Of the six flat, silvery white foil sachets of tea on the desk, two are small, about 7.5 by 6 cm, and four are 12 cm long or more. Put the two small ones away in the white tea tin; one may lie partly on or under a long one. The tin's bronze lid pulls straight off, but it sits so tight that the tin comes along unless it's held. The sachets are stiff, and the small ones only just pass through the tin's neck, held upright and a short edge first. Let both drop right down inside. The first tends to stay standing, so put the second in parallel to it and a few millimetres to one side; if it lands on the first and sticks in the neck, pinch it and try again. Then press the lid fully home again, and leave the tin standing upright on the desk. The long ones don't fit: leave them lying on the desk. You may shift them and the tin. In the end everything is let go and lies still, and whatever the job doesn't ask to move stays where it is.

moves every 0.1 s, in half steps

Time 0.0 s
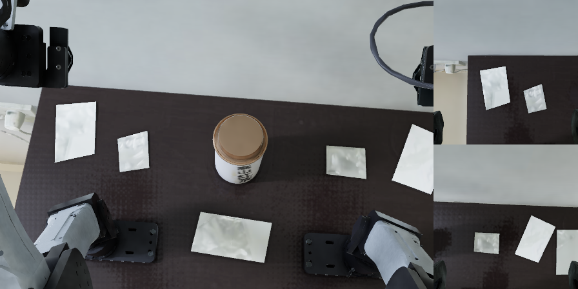C571 R573630316501588547600501496098 L437629322502587549600501494098

R484514502504488503500 L524506497502510502500
R469526506507474507500 L547512492506522501500
R453536508513462510500 L571518486504532501500
R441528514522454513500 L578514483502534502500
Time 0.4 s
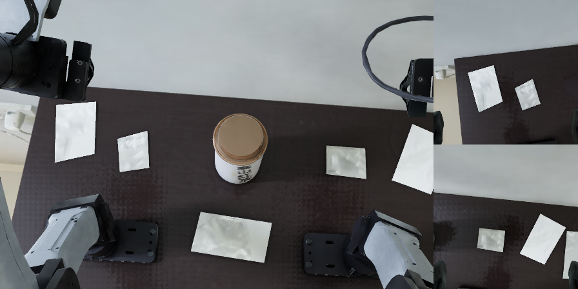C571 R570637315494589545600505505098 L445632321509588547598501479098

R450514517522460511500 L559508490502524500500
R448512519526458513500 L557512492496522501500
R444516522526456513500 L561516492494524501500
R450514517524462511500 L554512493496522501500
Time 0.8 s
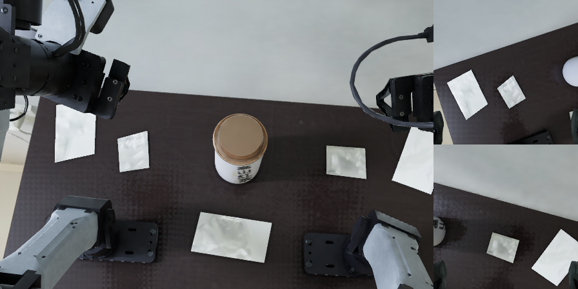C571 R564643316481585548597510522098 L457634318518589542592501460098

R448510517526460513500 L555518493496520501500
R442512520528456514500 L560520494498522502500
R448512515524460513500 L556518495498522502500
R443512514526456513500 L560516498498522500500
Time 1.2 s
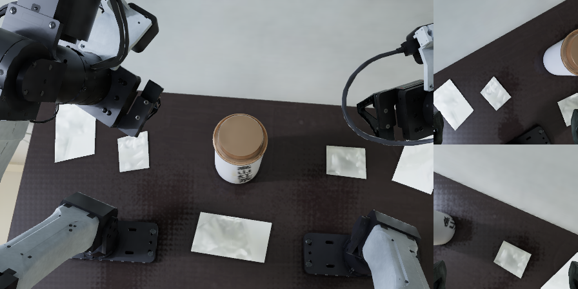C571 R559648317468581550592513537098 L467637315524590536584500445098

R441510514530454514500 L563518500500522500500
R445508509528460512500 L558518498500522500500
R443510510528458514500 L564520497500524502500
R439510510530456516500 L570520499500526502500
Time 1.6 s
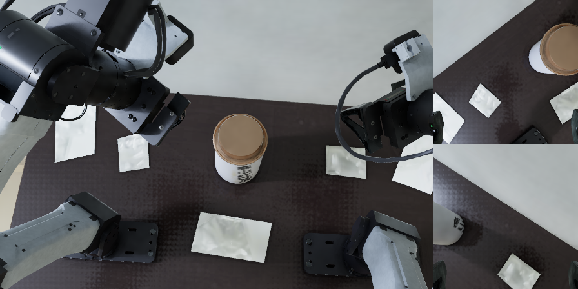C571 R553653318456575550583513553098 L477641314528591530574500432098

R445508507526460517500 L562516498500524500500
R442510504526458517500 L564520499500524500500
R440508504529456518500 L570522497500526500500
R444508502526460517500 L566520495500526500500
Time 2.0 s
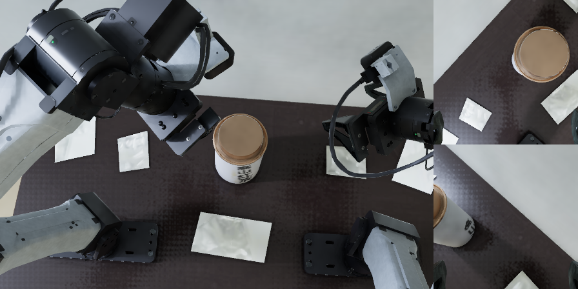C571 R546659318443569546572514568098 L488644312531592524562500421098

R441510498527460519500 L570524495500528500500
R437512498527456521500 L574526494500530500500
R443508496523462521500 L566522493502528500500
R440512492523458523500 L562528496502528500500
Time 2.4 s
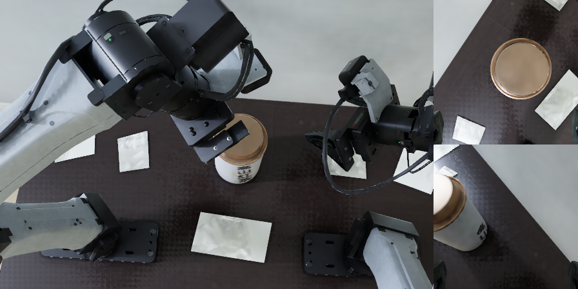C571 R539664317432562540558512580098 L497648311532593519551500414098

R434518489526454527500 L558532494502528500500
R424530478526450531500 L544538494502522498500
R426528474526450531500 L530538496500516498500
R445508483524462527500 L516524498499510496500
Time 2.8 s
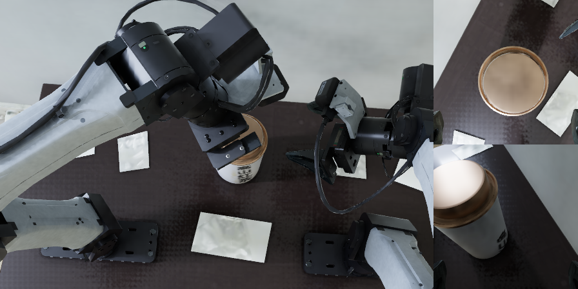C571 R530673314419553527539512591098 L502655310531594516544501410098

R456500486526468527500 L514516498501508494500
R460500485524474525500 L512514498501506494500
R461506477520474526500 L510516497499506496500
R463502481517476524500 L509508495499506494500
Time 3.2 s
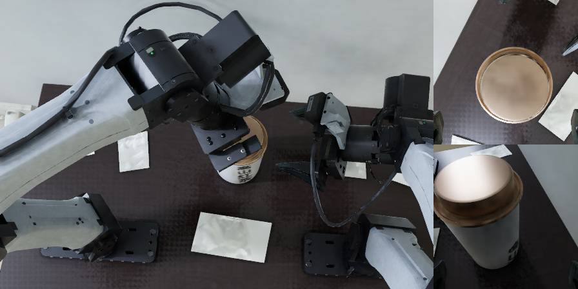C571 R526677311413545521527507596098 L502658311531594516543501410098

R472494488515482520500 L509504495501506494500
R474492487513484518500 L507500495499506494500
R478492489511486519500 L505496495499506494500
R480496487509488519500 L507494493499506494500
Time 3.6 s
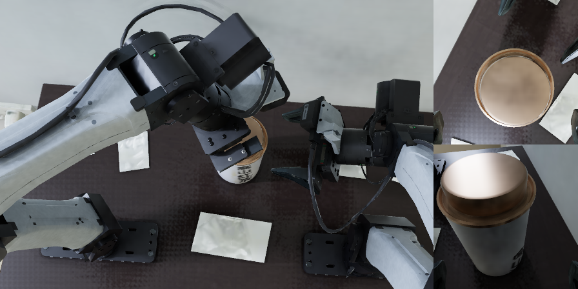C571 R523679311411541519522503597098 L503659311532593516542501409098

R480498487506488517500 L505494493499506494500
R480498487508488517500 L505494493499504496500
R482494488506488515500 L505494493499504496500
R487490490504490516500 L505494493499504496500
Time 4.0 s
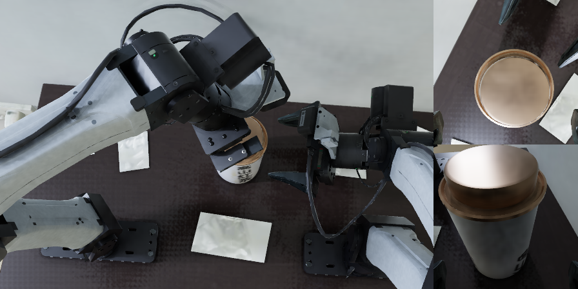C571 R522681310409538518520501598098 L503659311532593516542501409098

R487484490504492514500 L503494494499504496500
R488482489502494514500 L503494494499504496500
R488482489502494512500 L503494494499504496500
R488482489500494512500 L503494494499504496500
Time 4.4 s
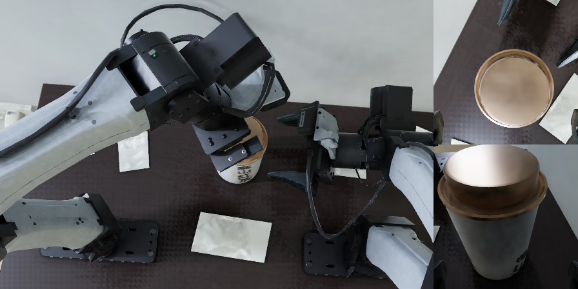C571 R522682310409537518519500598098 L503659311532593516542501409098

R488482489500494512500 L503494494499504496500
R488482487500494512500 L503494494
R490482487498494512500 L503494496
R490482487498494512500 L503496496
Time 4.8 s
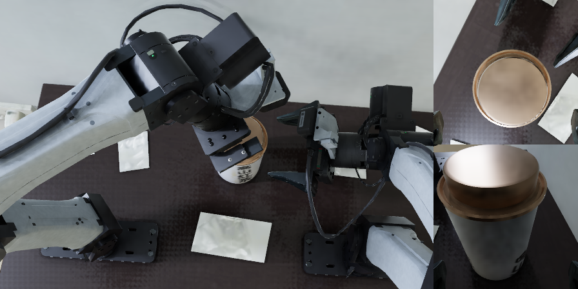C571 R522682310409537518519499598098 L503659310533593516542501409098

R490482487498494512500 L502498498
R490482487498494512500
R490482487498494512500
R490482487498494512500
R476482485497486521500 L510512501
R461482483498478529500 L518526502
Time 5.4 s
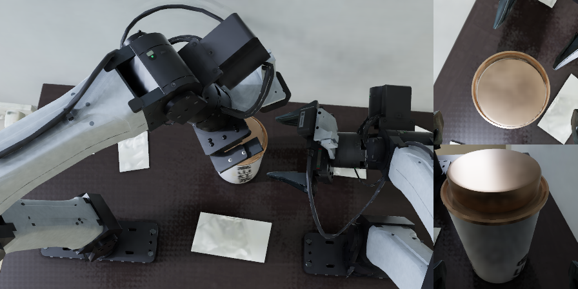C571 R521681310407535515516499599098 L504659310534593515541500409098

R452492488498474531500 L522538501
R451500495500474530500 L525540505
R454504502502478530500 L519536508
R457504508506480527500 L515530510
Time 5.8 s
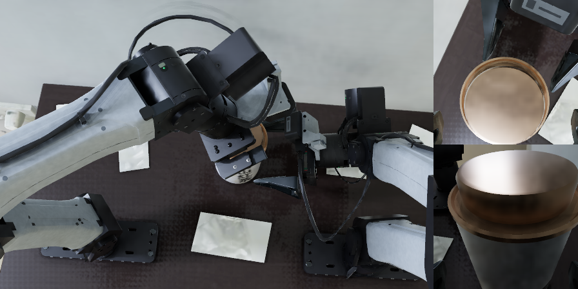C571 R514685308403525503504504600098 L506664309535592515538501408098

R469494508507486521500 L509524509
R471488512509486519500 L507522507
R475488509508488517500 L505524505498494502500
R476498501504486516500 L503524506498494502500
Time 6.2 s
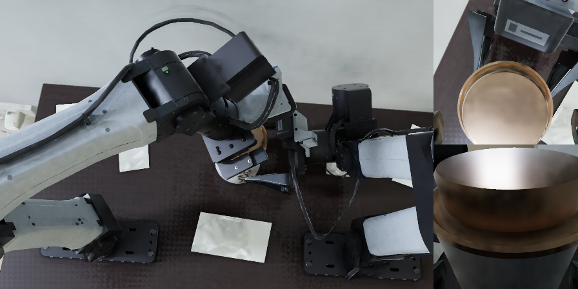C571 R510687309402519498498502600098 L507666310536592515538501408098

R479496497502488514500 L503522506498494502500
R482492498504490514500 L505518505498494502500
R481494496504490512500 L503518506498494502500
R483496496502490512500 L503518504498494502500
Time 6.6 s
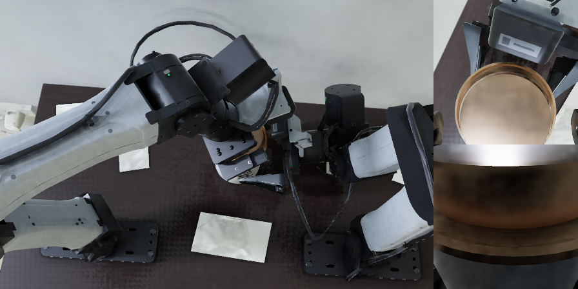C571 R507688309401515495495501600098 L507667310536592516538501408098

R484496498501490510500 L501520504499494504500
R488494498501492508500 L501516504498494502500
R491490495501494508500 L501514504498494502500
R495490495501494506500 L501512504498494502500
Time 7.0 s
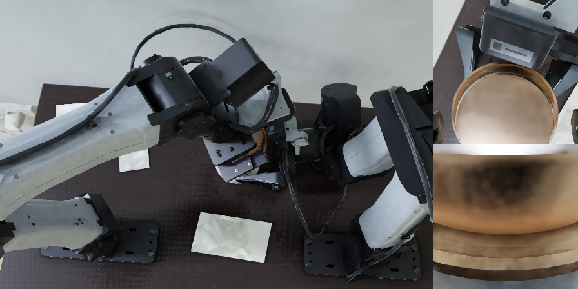C571 R506689310401513494494500600098 L507669310536592516538501408098

R497492492499494504500 L501510504498494502500
R497492492499494504500 L501508504498494502500
R497494492499494504500 L501508504499494504500
R497494492499494504500 L499508504499494504500
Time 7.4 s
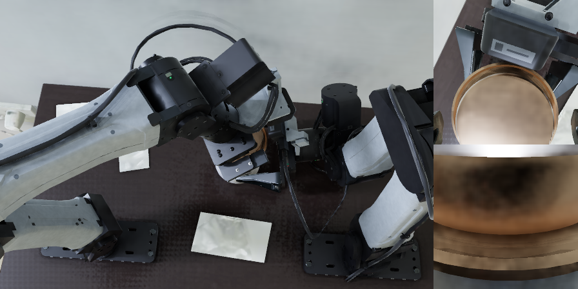C571 R506688310401513494494500600098 L507669310536592516539501408098

R497494492499494504500 L499508504499496504500
R497494492496494503500 L499508504499496504500
R497496490496494503500 L499508504499496504500
R497496492496496503500 L499508504499496504500
R497496492496496503500 L499508504499496504500
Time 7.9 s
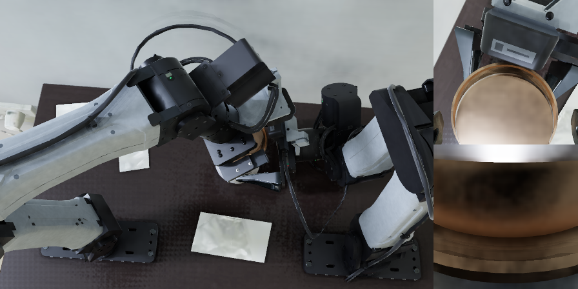C571 R506688310401513494494499600098 L507669310536592516539500408098

R497496492496496503500 L499508504499496504500
R497496490496494503500 L499508504
R499498490496494503500 L499504504
R499498490496494503500
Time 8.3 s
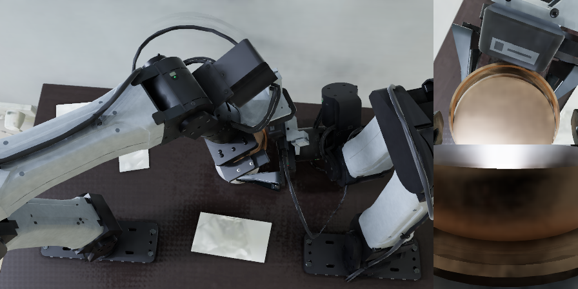C571 R506688310401512494494499600098 L507670310535593515540500408098

R499498490496496503500
R499498490496496503500
R499498490496496503492 L498500502500498502492
R497498490496496503492 L498500502500498500492
R497498492496496503484 L500500502500498500484
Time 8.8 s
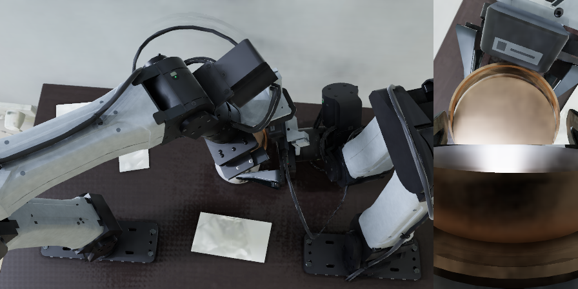C571 R505688310401512494494498600088 L507670310535593515540500408088

R497498492494494503484 L500498502500500500484
R499500492494496501484 L500498502500500500484
R499500492494496501484 L500498502500500500484
R499500492494496501492 L500498500500500500484
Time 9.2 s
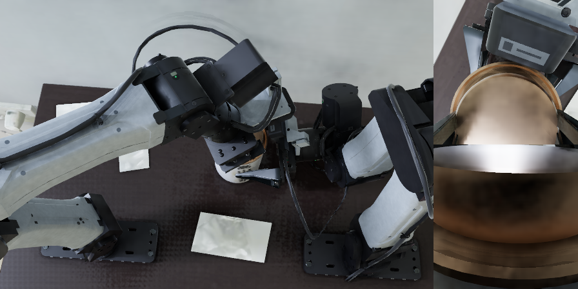C571 R505688310401512494493498600084 L507670311534593516541501409071

R497500492494496501492 L500498498500500500484
R497500492494496501492 L500498498500500500492
R499500492494496501490 L500498498500500500492
R500510498494502497490 L500498498500500500492
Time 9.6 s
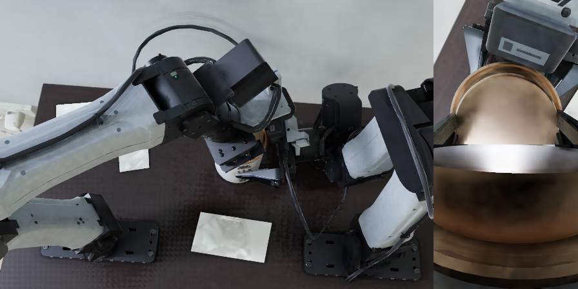C571 R505688310401512494493498600084 L507670311534593516541501409071

R503518504491506493490
R503518504491506493490 L500488498
R502518502491506493490 L500478500
R502518502491506493490 L500468500
R502518502491506493490 L500458500
R502518502491506493490 L500448500
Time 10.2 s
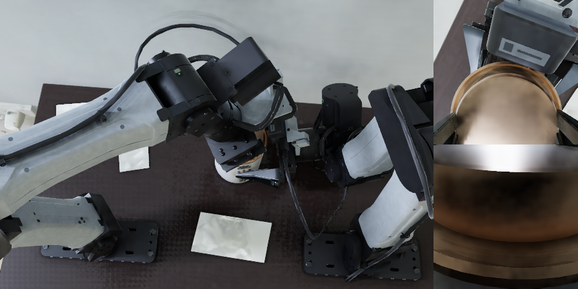C571 R505688310401512493493498600084 L507670310532593515541500409071

R502518502491506493490 L500438500
R503520504491506491490 L500440500503500494490
R503518504491506491490 L500436502503500494490
R503514504493504495490 L500448500501500494490
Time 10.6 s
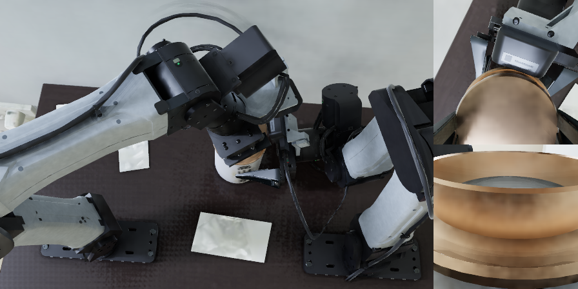C571 R505688310401512493493498600084 L508663311533593516541501409071

R501510504495504495490 L493458495
R501508504496504497490 L491464495
R501506504 L491468493
R501506504498502498490 L493468495
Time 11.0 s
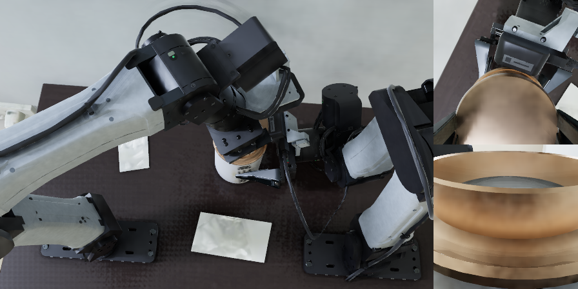C571 R505688310401512493493498600084 L508660311534593516541501409071

R501504504 L493470495
R501504504 L494474497
R501504504 L494482497
R501504504 L495488495
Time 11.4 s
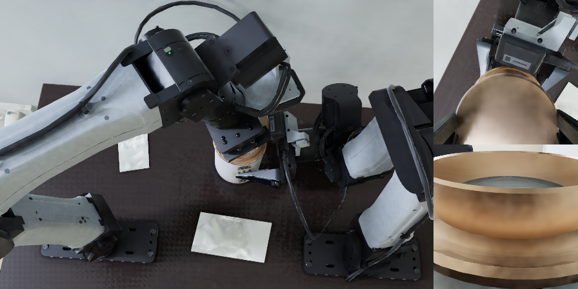C571 R505688310401512493493498600084 L508658311534593516541501409071

R501504504 L496488497
R501504504 L497488496
R500504502 L498488498
R500504502 L498488498
R501504504 L498488498
R501504504 L498488498
R500504502 L498488498
R500504502 L498488498
R500504502 L497488496
R501504504 L497488496
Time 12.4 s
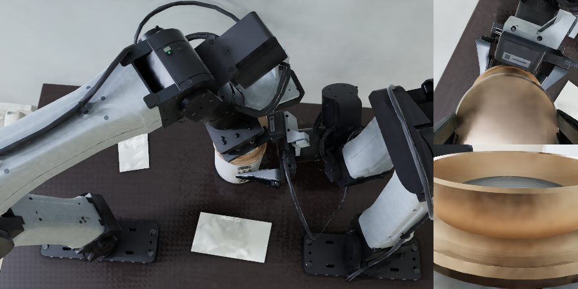C571 R505688310401512493493498600084 L508657311533593516541501409071

R501504504 L499490496
R501504504 L500490498
R500504502 L500490498
R500504502 L500490498
R500504502 L500492498
R501504504 L500492498
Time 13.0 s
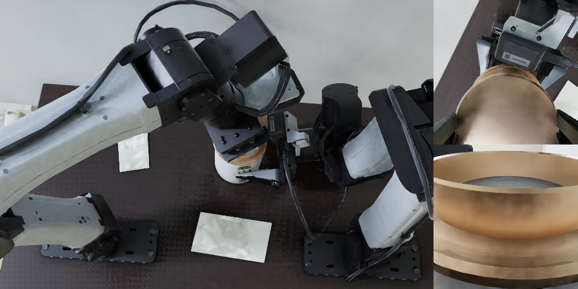C571 R505688310401512493493498600084 L507657311533593516541501409071

R501504504 L500492498
R500504502 L499494496
R500504502 L499494496
R500504502 L500494498
R501504504 L500494498
R500504502 L502494498
R501504504 L502494498
R501504504 L502494498
R500504502 L502494498
R500504502 L502494498
R500504502 L500496498
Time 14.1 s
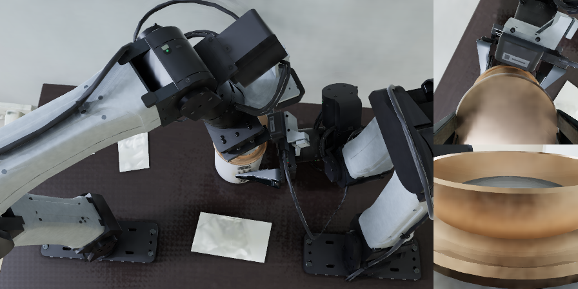C571 R505688310401512493493498600084 L508656311534593516541501409071

R500504502
R500504502
R500504502498502498515 L472498502500492498490
R501504504498502498515 L446496505500482500490
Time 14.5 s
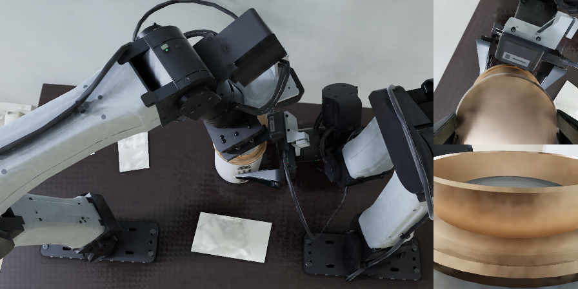C571 R505688310401512493493498600086 L507656311534593516541501409071

R503498506497504496511 L418496507500474500490
R507494507497506494500 L399502501498468502490
R507488509499506492500 L399510499497468504490
R515482510501510490500 L401516497495468505490
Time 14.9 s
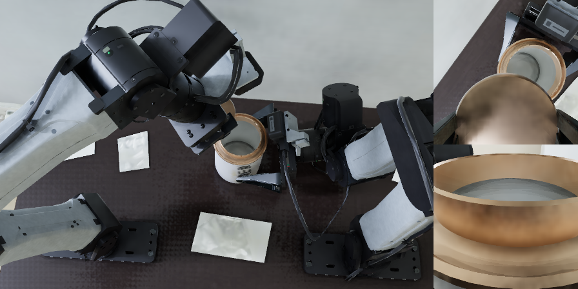C571 R506687310401514494494500600097 L495653313533592522554500416071

R524482515500514488500 L400518495495468507490
R530486512498514486500 L402518495495468507490
R531488506496514484500 L404518489497468504490
R534488499494514483500 L403522487497468504490
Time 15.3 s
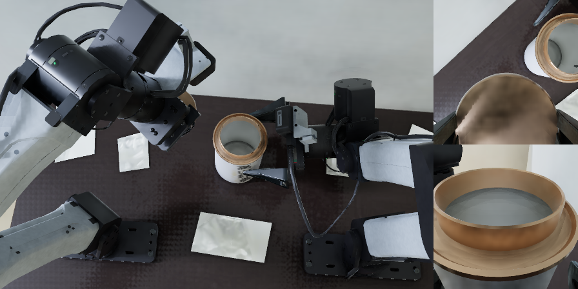C571 R510684312402520503502497600097 L479654314527592529572500430071

R535488493492514485500 L409524484495472505490
R535488493488514485500 L411524482495474505490
R537490493484516486500 L412526479493476505490
R533488493484516486500 L420528476492480503490
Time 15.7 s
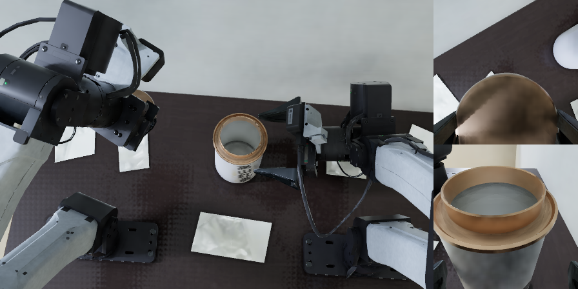C571 R516682312404527511511499599097 L464655314520592534585500448071

R535488493478518489500 L422530472494480503490
R535490493472520490500 L423532470494482503490
R531492494471520492500 L431532469494484501490
R529494494469520492500 L435534466494486501490
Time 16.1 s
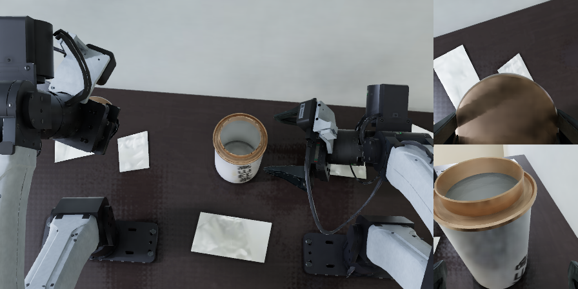C571 R521681312407534517521508597097 L451657312513592536593501464071

R527492494467520494500 L437536464494486499490
R526492497469520496500 L445536465496488499490
R524492497467522496500 L447538463498490498490
R524492497466524499500 L450542460498492498490
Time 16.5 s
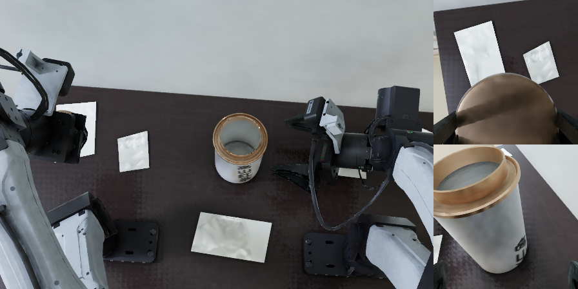C571 R525682311411540522532521592097 L436661307505593537599501485071

R522490499466522499500 L453540462498492498490
R522492501464524501500 L458542459500492498490
R522492501462526501500 L458546459499492496490
R520492501466524503500 L467544466499494494490
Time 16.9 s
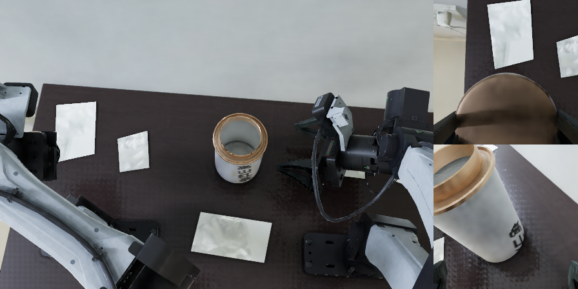C571 R528683311414545525543535583097 L425665300497593536600502502071

R522492501464526503500 L474542471501500494490
R525492503460530503500 L478540475503500496490
R529494502454534504500 L488532483
R529496502452536504500 L499522496504508497490
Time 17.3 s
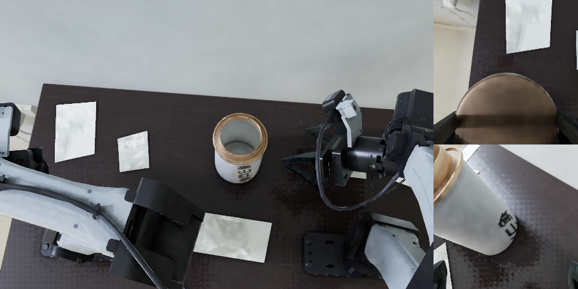C571 R532684311418549528553547571097 L421669295497594535600500509071

R528498500452536506500 L507514505504512499490
R526498500452538506500 L509514507504510497490
R526498500452538506500 L509514507504508497490
R526496500452538506500 L509514507503506496490
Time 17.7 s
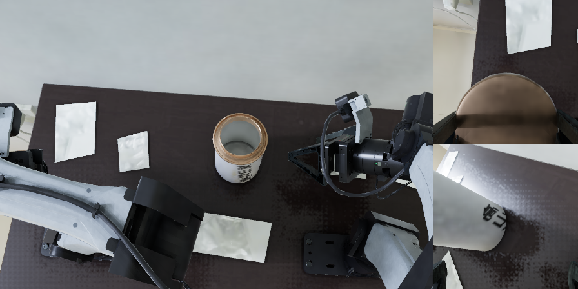C571 R536686311423555532563562546097 L421669295496594535600501507071

R526496500453538508500 L509514507503506496490
R526496499453538508500 L511514507503506496490
R526496497451538509500 L511514507503506496490
R526496497449540509500 L511514505503506496490
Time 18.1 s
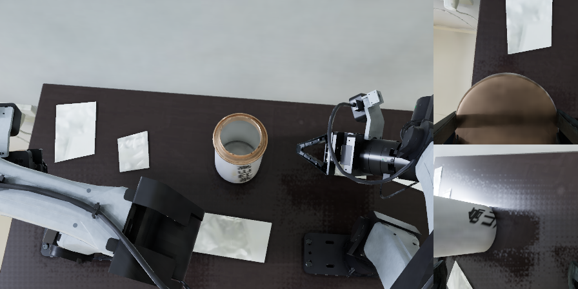C571 R540687311427560533568570523097 L421669295496594535600501507071

R526496497449540509496 L511514505503506496490
R524496495451540509500 L511514505503506496490
R524496495451540509500 L511514507503506496490
R523496493451540509500 L511514507503506496490
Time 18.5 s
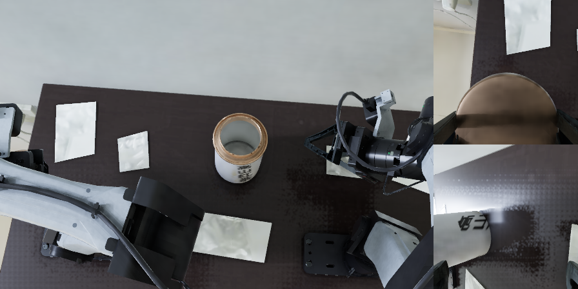C571 R543687311431565533567574495094 L421670295497593535600501506071

R526496495449542509500 L509510505503506496490
R525494493449542509500 L507508505504504497490
R523494493451542509500 L506508503
R523492491451542509500 L506508503
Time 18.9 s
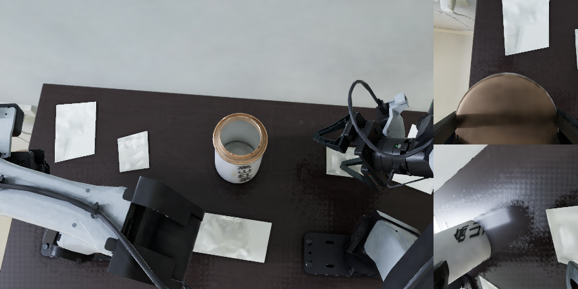C571 R547688311436571531561571464094 L421670295498593536600501505071

R523492491451542509495 L506508503
R523492491448542507495 L506508503
R523490491448542507500 L506508503
R521490489448542505500 L506508503
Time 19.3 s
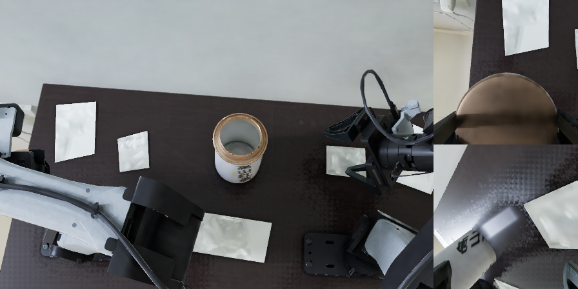C571 R551688311440575527550561439090 L421670295498593536600501505071

R523490489448544505500 L506508503
R523490489448544503500 L506508503
R523490489448544503500 L506508503
R523488489448544503500 L504506503
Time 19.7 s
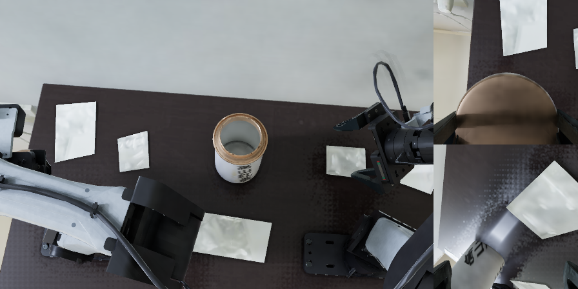C571 R554687311444580521536547419090 L422671296499593537600500504071

R523488489450546501500 L502504502
R522488487449546499500
R522490487449546499500
R522492485449546499500
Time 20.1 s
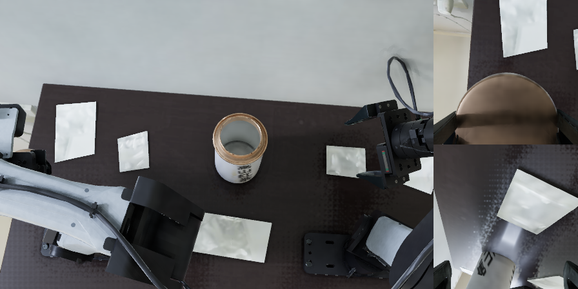C571 R558686312449584516519529406090 L422671296499593537600500504071

R522494485449546497500
R522496483449546497500
R520502483455542496500
R516510482459538495500
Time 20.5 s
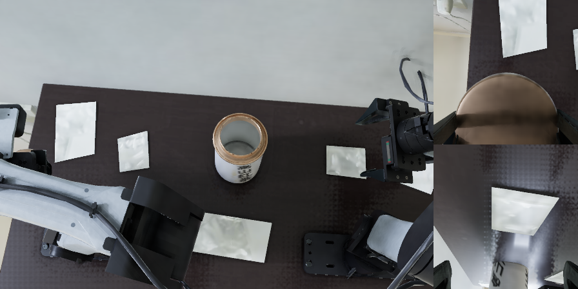C571 R561687311453588510499511401090 L422671296499593537600500503071

R510516483469526496500
R506516487477518497500
R505516489486510498500
R503520492490506499500
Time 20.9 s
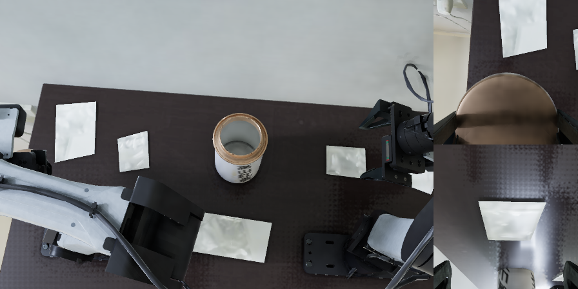C571 R562689311455589506491503400090 L422671296499593537600500503071

R501522490492504499500
R500526488492504499500
R501520490492504499500
R501514490494502499500
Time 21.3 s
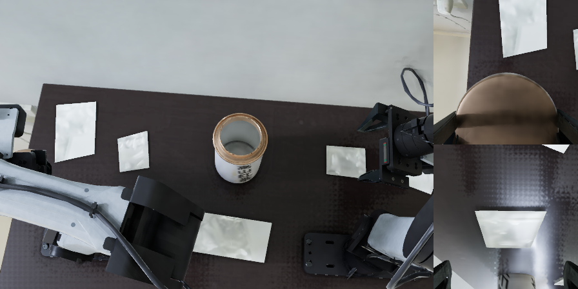C571 R562692311455589506491502400090 L422671296499593537600500504071

R501510492494502499500
R501508490492502499500
R500506488492502501500
R498506488492502501500
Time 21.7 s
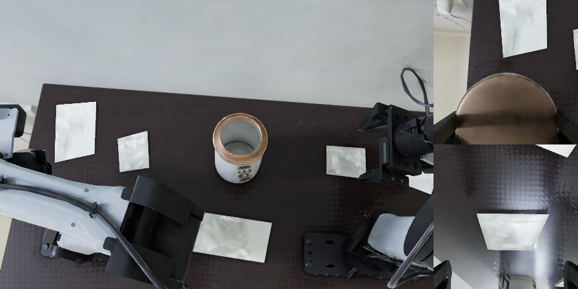C571 R562692311455589506491502400090 L422671296499593537600500504071

R498504488492502501500
R498504488492502501500
R498504488492502501500
R498504488492502501500
R496504488492500501500
R498504488492502501500
R498504488492502501500
R498504488494502501500
R503514492498502498492
R507522495501502496492
R507522495501502496492
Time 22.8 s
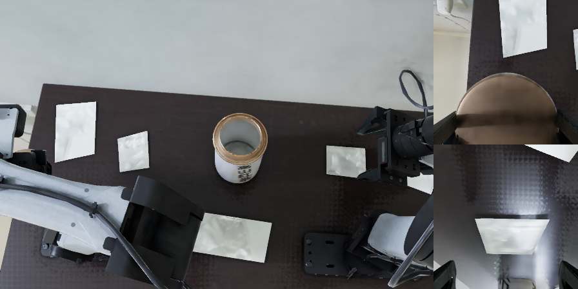C571 R562694311455589507491503400083 L422671296499593537600500504071

R510520499
R510520501501502496500
R510522499
R507518495
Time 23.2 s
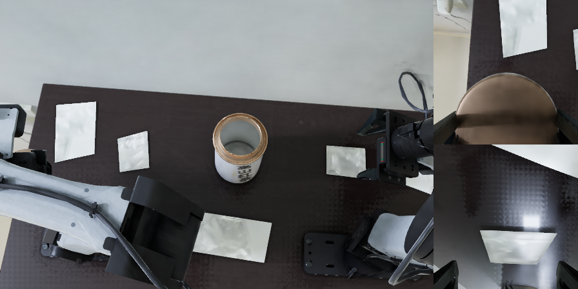C571 R563696312457590510490506401079 L422671296499593537600500504071

R507518495
R505520495
R505522493
R505518491
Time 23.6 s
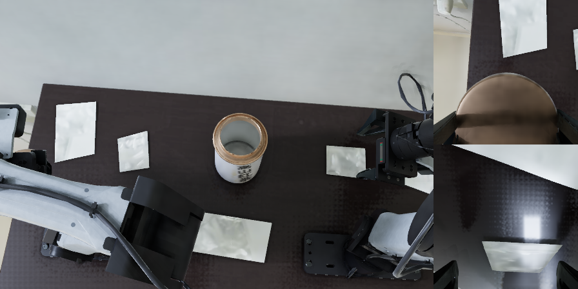C571 R564699313457590510490506401079 L422671296499593537600500504071

R503510492
R503508492
R503506490
R502506488
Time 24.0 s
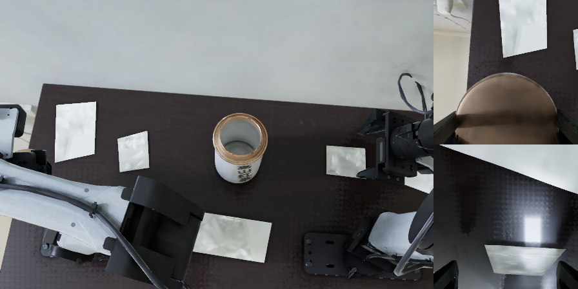C571 R564699313457590510490507401079 L422671296499593537600500504071

R500506488
R500506488
R500506488
R500506488
R500506488
R500506488
R501504490
R501502494
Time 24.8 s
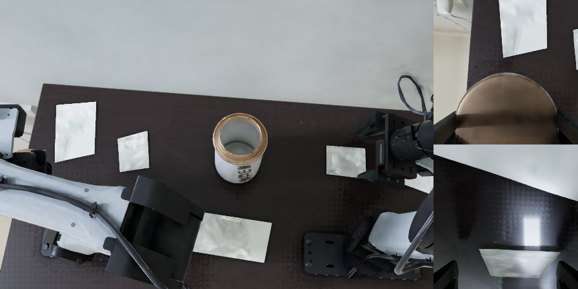C571 R564700312457590509489505401079 L422671296499593537600500504071

R499500496
R499500496
R499500496
R499500496
R499500496
R499500496
R499500496
R499500496
R499500496
R499500496
R497504492496500503500
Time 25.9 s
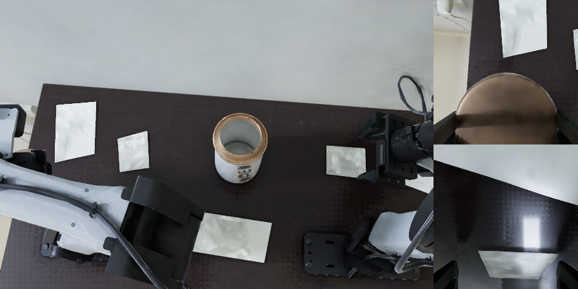C571 R565700312458590509489505401079 L422671296499593537600500504071

R495508491492500503500
R492514487489500506500
R490516487487500508500
R490516487487500508500
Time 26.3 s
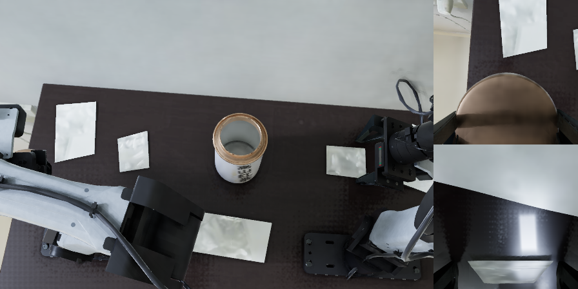C571 R564702311455589505489500401079 L422671296499593537600500504071

R490514487489500508500
R492514487489500506500
R494512487488500502500
R496514486490500499495
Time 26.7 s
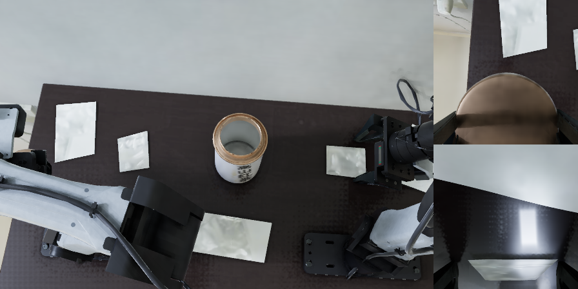C571 R563702311452587505489500401079 L422671296499593537600500504071

R498514484490500497495
R500514484490500497492
R500514484490500497492
R500514484490500497492
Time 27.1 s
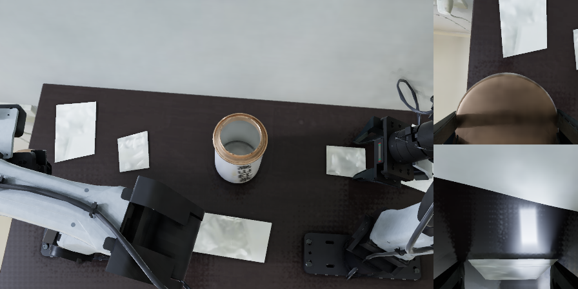C571 R563702311451587505489500401069 L422671296499593537600500504071

R500514484490500497492
R500514484489500495492
R502514484489500495492
R502514484489500495492
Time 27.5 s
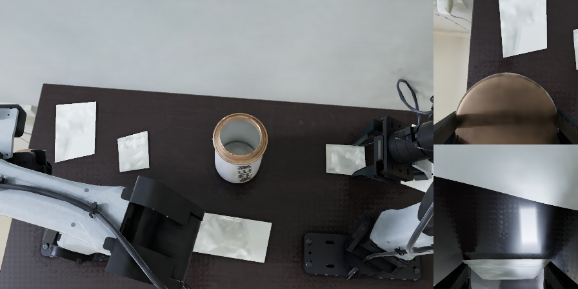C571 R563702311451587506489500401059 L422671296499593537600500504071

R502514484489500495492
R502514484489498495495
R502514484489500495495
R502488488491496493506
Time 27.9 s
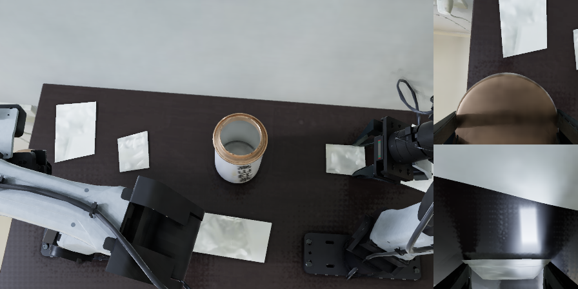C571 R563702311451587506489500401058 L422671296499593537600500504071

R501464490495492493500
R497442492502482486500
R492420499514472482500
R482416502524464481500
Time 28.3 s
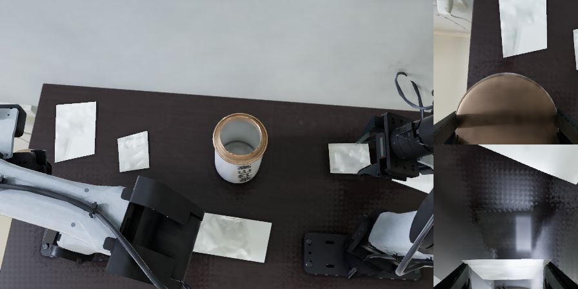C571 R563697311456590504494502400058 L422671296499593537600500504071

R478424499526460482500
R473438494524458483500
R473444494526458482500
R475448497530458482500
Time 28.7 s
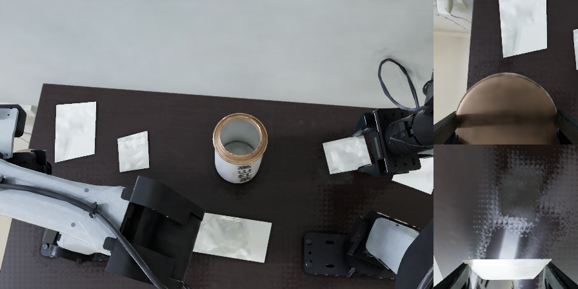C571 R559688310464593509518517403058 L422671296499593537600500504071

R478448501532458482500
R480452503534458481500
R480454503534458481500
R480456505536458481500
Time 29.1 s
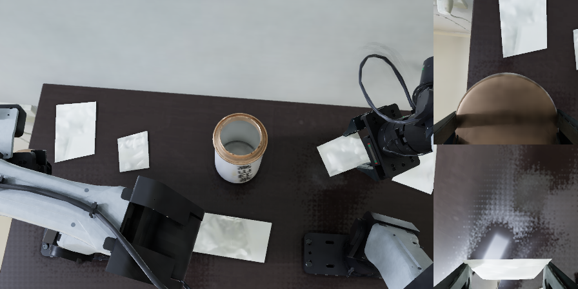C571 R556683310469594517539529412058 L422671296499593537600500504071

R478456503536458481500
R478458503538456481500
R478460503538458481500
R478464503538458483500
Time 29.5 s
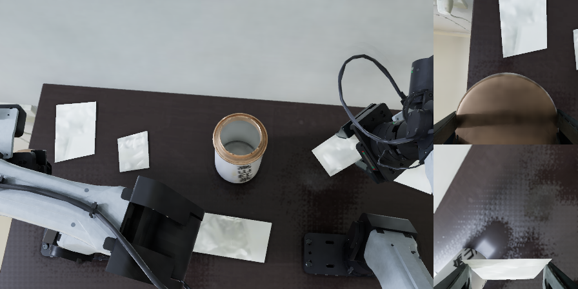C571 R553678310472593526556537426058 L422671296499593537600500504071

R478466503538458483500
R478468501538458483500
R476470501538458483500
R476470501538458483500
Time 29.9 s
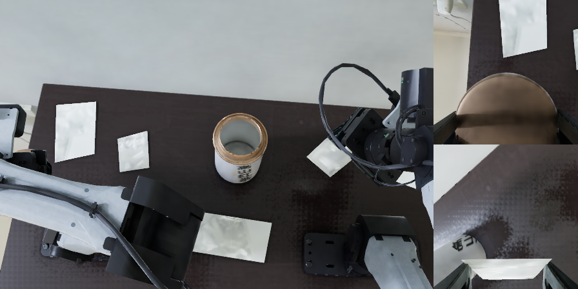C571 R549674308473590535573543446058 L422671296499593537600500504071

R476468503540458483500
R476468505542458482500
R477466507544458484500
R475464511546458484500
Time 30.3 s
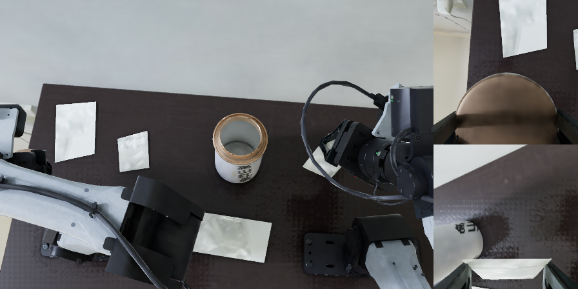C571 R545671305471585543586543473058 L422671296499593537600500504071

R476458515548458485500
R474456516550458485500
R474454518553458487500
R470450516553458489500
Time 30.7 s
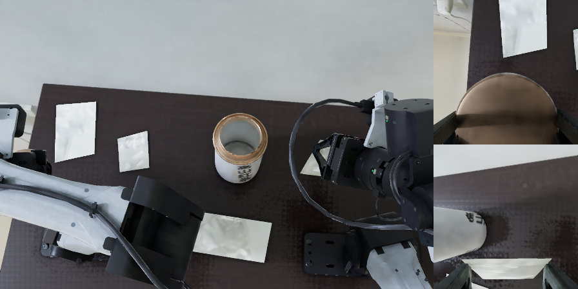C571 R542669304467580550592540496058 L422671296499593537600500504071

R470450516553460489500
R468446514555458491500
R470444514555460493500
R470442514555460493500
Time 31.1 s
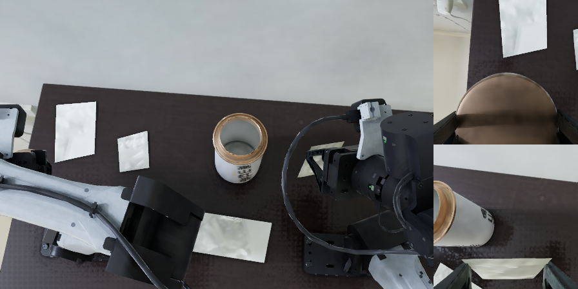C571 R539665302460573556592531525058 L422671296499593537600500504071

R465440513555460493500
R463440511558458494500
R465438511558460496500
R467434510560462498500
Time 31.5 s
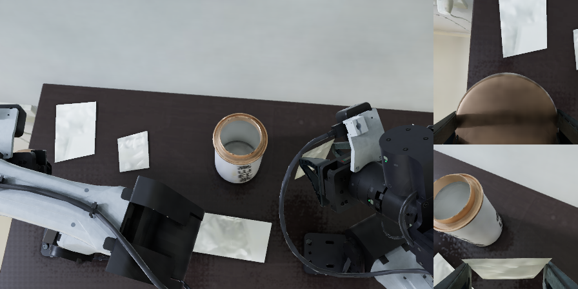C571 R535662301452565559585519548058 L422671296499593537600500504071

R463432507560460498500
R460430503561460500500
R462428503561462502500
R462426503561464506500
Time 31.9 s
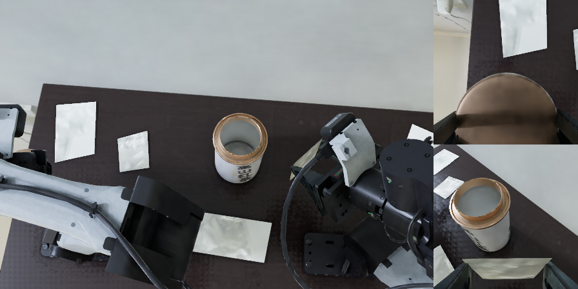C571 R531659298443557559573503568058 L422671296499593537600500504071

R462422501562466508500
R458422500562466510500
R457420498562466514500
R459426510557476519500
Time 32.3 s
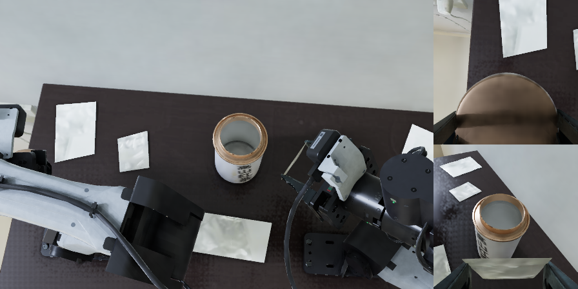C571 R526656296432547557558485580058 L422671296499593537600500504071

R462430515549484522500
R464432515541486523500
R471430510533490524500
R475432511527494523500
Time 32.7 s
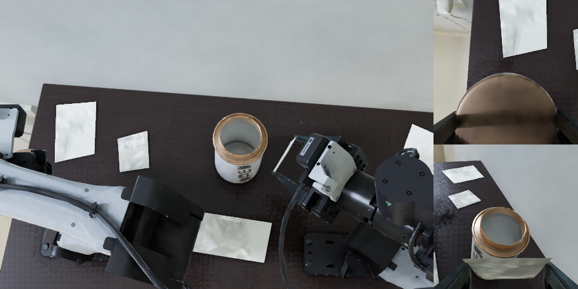C571 R522655298429540558553476582058 L422671296499593537600500504071

R475438511521496521500
R474448514517496520500
R472456516515498518500
R476456513515498518500
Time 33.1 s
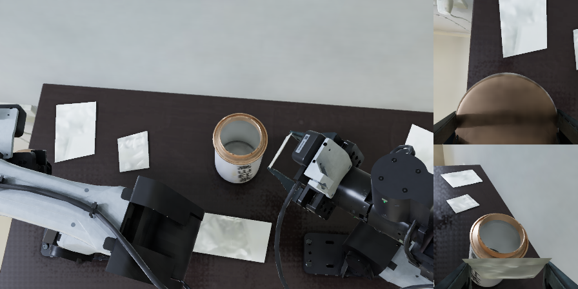C571 R521655299428539558552475582058 L422671296499593537600500504071

R479452509515498518500
R483446506515498520500
R485448506515498520500
R487448506515498520500
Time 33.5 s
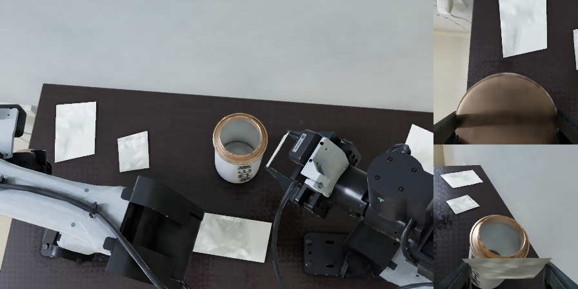C571 R520655299428539558552475582058 L422671296499593537600500504071

R487450506515498518500
R487450506515498518500
R486450504513498518500
R487450506513498518500
R487450506513498518500
R487450506513498518500
R486450504513498518500
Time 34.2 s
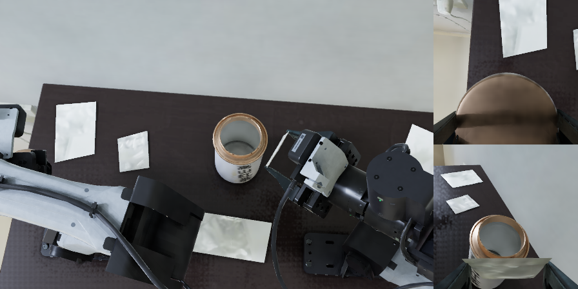C571 R520655300428539558552474582058 L422671296499593537600500504071

R486450504515496520500
R486448504515498520500
R500500500500500500500
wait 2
R496488501503500506500
R494482503505500507500
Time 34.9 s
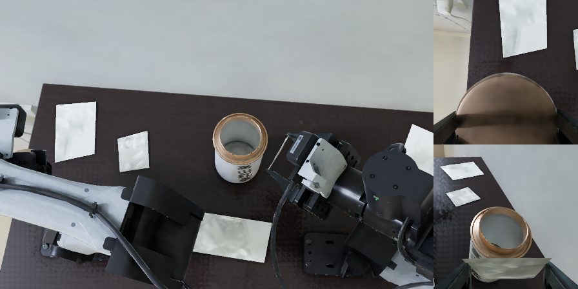C571 R520658299430543557551475582058 L422671296499593537600500504071

R490466503510498513500
R485442506515498522500
R481428507520496528500
R481430507520496528500
R482436504517496524500
R486444504515498522500
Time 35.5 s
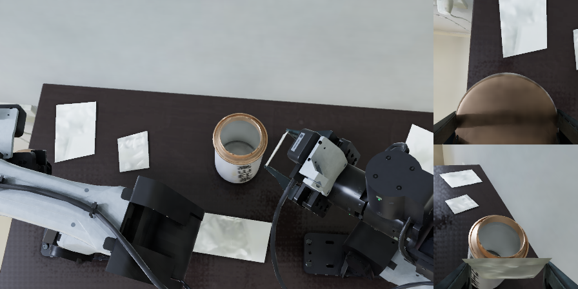C571 R519655300429539558552474581058 L422671296499593537600500504071

R488448502513498520500
R488450502513498518500
R490450501513498518500
R490452501513498518500
R490452501513498518500
R490452501513498518500
R490452501513498518500
R490452501513498518500
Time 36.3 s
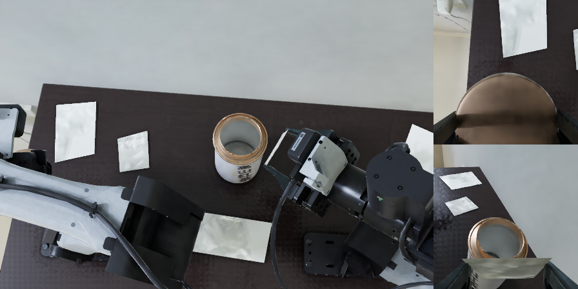C571 R519654300428537558552474581058 L422671296499593537600500504071

R490454501513498518500
R494462503510498515500
R496472503505500509500
R498480502503500508500
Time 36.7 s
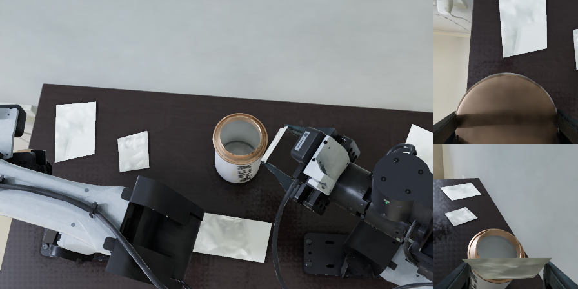C571 R518651300426532559553474581058 L422671296499593537600500504071

R498484500503500506500
R498482500503500506500
R498484500503500506500
R498484500503500506500
R498484502503500506500
R498484502503500506500
R498484500503500506500
R498484498503498506500
R498486500
R498484500
R498486500
R498486500
R489476506503498506500
R479470509501498508500
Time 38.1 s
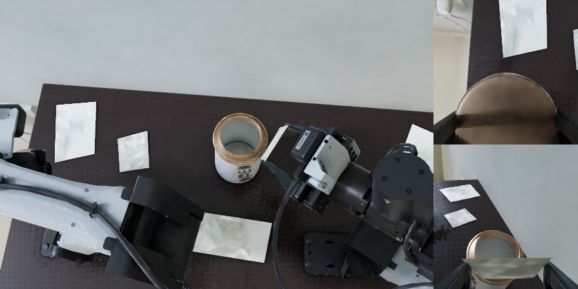C571 R518651300426531559553473580058 L422671296499593537600500504071

R466464517501498506500
R459460522499498506500
R457458524499498506500
R459458526499500506500
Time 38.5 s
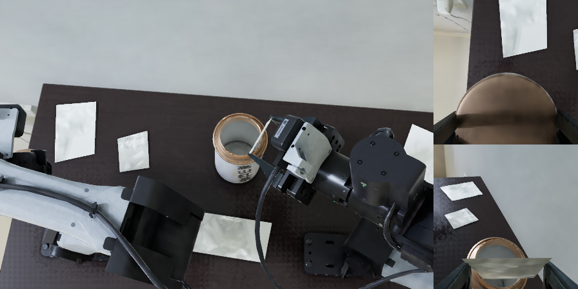C571 R513651303426536557551474582058 L422671296499593537600500504071

R465470523497500504500
R470482520494500503500
R480482513
R483484510497500504500
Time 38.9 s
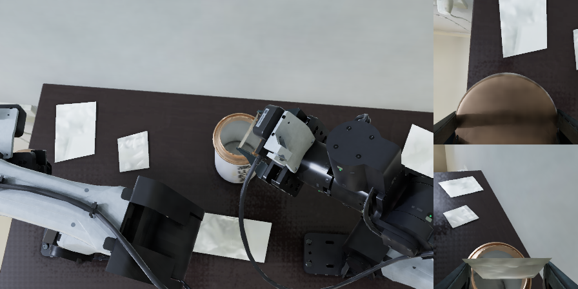C571 R509653306428542556550475583058 L422671296499593537600500504071

R485484508497500504500
R485488508496500503500
R487486508
R489484506497500504500
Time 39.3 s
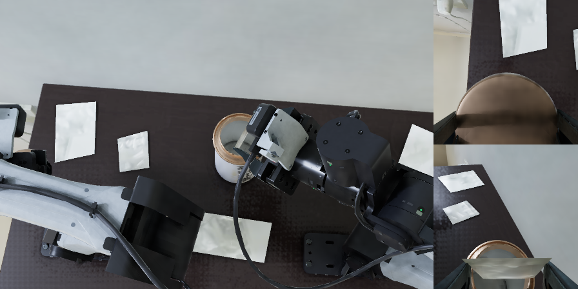C571 R508655307429545555549475584058 L422671296499593537600500504071

R489484506497500504500
R489488508496500503500
R489488508496500503500
R491484505
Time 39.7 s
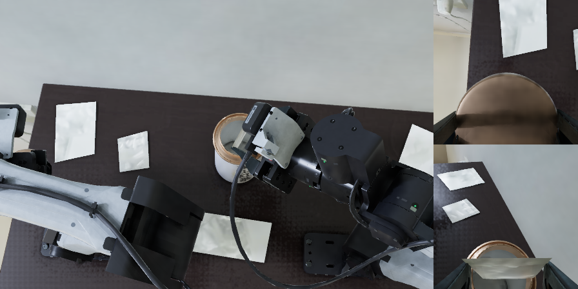C571 R507656308430547554549476584058 L422671296499593537600500504071

R492484503
R494484501
R494484501
R494484501
R494484501
R494484501
R494484501
R494484503
R494484503
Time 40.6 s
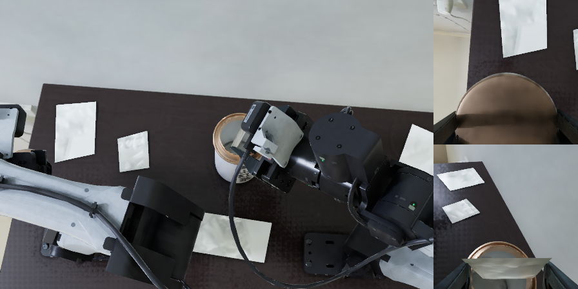C571 R507656308430547554549476584058 L422671296499593537600500504071

R496484501
R496486501
R496484501
R494484497
R489484491499496504500
R488486489497496506500
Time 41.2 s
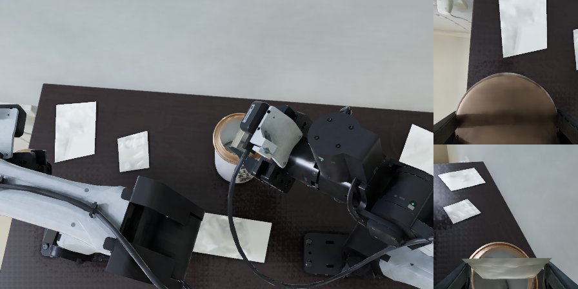C571 R507656308430547554549476584058 L422671296499593537600500504071

R488484487497496506500
R491484491493500509500
R493484495489502512500
R496486499488506514500
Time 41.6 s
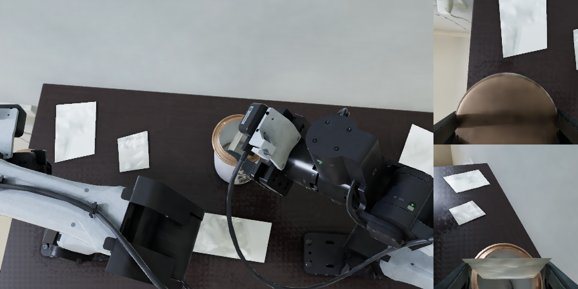C571 R506656306429547552549480585058 L422671296499593537600500504071

R496486499484508514500
R494488499484508514500
R494488501482510515500
R494492501482510513500
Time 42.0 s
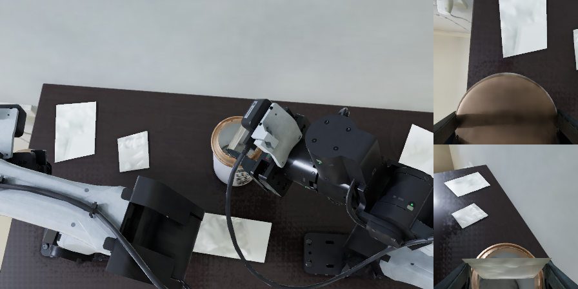C571 R506657306429547552553487584058 L422671296499593537600500504071

R494494501482510513500
R492498501483508510500
R492500501483508508500
R490508503484506502500
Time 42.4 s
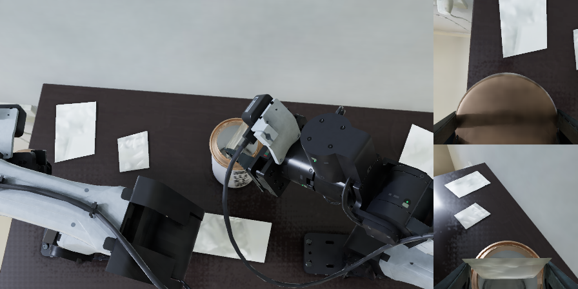C571 R505658307430549551557495582058 L422671296499593537600500504071

R488512504486504498500
R488514504490502497500
R490508503492500497500
R492504501494500499500
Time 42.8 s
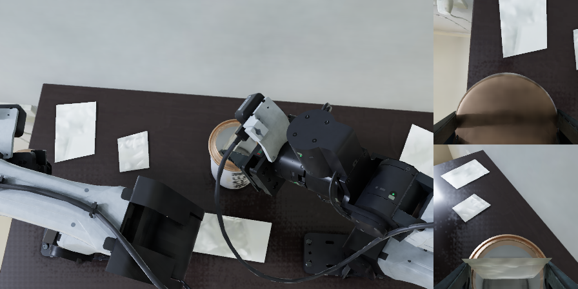C571 R504662307433555549558498581058 L422671296499593537600500504071

R492500501
R492500501496500499500
R492502501496500499500
R492504501494500499500
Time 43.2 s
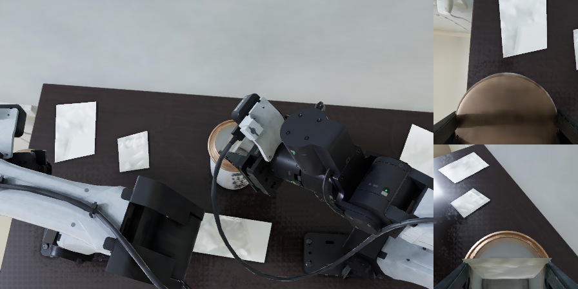C571 R504665307435558548558499581058 L422671296499593537600500504071

R492498501
R492492499
R494488501
R494488501
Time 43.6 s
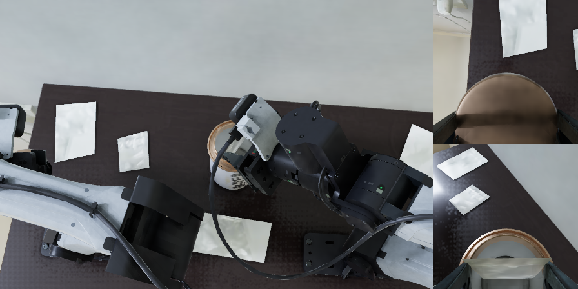C571 R504666308436560547559499581058 L422671296499593537600500504071

R494488501
R494488501
R494488501
R494488501
R496488501
R496488499
R496488499
R496490499
R496492501
R496492501
R494492499
R494490499
R496490501
R496490501500498502518
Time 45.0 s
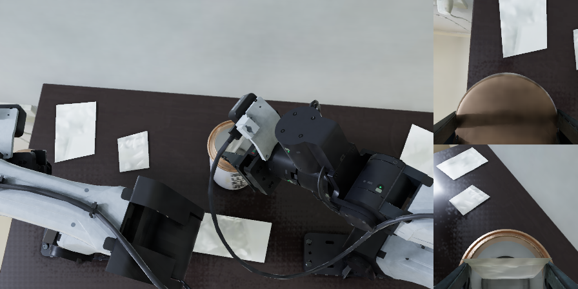C571 R504666308436560547559499581061 L422671296499593537600500504071

R496490499500498502518
R496490499500498502512
R496490499
R496490499
R496490499
R496490499
R496490499
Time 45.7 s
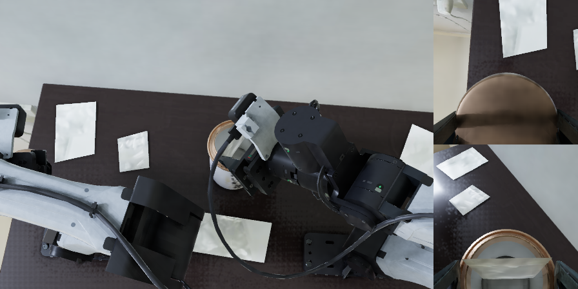C571 R504666308436561547559499581075 L422671296499593537600500504071

R496492499
R498496498
hold
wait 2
R498500498498498500495
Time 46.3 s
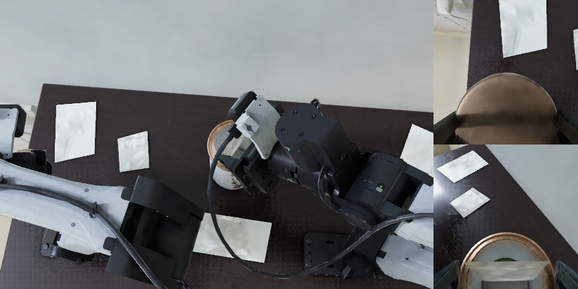C571 R503665308435560547559499581075 L422671296499593537600500504071

R498500498498498500495
R498500498498500500492
R500502498500500500492
R500502500500500500492
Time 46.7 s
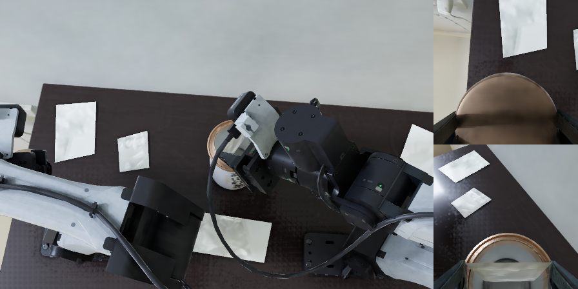C571 R503665308435560547558500581064 L422671296499593537600500504071

R500502500500500500492
R500502500500500500492
R500502500500500500492
R500502500500500500492
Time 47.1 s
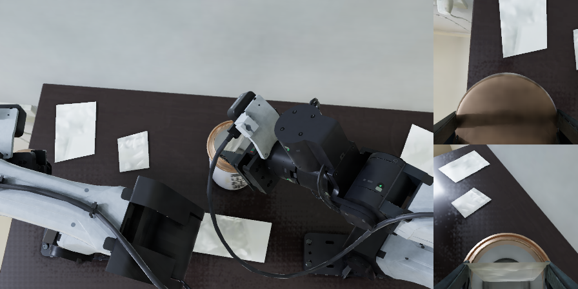C571 R503665308435560547558500581059 L422671296499593537600500504071

R500502500500500500495
R500500500500500500495
R504496497500500502506
R507490495
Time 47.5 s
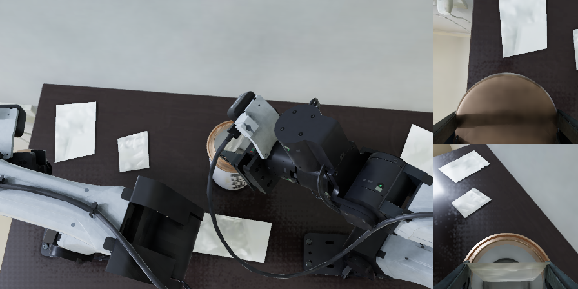C571 R503665308435560547558500581059 L422671296499593537600500504071

R511486492503500504500
R513482490503500506500
R513490490
R511500492
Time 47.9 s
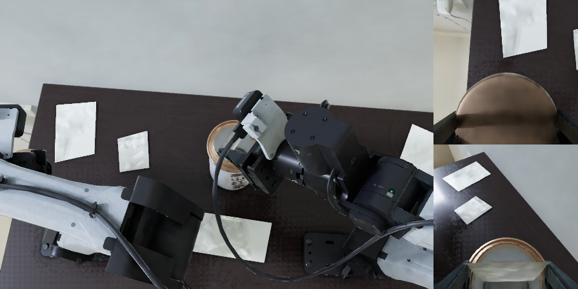C571 R504661307432555549558500581059 L422671296499593537600500504071

R509510493
R509512493495500495500
R509512495495500495500
R509510495495500495500
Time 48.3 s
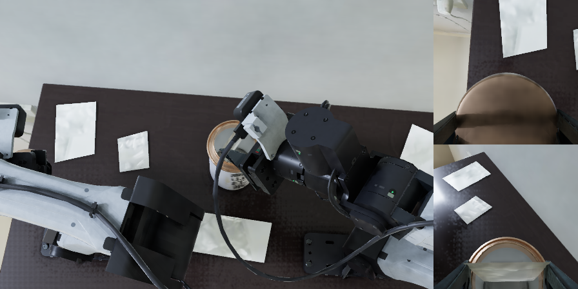C571 R504661307432555549558500581059 L422671296499593537600500504071

R507510495
R507510495
R507508495
R507508495
R507508495
R507508495
R507508495
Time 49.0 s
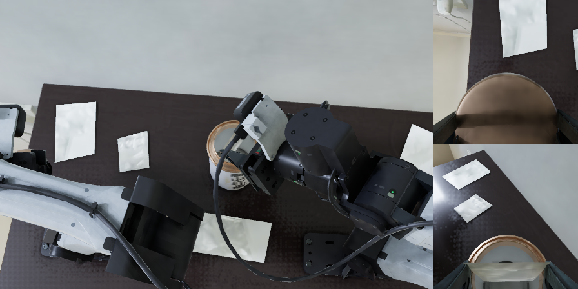C571 R504662307433556548558500581059 L422671296499593537600500504071

R505506495
R504502497
hold
hold
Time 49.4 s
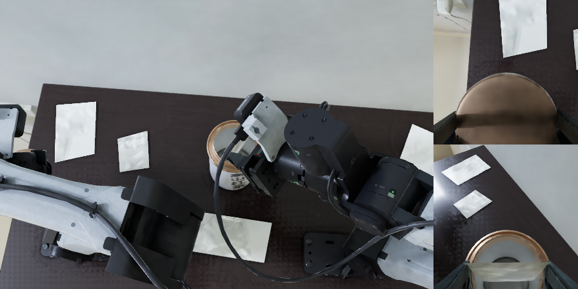C571 R505663307434558548558500581059 L422671296499593537600500504071

hold
R498504500
R498510502498500498500
R498510502
R496516503497500496500
R494516503497500494500
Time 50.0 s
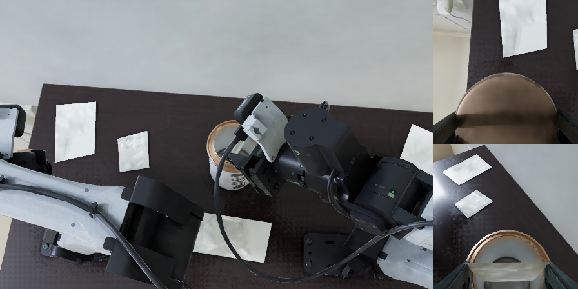C571 R505663306434558547558500582059 L422671296499593537600500504071

R497514504
R497512504
R499504504500500500518
R498502502500500500518
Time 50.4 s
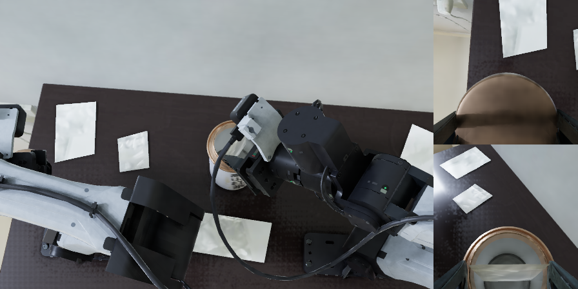C571 R504665307435561546558500582070 L422671296499593537600500504071

R498502502500500500511
hold
hold
hold
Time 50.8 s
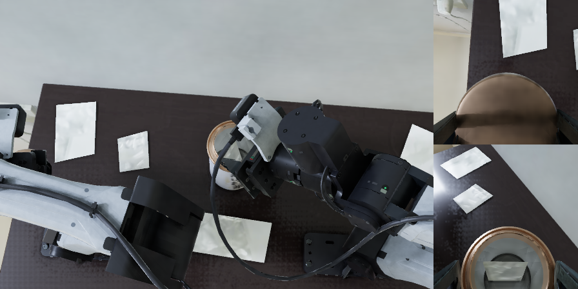C571 R504665307435561546558500582075 L422671296499593537600500504071

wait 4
R495470505498504500500
R489444506496506497500
R476426513487516492500
R470438516475524481500
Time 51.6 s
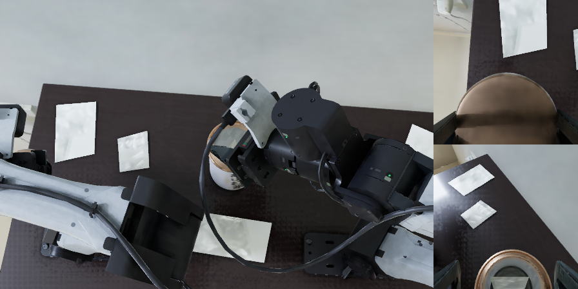C571 R499653308434560545559503581075 L422671296499593537600500504071

R466476519470534470505
R466504521467542464505
R464530517468546460500
R464530517471550462500
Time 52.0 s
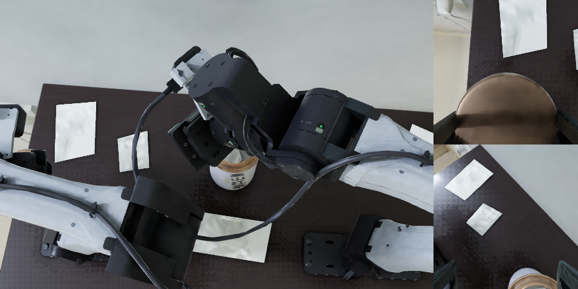C571 R488650311448574542568507573080 L422671296499593537600500504071

R462542517471548464500
R464554515471546464500
R489550508478538471500
R490556501476534471505
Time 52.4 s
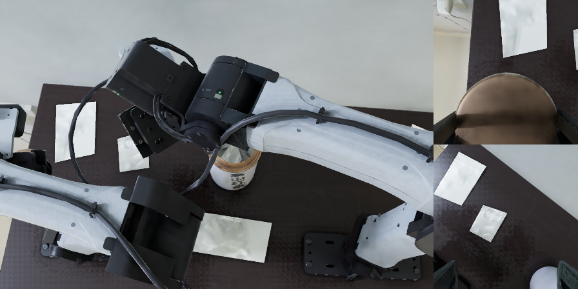C571 R476655314465586537581508558080 L422671296499593537600500504071

R488562500472534473505
R490552501479526477500
R487566496474526475500
R485570490468528474500
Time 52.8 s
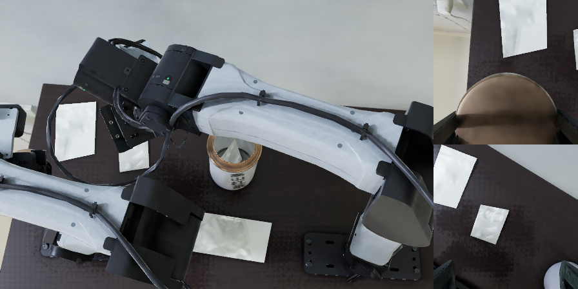C571 R469663316476592530589508544084 L422671296499593537600500504071

R485556490473524479500
R484570488471528478500
R490576485466530474500
R490564487470526476500
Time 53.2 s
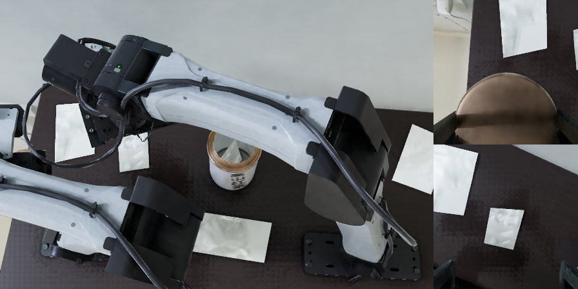C571 R460670317482596521594510532084 L422671296499593537600500504071

R492578487470528476500
R504582481470530472500
R504574485472528473500
R512574484476524475500
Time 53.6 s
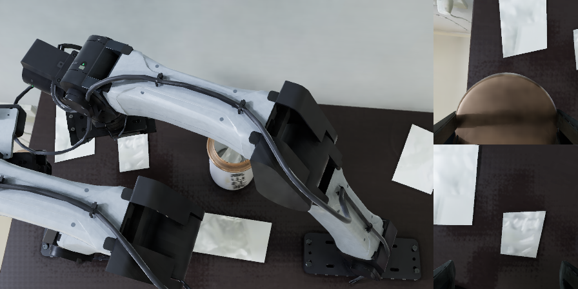C571 R453680317488599512598509520084 L422671296499593537600500504071

R524568481480520474500
R528560482483516476500
R524554485485514478500
R528544486487510480500
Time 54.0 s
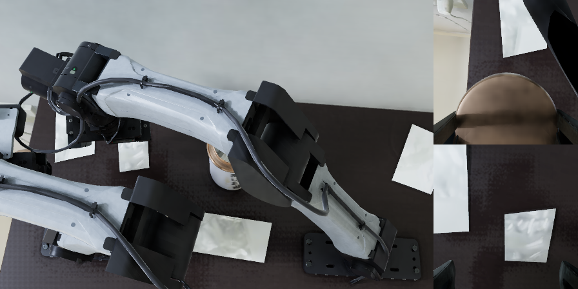C571 R452686316491599507599508513084 L422671296499593537600500504070

R532542486491506481500
R535538487493504481500
R535542489493504481500
R535548489493504481500
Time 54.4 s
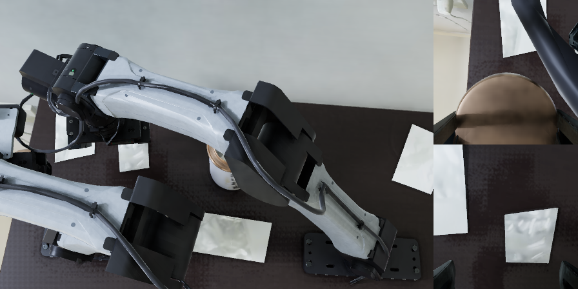C571 R452687316492599506599507512084 L422671296499593537600500504071

R535552489493502481500
R533554490493502481500
R531548490494502483500
R531544490494502483500
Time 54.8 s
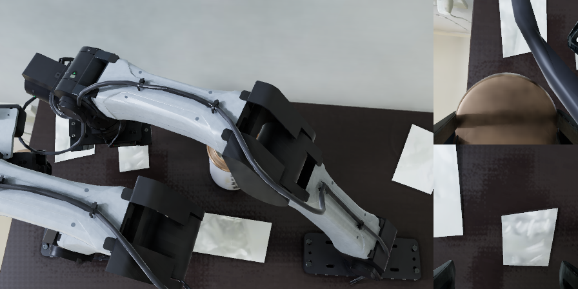C571 R452689316493600506599507511084 L422671296499593537600500504071

R533544490494502483500
R533540490494502483500
R533540490496502482500
R531536490496502482500
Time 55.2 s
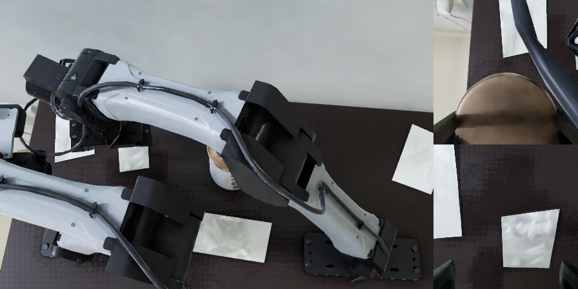C571 R452690315493600506599507511084 L422671296499593537600500504070

R533536491496502482500
R533534491496502482500
R533534491496502482500
R533534491496502482500
R533534491496502482500
R535534491493502481500
R535534491493502481500
R533534490496502482500
R531534490496502482500
R500500500500500500500
R500500500
hold
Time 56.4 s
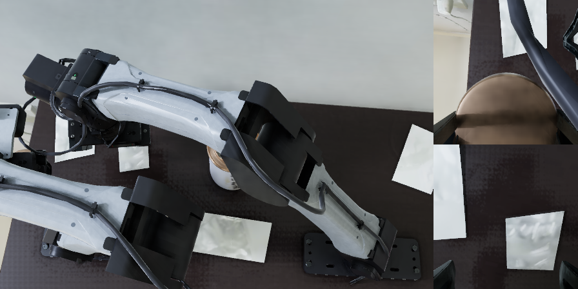C571 R451690316491599506599508511084 L422671296499593537600500504071

R508502497
R512504498
R514506498499500494500
R516506498499500492500
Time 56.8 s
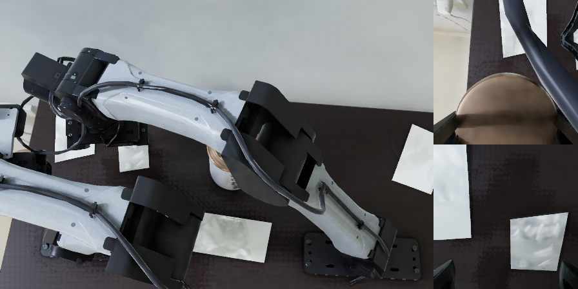C571 R450690316489599506599510511084 L422671296499593537600500504070

R526516495496500488500
R543532488495502478500
R551542487492502473500
R548540485493502475500
R547540488493502475500
R547540486493502475500
R547540486493502475500
R547540486493502475500
R547540488493502475500
R547538486493502475500
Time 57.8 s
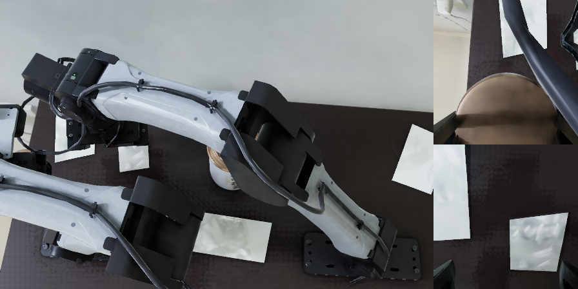C571 R451691316490599506599509511084 L422671296499593537600500504070

R545536488495502476500
R541528488495502480500
R539526491495502480500
R537522491496502482500
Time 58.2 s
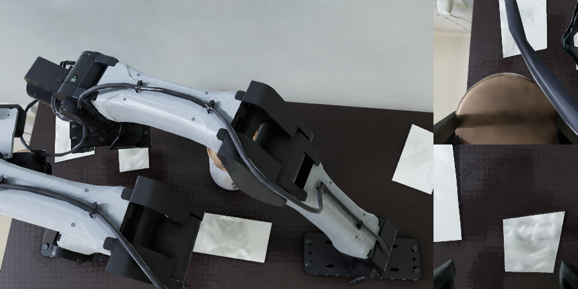C571 R452692315492600505599507511084 L422671296499593537600500504070

R535520491496500482500
R535520491498500482500
R535520491498500482500
R535520491496500482500
R535520493496502482500
R535520493498502482500
R535520491498500482500
R535520491496500482500
R535520493496502482500
R535520493498500482500
R537528493498500482500
R542536494496500482500
R542540496498500484500
R536532499498500486500
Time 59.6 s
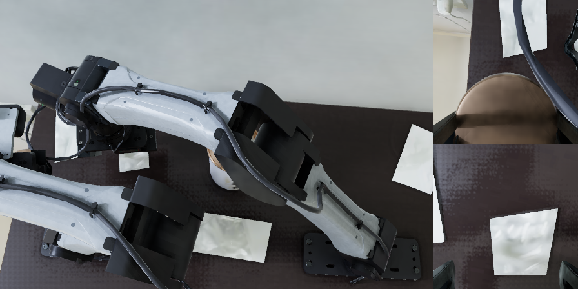C571 R454695314496600503599503511084 L422671296499593537600500504070

R525526505501500492500
R519520508501500494500
R519524506501502494500
R519522506501502494500
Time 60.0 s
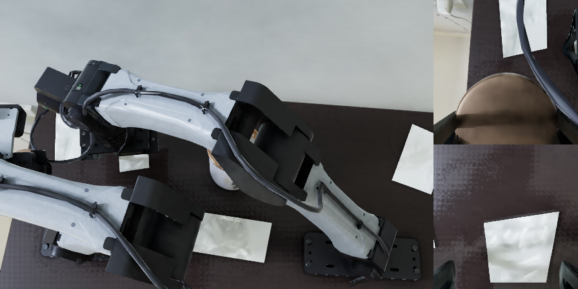C571 R455698314497600503599503511084 L422671296499593537600500504071

R519518506501500492500
R521514505501500492500
R521512505501500492500
R521512505501500492500
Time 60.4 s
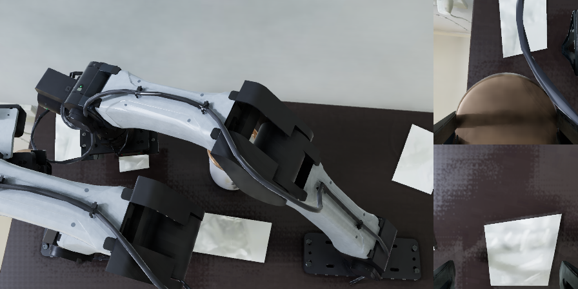C571 R455699314496600503599503511084 L422671296499593537600500504071

R521512505501500492500
R523512505501500492500
R521510505501500492500
R517508504501500494500
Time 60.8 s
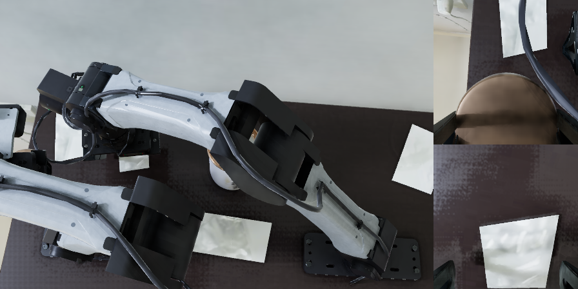C571 R455699314497600503599503510084 L422671296499593537600500504071

R517506504501500494500
R517506504501500494500
R517506504501500494500
R517506504501500494500
R517504504501500494500
R515504504501500494500
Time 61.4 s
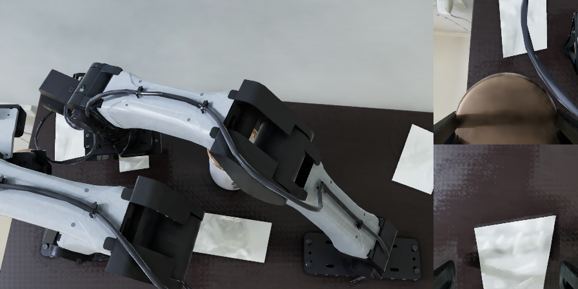C571 R456700314498600502599502510084 L422671296499593537600500504071

R511500505
R508500503
R508500503
R508500503
R508500503
R508500503
R508500503
R508500503
R508500503
R508500503
R506500501
R506500499
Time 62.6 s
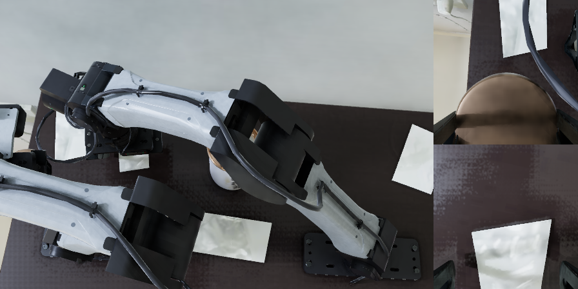C571 R457700315499600504600501510084 L422671296499593537600500504071

R506500497
R506500497
R506500497
R506500497
R506500497
R506500497
R506500497
hold
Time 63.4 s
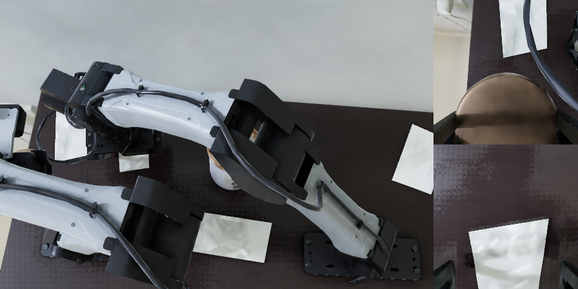C571 R457700315499600504599500510084 L422671296499593537600500504071

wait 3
R502508498
R502516498497500496500
R504524497497500494500
R506530497497500492500
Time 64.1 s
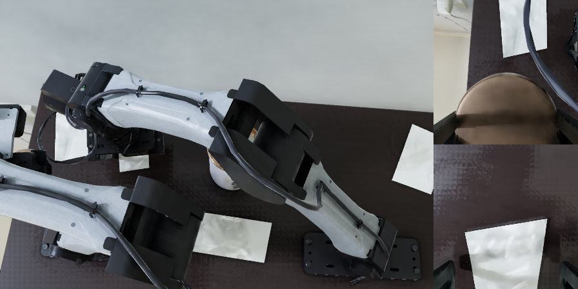C571 R458701315501600503599499510084 L422671296499593537600500504071

R506528497497500492500
R504524497
R504522497
R504522497
R504522497497500494495
R504522497497500494495
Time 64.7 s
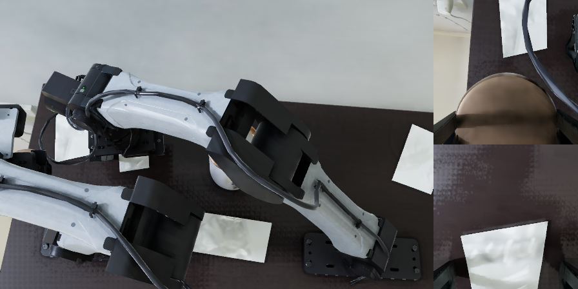C571 R458702315502600503599498510081 L422671296499593537600500504071

R504522497497500494492
R504522497497500494492
R506522497497500494492
R508522497497500494492
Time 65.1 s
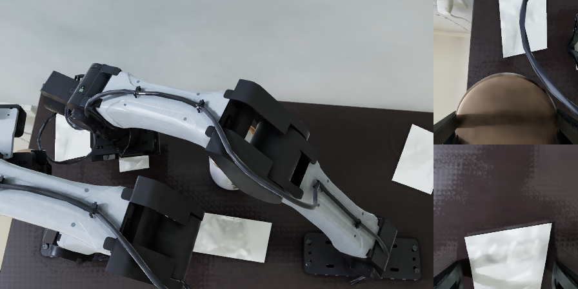C571 R457702315501600503599499511071 L422671296499593537600500504071

R510522497497500494492
R510522497497500494492
R510522497497502494492
R510520497497502494492
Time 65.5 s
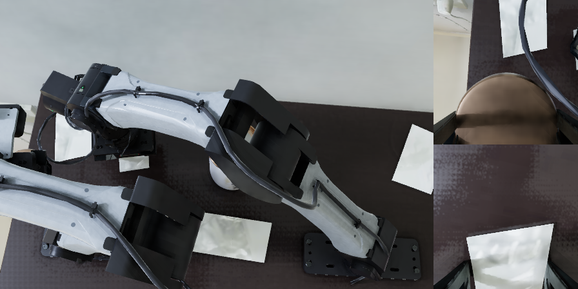C571 R457702315501600502599499511059 L422671296499593537600500504071

R512520496499502492492
R512520496499502492492
R512520496499502492492
R512520496497502492495
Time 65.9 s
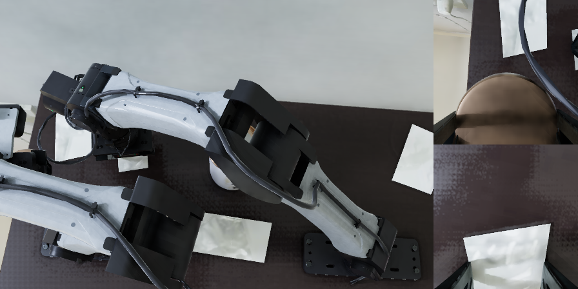C571 R457702315501600502599499511055 L422671296499593537600500504071

R512520496497502492495
R510504497499500496506
R506486497502500500500
R510478485502514502500
R512472472502528502500
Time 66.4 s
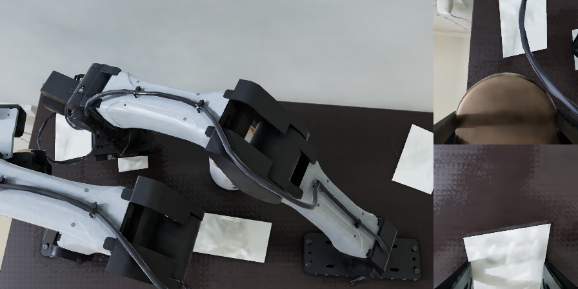C571 R457702315501600502600499508055 L422671296499593537600500504071

R516472457502542502500
R517474449503552504500
R512474438503556506500
R507476434501558508500
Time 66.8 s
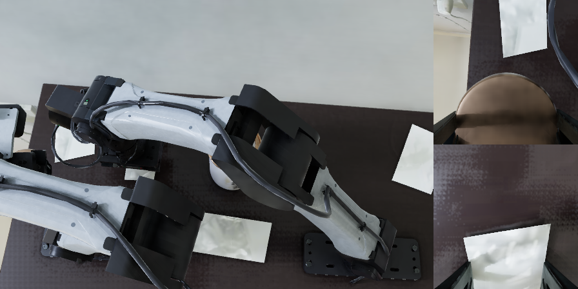C571 R462702309506600502599495486055 L422671296499593537600500504071

R499486448501550510500
R493496461501540510500
R488506473501528510500
R487516480501516510500
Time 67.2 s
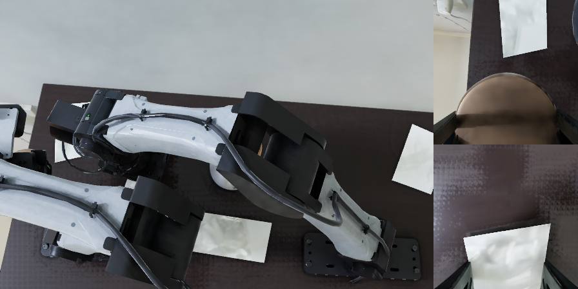C571 R464702305506600503595495469055 L422671296499593537600500504071

R487516482501510508521
R486514484501506508521
R484514484501504508514
R500500500500500500500
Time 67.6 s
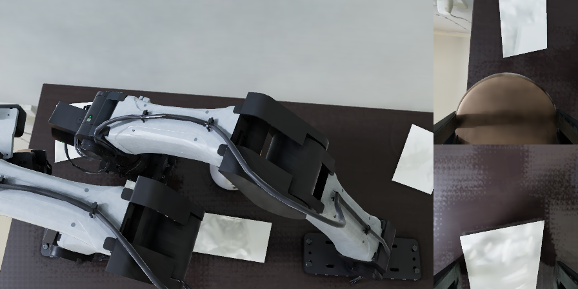C571 R464702304506600502594495467075 L422671296499593537600500504071

R500500500
hold
R497500496
R497486496496500503509
R497472496492500503509
R496458499485498508505
R492446501476498515500
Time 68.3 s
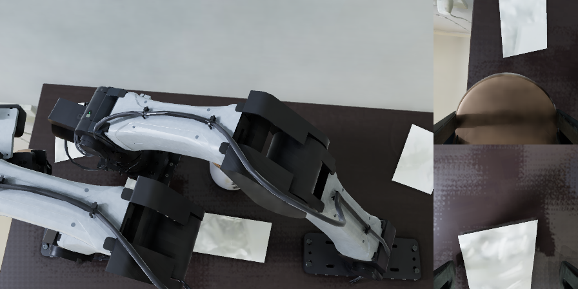C571 R465700305507600500594493467084 L422671296499593537600500504071

R492450503462500521500
R494454499455498524500
R489454495449498529500
R487456492446496532500
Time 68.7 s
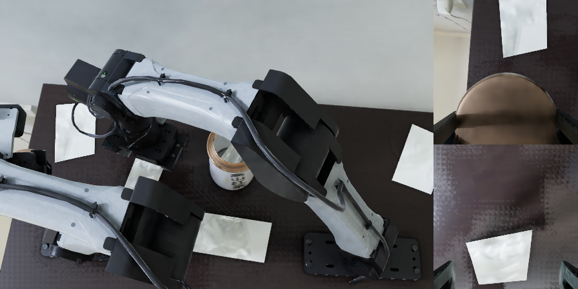C571 R467696309499599483594495465084 L422671296499593537600500504071

R484468486449494529500
R483482482453494526500
R485488476464494521500
R482482474476494517500
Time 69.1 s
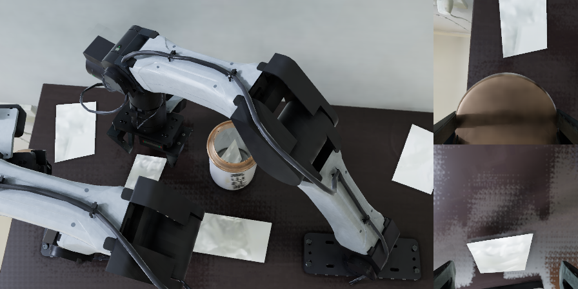C571 R467696310493594466594495467084 L422671296499593537600500504071

R481476476484496516500
R481474480488498514500
R484476484489500512500
R484476486491500511500
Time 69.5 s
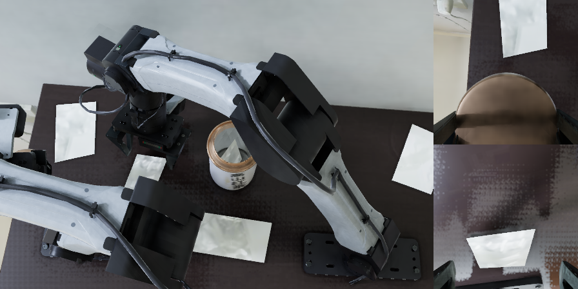C571 R467696309491593464595496468084 L422671296499593537600500504071

R484478486491500511500
R484478486491500511500
R484478488493500511500
R486478488493500511500
R486478488493500509500
R486478488493500509500
R486478488493500511500
R486478488493500511500
R486478488493500511500
R486478488493500509500
R482488488492500513495
R483496490492500513495
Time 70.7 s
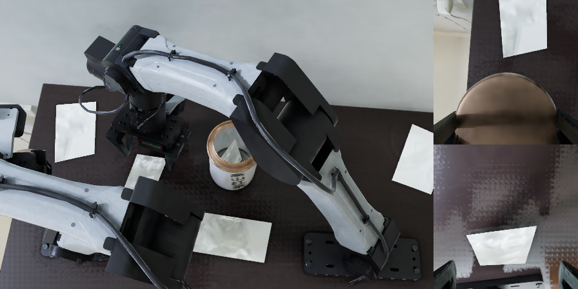C571 R466696309490592462595497468081 L422671296499593537600500504071

R483502492492500513494
R483508494492500513500
R484512498494500513500
R484518498495500511500
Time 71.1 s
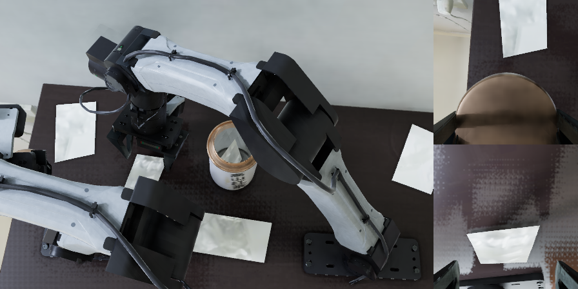C571 R466696308489591460595498468077 L422671296499593537600500504071

R484520498495500511500
R485520496495500511500
R485514496495500511500
R486508498497500508500
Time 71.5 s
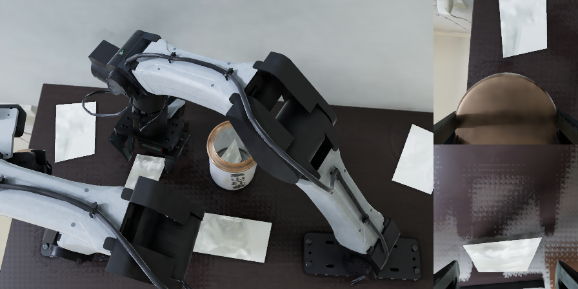C571 R466699308489591460595498469077 L422671296499593537600500504071

R484502500497502508500
R484502498497502508500
R484500500497502508500
R484500500497502510500
R484500498497502508500
R486500498497502508500
R486500498497502508500
R486500498497502508500
R486500498497502508500
R486500498497502508500
R486500498497502508500
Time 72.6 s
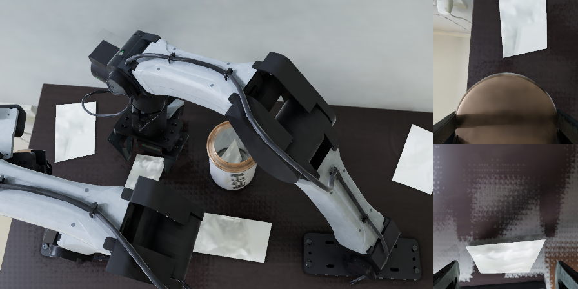C571 R465699308487591460595499469077 L422671296499593537600500504071

R488500498497502508500
R492500499497500504500
R496498499
R496498501
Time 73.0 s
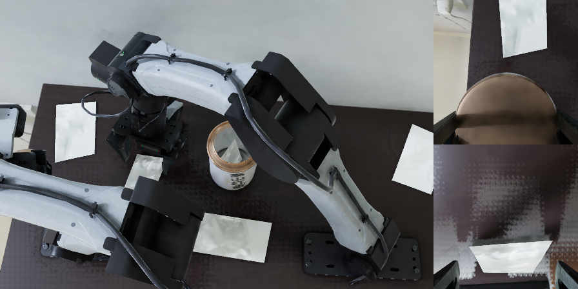C571 R464699308486590458595500468077 L422671296499593537600500504071

R496498503
R496498503
R496496503
R496496503
R496494503
R496494503
R496496503
R498500500
R498506500498500500500
R500512500498500498500
R502518500
R502520500497500496500
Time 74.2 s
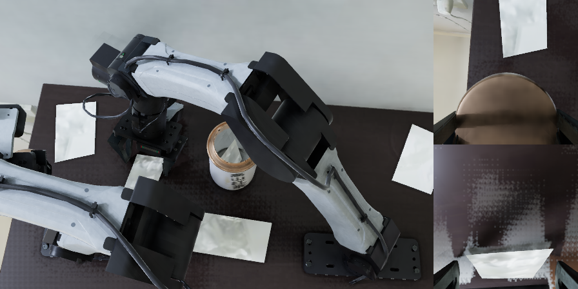C571 R465701307487589457595499468077 L422671296499593537600500504071

R502520498497500496500
R504520497495500495500
R506526497495500493500
R506526497497500492500
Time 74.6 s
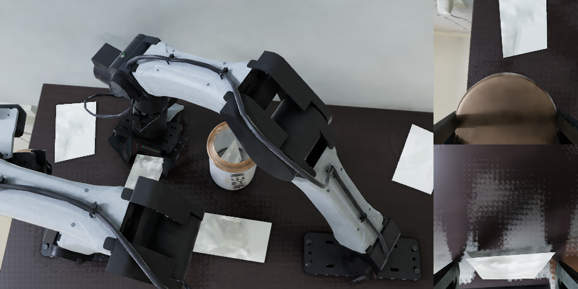C571 R464701307486589456595499467077 L422671296499593537600500504071

R506526497499498492500
R508526499501498492495
R508526499501498492495
R510526497501498490492
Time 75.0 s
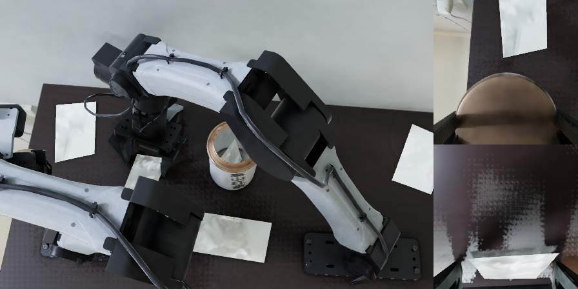C571 R464702307484588455594500467073 L422671296499593537600500504071

R510524499501498490492
R510524499501498490492
R510524499503498490492
R512524498503498490492
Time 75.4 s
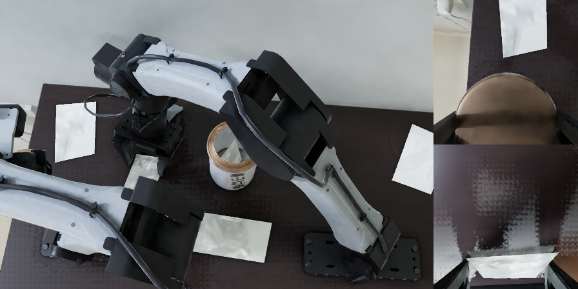C571 R464702307484587454594500467062 L422671296499593537600500504071

R512524500503498490492
R512524500503498490492
R512524500503496490492
R512524500505498489495
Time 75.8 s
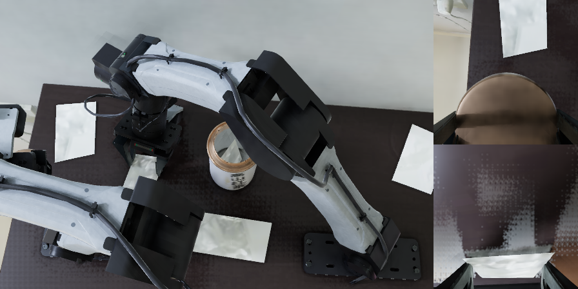C571 R464702307484587454594500467056 L422671296499593537600500504071

R512524500505498489495
R510498501505496489506
R508472501507496489500
R510428497515490492500
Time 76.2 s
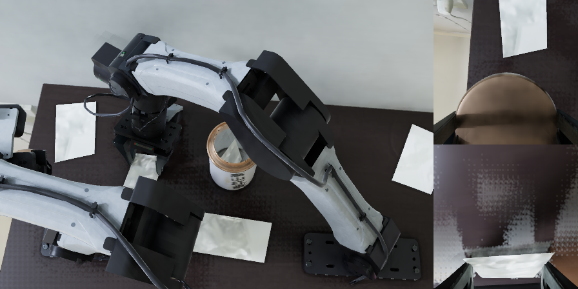C571 R464701307485588454594499467056 L422671296499593537600500504071

R511386492522486495500
R518358483532480500500
R521334475543472506500
R519362479537476507500
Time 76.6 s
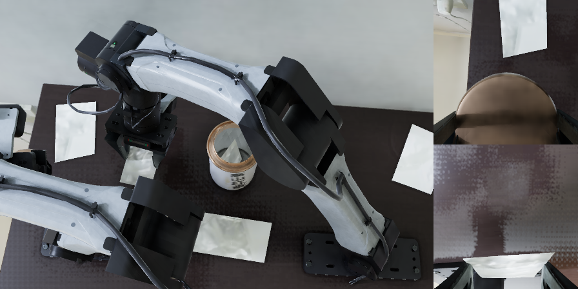C571 R464686306487592464597504474056 L422671296499593537600500504071

R524378485541476507500
R529396490545476506500
R539396491551474507500
R545384488554470513500
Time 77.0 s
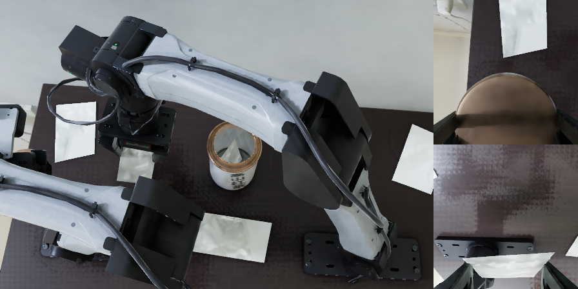C571 R465675304485596478598511485056 L422671296499593537600500504071

R559384492556470515500
R568392499556468515500
R581408503556468515500
R586416507557466517500
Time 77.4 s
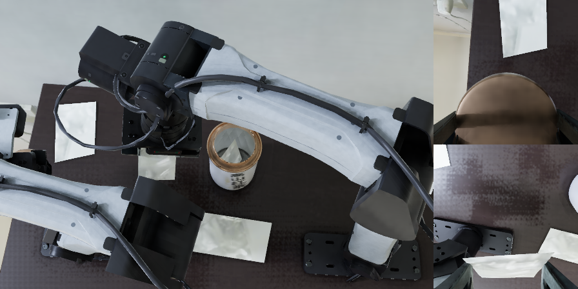C571 R475660301481598496598520502056 L422671296499593537600500504071

R588432508557466517500
R581440513555466519500
R563454516549470516500
R561464516549472516500
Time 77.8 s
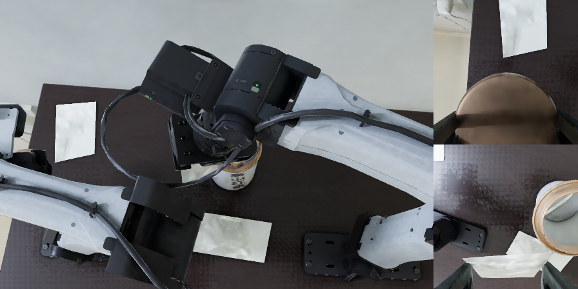C571 R492654299474596511595522523056 L422671296499593537600500504071

R565470517549470518500
R557474517545474516500
R557468517549472520500
R557470519553470521500
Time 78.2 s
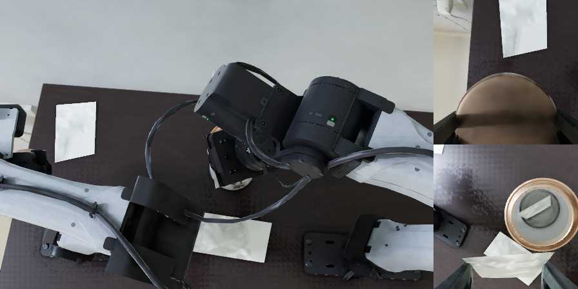C571 R502654297468593519590523538056 L422671296499593537600500504071

R560476514558468523500
R558472512560466524500
R542466512562466526500
R534466514562466524500
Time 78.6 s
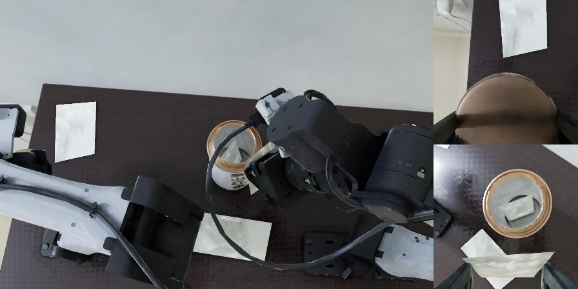C571 R514655295456585530580521557056 L422671296499593537600500504071

R524464513562466524500
R520462513562468524500
R513458510562468526500
R507454507564470526500
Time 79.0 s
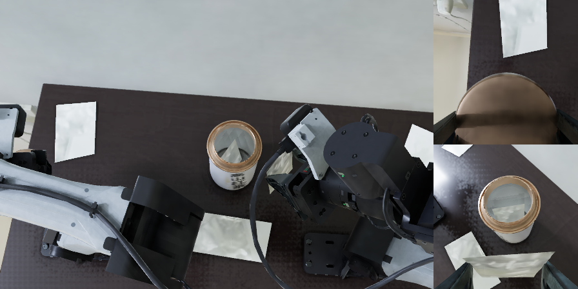C571 R521655294443570542566510574056 L422671296499593537600500504071

R501452504564470526500
R497454504564470526500
R491452507566474525500
R487452508566474527500
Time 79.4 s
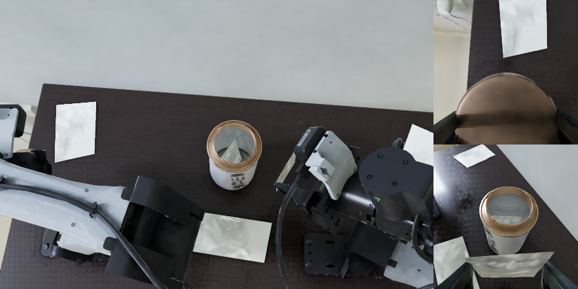C571 R523656293434558547556497583056 L422671296499593537600500504071

R478452515560480526500
R473450522552486527500
R470446520544490526500
R472444520533494524500
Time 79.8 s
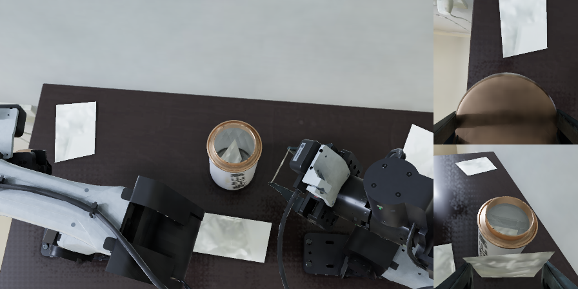C571 R521659294428547551548482586056 L422671296499593537600500504071

R474442516527496523500
R476444517521498521500
R474454518519498518500
R478458517516500516500
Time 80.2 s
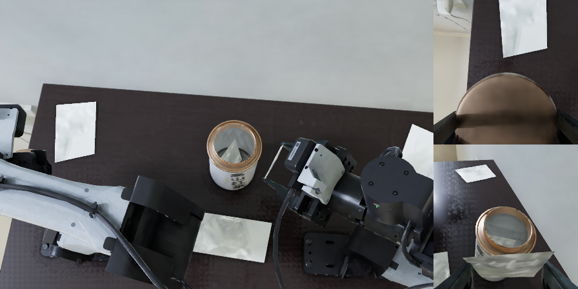C571 R518658296426544551547479586056 L422671296499593537600500504071

R482456513515498518500
R487452510515500518500
R489452508515500518500
R489454508515500518500
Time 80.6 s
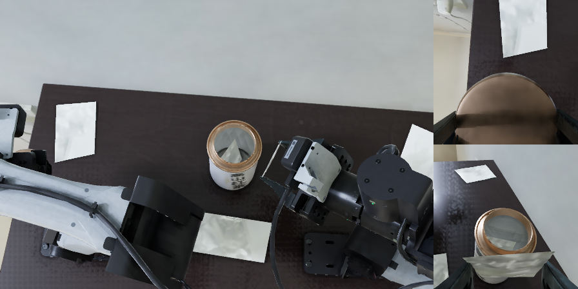C571 R518658296426543551547479586056 L422671296499593537600500504071

R491454509515500518500
R491454509515500518500
R491456507514500516500
R491456507514500516500
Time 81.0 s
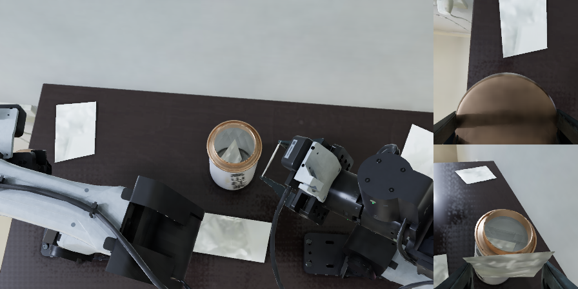C571 R517657296426543551547479586056 L422671296499593537600500504071

R491456507514500516500
R491456507514500516500
R491456507514500516500
R491456507514500516500
R491456507514500516500
R491456507514500516500
R491456507514500516500
R500500500500500500500
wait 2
R500496498
R500492500
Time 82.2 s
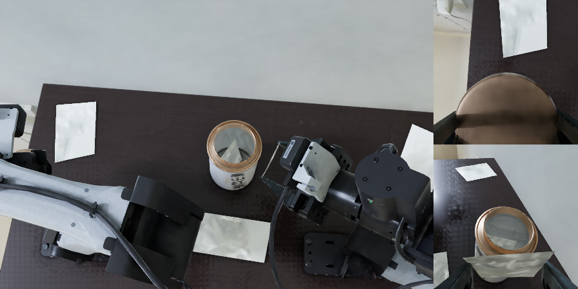C571 R517658296426545551547479586056 L422671296499593537600500504071

R496480503505500507500
R495460507512500517500
R493448511517502520500
R493448511515502520500
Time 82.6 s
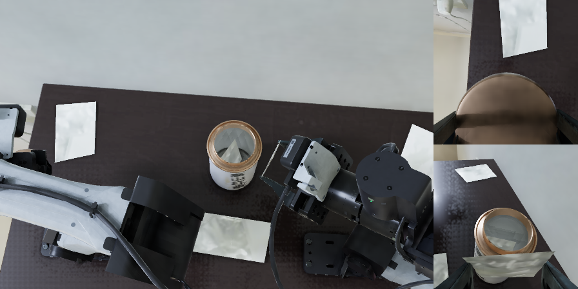C571 R517658297426544551547479586056 L422671296499593537600500504071

R493452509515500518500
R495456507512500517500
R495460505512500517500
R494460503512500515500
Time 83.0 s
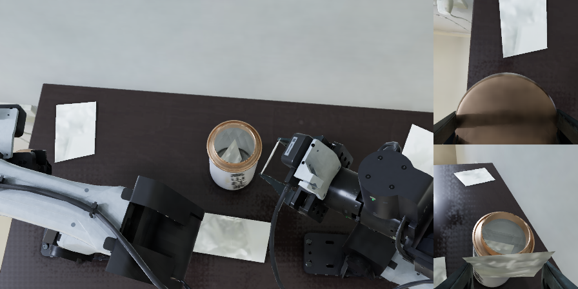C571 R517657297425542552548479586056 L422671296499593537600500504071

R495462505512500515500
R497462504512502515500
R497462506512502515500
R497462504512502515500
R497462504512502515500
R497462506512502515500
R499462506512502515500
R499462506512502515500
R499462506512502515500
R497464506512502515500
R497464506512502515500
R489448510515500518500
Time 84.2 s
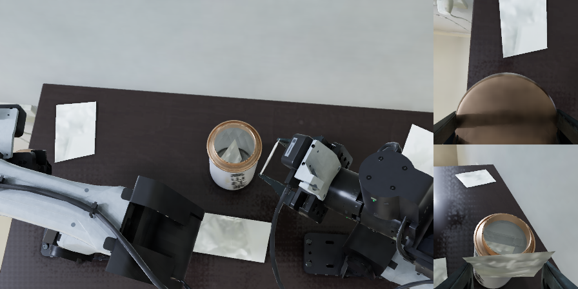C571 R517656297425541551547479586056 L422671296499593537600500504071

R482432515519500524500
R470426520520500526500
R463428523519498524500
R468438520517498520500
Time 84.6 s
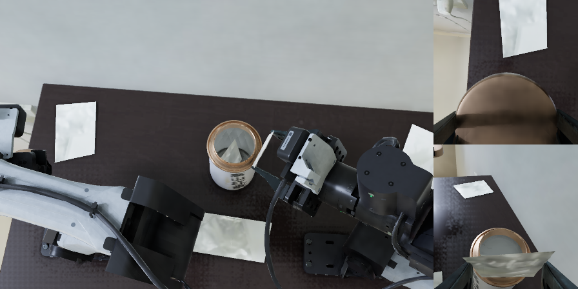C571 R514653299423537552548478585056 L422671296499593537600500504071

R470446520514500516500
R472452518512498515500
R472458516510500513500
R480458513510500513500
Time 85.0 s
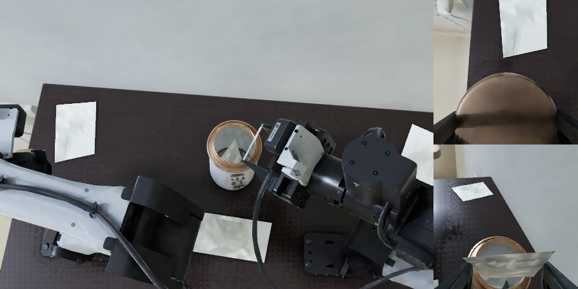C571 R510653301423538552547478585056 L422671296499593537600500504071

R483458510510500513500
R485460510510500511500
R485466510509500509500
R485468510507500509500
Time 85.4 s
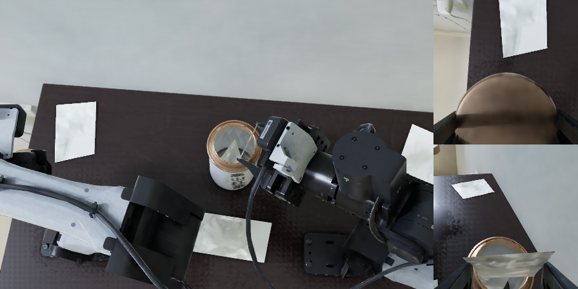C571 R509655302424540551547479586056 L422671296499593537600500504071

R487464510510500511500
R489460508510500513500
R491456507512500513500
R491456505512500513500
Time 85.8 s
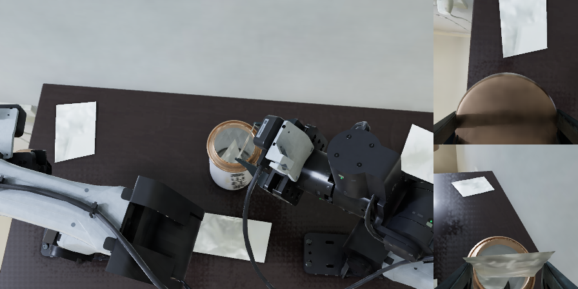C571 R508655303425541551546479586056 L422671296499593537600500504071

R491456505512500513500
R493456505512500515500
R493454505512500515500
R493454505512500515500
R493454505512500515500
R493454505512500515500
R493454505512500515500
R493456505512500515500
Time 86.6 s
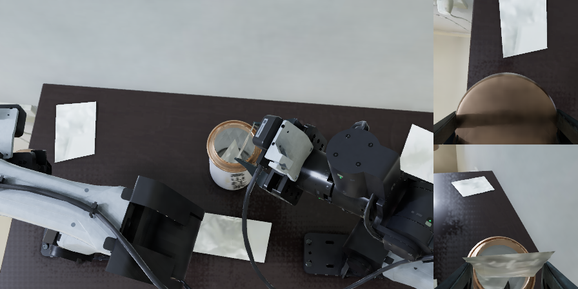C571 R508655303424541551546479586056 L422671296499593537600500504071

R493456505512500515500
R495460505510500513500
R496464503510500511500
R496464503508500511500
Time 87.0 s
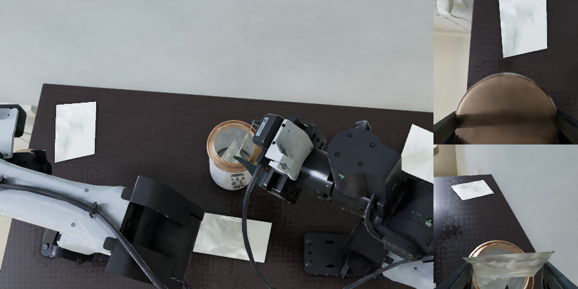C571 R508654303424540551547478586056 L422671296499593537600500504071

R496466503508500511500
R496464503508500511500
R496466503508500511500
R496464503508500511500
R496464503508500511500
R496464503508500511500
R496464503508500511500
R496464503508500511500
R496468501507500509500
R498470500507500507500
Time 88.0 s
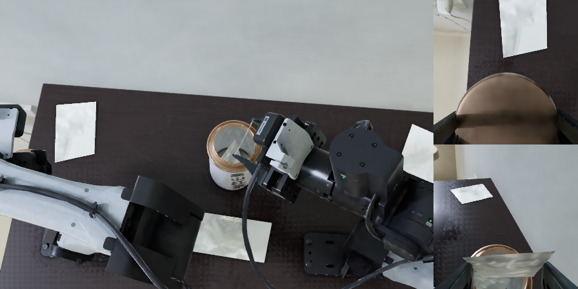C571 R507653303423537552547478586056 L422671296499593537600500504071

R498476500505500505500
R500482500504500503500
R500486500
R500488500
R500488500
R500488500
R500488500
R500488500
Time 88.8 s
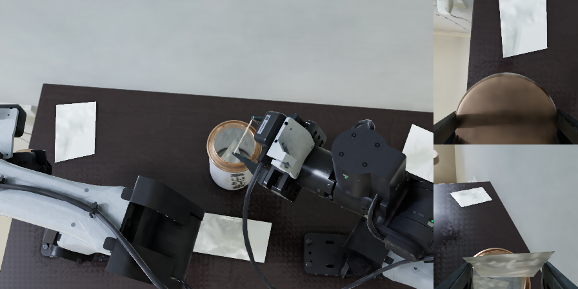C571 R507651303423536552547478585056 L422671296499593537600500504071

R500488500
R500490500
R500494500
hold
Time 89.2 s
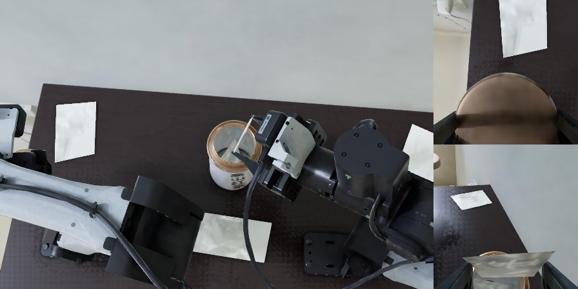C571 R507650303422535552547477585056 L422671296499593537600500504071

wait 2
R499514504496502497500
R493526507493502491500
R491536509490502487500
R489544510488502483500
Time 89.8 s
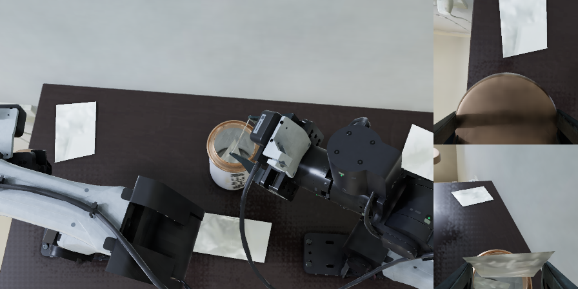C571 R506652304423539551546478586056 L422671296499593537600500504071

R493538509490502487500
R495532507492502489500
R497524504495502493500
R497520504495502493500
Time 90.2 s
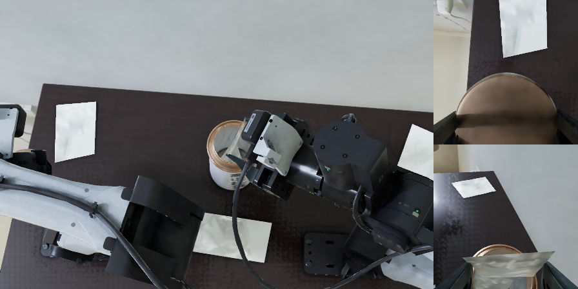C571 R505655304425543550545478587056 L422671296499593537600500504071

R496518501495500495500
R496514497496500497500
R495512495
R495512495494500499500
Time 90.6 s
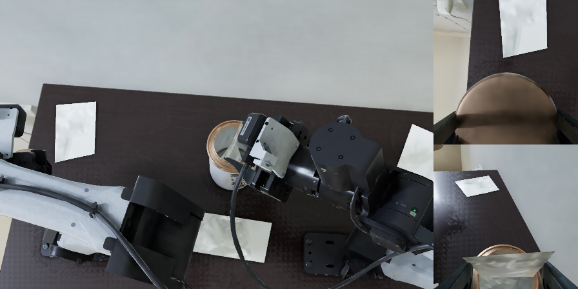C571 R504656303424544548543478588056 L422671296499593537600500504071

R500512500490504501500
R500512502486506502500
R500512502482508504500
R500514502481510507500
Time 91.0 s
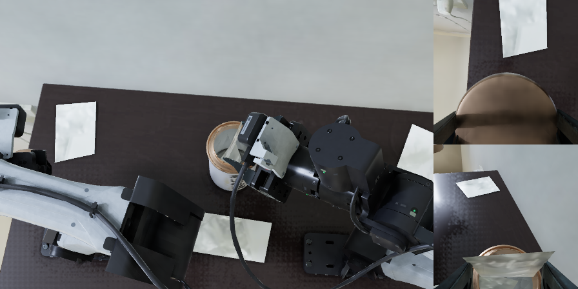C571 R504656303424544548544481588056 L422671296499593537600500504071

R500514502479512507500
R501516504477512507500
R500520502476512505500
R498522502476512503500
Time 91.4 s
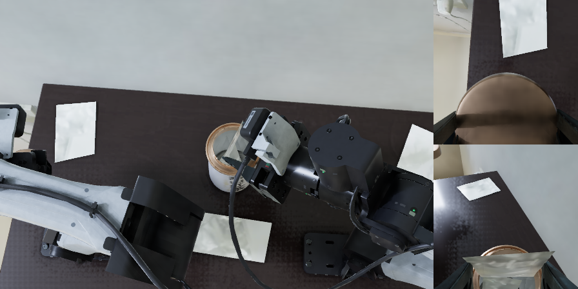C571 R504656303424544548548489587056 L422671296499593537600500504071

R499528504476512501500
R497532504476510499500
R497534504479508495500
R497536504481506494500
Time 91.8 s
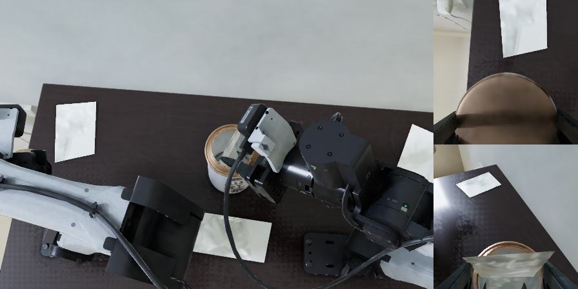C571 R503659304426548547551495586056 L422671296499593537600500504071

R499532504485506494500
R500528502487504494500
R500530502487504494500
R500532502487504492500
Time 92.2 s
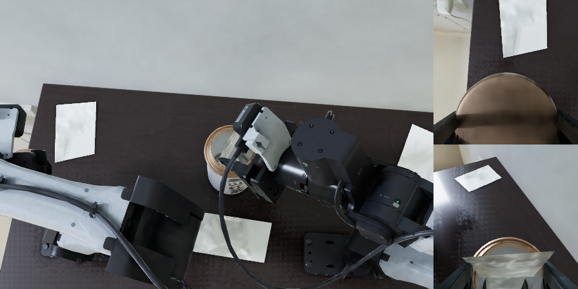C571 R503661304428551546552496586056 L422671296499593537600500504071

R501532504487504492500
R501526504489504493500
R502520502491504495500
R502514500492504497500
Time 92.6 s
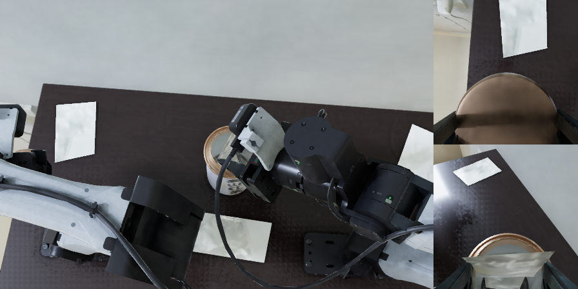C571 R502664304429555545552497586056 L422671296499593537600500504071

R502514502494504499500
R502512500492504499500
R502514500494504499500
R502514500494504499500
R502512502494504499500
R502514500494502497500
R502514500494502497500
R502514500494502497500
R504514499494502497500
R502514500494502497500
R504512499494502499500
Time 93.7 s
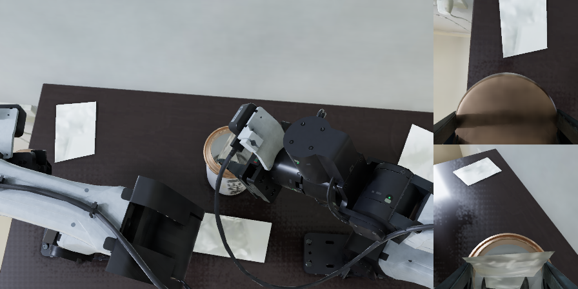C571 R502664304429555545552497585056 L422671296499593537600500504071

R504512501494504499500
R504512501494504499500
R504512499494502499500
R504510499494502499521
R504512499494502499521
R502512498494502499513
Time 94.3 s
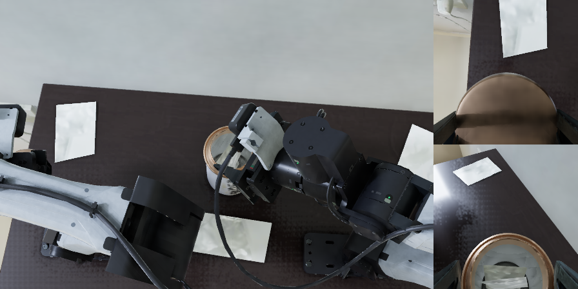C571 R502664304429555545552498585075 L422671296499593537600500504071

R502512498494502499500
R502512500494502499500
R504512501496504499500
R504512499496502499500
R504512499496502499500
R504512499494502499500
R504512499494502497500
R504512499494502497500
R502512500496502499500
R504512499496502499500
R504512501496502499500
R504512501494502499500
R504512499494502497500
R502512498
R502512498
R504512499
R504510499
R504510499
R515488492 L512494517499510496490
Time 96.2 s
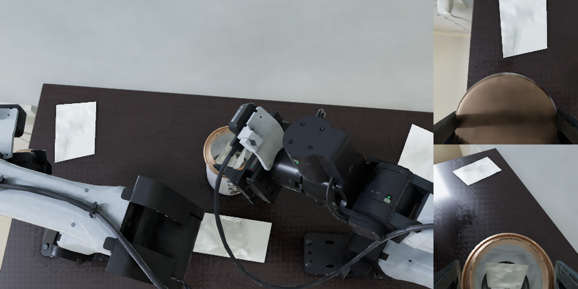C571 R502664304429555545552498585075 L422671296499593537600500503071

R526464484 L527490533499522494490
R549454473496504497500 L540484545497530492490
R568460465493506493500 L545480546497528490490
R578482461490508489500 L540478541495520491490
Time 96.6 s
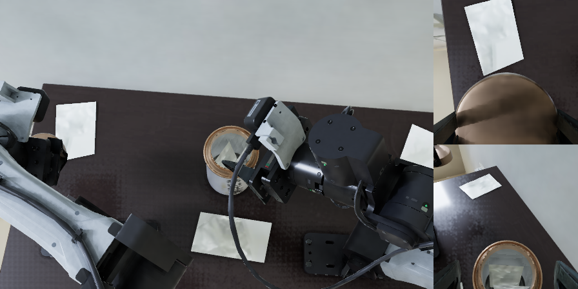C571 R507651301426549547552497585075 L429670303510593536598496483070

R587506458488510485500 L543480535493518491490
R593522457488512485500 L549480532493520493490
R595532459488514485500 L550482530491520493490
R589532458488512489500 L558480526489522495490
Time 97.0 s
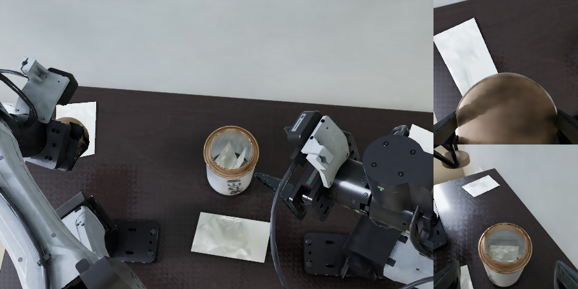C571 R516647296426547549554498584075 L437667308519593533594492467070

R581530459489510493500 L564480526489524495490
R564530465489508493500 L553482521490518497490
R543532478489506491500 L555482517492516499490
R527534490488506489500 L560480514492518501490
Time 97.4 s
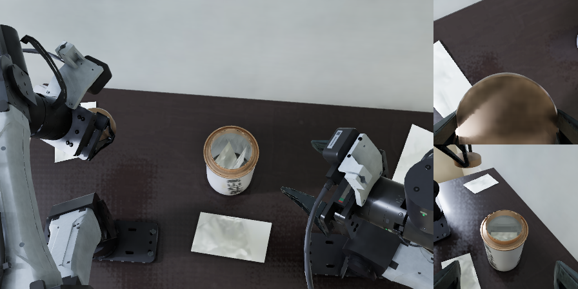C571 R525646291426545550556499583075 L450665311528593523585487450070

R520534495488506489500 L558482512494518503490
R516530496491504491500 L560480512497516504490
R514526496491504491500 L564482510497516506490
R509526493491500493500 L562480510499516506490
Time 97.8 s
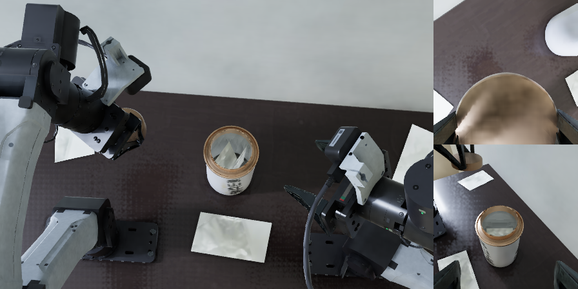C571 R527647291428546552559499581075 L462663310531594513575484436070

R507524491491498493500 L564480510501516506490
R507524489493498493500 L568480511505514507490
R505524489493496493500 L570480513509516507490
R504524487493496493500 L575478516515514504490
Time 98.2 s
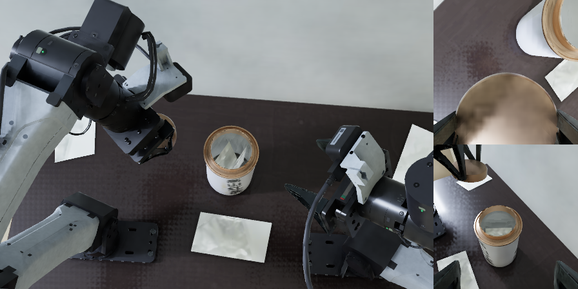C571 R527647292429546553559500580075 L474661308530595506564484425071

R507524489493498493500 L577478520519510504490
R507524489493498493500 L586478521521512503490
R507524491493498493500 L562480526520504501490
R507524493493500493500 L564480526522502499490
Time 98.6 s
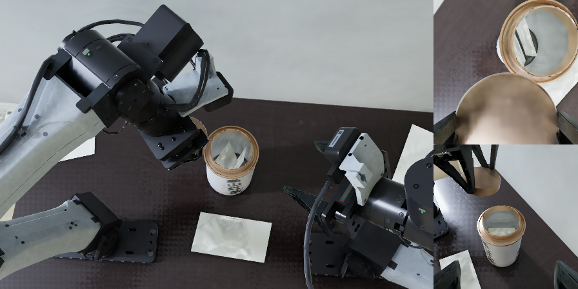C571 R526647291428546551558500582075 L485660306529596506555489417071

R509524495493502491500 L569480519524502497490
R509524495493502491500 L582478513524506495490
R509524495493502493500 L571478517521502493490
R512524496493504493500 L561482520521498491490
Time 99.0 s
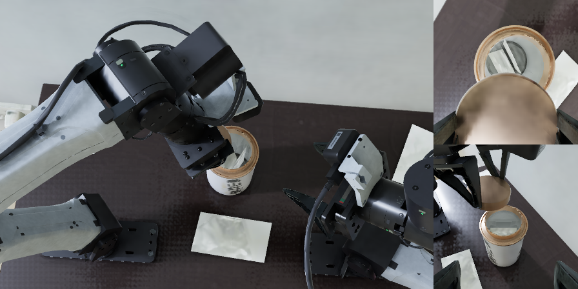C571 R526647290427546550556500583075 L495659304529595509549493413071

R512524498493504493500 L555486517519498491490
R512524498493504493500 L552490513519498491490
R512524498493504493500 L548492514517498492490
R510524497493502493500 L543492516515496492490
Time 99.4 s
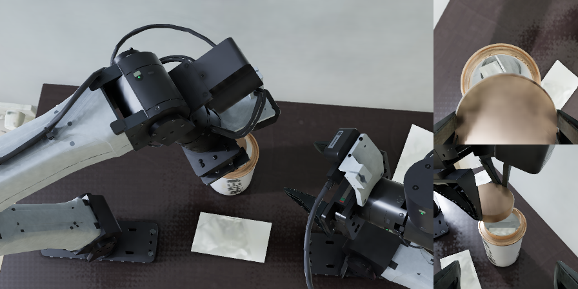C571 R526647291428546551558500582075 L500659302532594512546496411071

R509524495493502493500 L531498520513494492490
R507524493493500493500 L523506523511494494490
R507524491493498493500 L519510522511494494490
R507524493493500493500 L515518518510496497490
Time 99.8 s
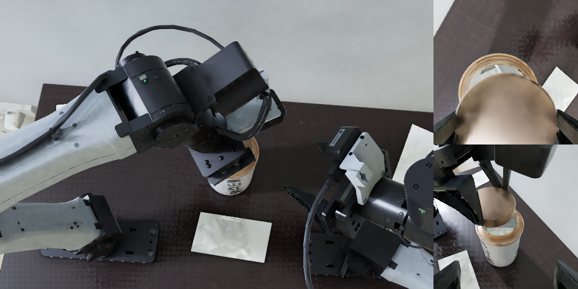C571 R527647291428546552558500581075 L502660303533594513546496411071

R507524493493500493500 L513518518510496497490
R507524491493500493500 L512510517510496497490
R507524493493500493500 L515502518510496497490
R509524493493500493500 L512498517510496497490
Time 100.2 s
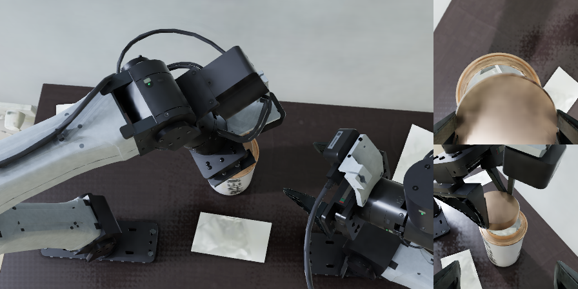C571 R526647290427546550556500583075 L502662303532594513546496411071

R512524498493504493500 L512500517510496497490
R512524498493504493500 L512500517510496497490
R510524497493504493500 L512500517510496497490
R510524497493502493500 L512500515510496497490
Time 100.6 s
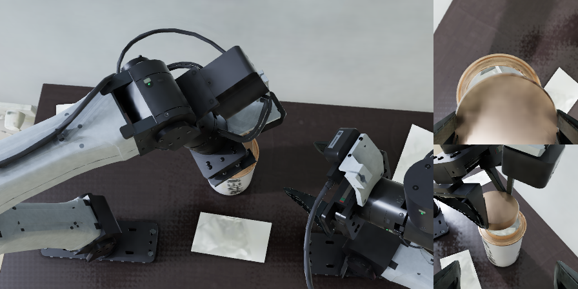C571 R526647291427546551557500582075 L502662303533593514546497412071

R509524495493502493500 L510500515508496497490
R510524497493502493500 L510500513508496497490
R509524495493502493500 L506502511506498497490
R509524495493502493500 L506502511506498499490
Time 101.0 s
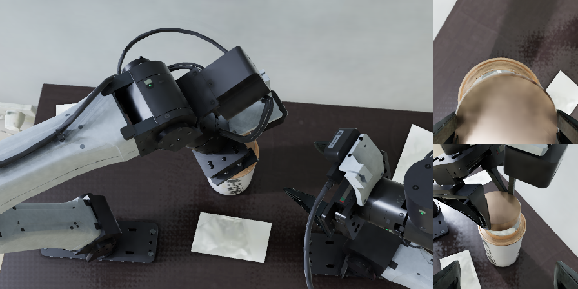C571 R526647291427546551557500582075 L503662303533593515547498412071

R509524495493502493500 L505502509
R509524495493502493500 L506500511506498499490
R510524497493502493500 L506500511506498499490
R510524497493502493500 L505500509
R510524497493502493500 L505500509
R509524495493502493500 L505500509
R507524493493500493500 L505500509
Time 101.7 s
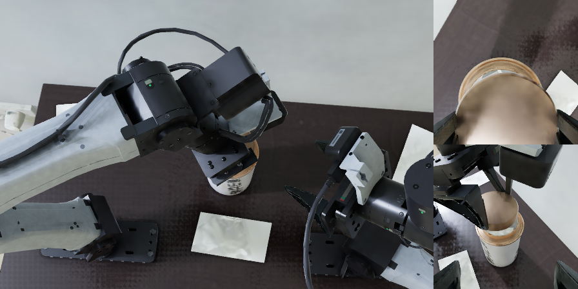C571 R527647291428546552558500581075 L503662304533593515547498412071

R507524491493498493500 L505500509
R507524493493500493500 L505500509
R507524493493500493500 L505500505
R507524493493500493500 L503502504
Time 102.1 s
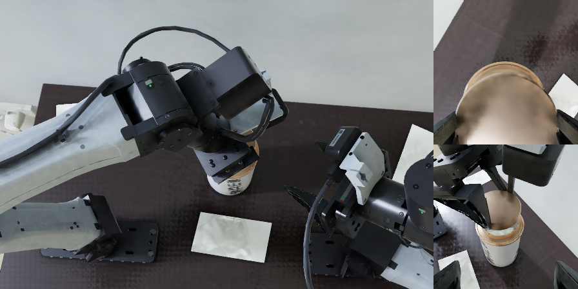C571 R527647291428546552558500581075 L503661304534593517547500412071

R507524493493500493500 L502502502
R507524493493500493500
R507524493493500493500
R509524495493500493500
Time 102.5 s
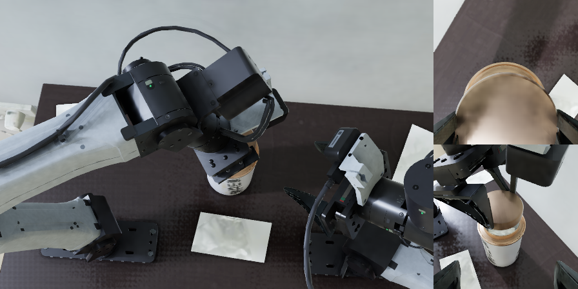C571 R526647291428546551558500582075 L503661305534593518547500412071

R509524495493502493500
R509524495493502493500
R509524495493500493500
R509524495493500493500
R509524495493500493500
R507524491493498493500
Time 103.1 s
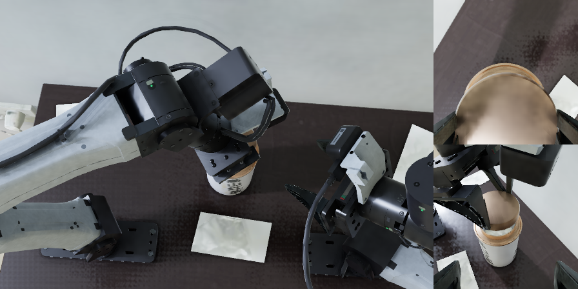C571 R527647292429546553559500580075 L504661305534592518548500412071

R504524487493496493500
R504524487493494493500
R504524487493496493500
R505524489493496493500
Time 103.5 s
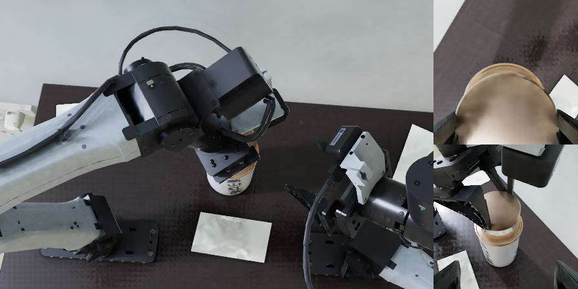C571 R527647292428546552559500581075 L503662305533593518548500412071

R505524489493498493500
R505524489493498493500
R507524491493498493500 L500506500
R507524493493500493500 L498510502
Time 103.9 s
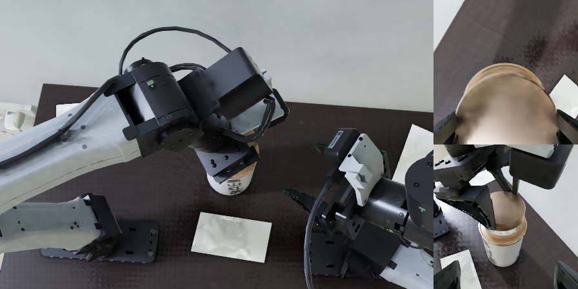C571 R526647291427546550557500582075 L503662305533593518548500412071

R510524497493504493500 L498512502
R510524497493504493500 L498512502
R512524496493504493500 L499510504
R512524498493504493500 L501512504
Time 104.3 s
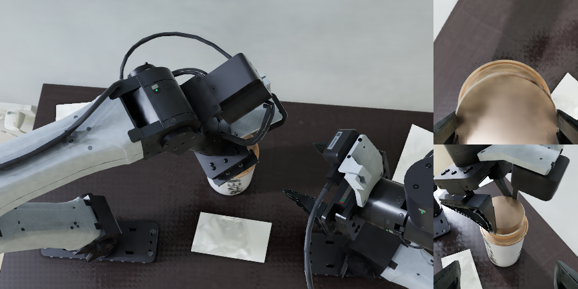C571 R526647290427546550556499583075 L503665304532593517548500412071

R512524500493506493500 L501510504
R512524498493506493500 L502510502
R512524496493504493500 L500510502
R512524498493504493500 L498510502
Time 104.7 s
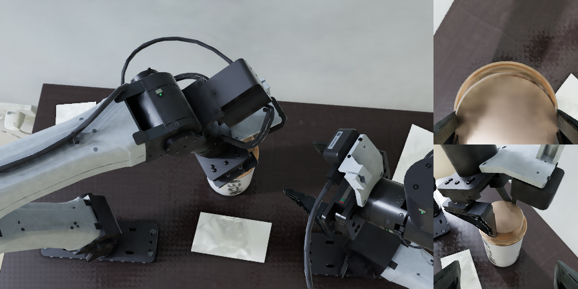C571 R526647290427546550556499583075 L503668305532593517548500412071

R512524498493504493500 L498508502
R512524498493504493500 L496508501
R510524497493504493500 L489512495496500503490
R509524495493502493500 L483518492495500507490
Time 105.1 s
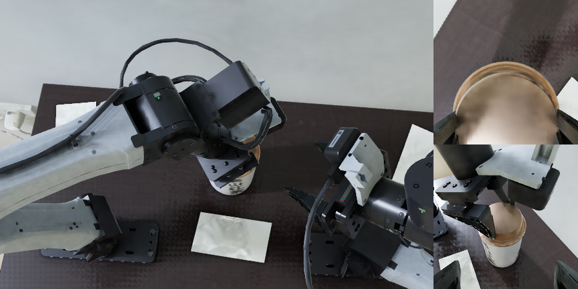C571 R526647291428546551558499582075 L504669305534592518548500412071

R507524493493500493500 L476522489491500511490
R509524495493502493500 L472526486490500515490
R509524495493502493500 L467532482488500518490
R510524497493502493500 L463536479487500522490
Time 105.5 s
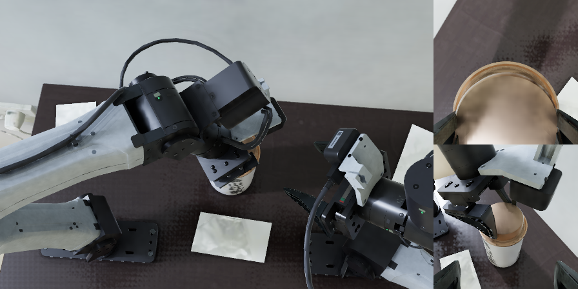C571 R526647291427546551557499582075 L504669305534592518548500412071

R510524497493504493500 L459540477485502524490
R510524497493504493500 L454544476483500526490
R510524497493504493500 L450548474482500529490
R512524496493504493500 L446554471480500533490
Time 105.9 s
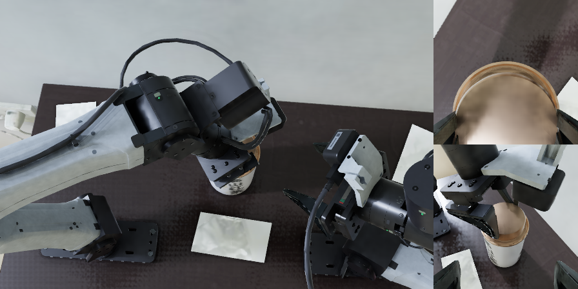C571 R526647290427546550556499583075 L504669305534592518548500412071

R512524500493506493500 L441556468479500535490
R512524500493506493500 L435560464479500537490
R512524500493506493500 L430564461477500539490
R512524500493506493500 L426568460476500544490
R512524500493506493500 L420572458474500546490
R512524500493506493500 L413576455470500550490
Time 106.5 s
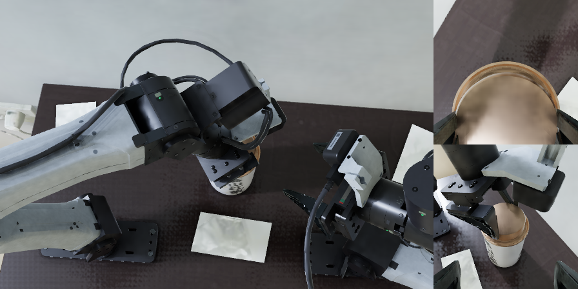C571 R526647290427546550556499583075 L504669305534592518548500412071

R512524500493506493500 L415574455472500548490
R512522498493504493500 L417566455474500546490
R508518499495504495500 L417566455472500546490
R504514499 L417566457472500546490
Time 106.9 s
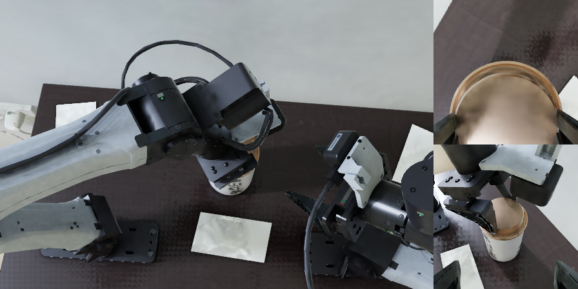C571 R527649290428549550557500582075 L503670305532593518548500412071

R502510500 L439548468480500533490
R502510500 L461530477489500520490
R502510500 L483512490495502507490
R502508502 L502496502501500494490
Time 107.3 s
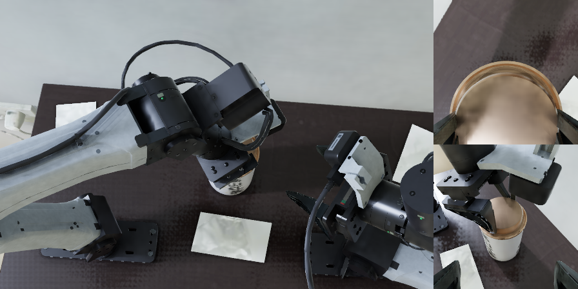C571 R527649290429549550558500582075 L503670305532593518548500412071

R502508502
R500508500
R500508500 L496502499
R500508498 L496502499
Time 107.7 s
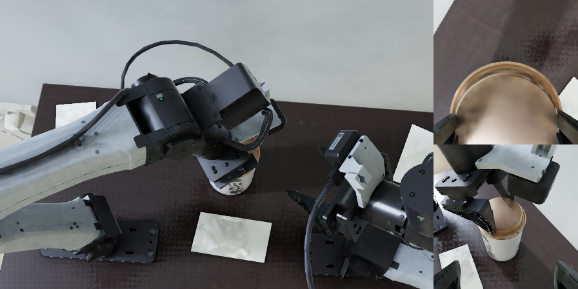C571 R527649290429549551558500581075 L504670305533593518548500412071

R500508500 L496502497
R500508500 L496502497
R500508500 L496502497
R500508500 L496502497
R500508498 L496502497
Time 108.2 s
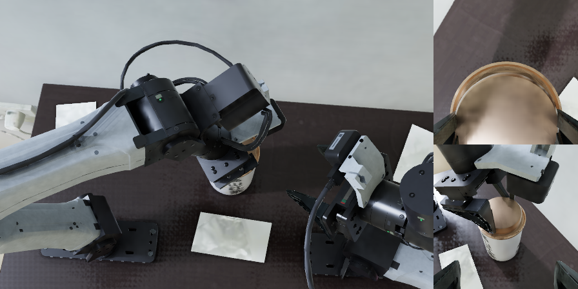C571 R527649290429549551558500581075 L504670305534592518548500412071

R498508498 L496502499
R498508498 L496502499
R498508498 L496502499
R498508498 L496502499
R498508498 L496502499500500500522
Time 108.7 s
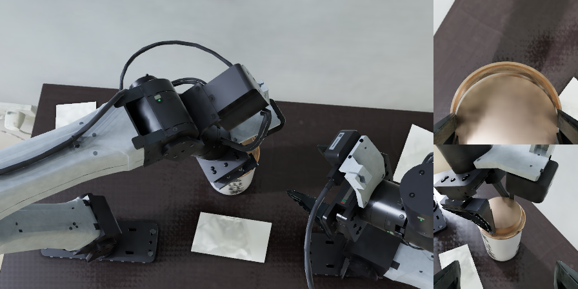C571 R527649290429549551558500581075 L504670305534592518548500412073

R498508498 L496502499500500500522
R498508498 L498500500500500500515
R498508498 L503488504
R498508498 L504488503
R500508498 L504488503
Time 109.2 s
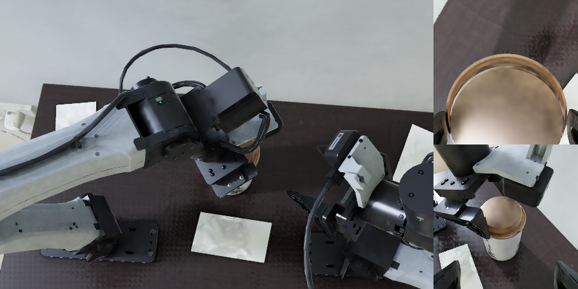C571 R527649290429549551558500581075 L503672304532593517548500412091

R500506498 L504472503
R500504500 L504456503
L503442504
L503428504
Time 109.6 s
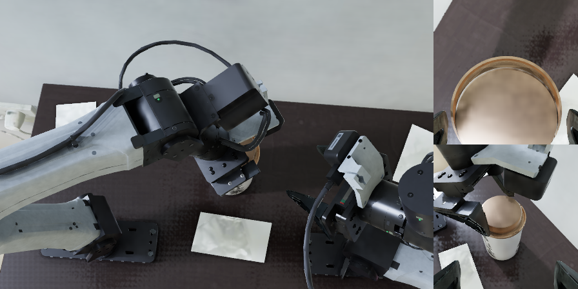C571 R527650290430550551558500581075 L503670304533593518548500412091

R500504498 L496422499
R498504498 L485420494
R497504496 L478418489
R497504496 L474416485
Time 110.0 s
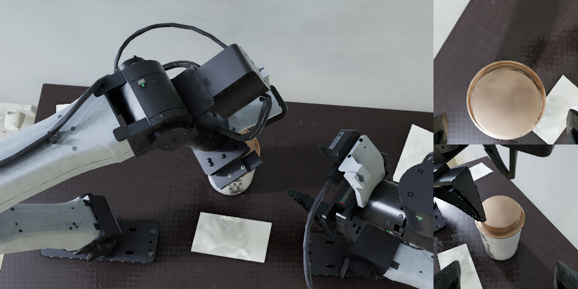C571 R528650291430550551559500581075 L503659305535592519548500412091

L476438487
R498504498 L481462491
L485482492
R502504502 L489482495
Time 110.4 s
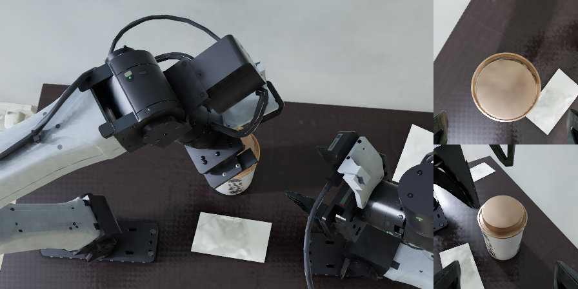C571 R527650290429550550558500582075 L501654303533593518548500412091

R502504502 L494480497
L496480499
L498478498
L498478500
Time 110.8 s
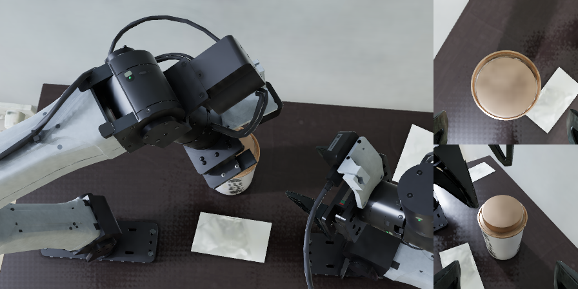C571 R527650290429550550558500582075 L500654303533593518548500412091

L498478500
L498478500
L498478500
L498478500
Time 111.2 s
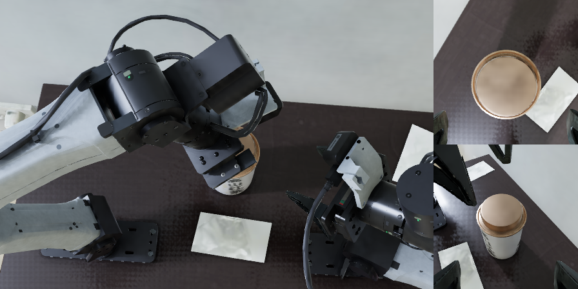C571 R527650290430550550558500581075 L500653303533593518548500412091

L500482500
L500488498
L500494498
L500496498
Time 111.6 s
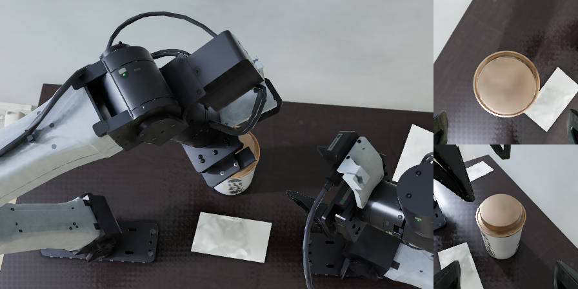C571 R528650290430550551558500581075 L500652303533593518548500412091

L500496500
L502496500
L502496500
L502496500
L502496500
L502496500
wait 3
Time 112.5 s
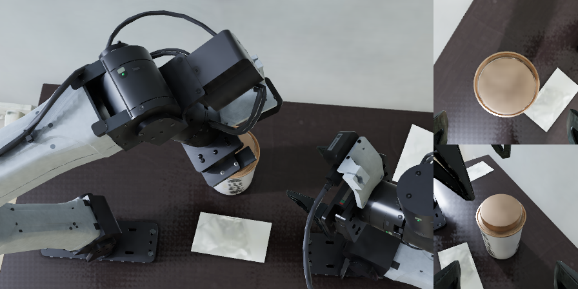C571 R528650290430550551558500581075 L500652303534592518548500412091

hold
hold
hold
hold
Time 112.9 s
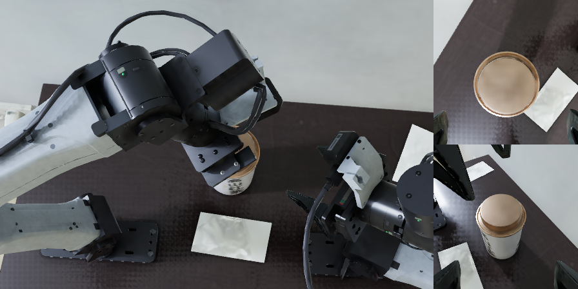C571 R528650290430550551558500581075 L500652303534592518548500412091

hold
hold
hold
hold
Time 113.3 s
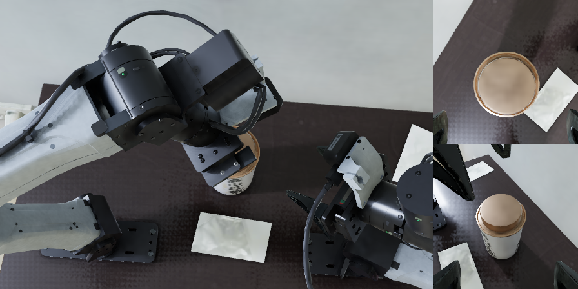C571 R528650290430550551558500581075 L500652303534592518548500412091

hold
hold
hold
hold
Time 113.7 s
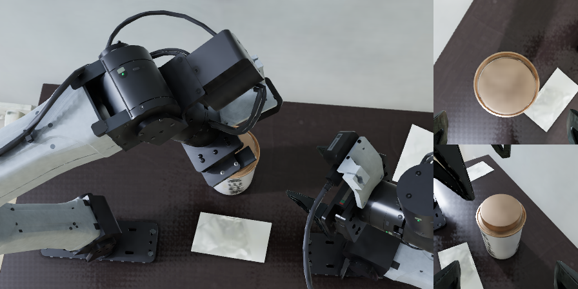C571 R528650290430550551558500581075 L500652303534592518548500412091

done
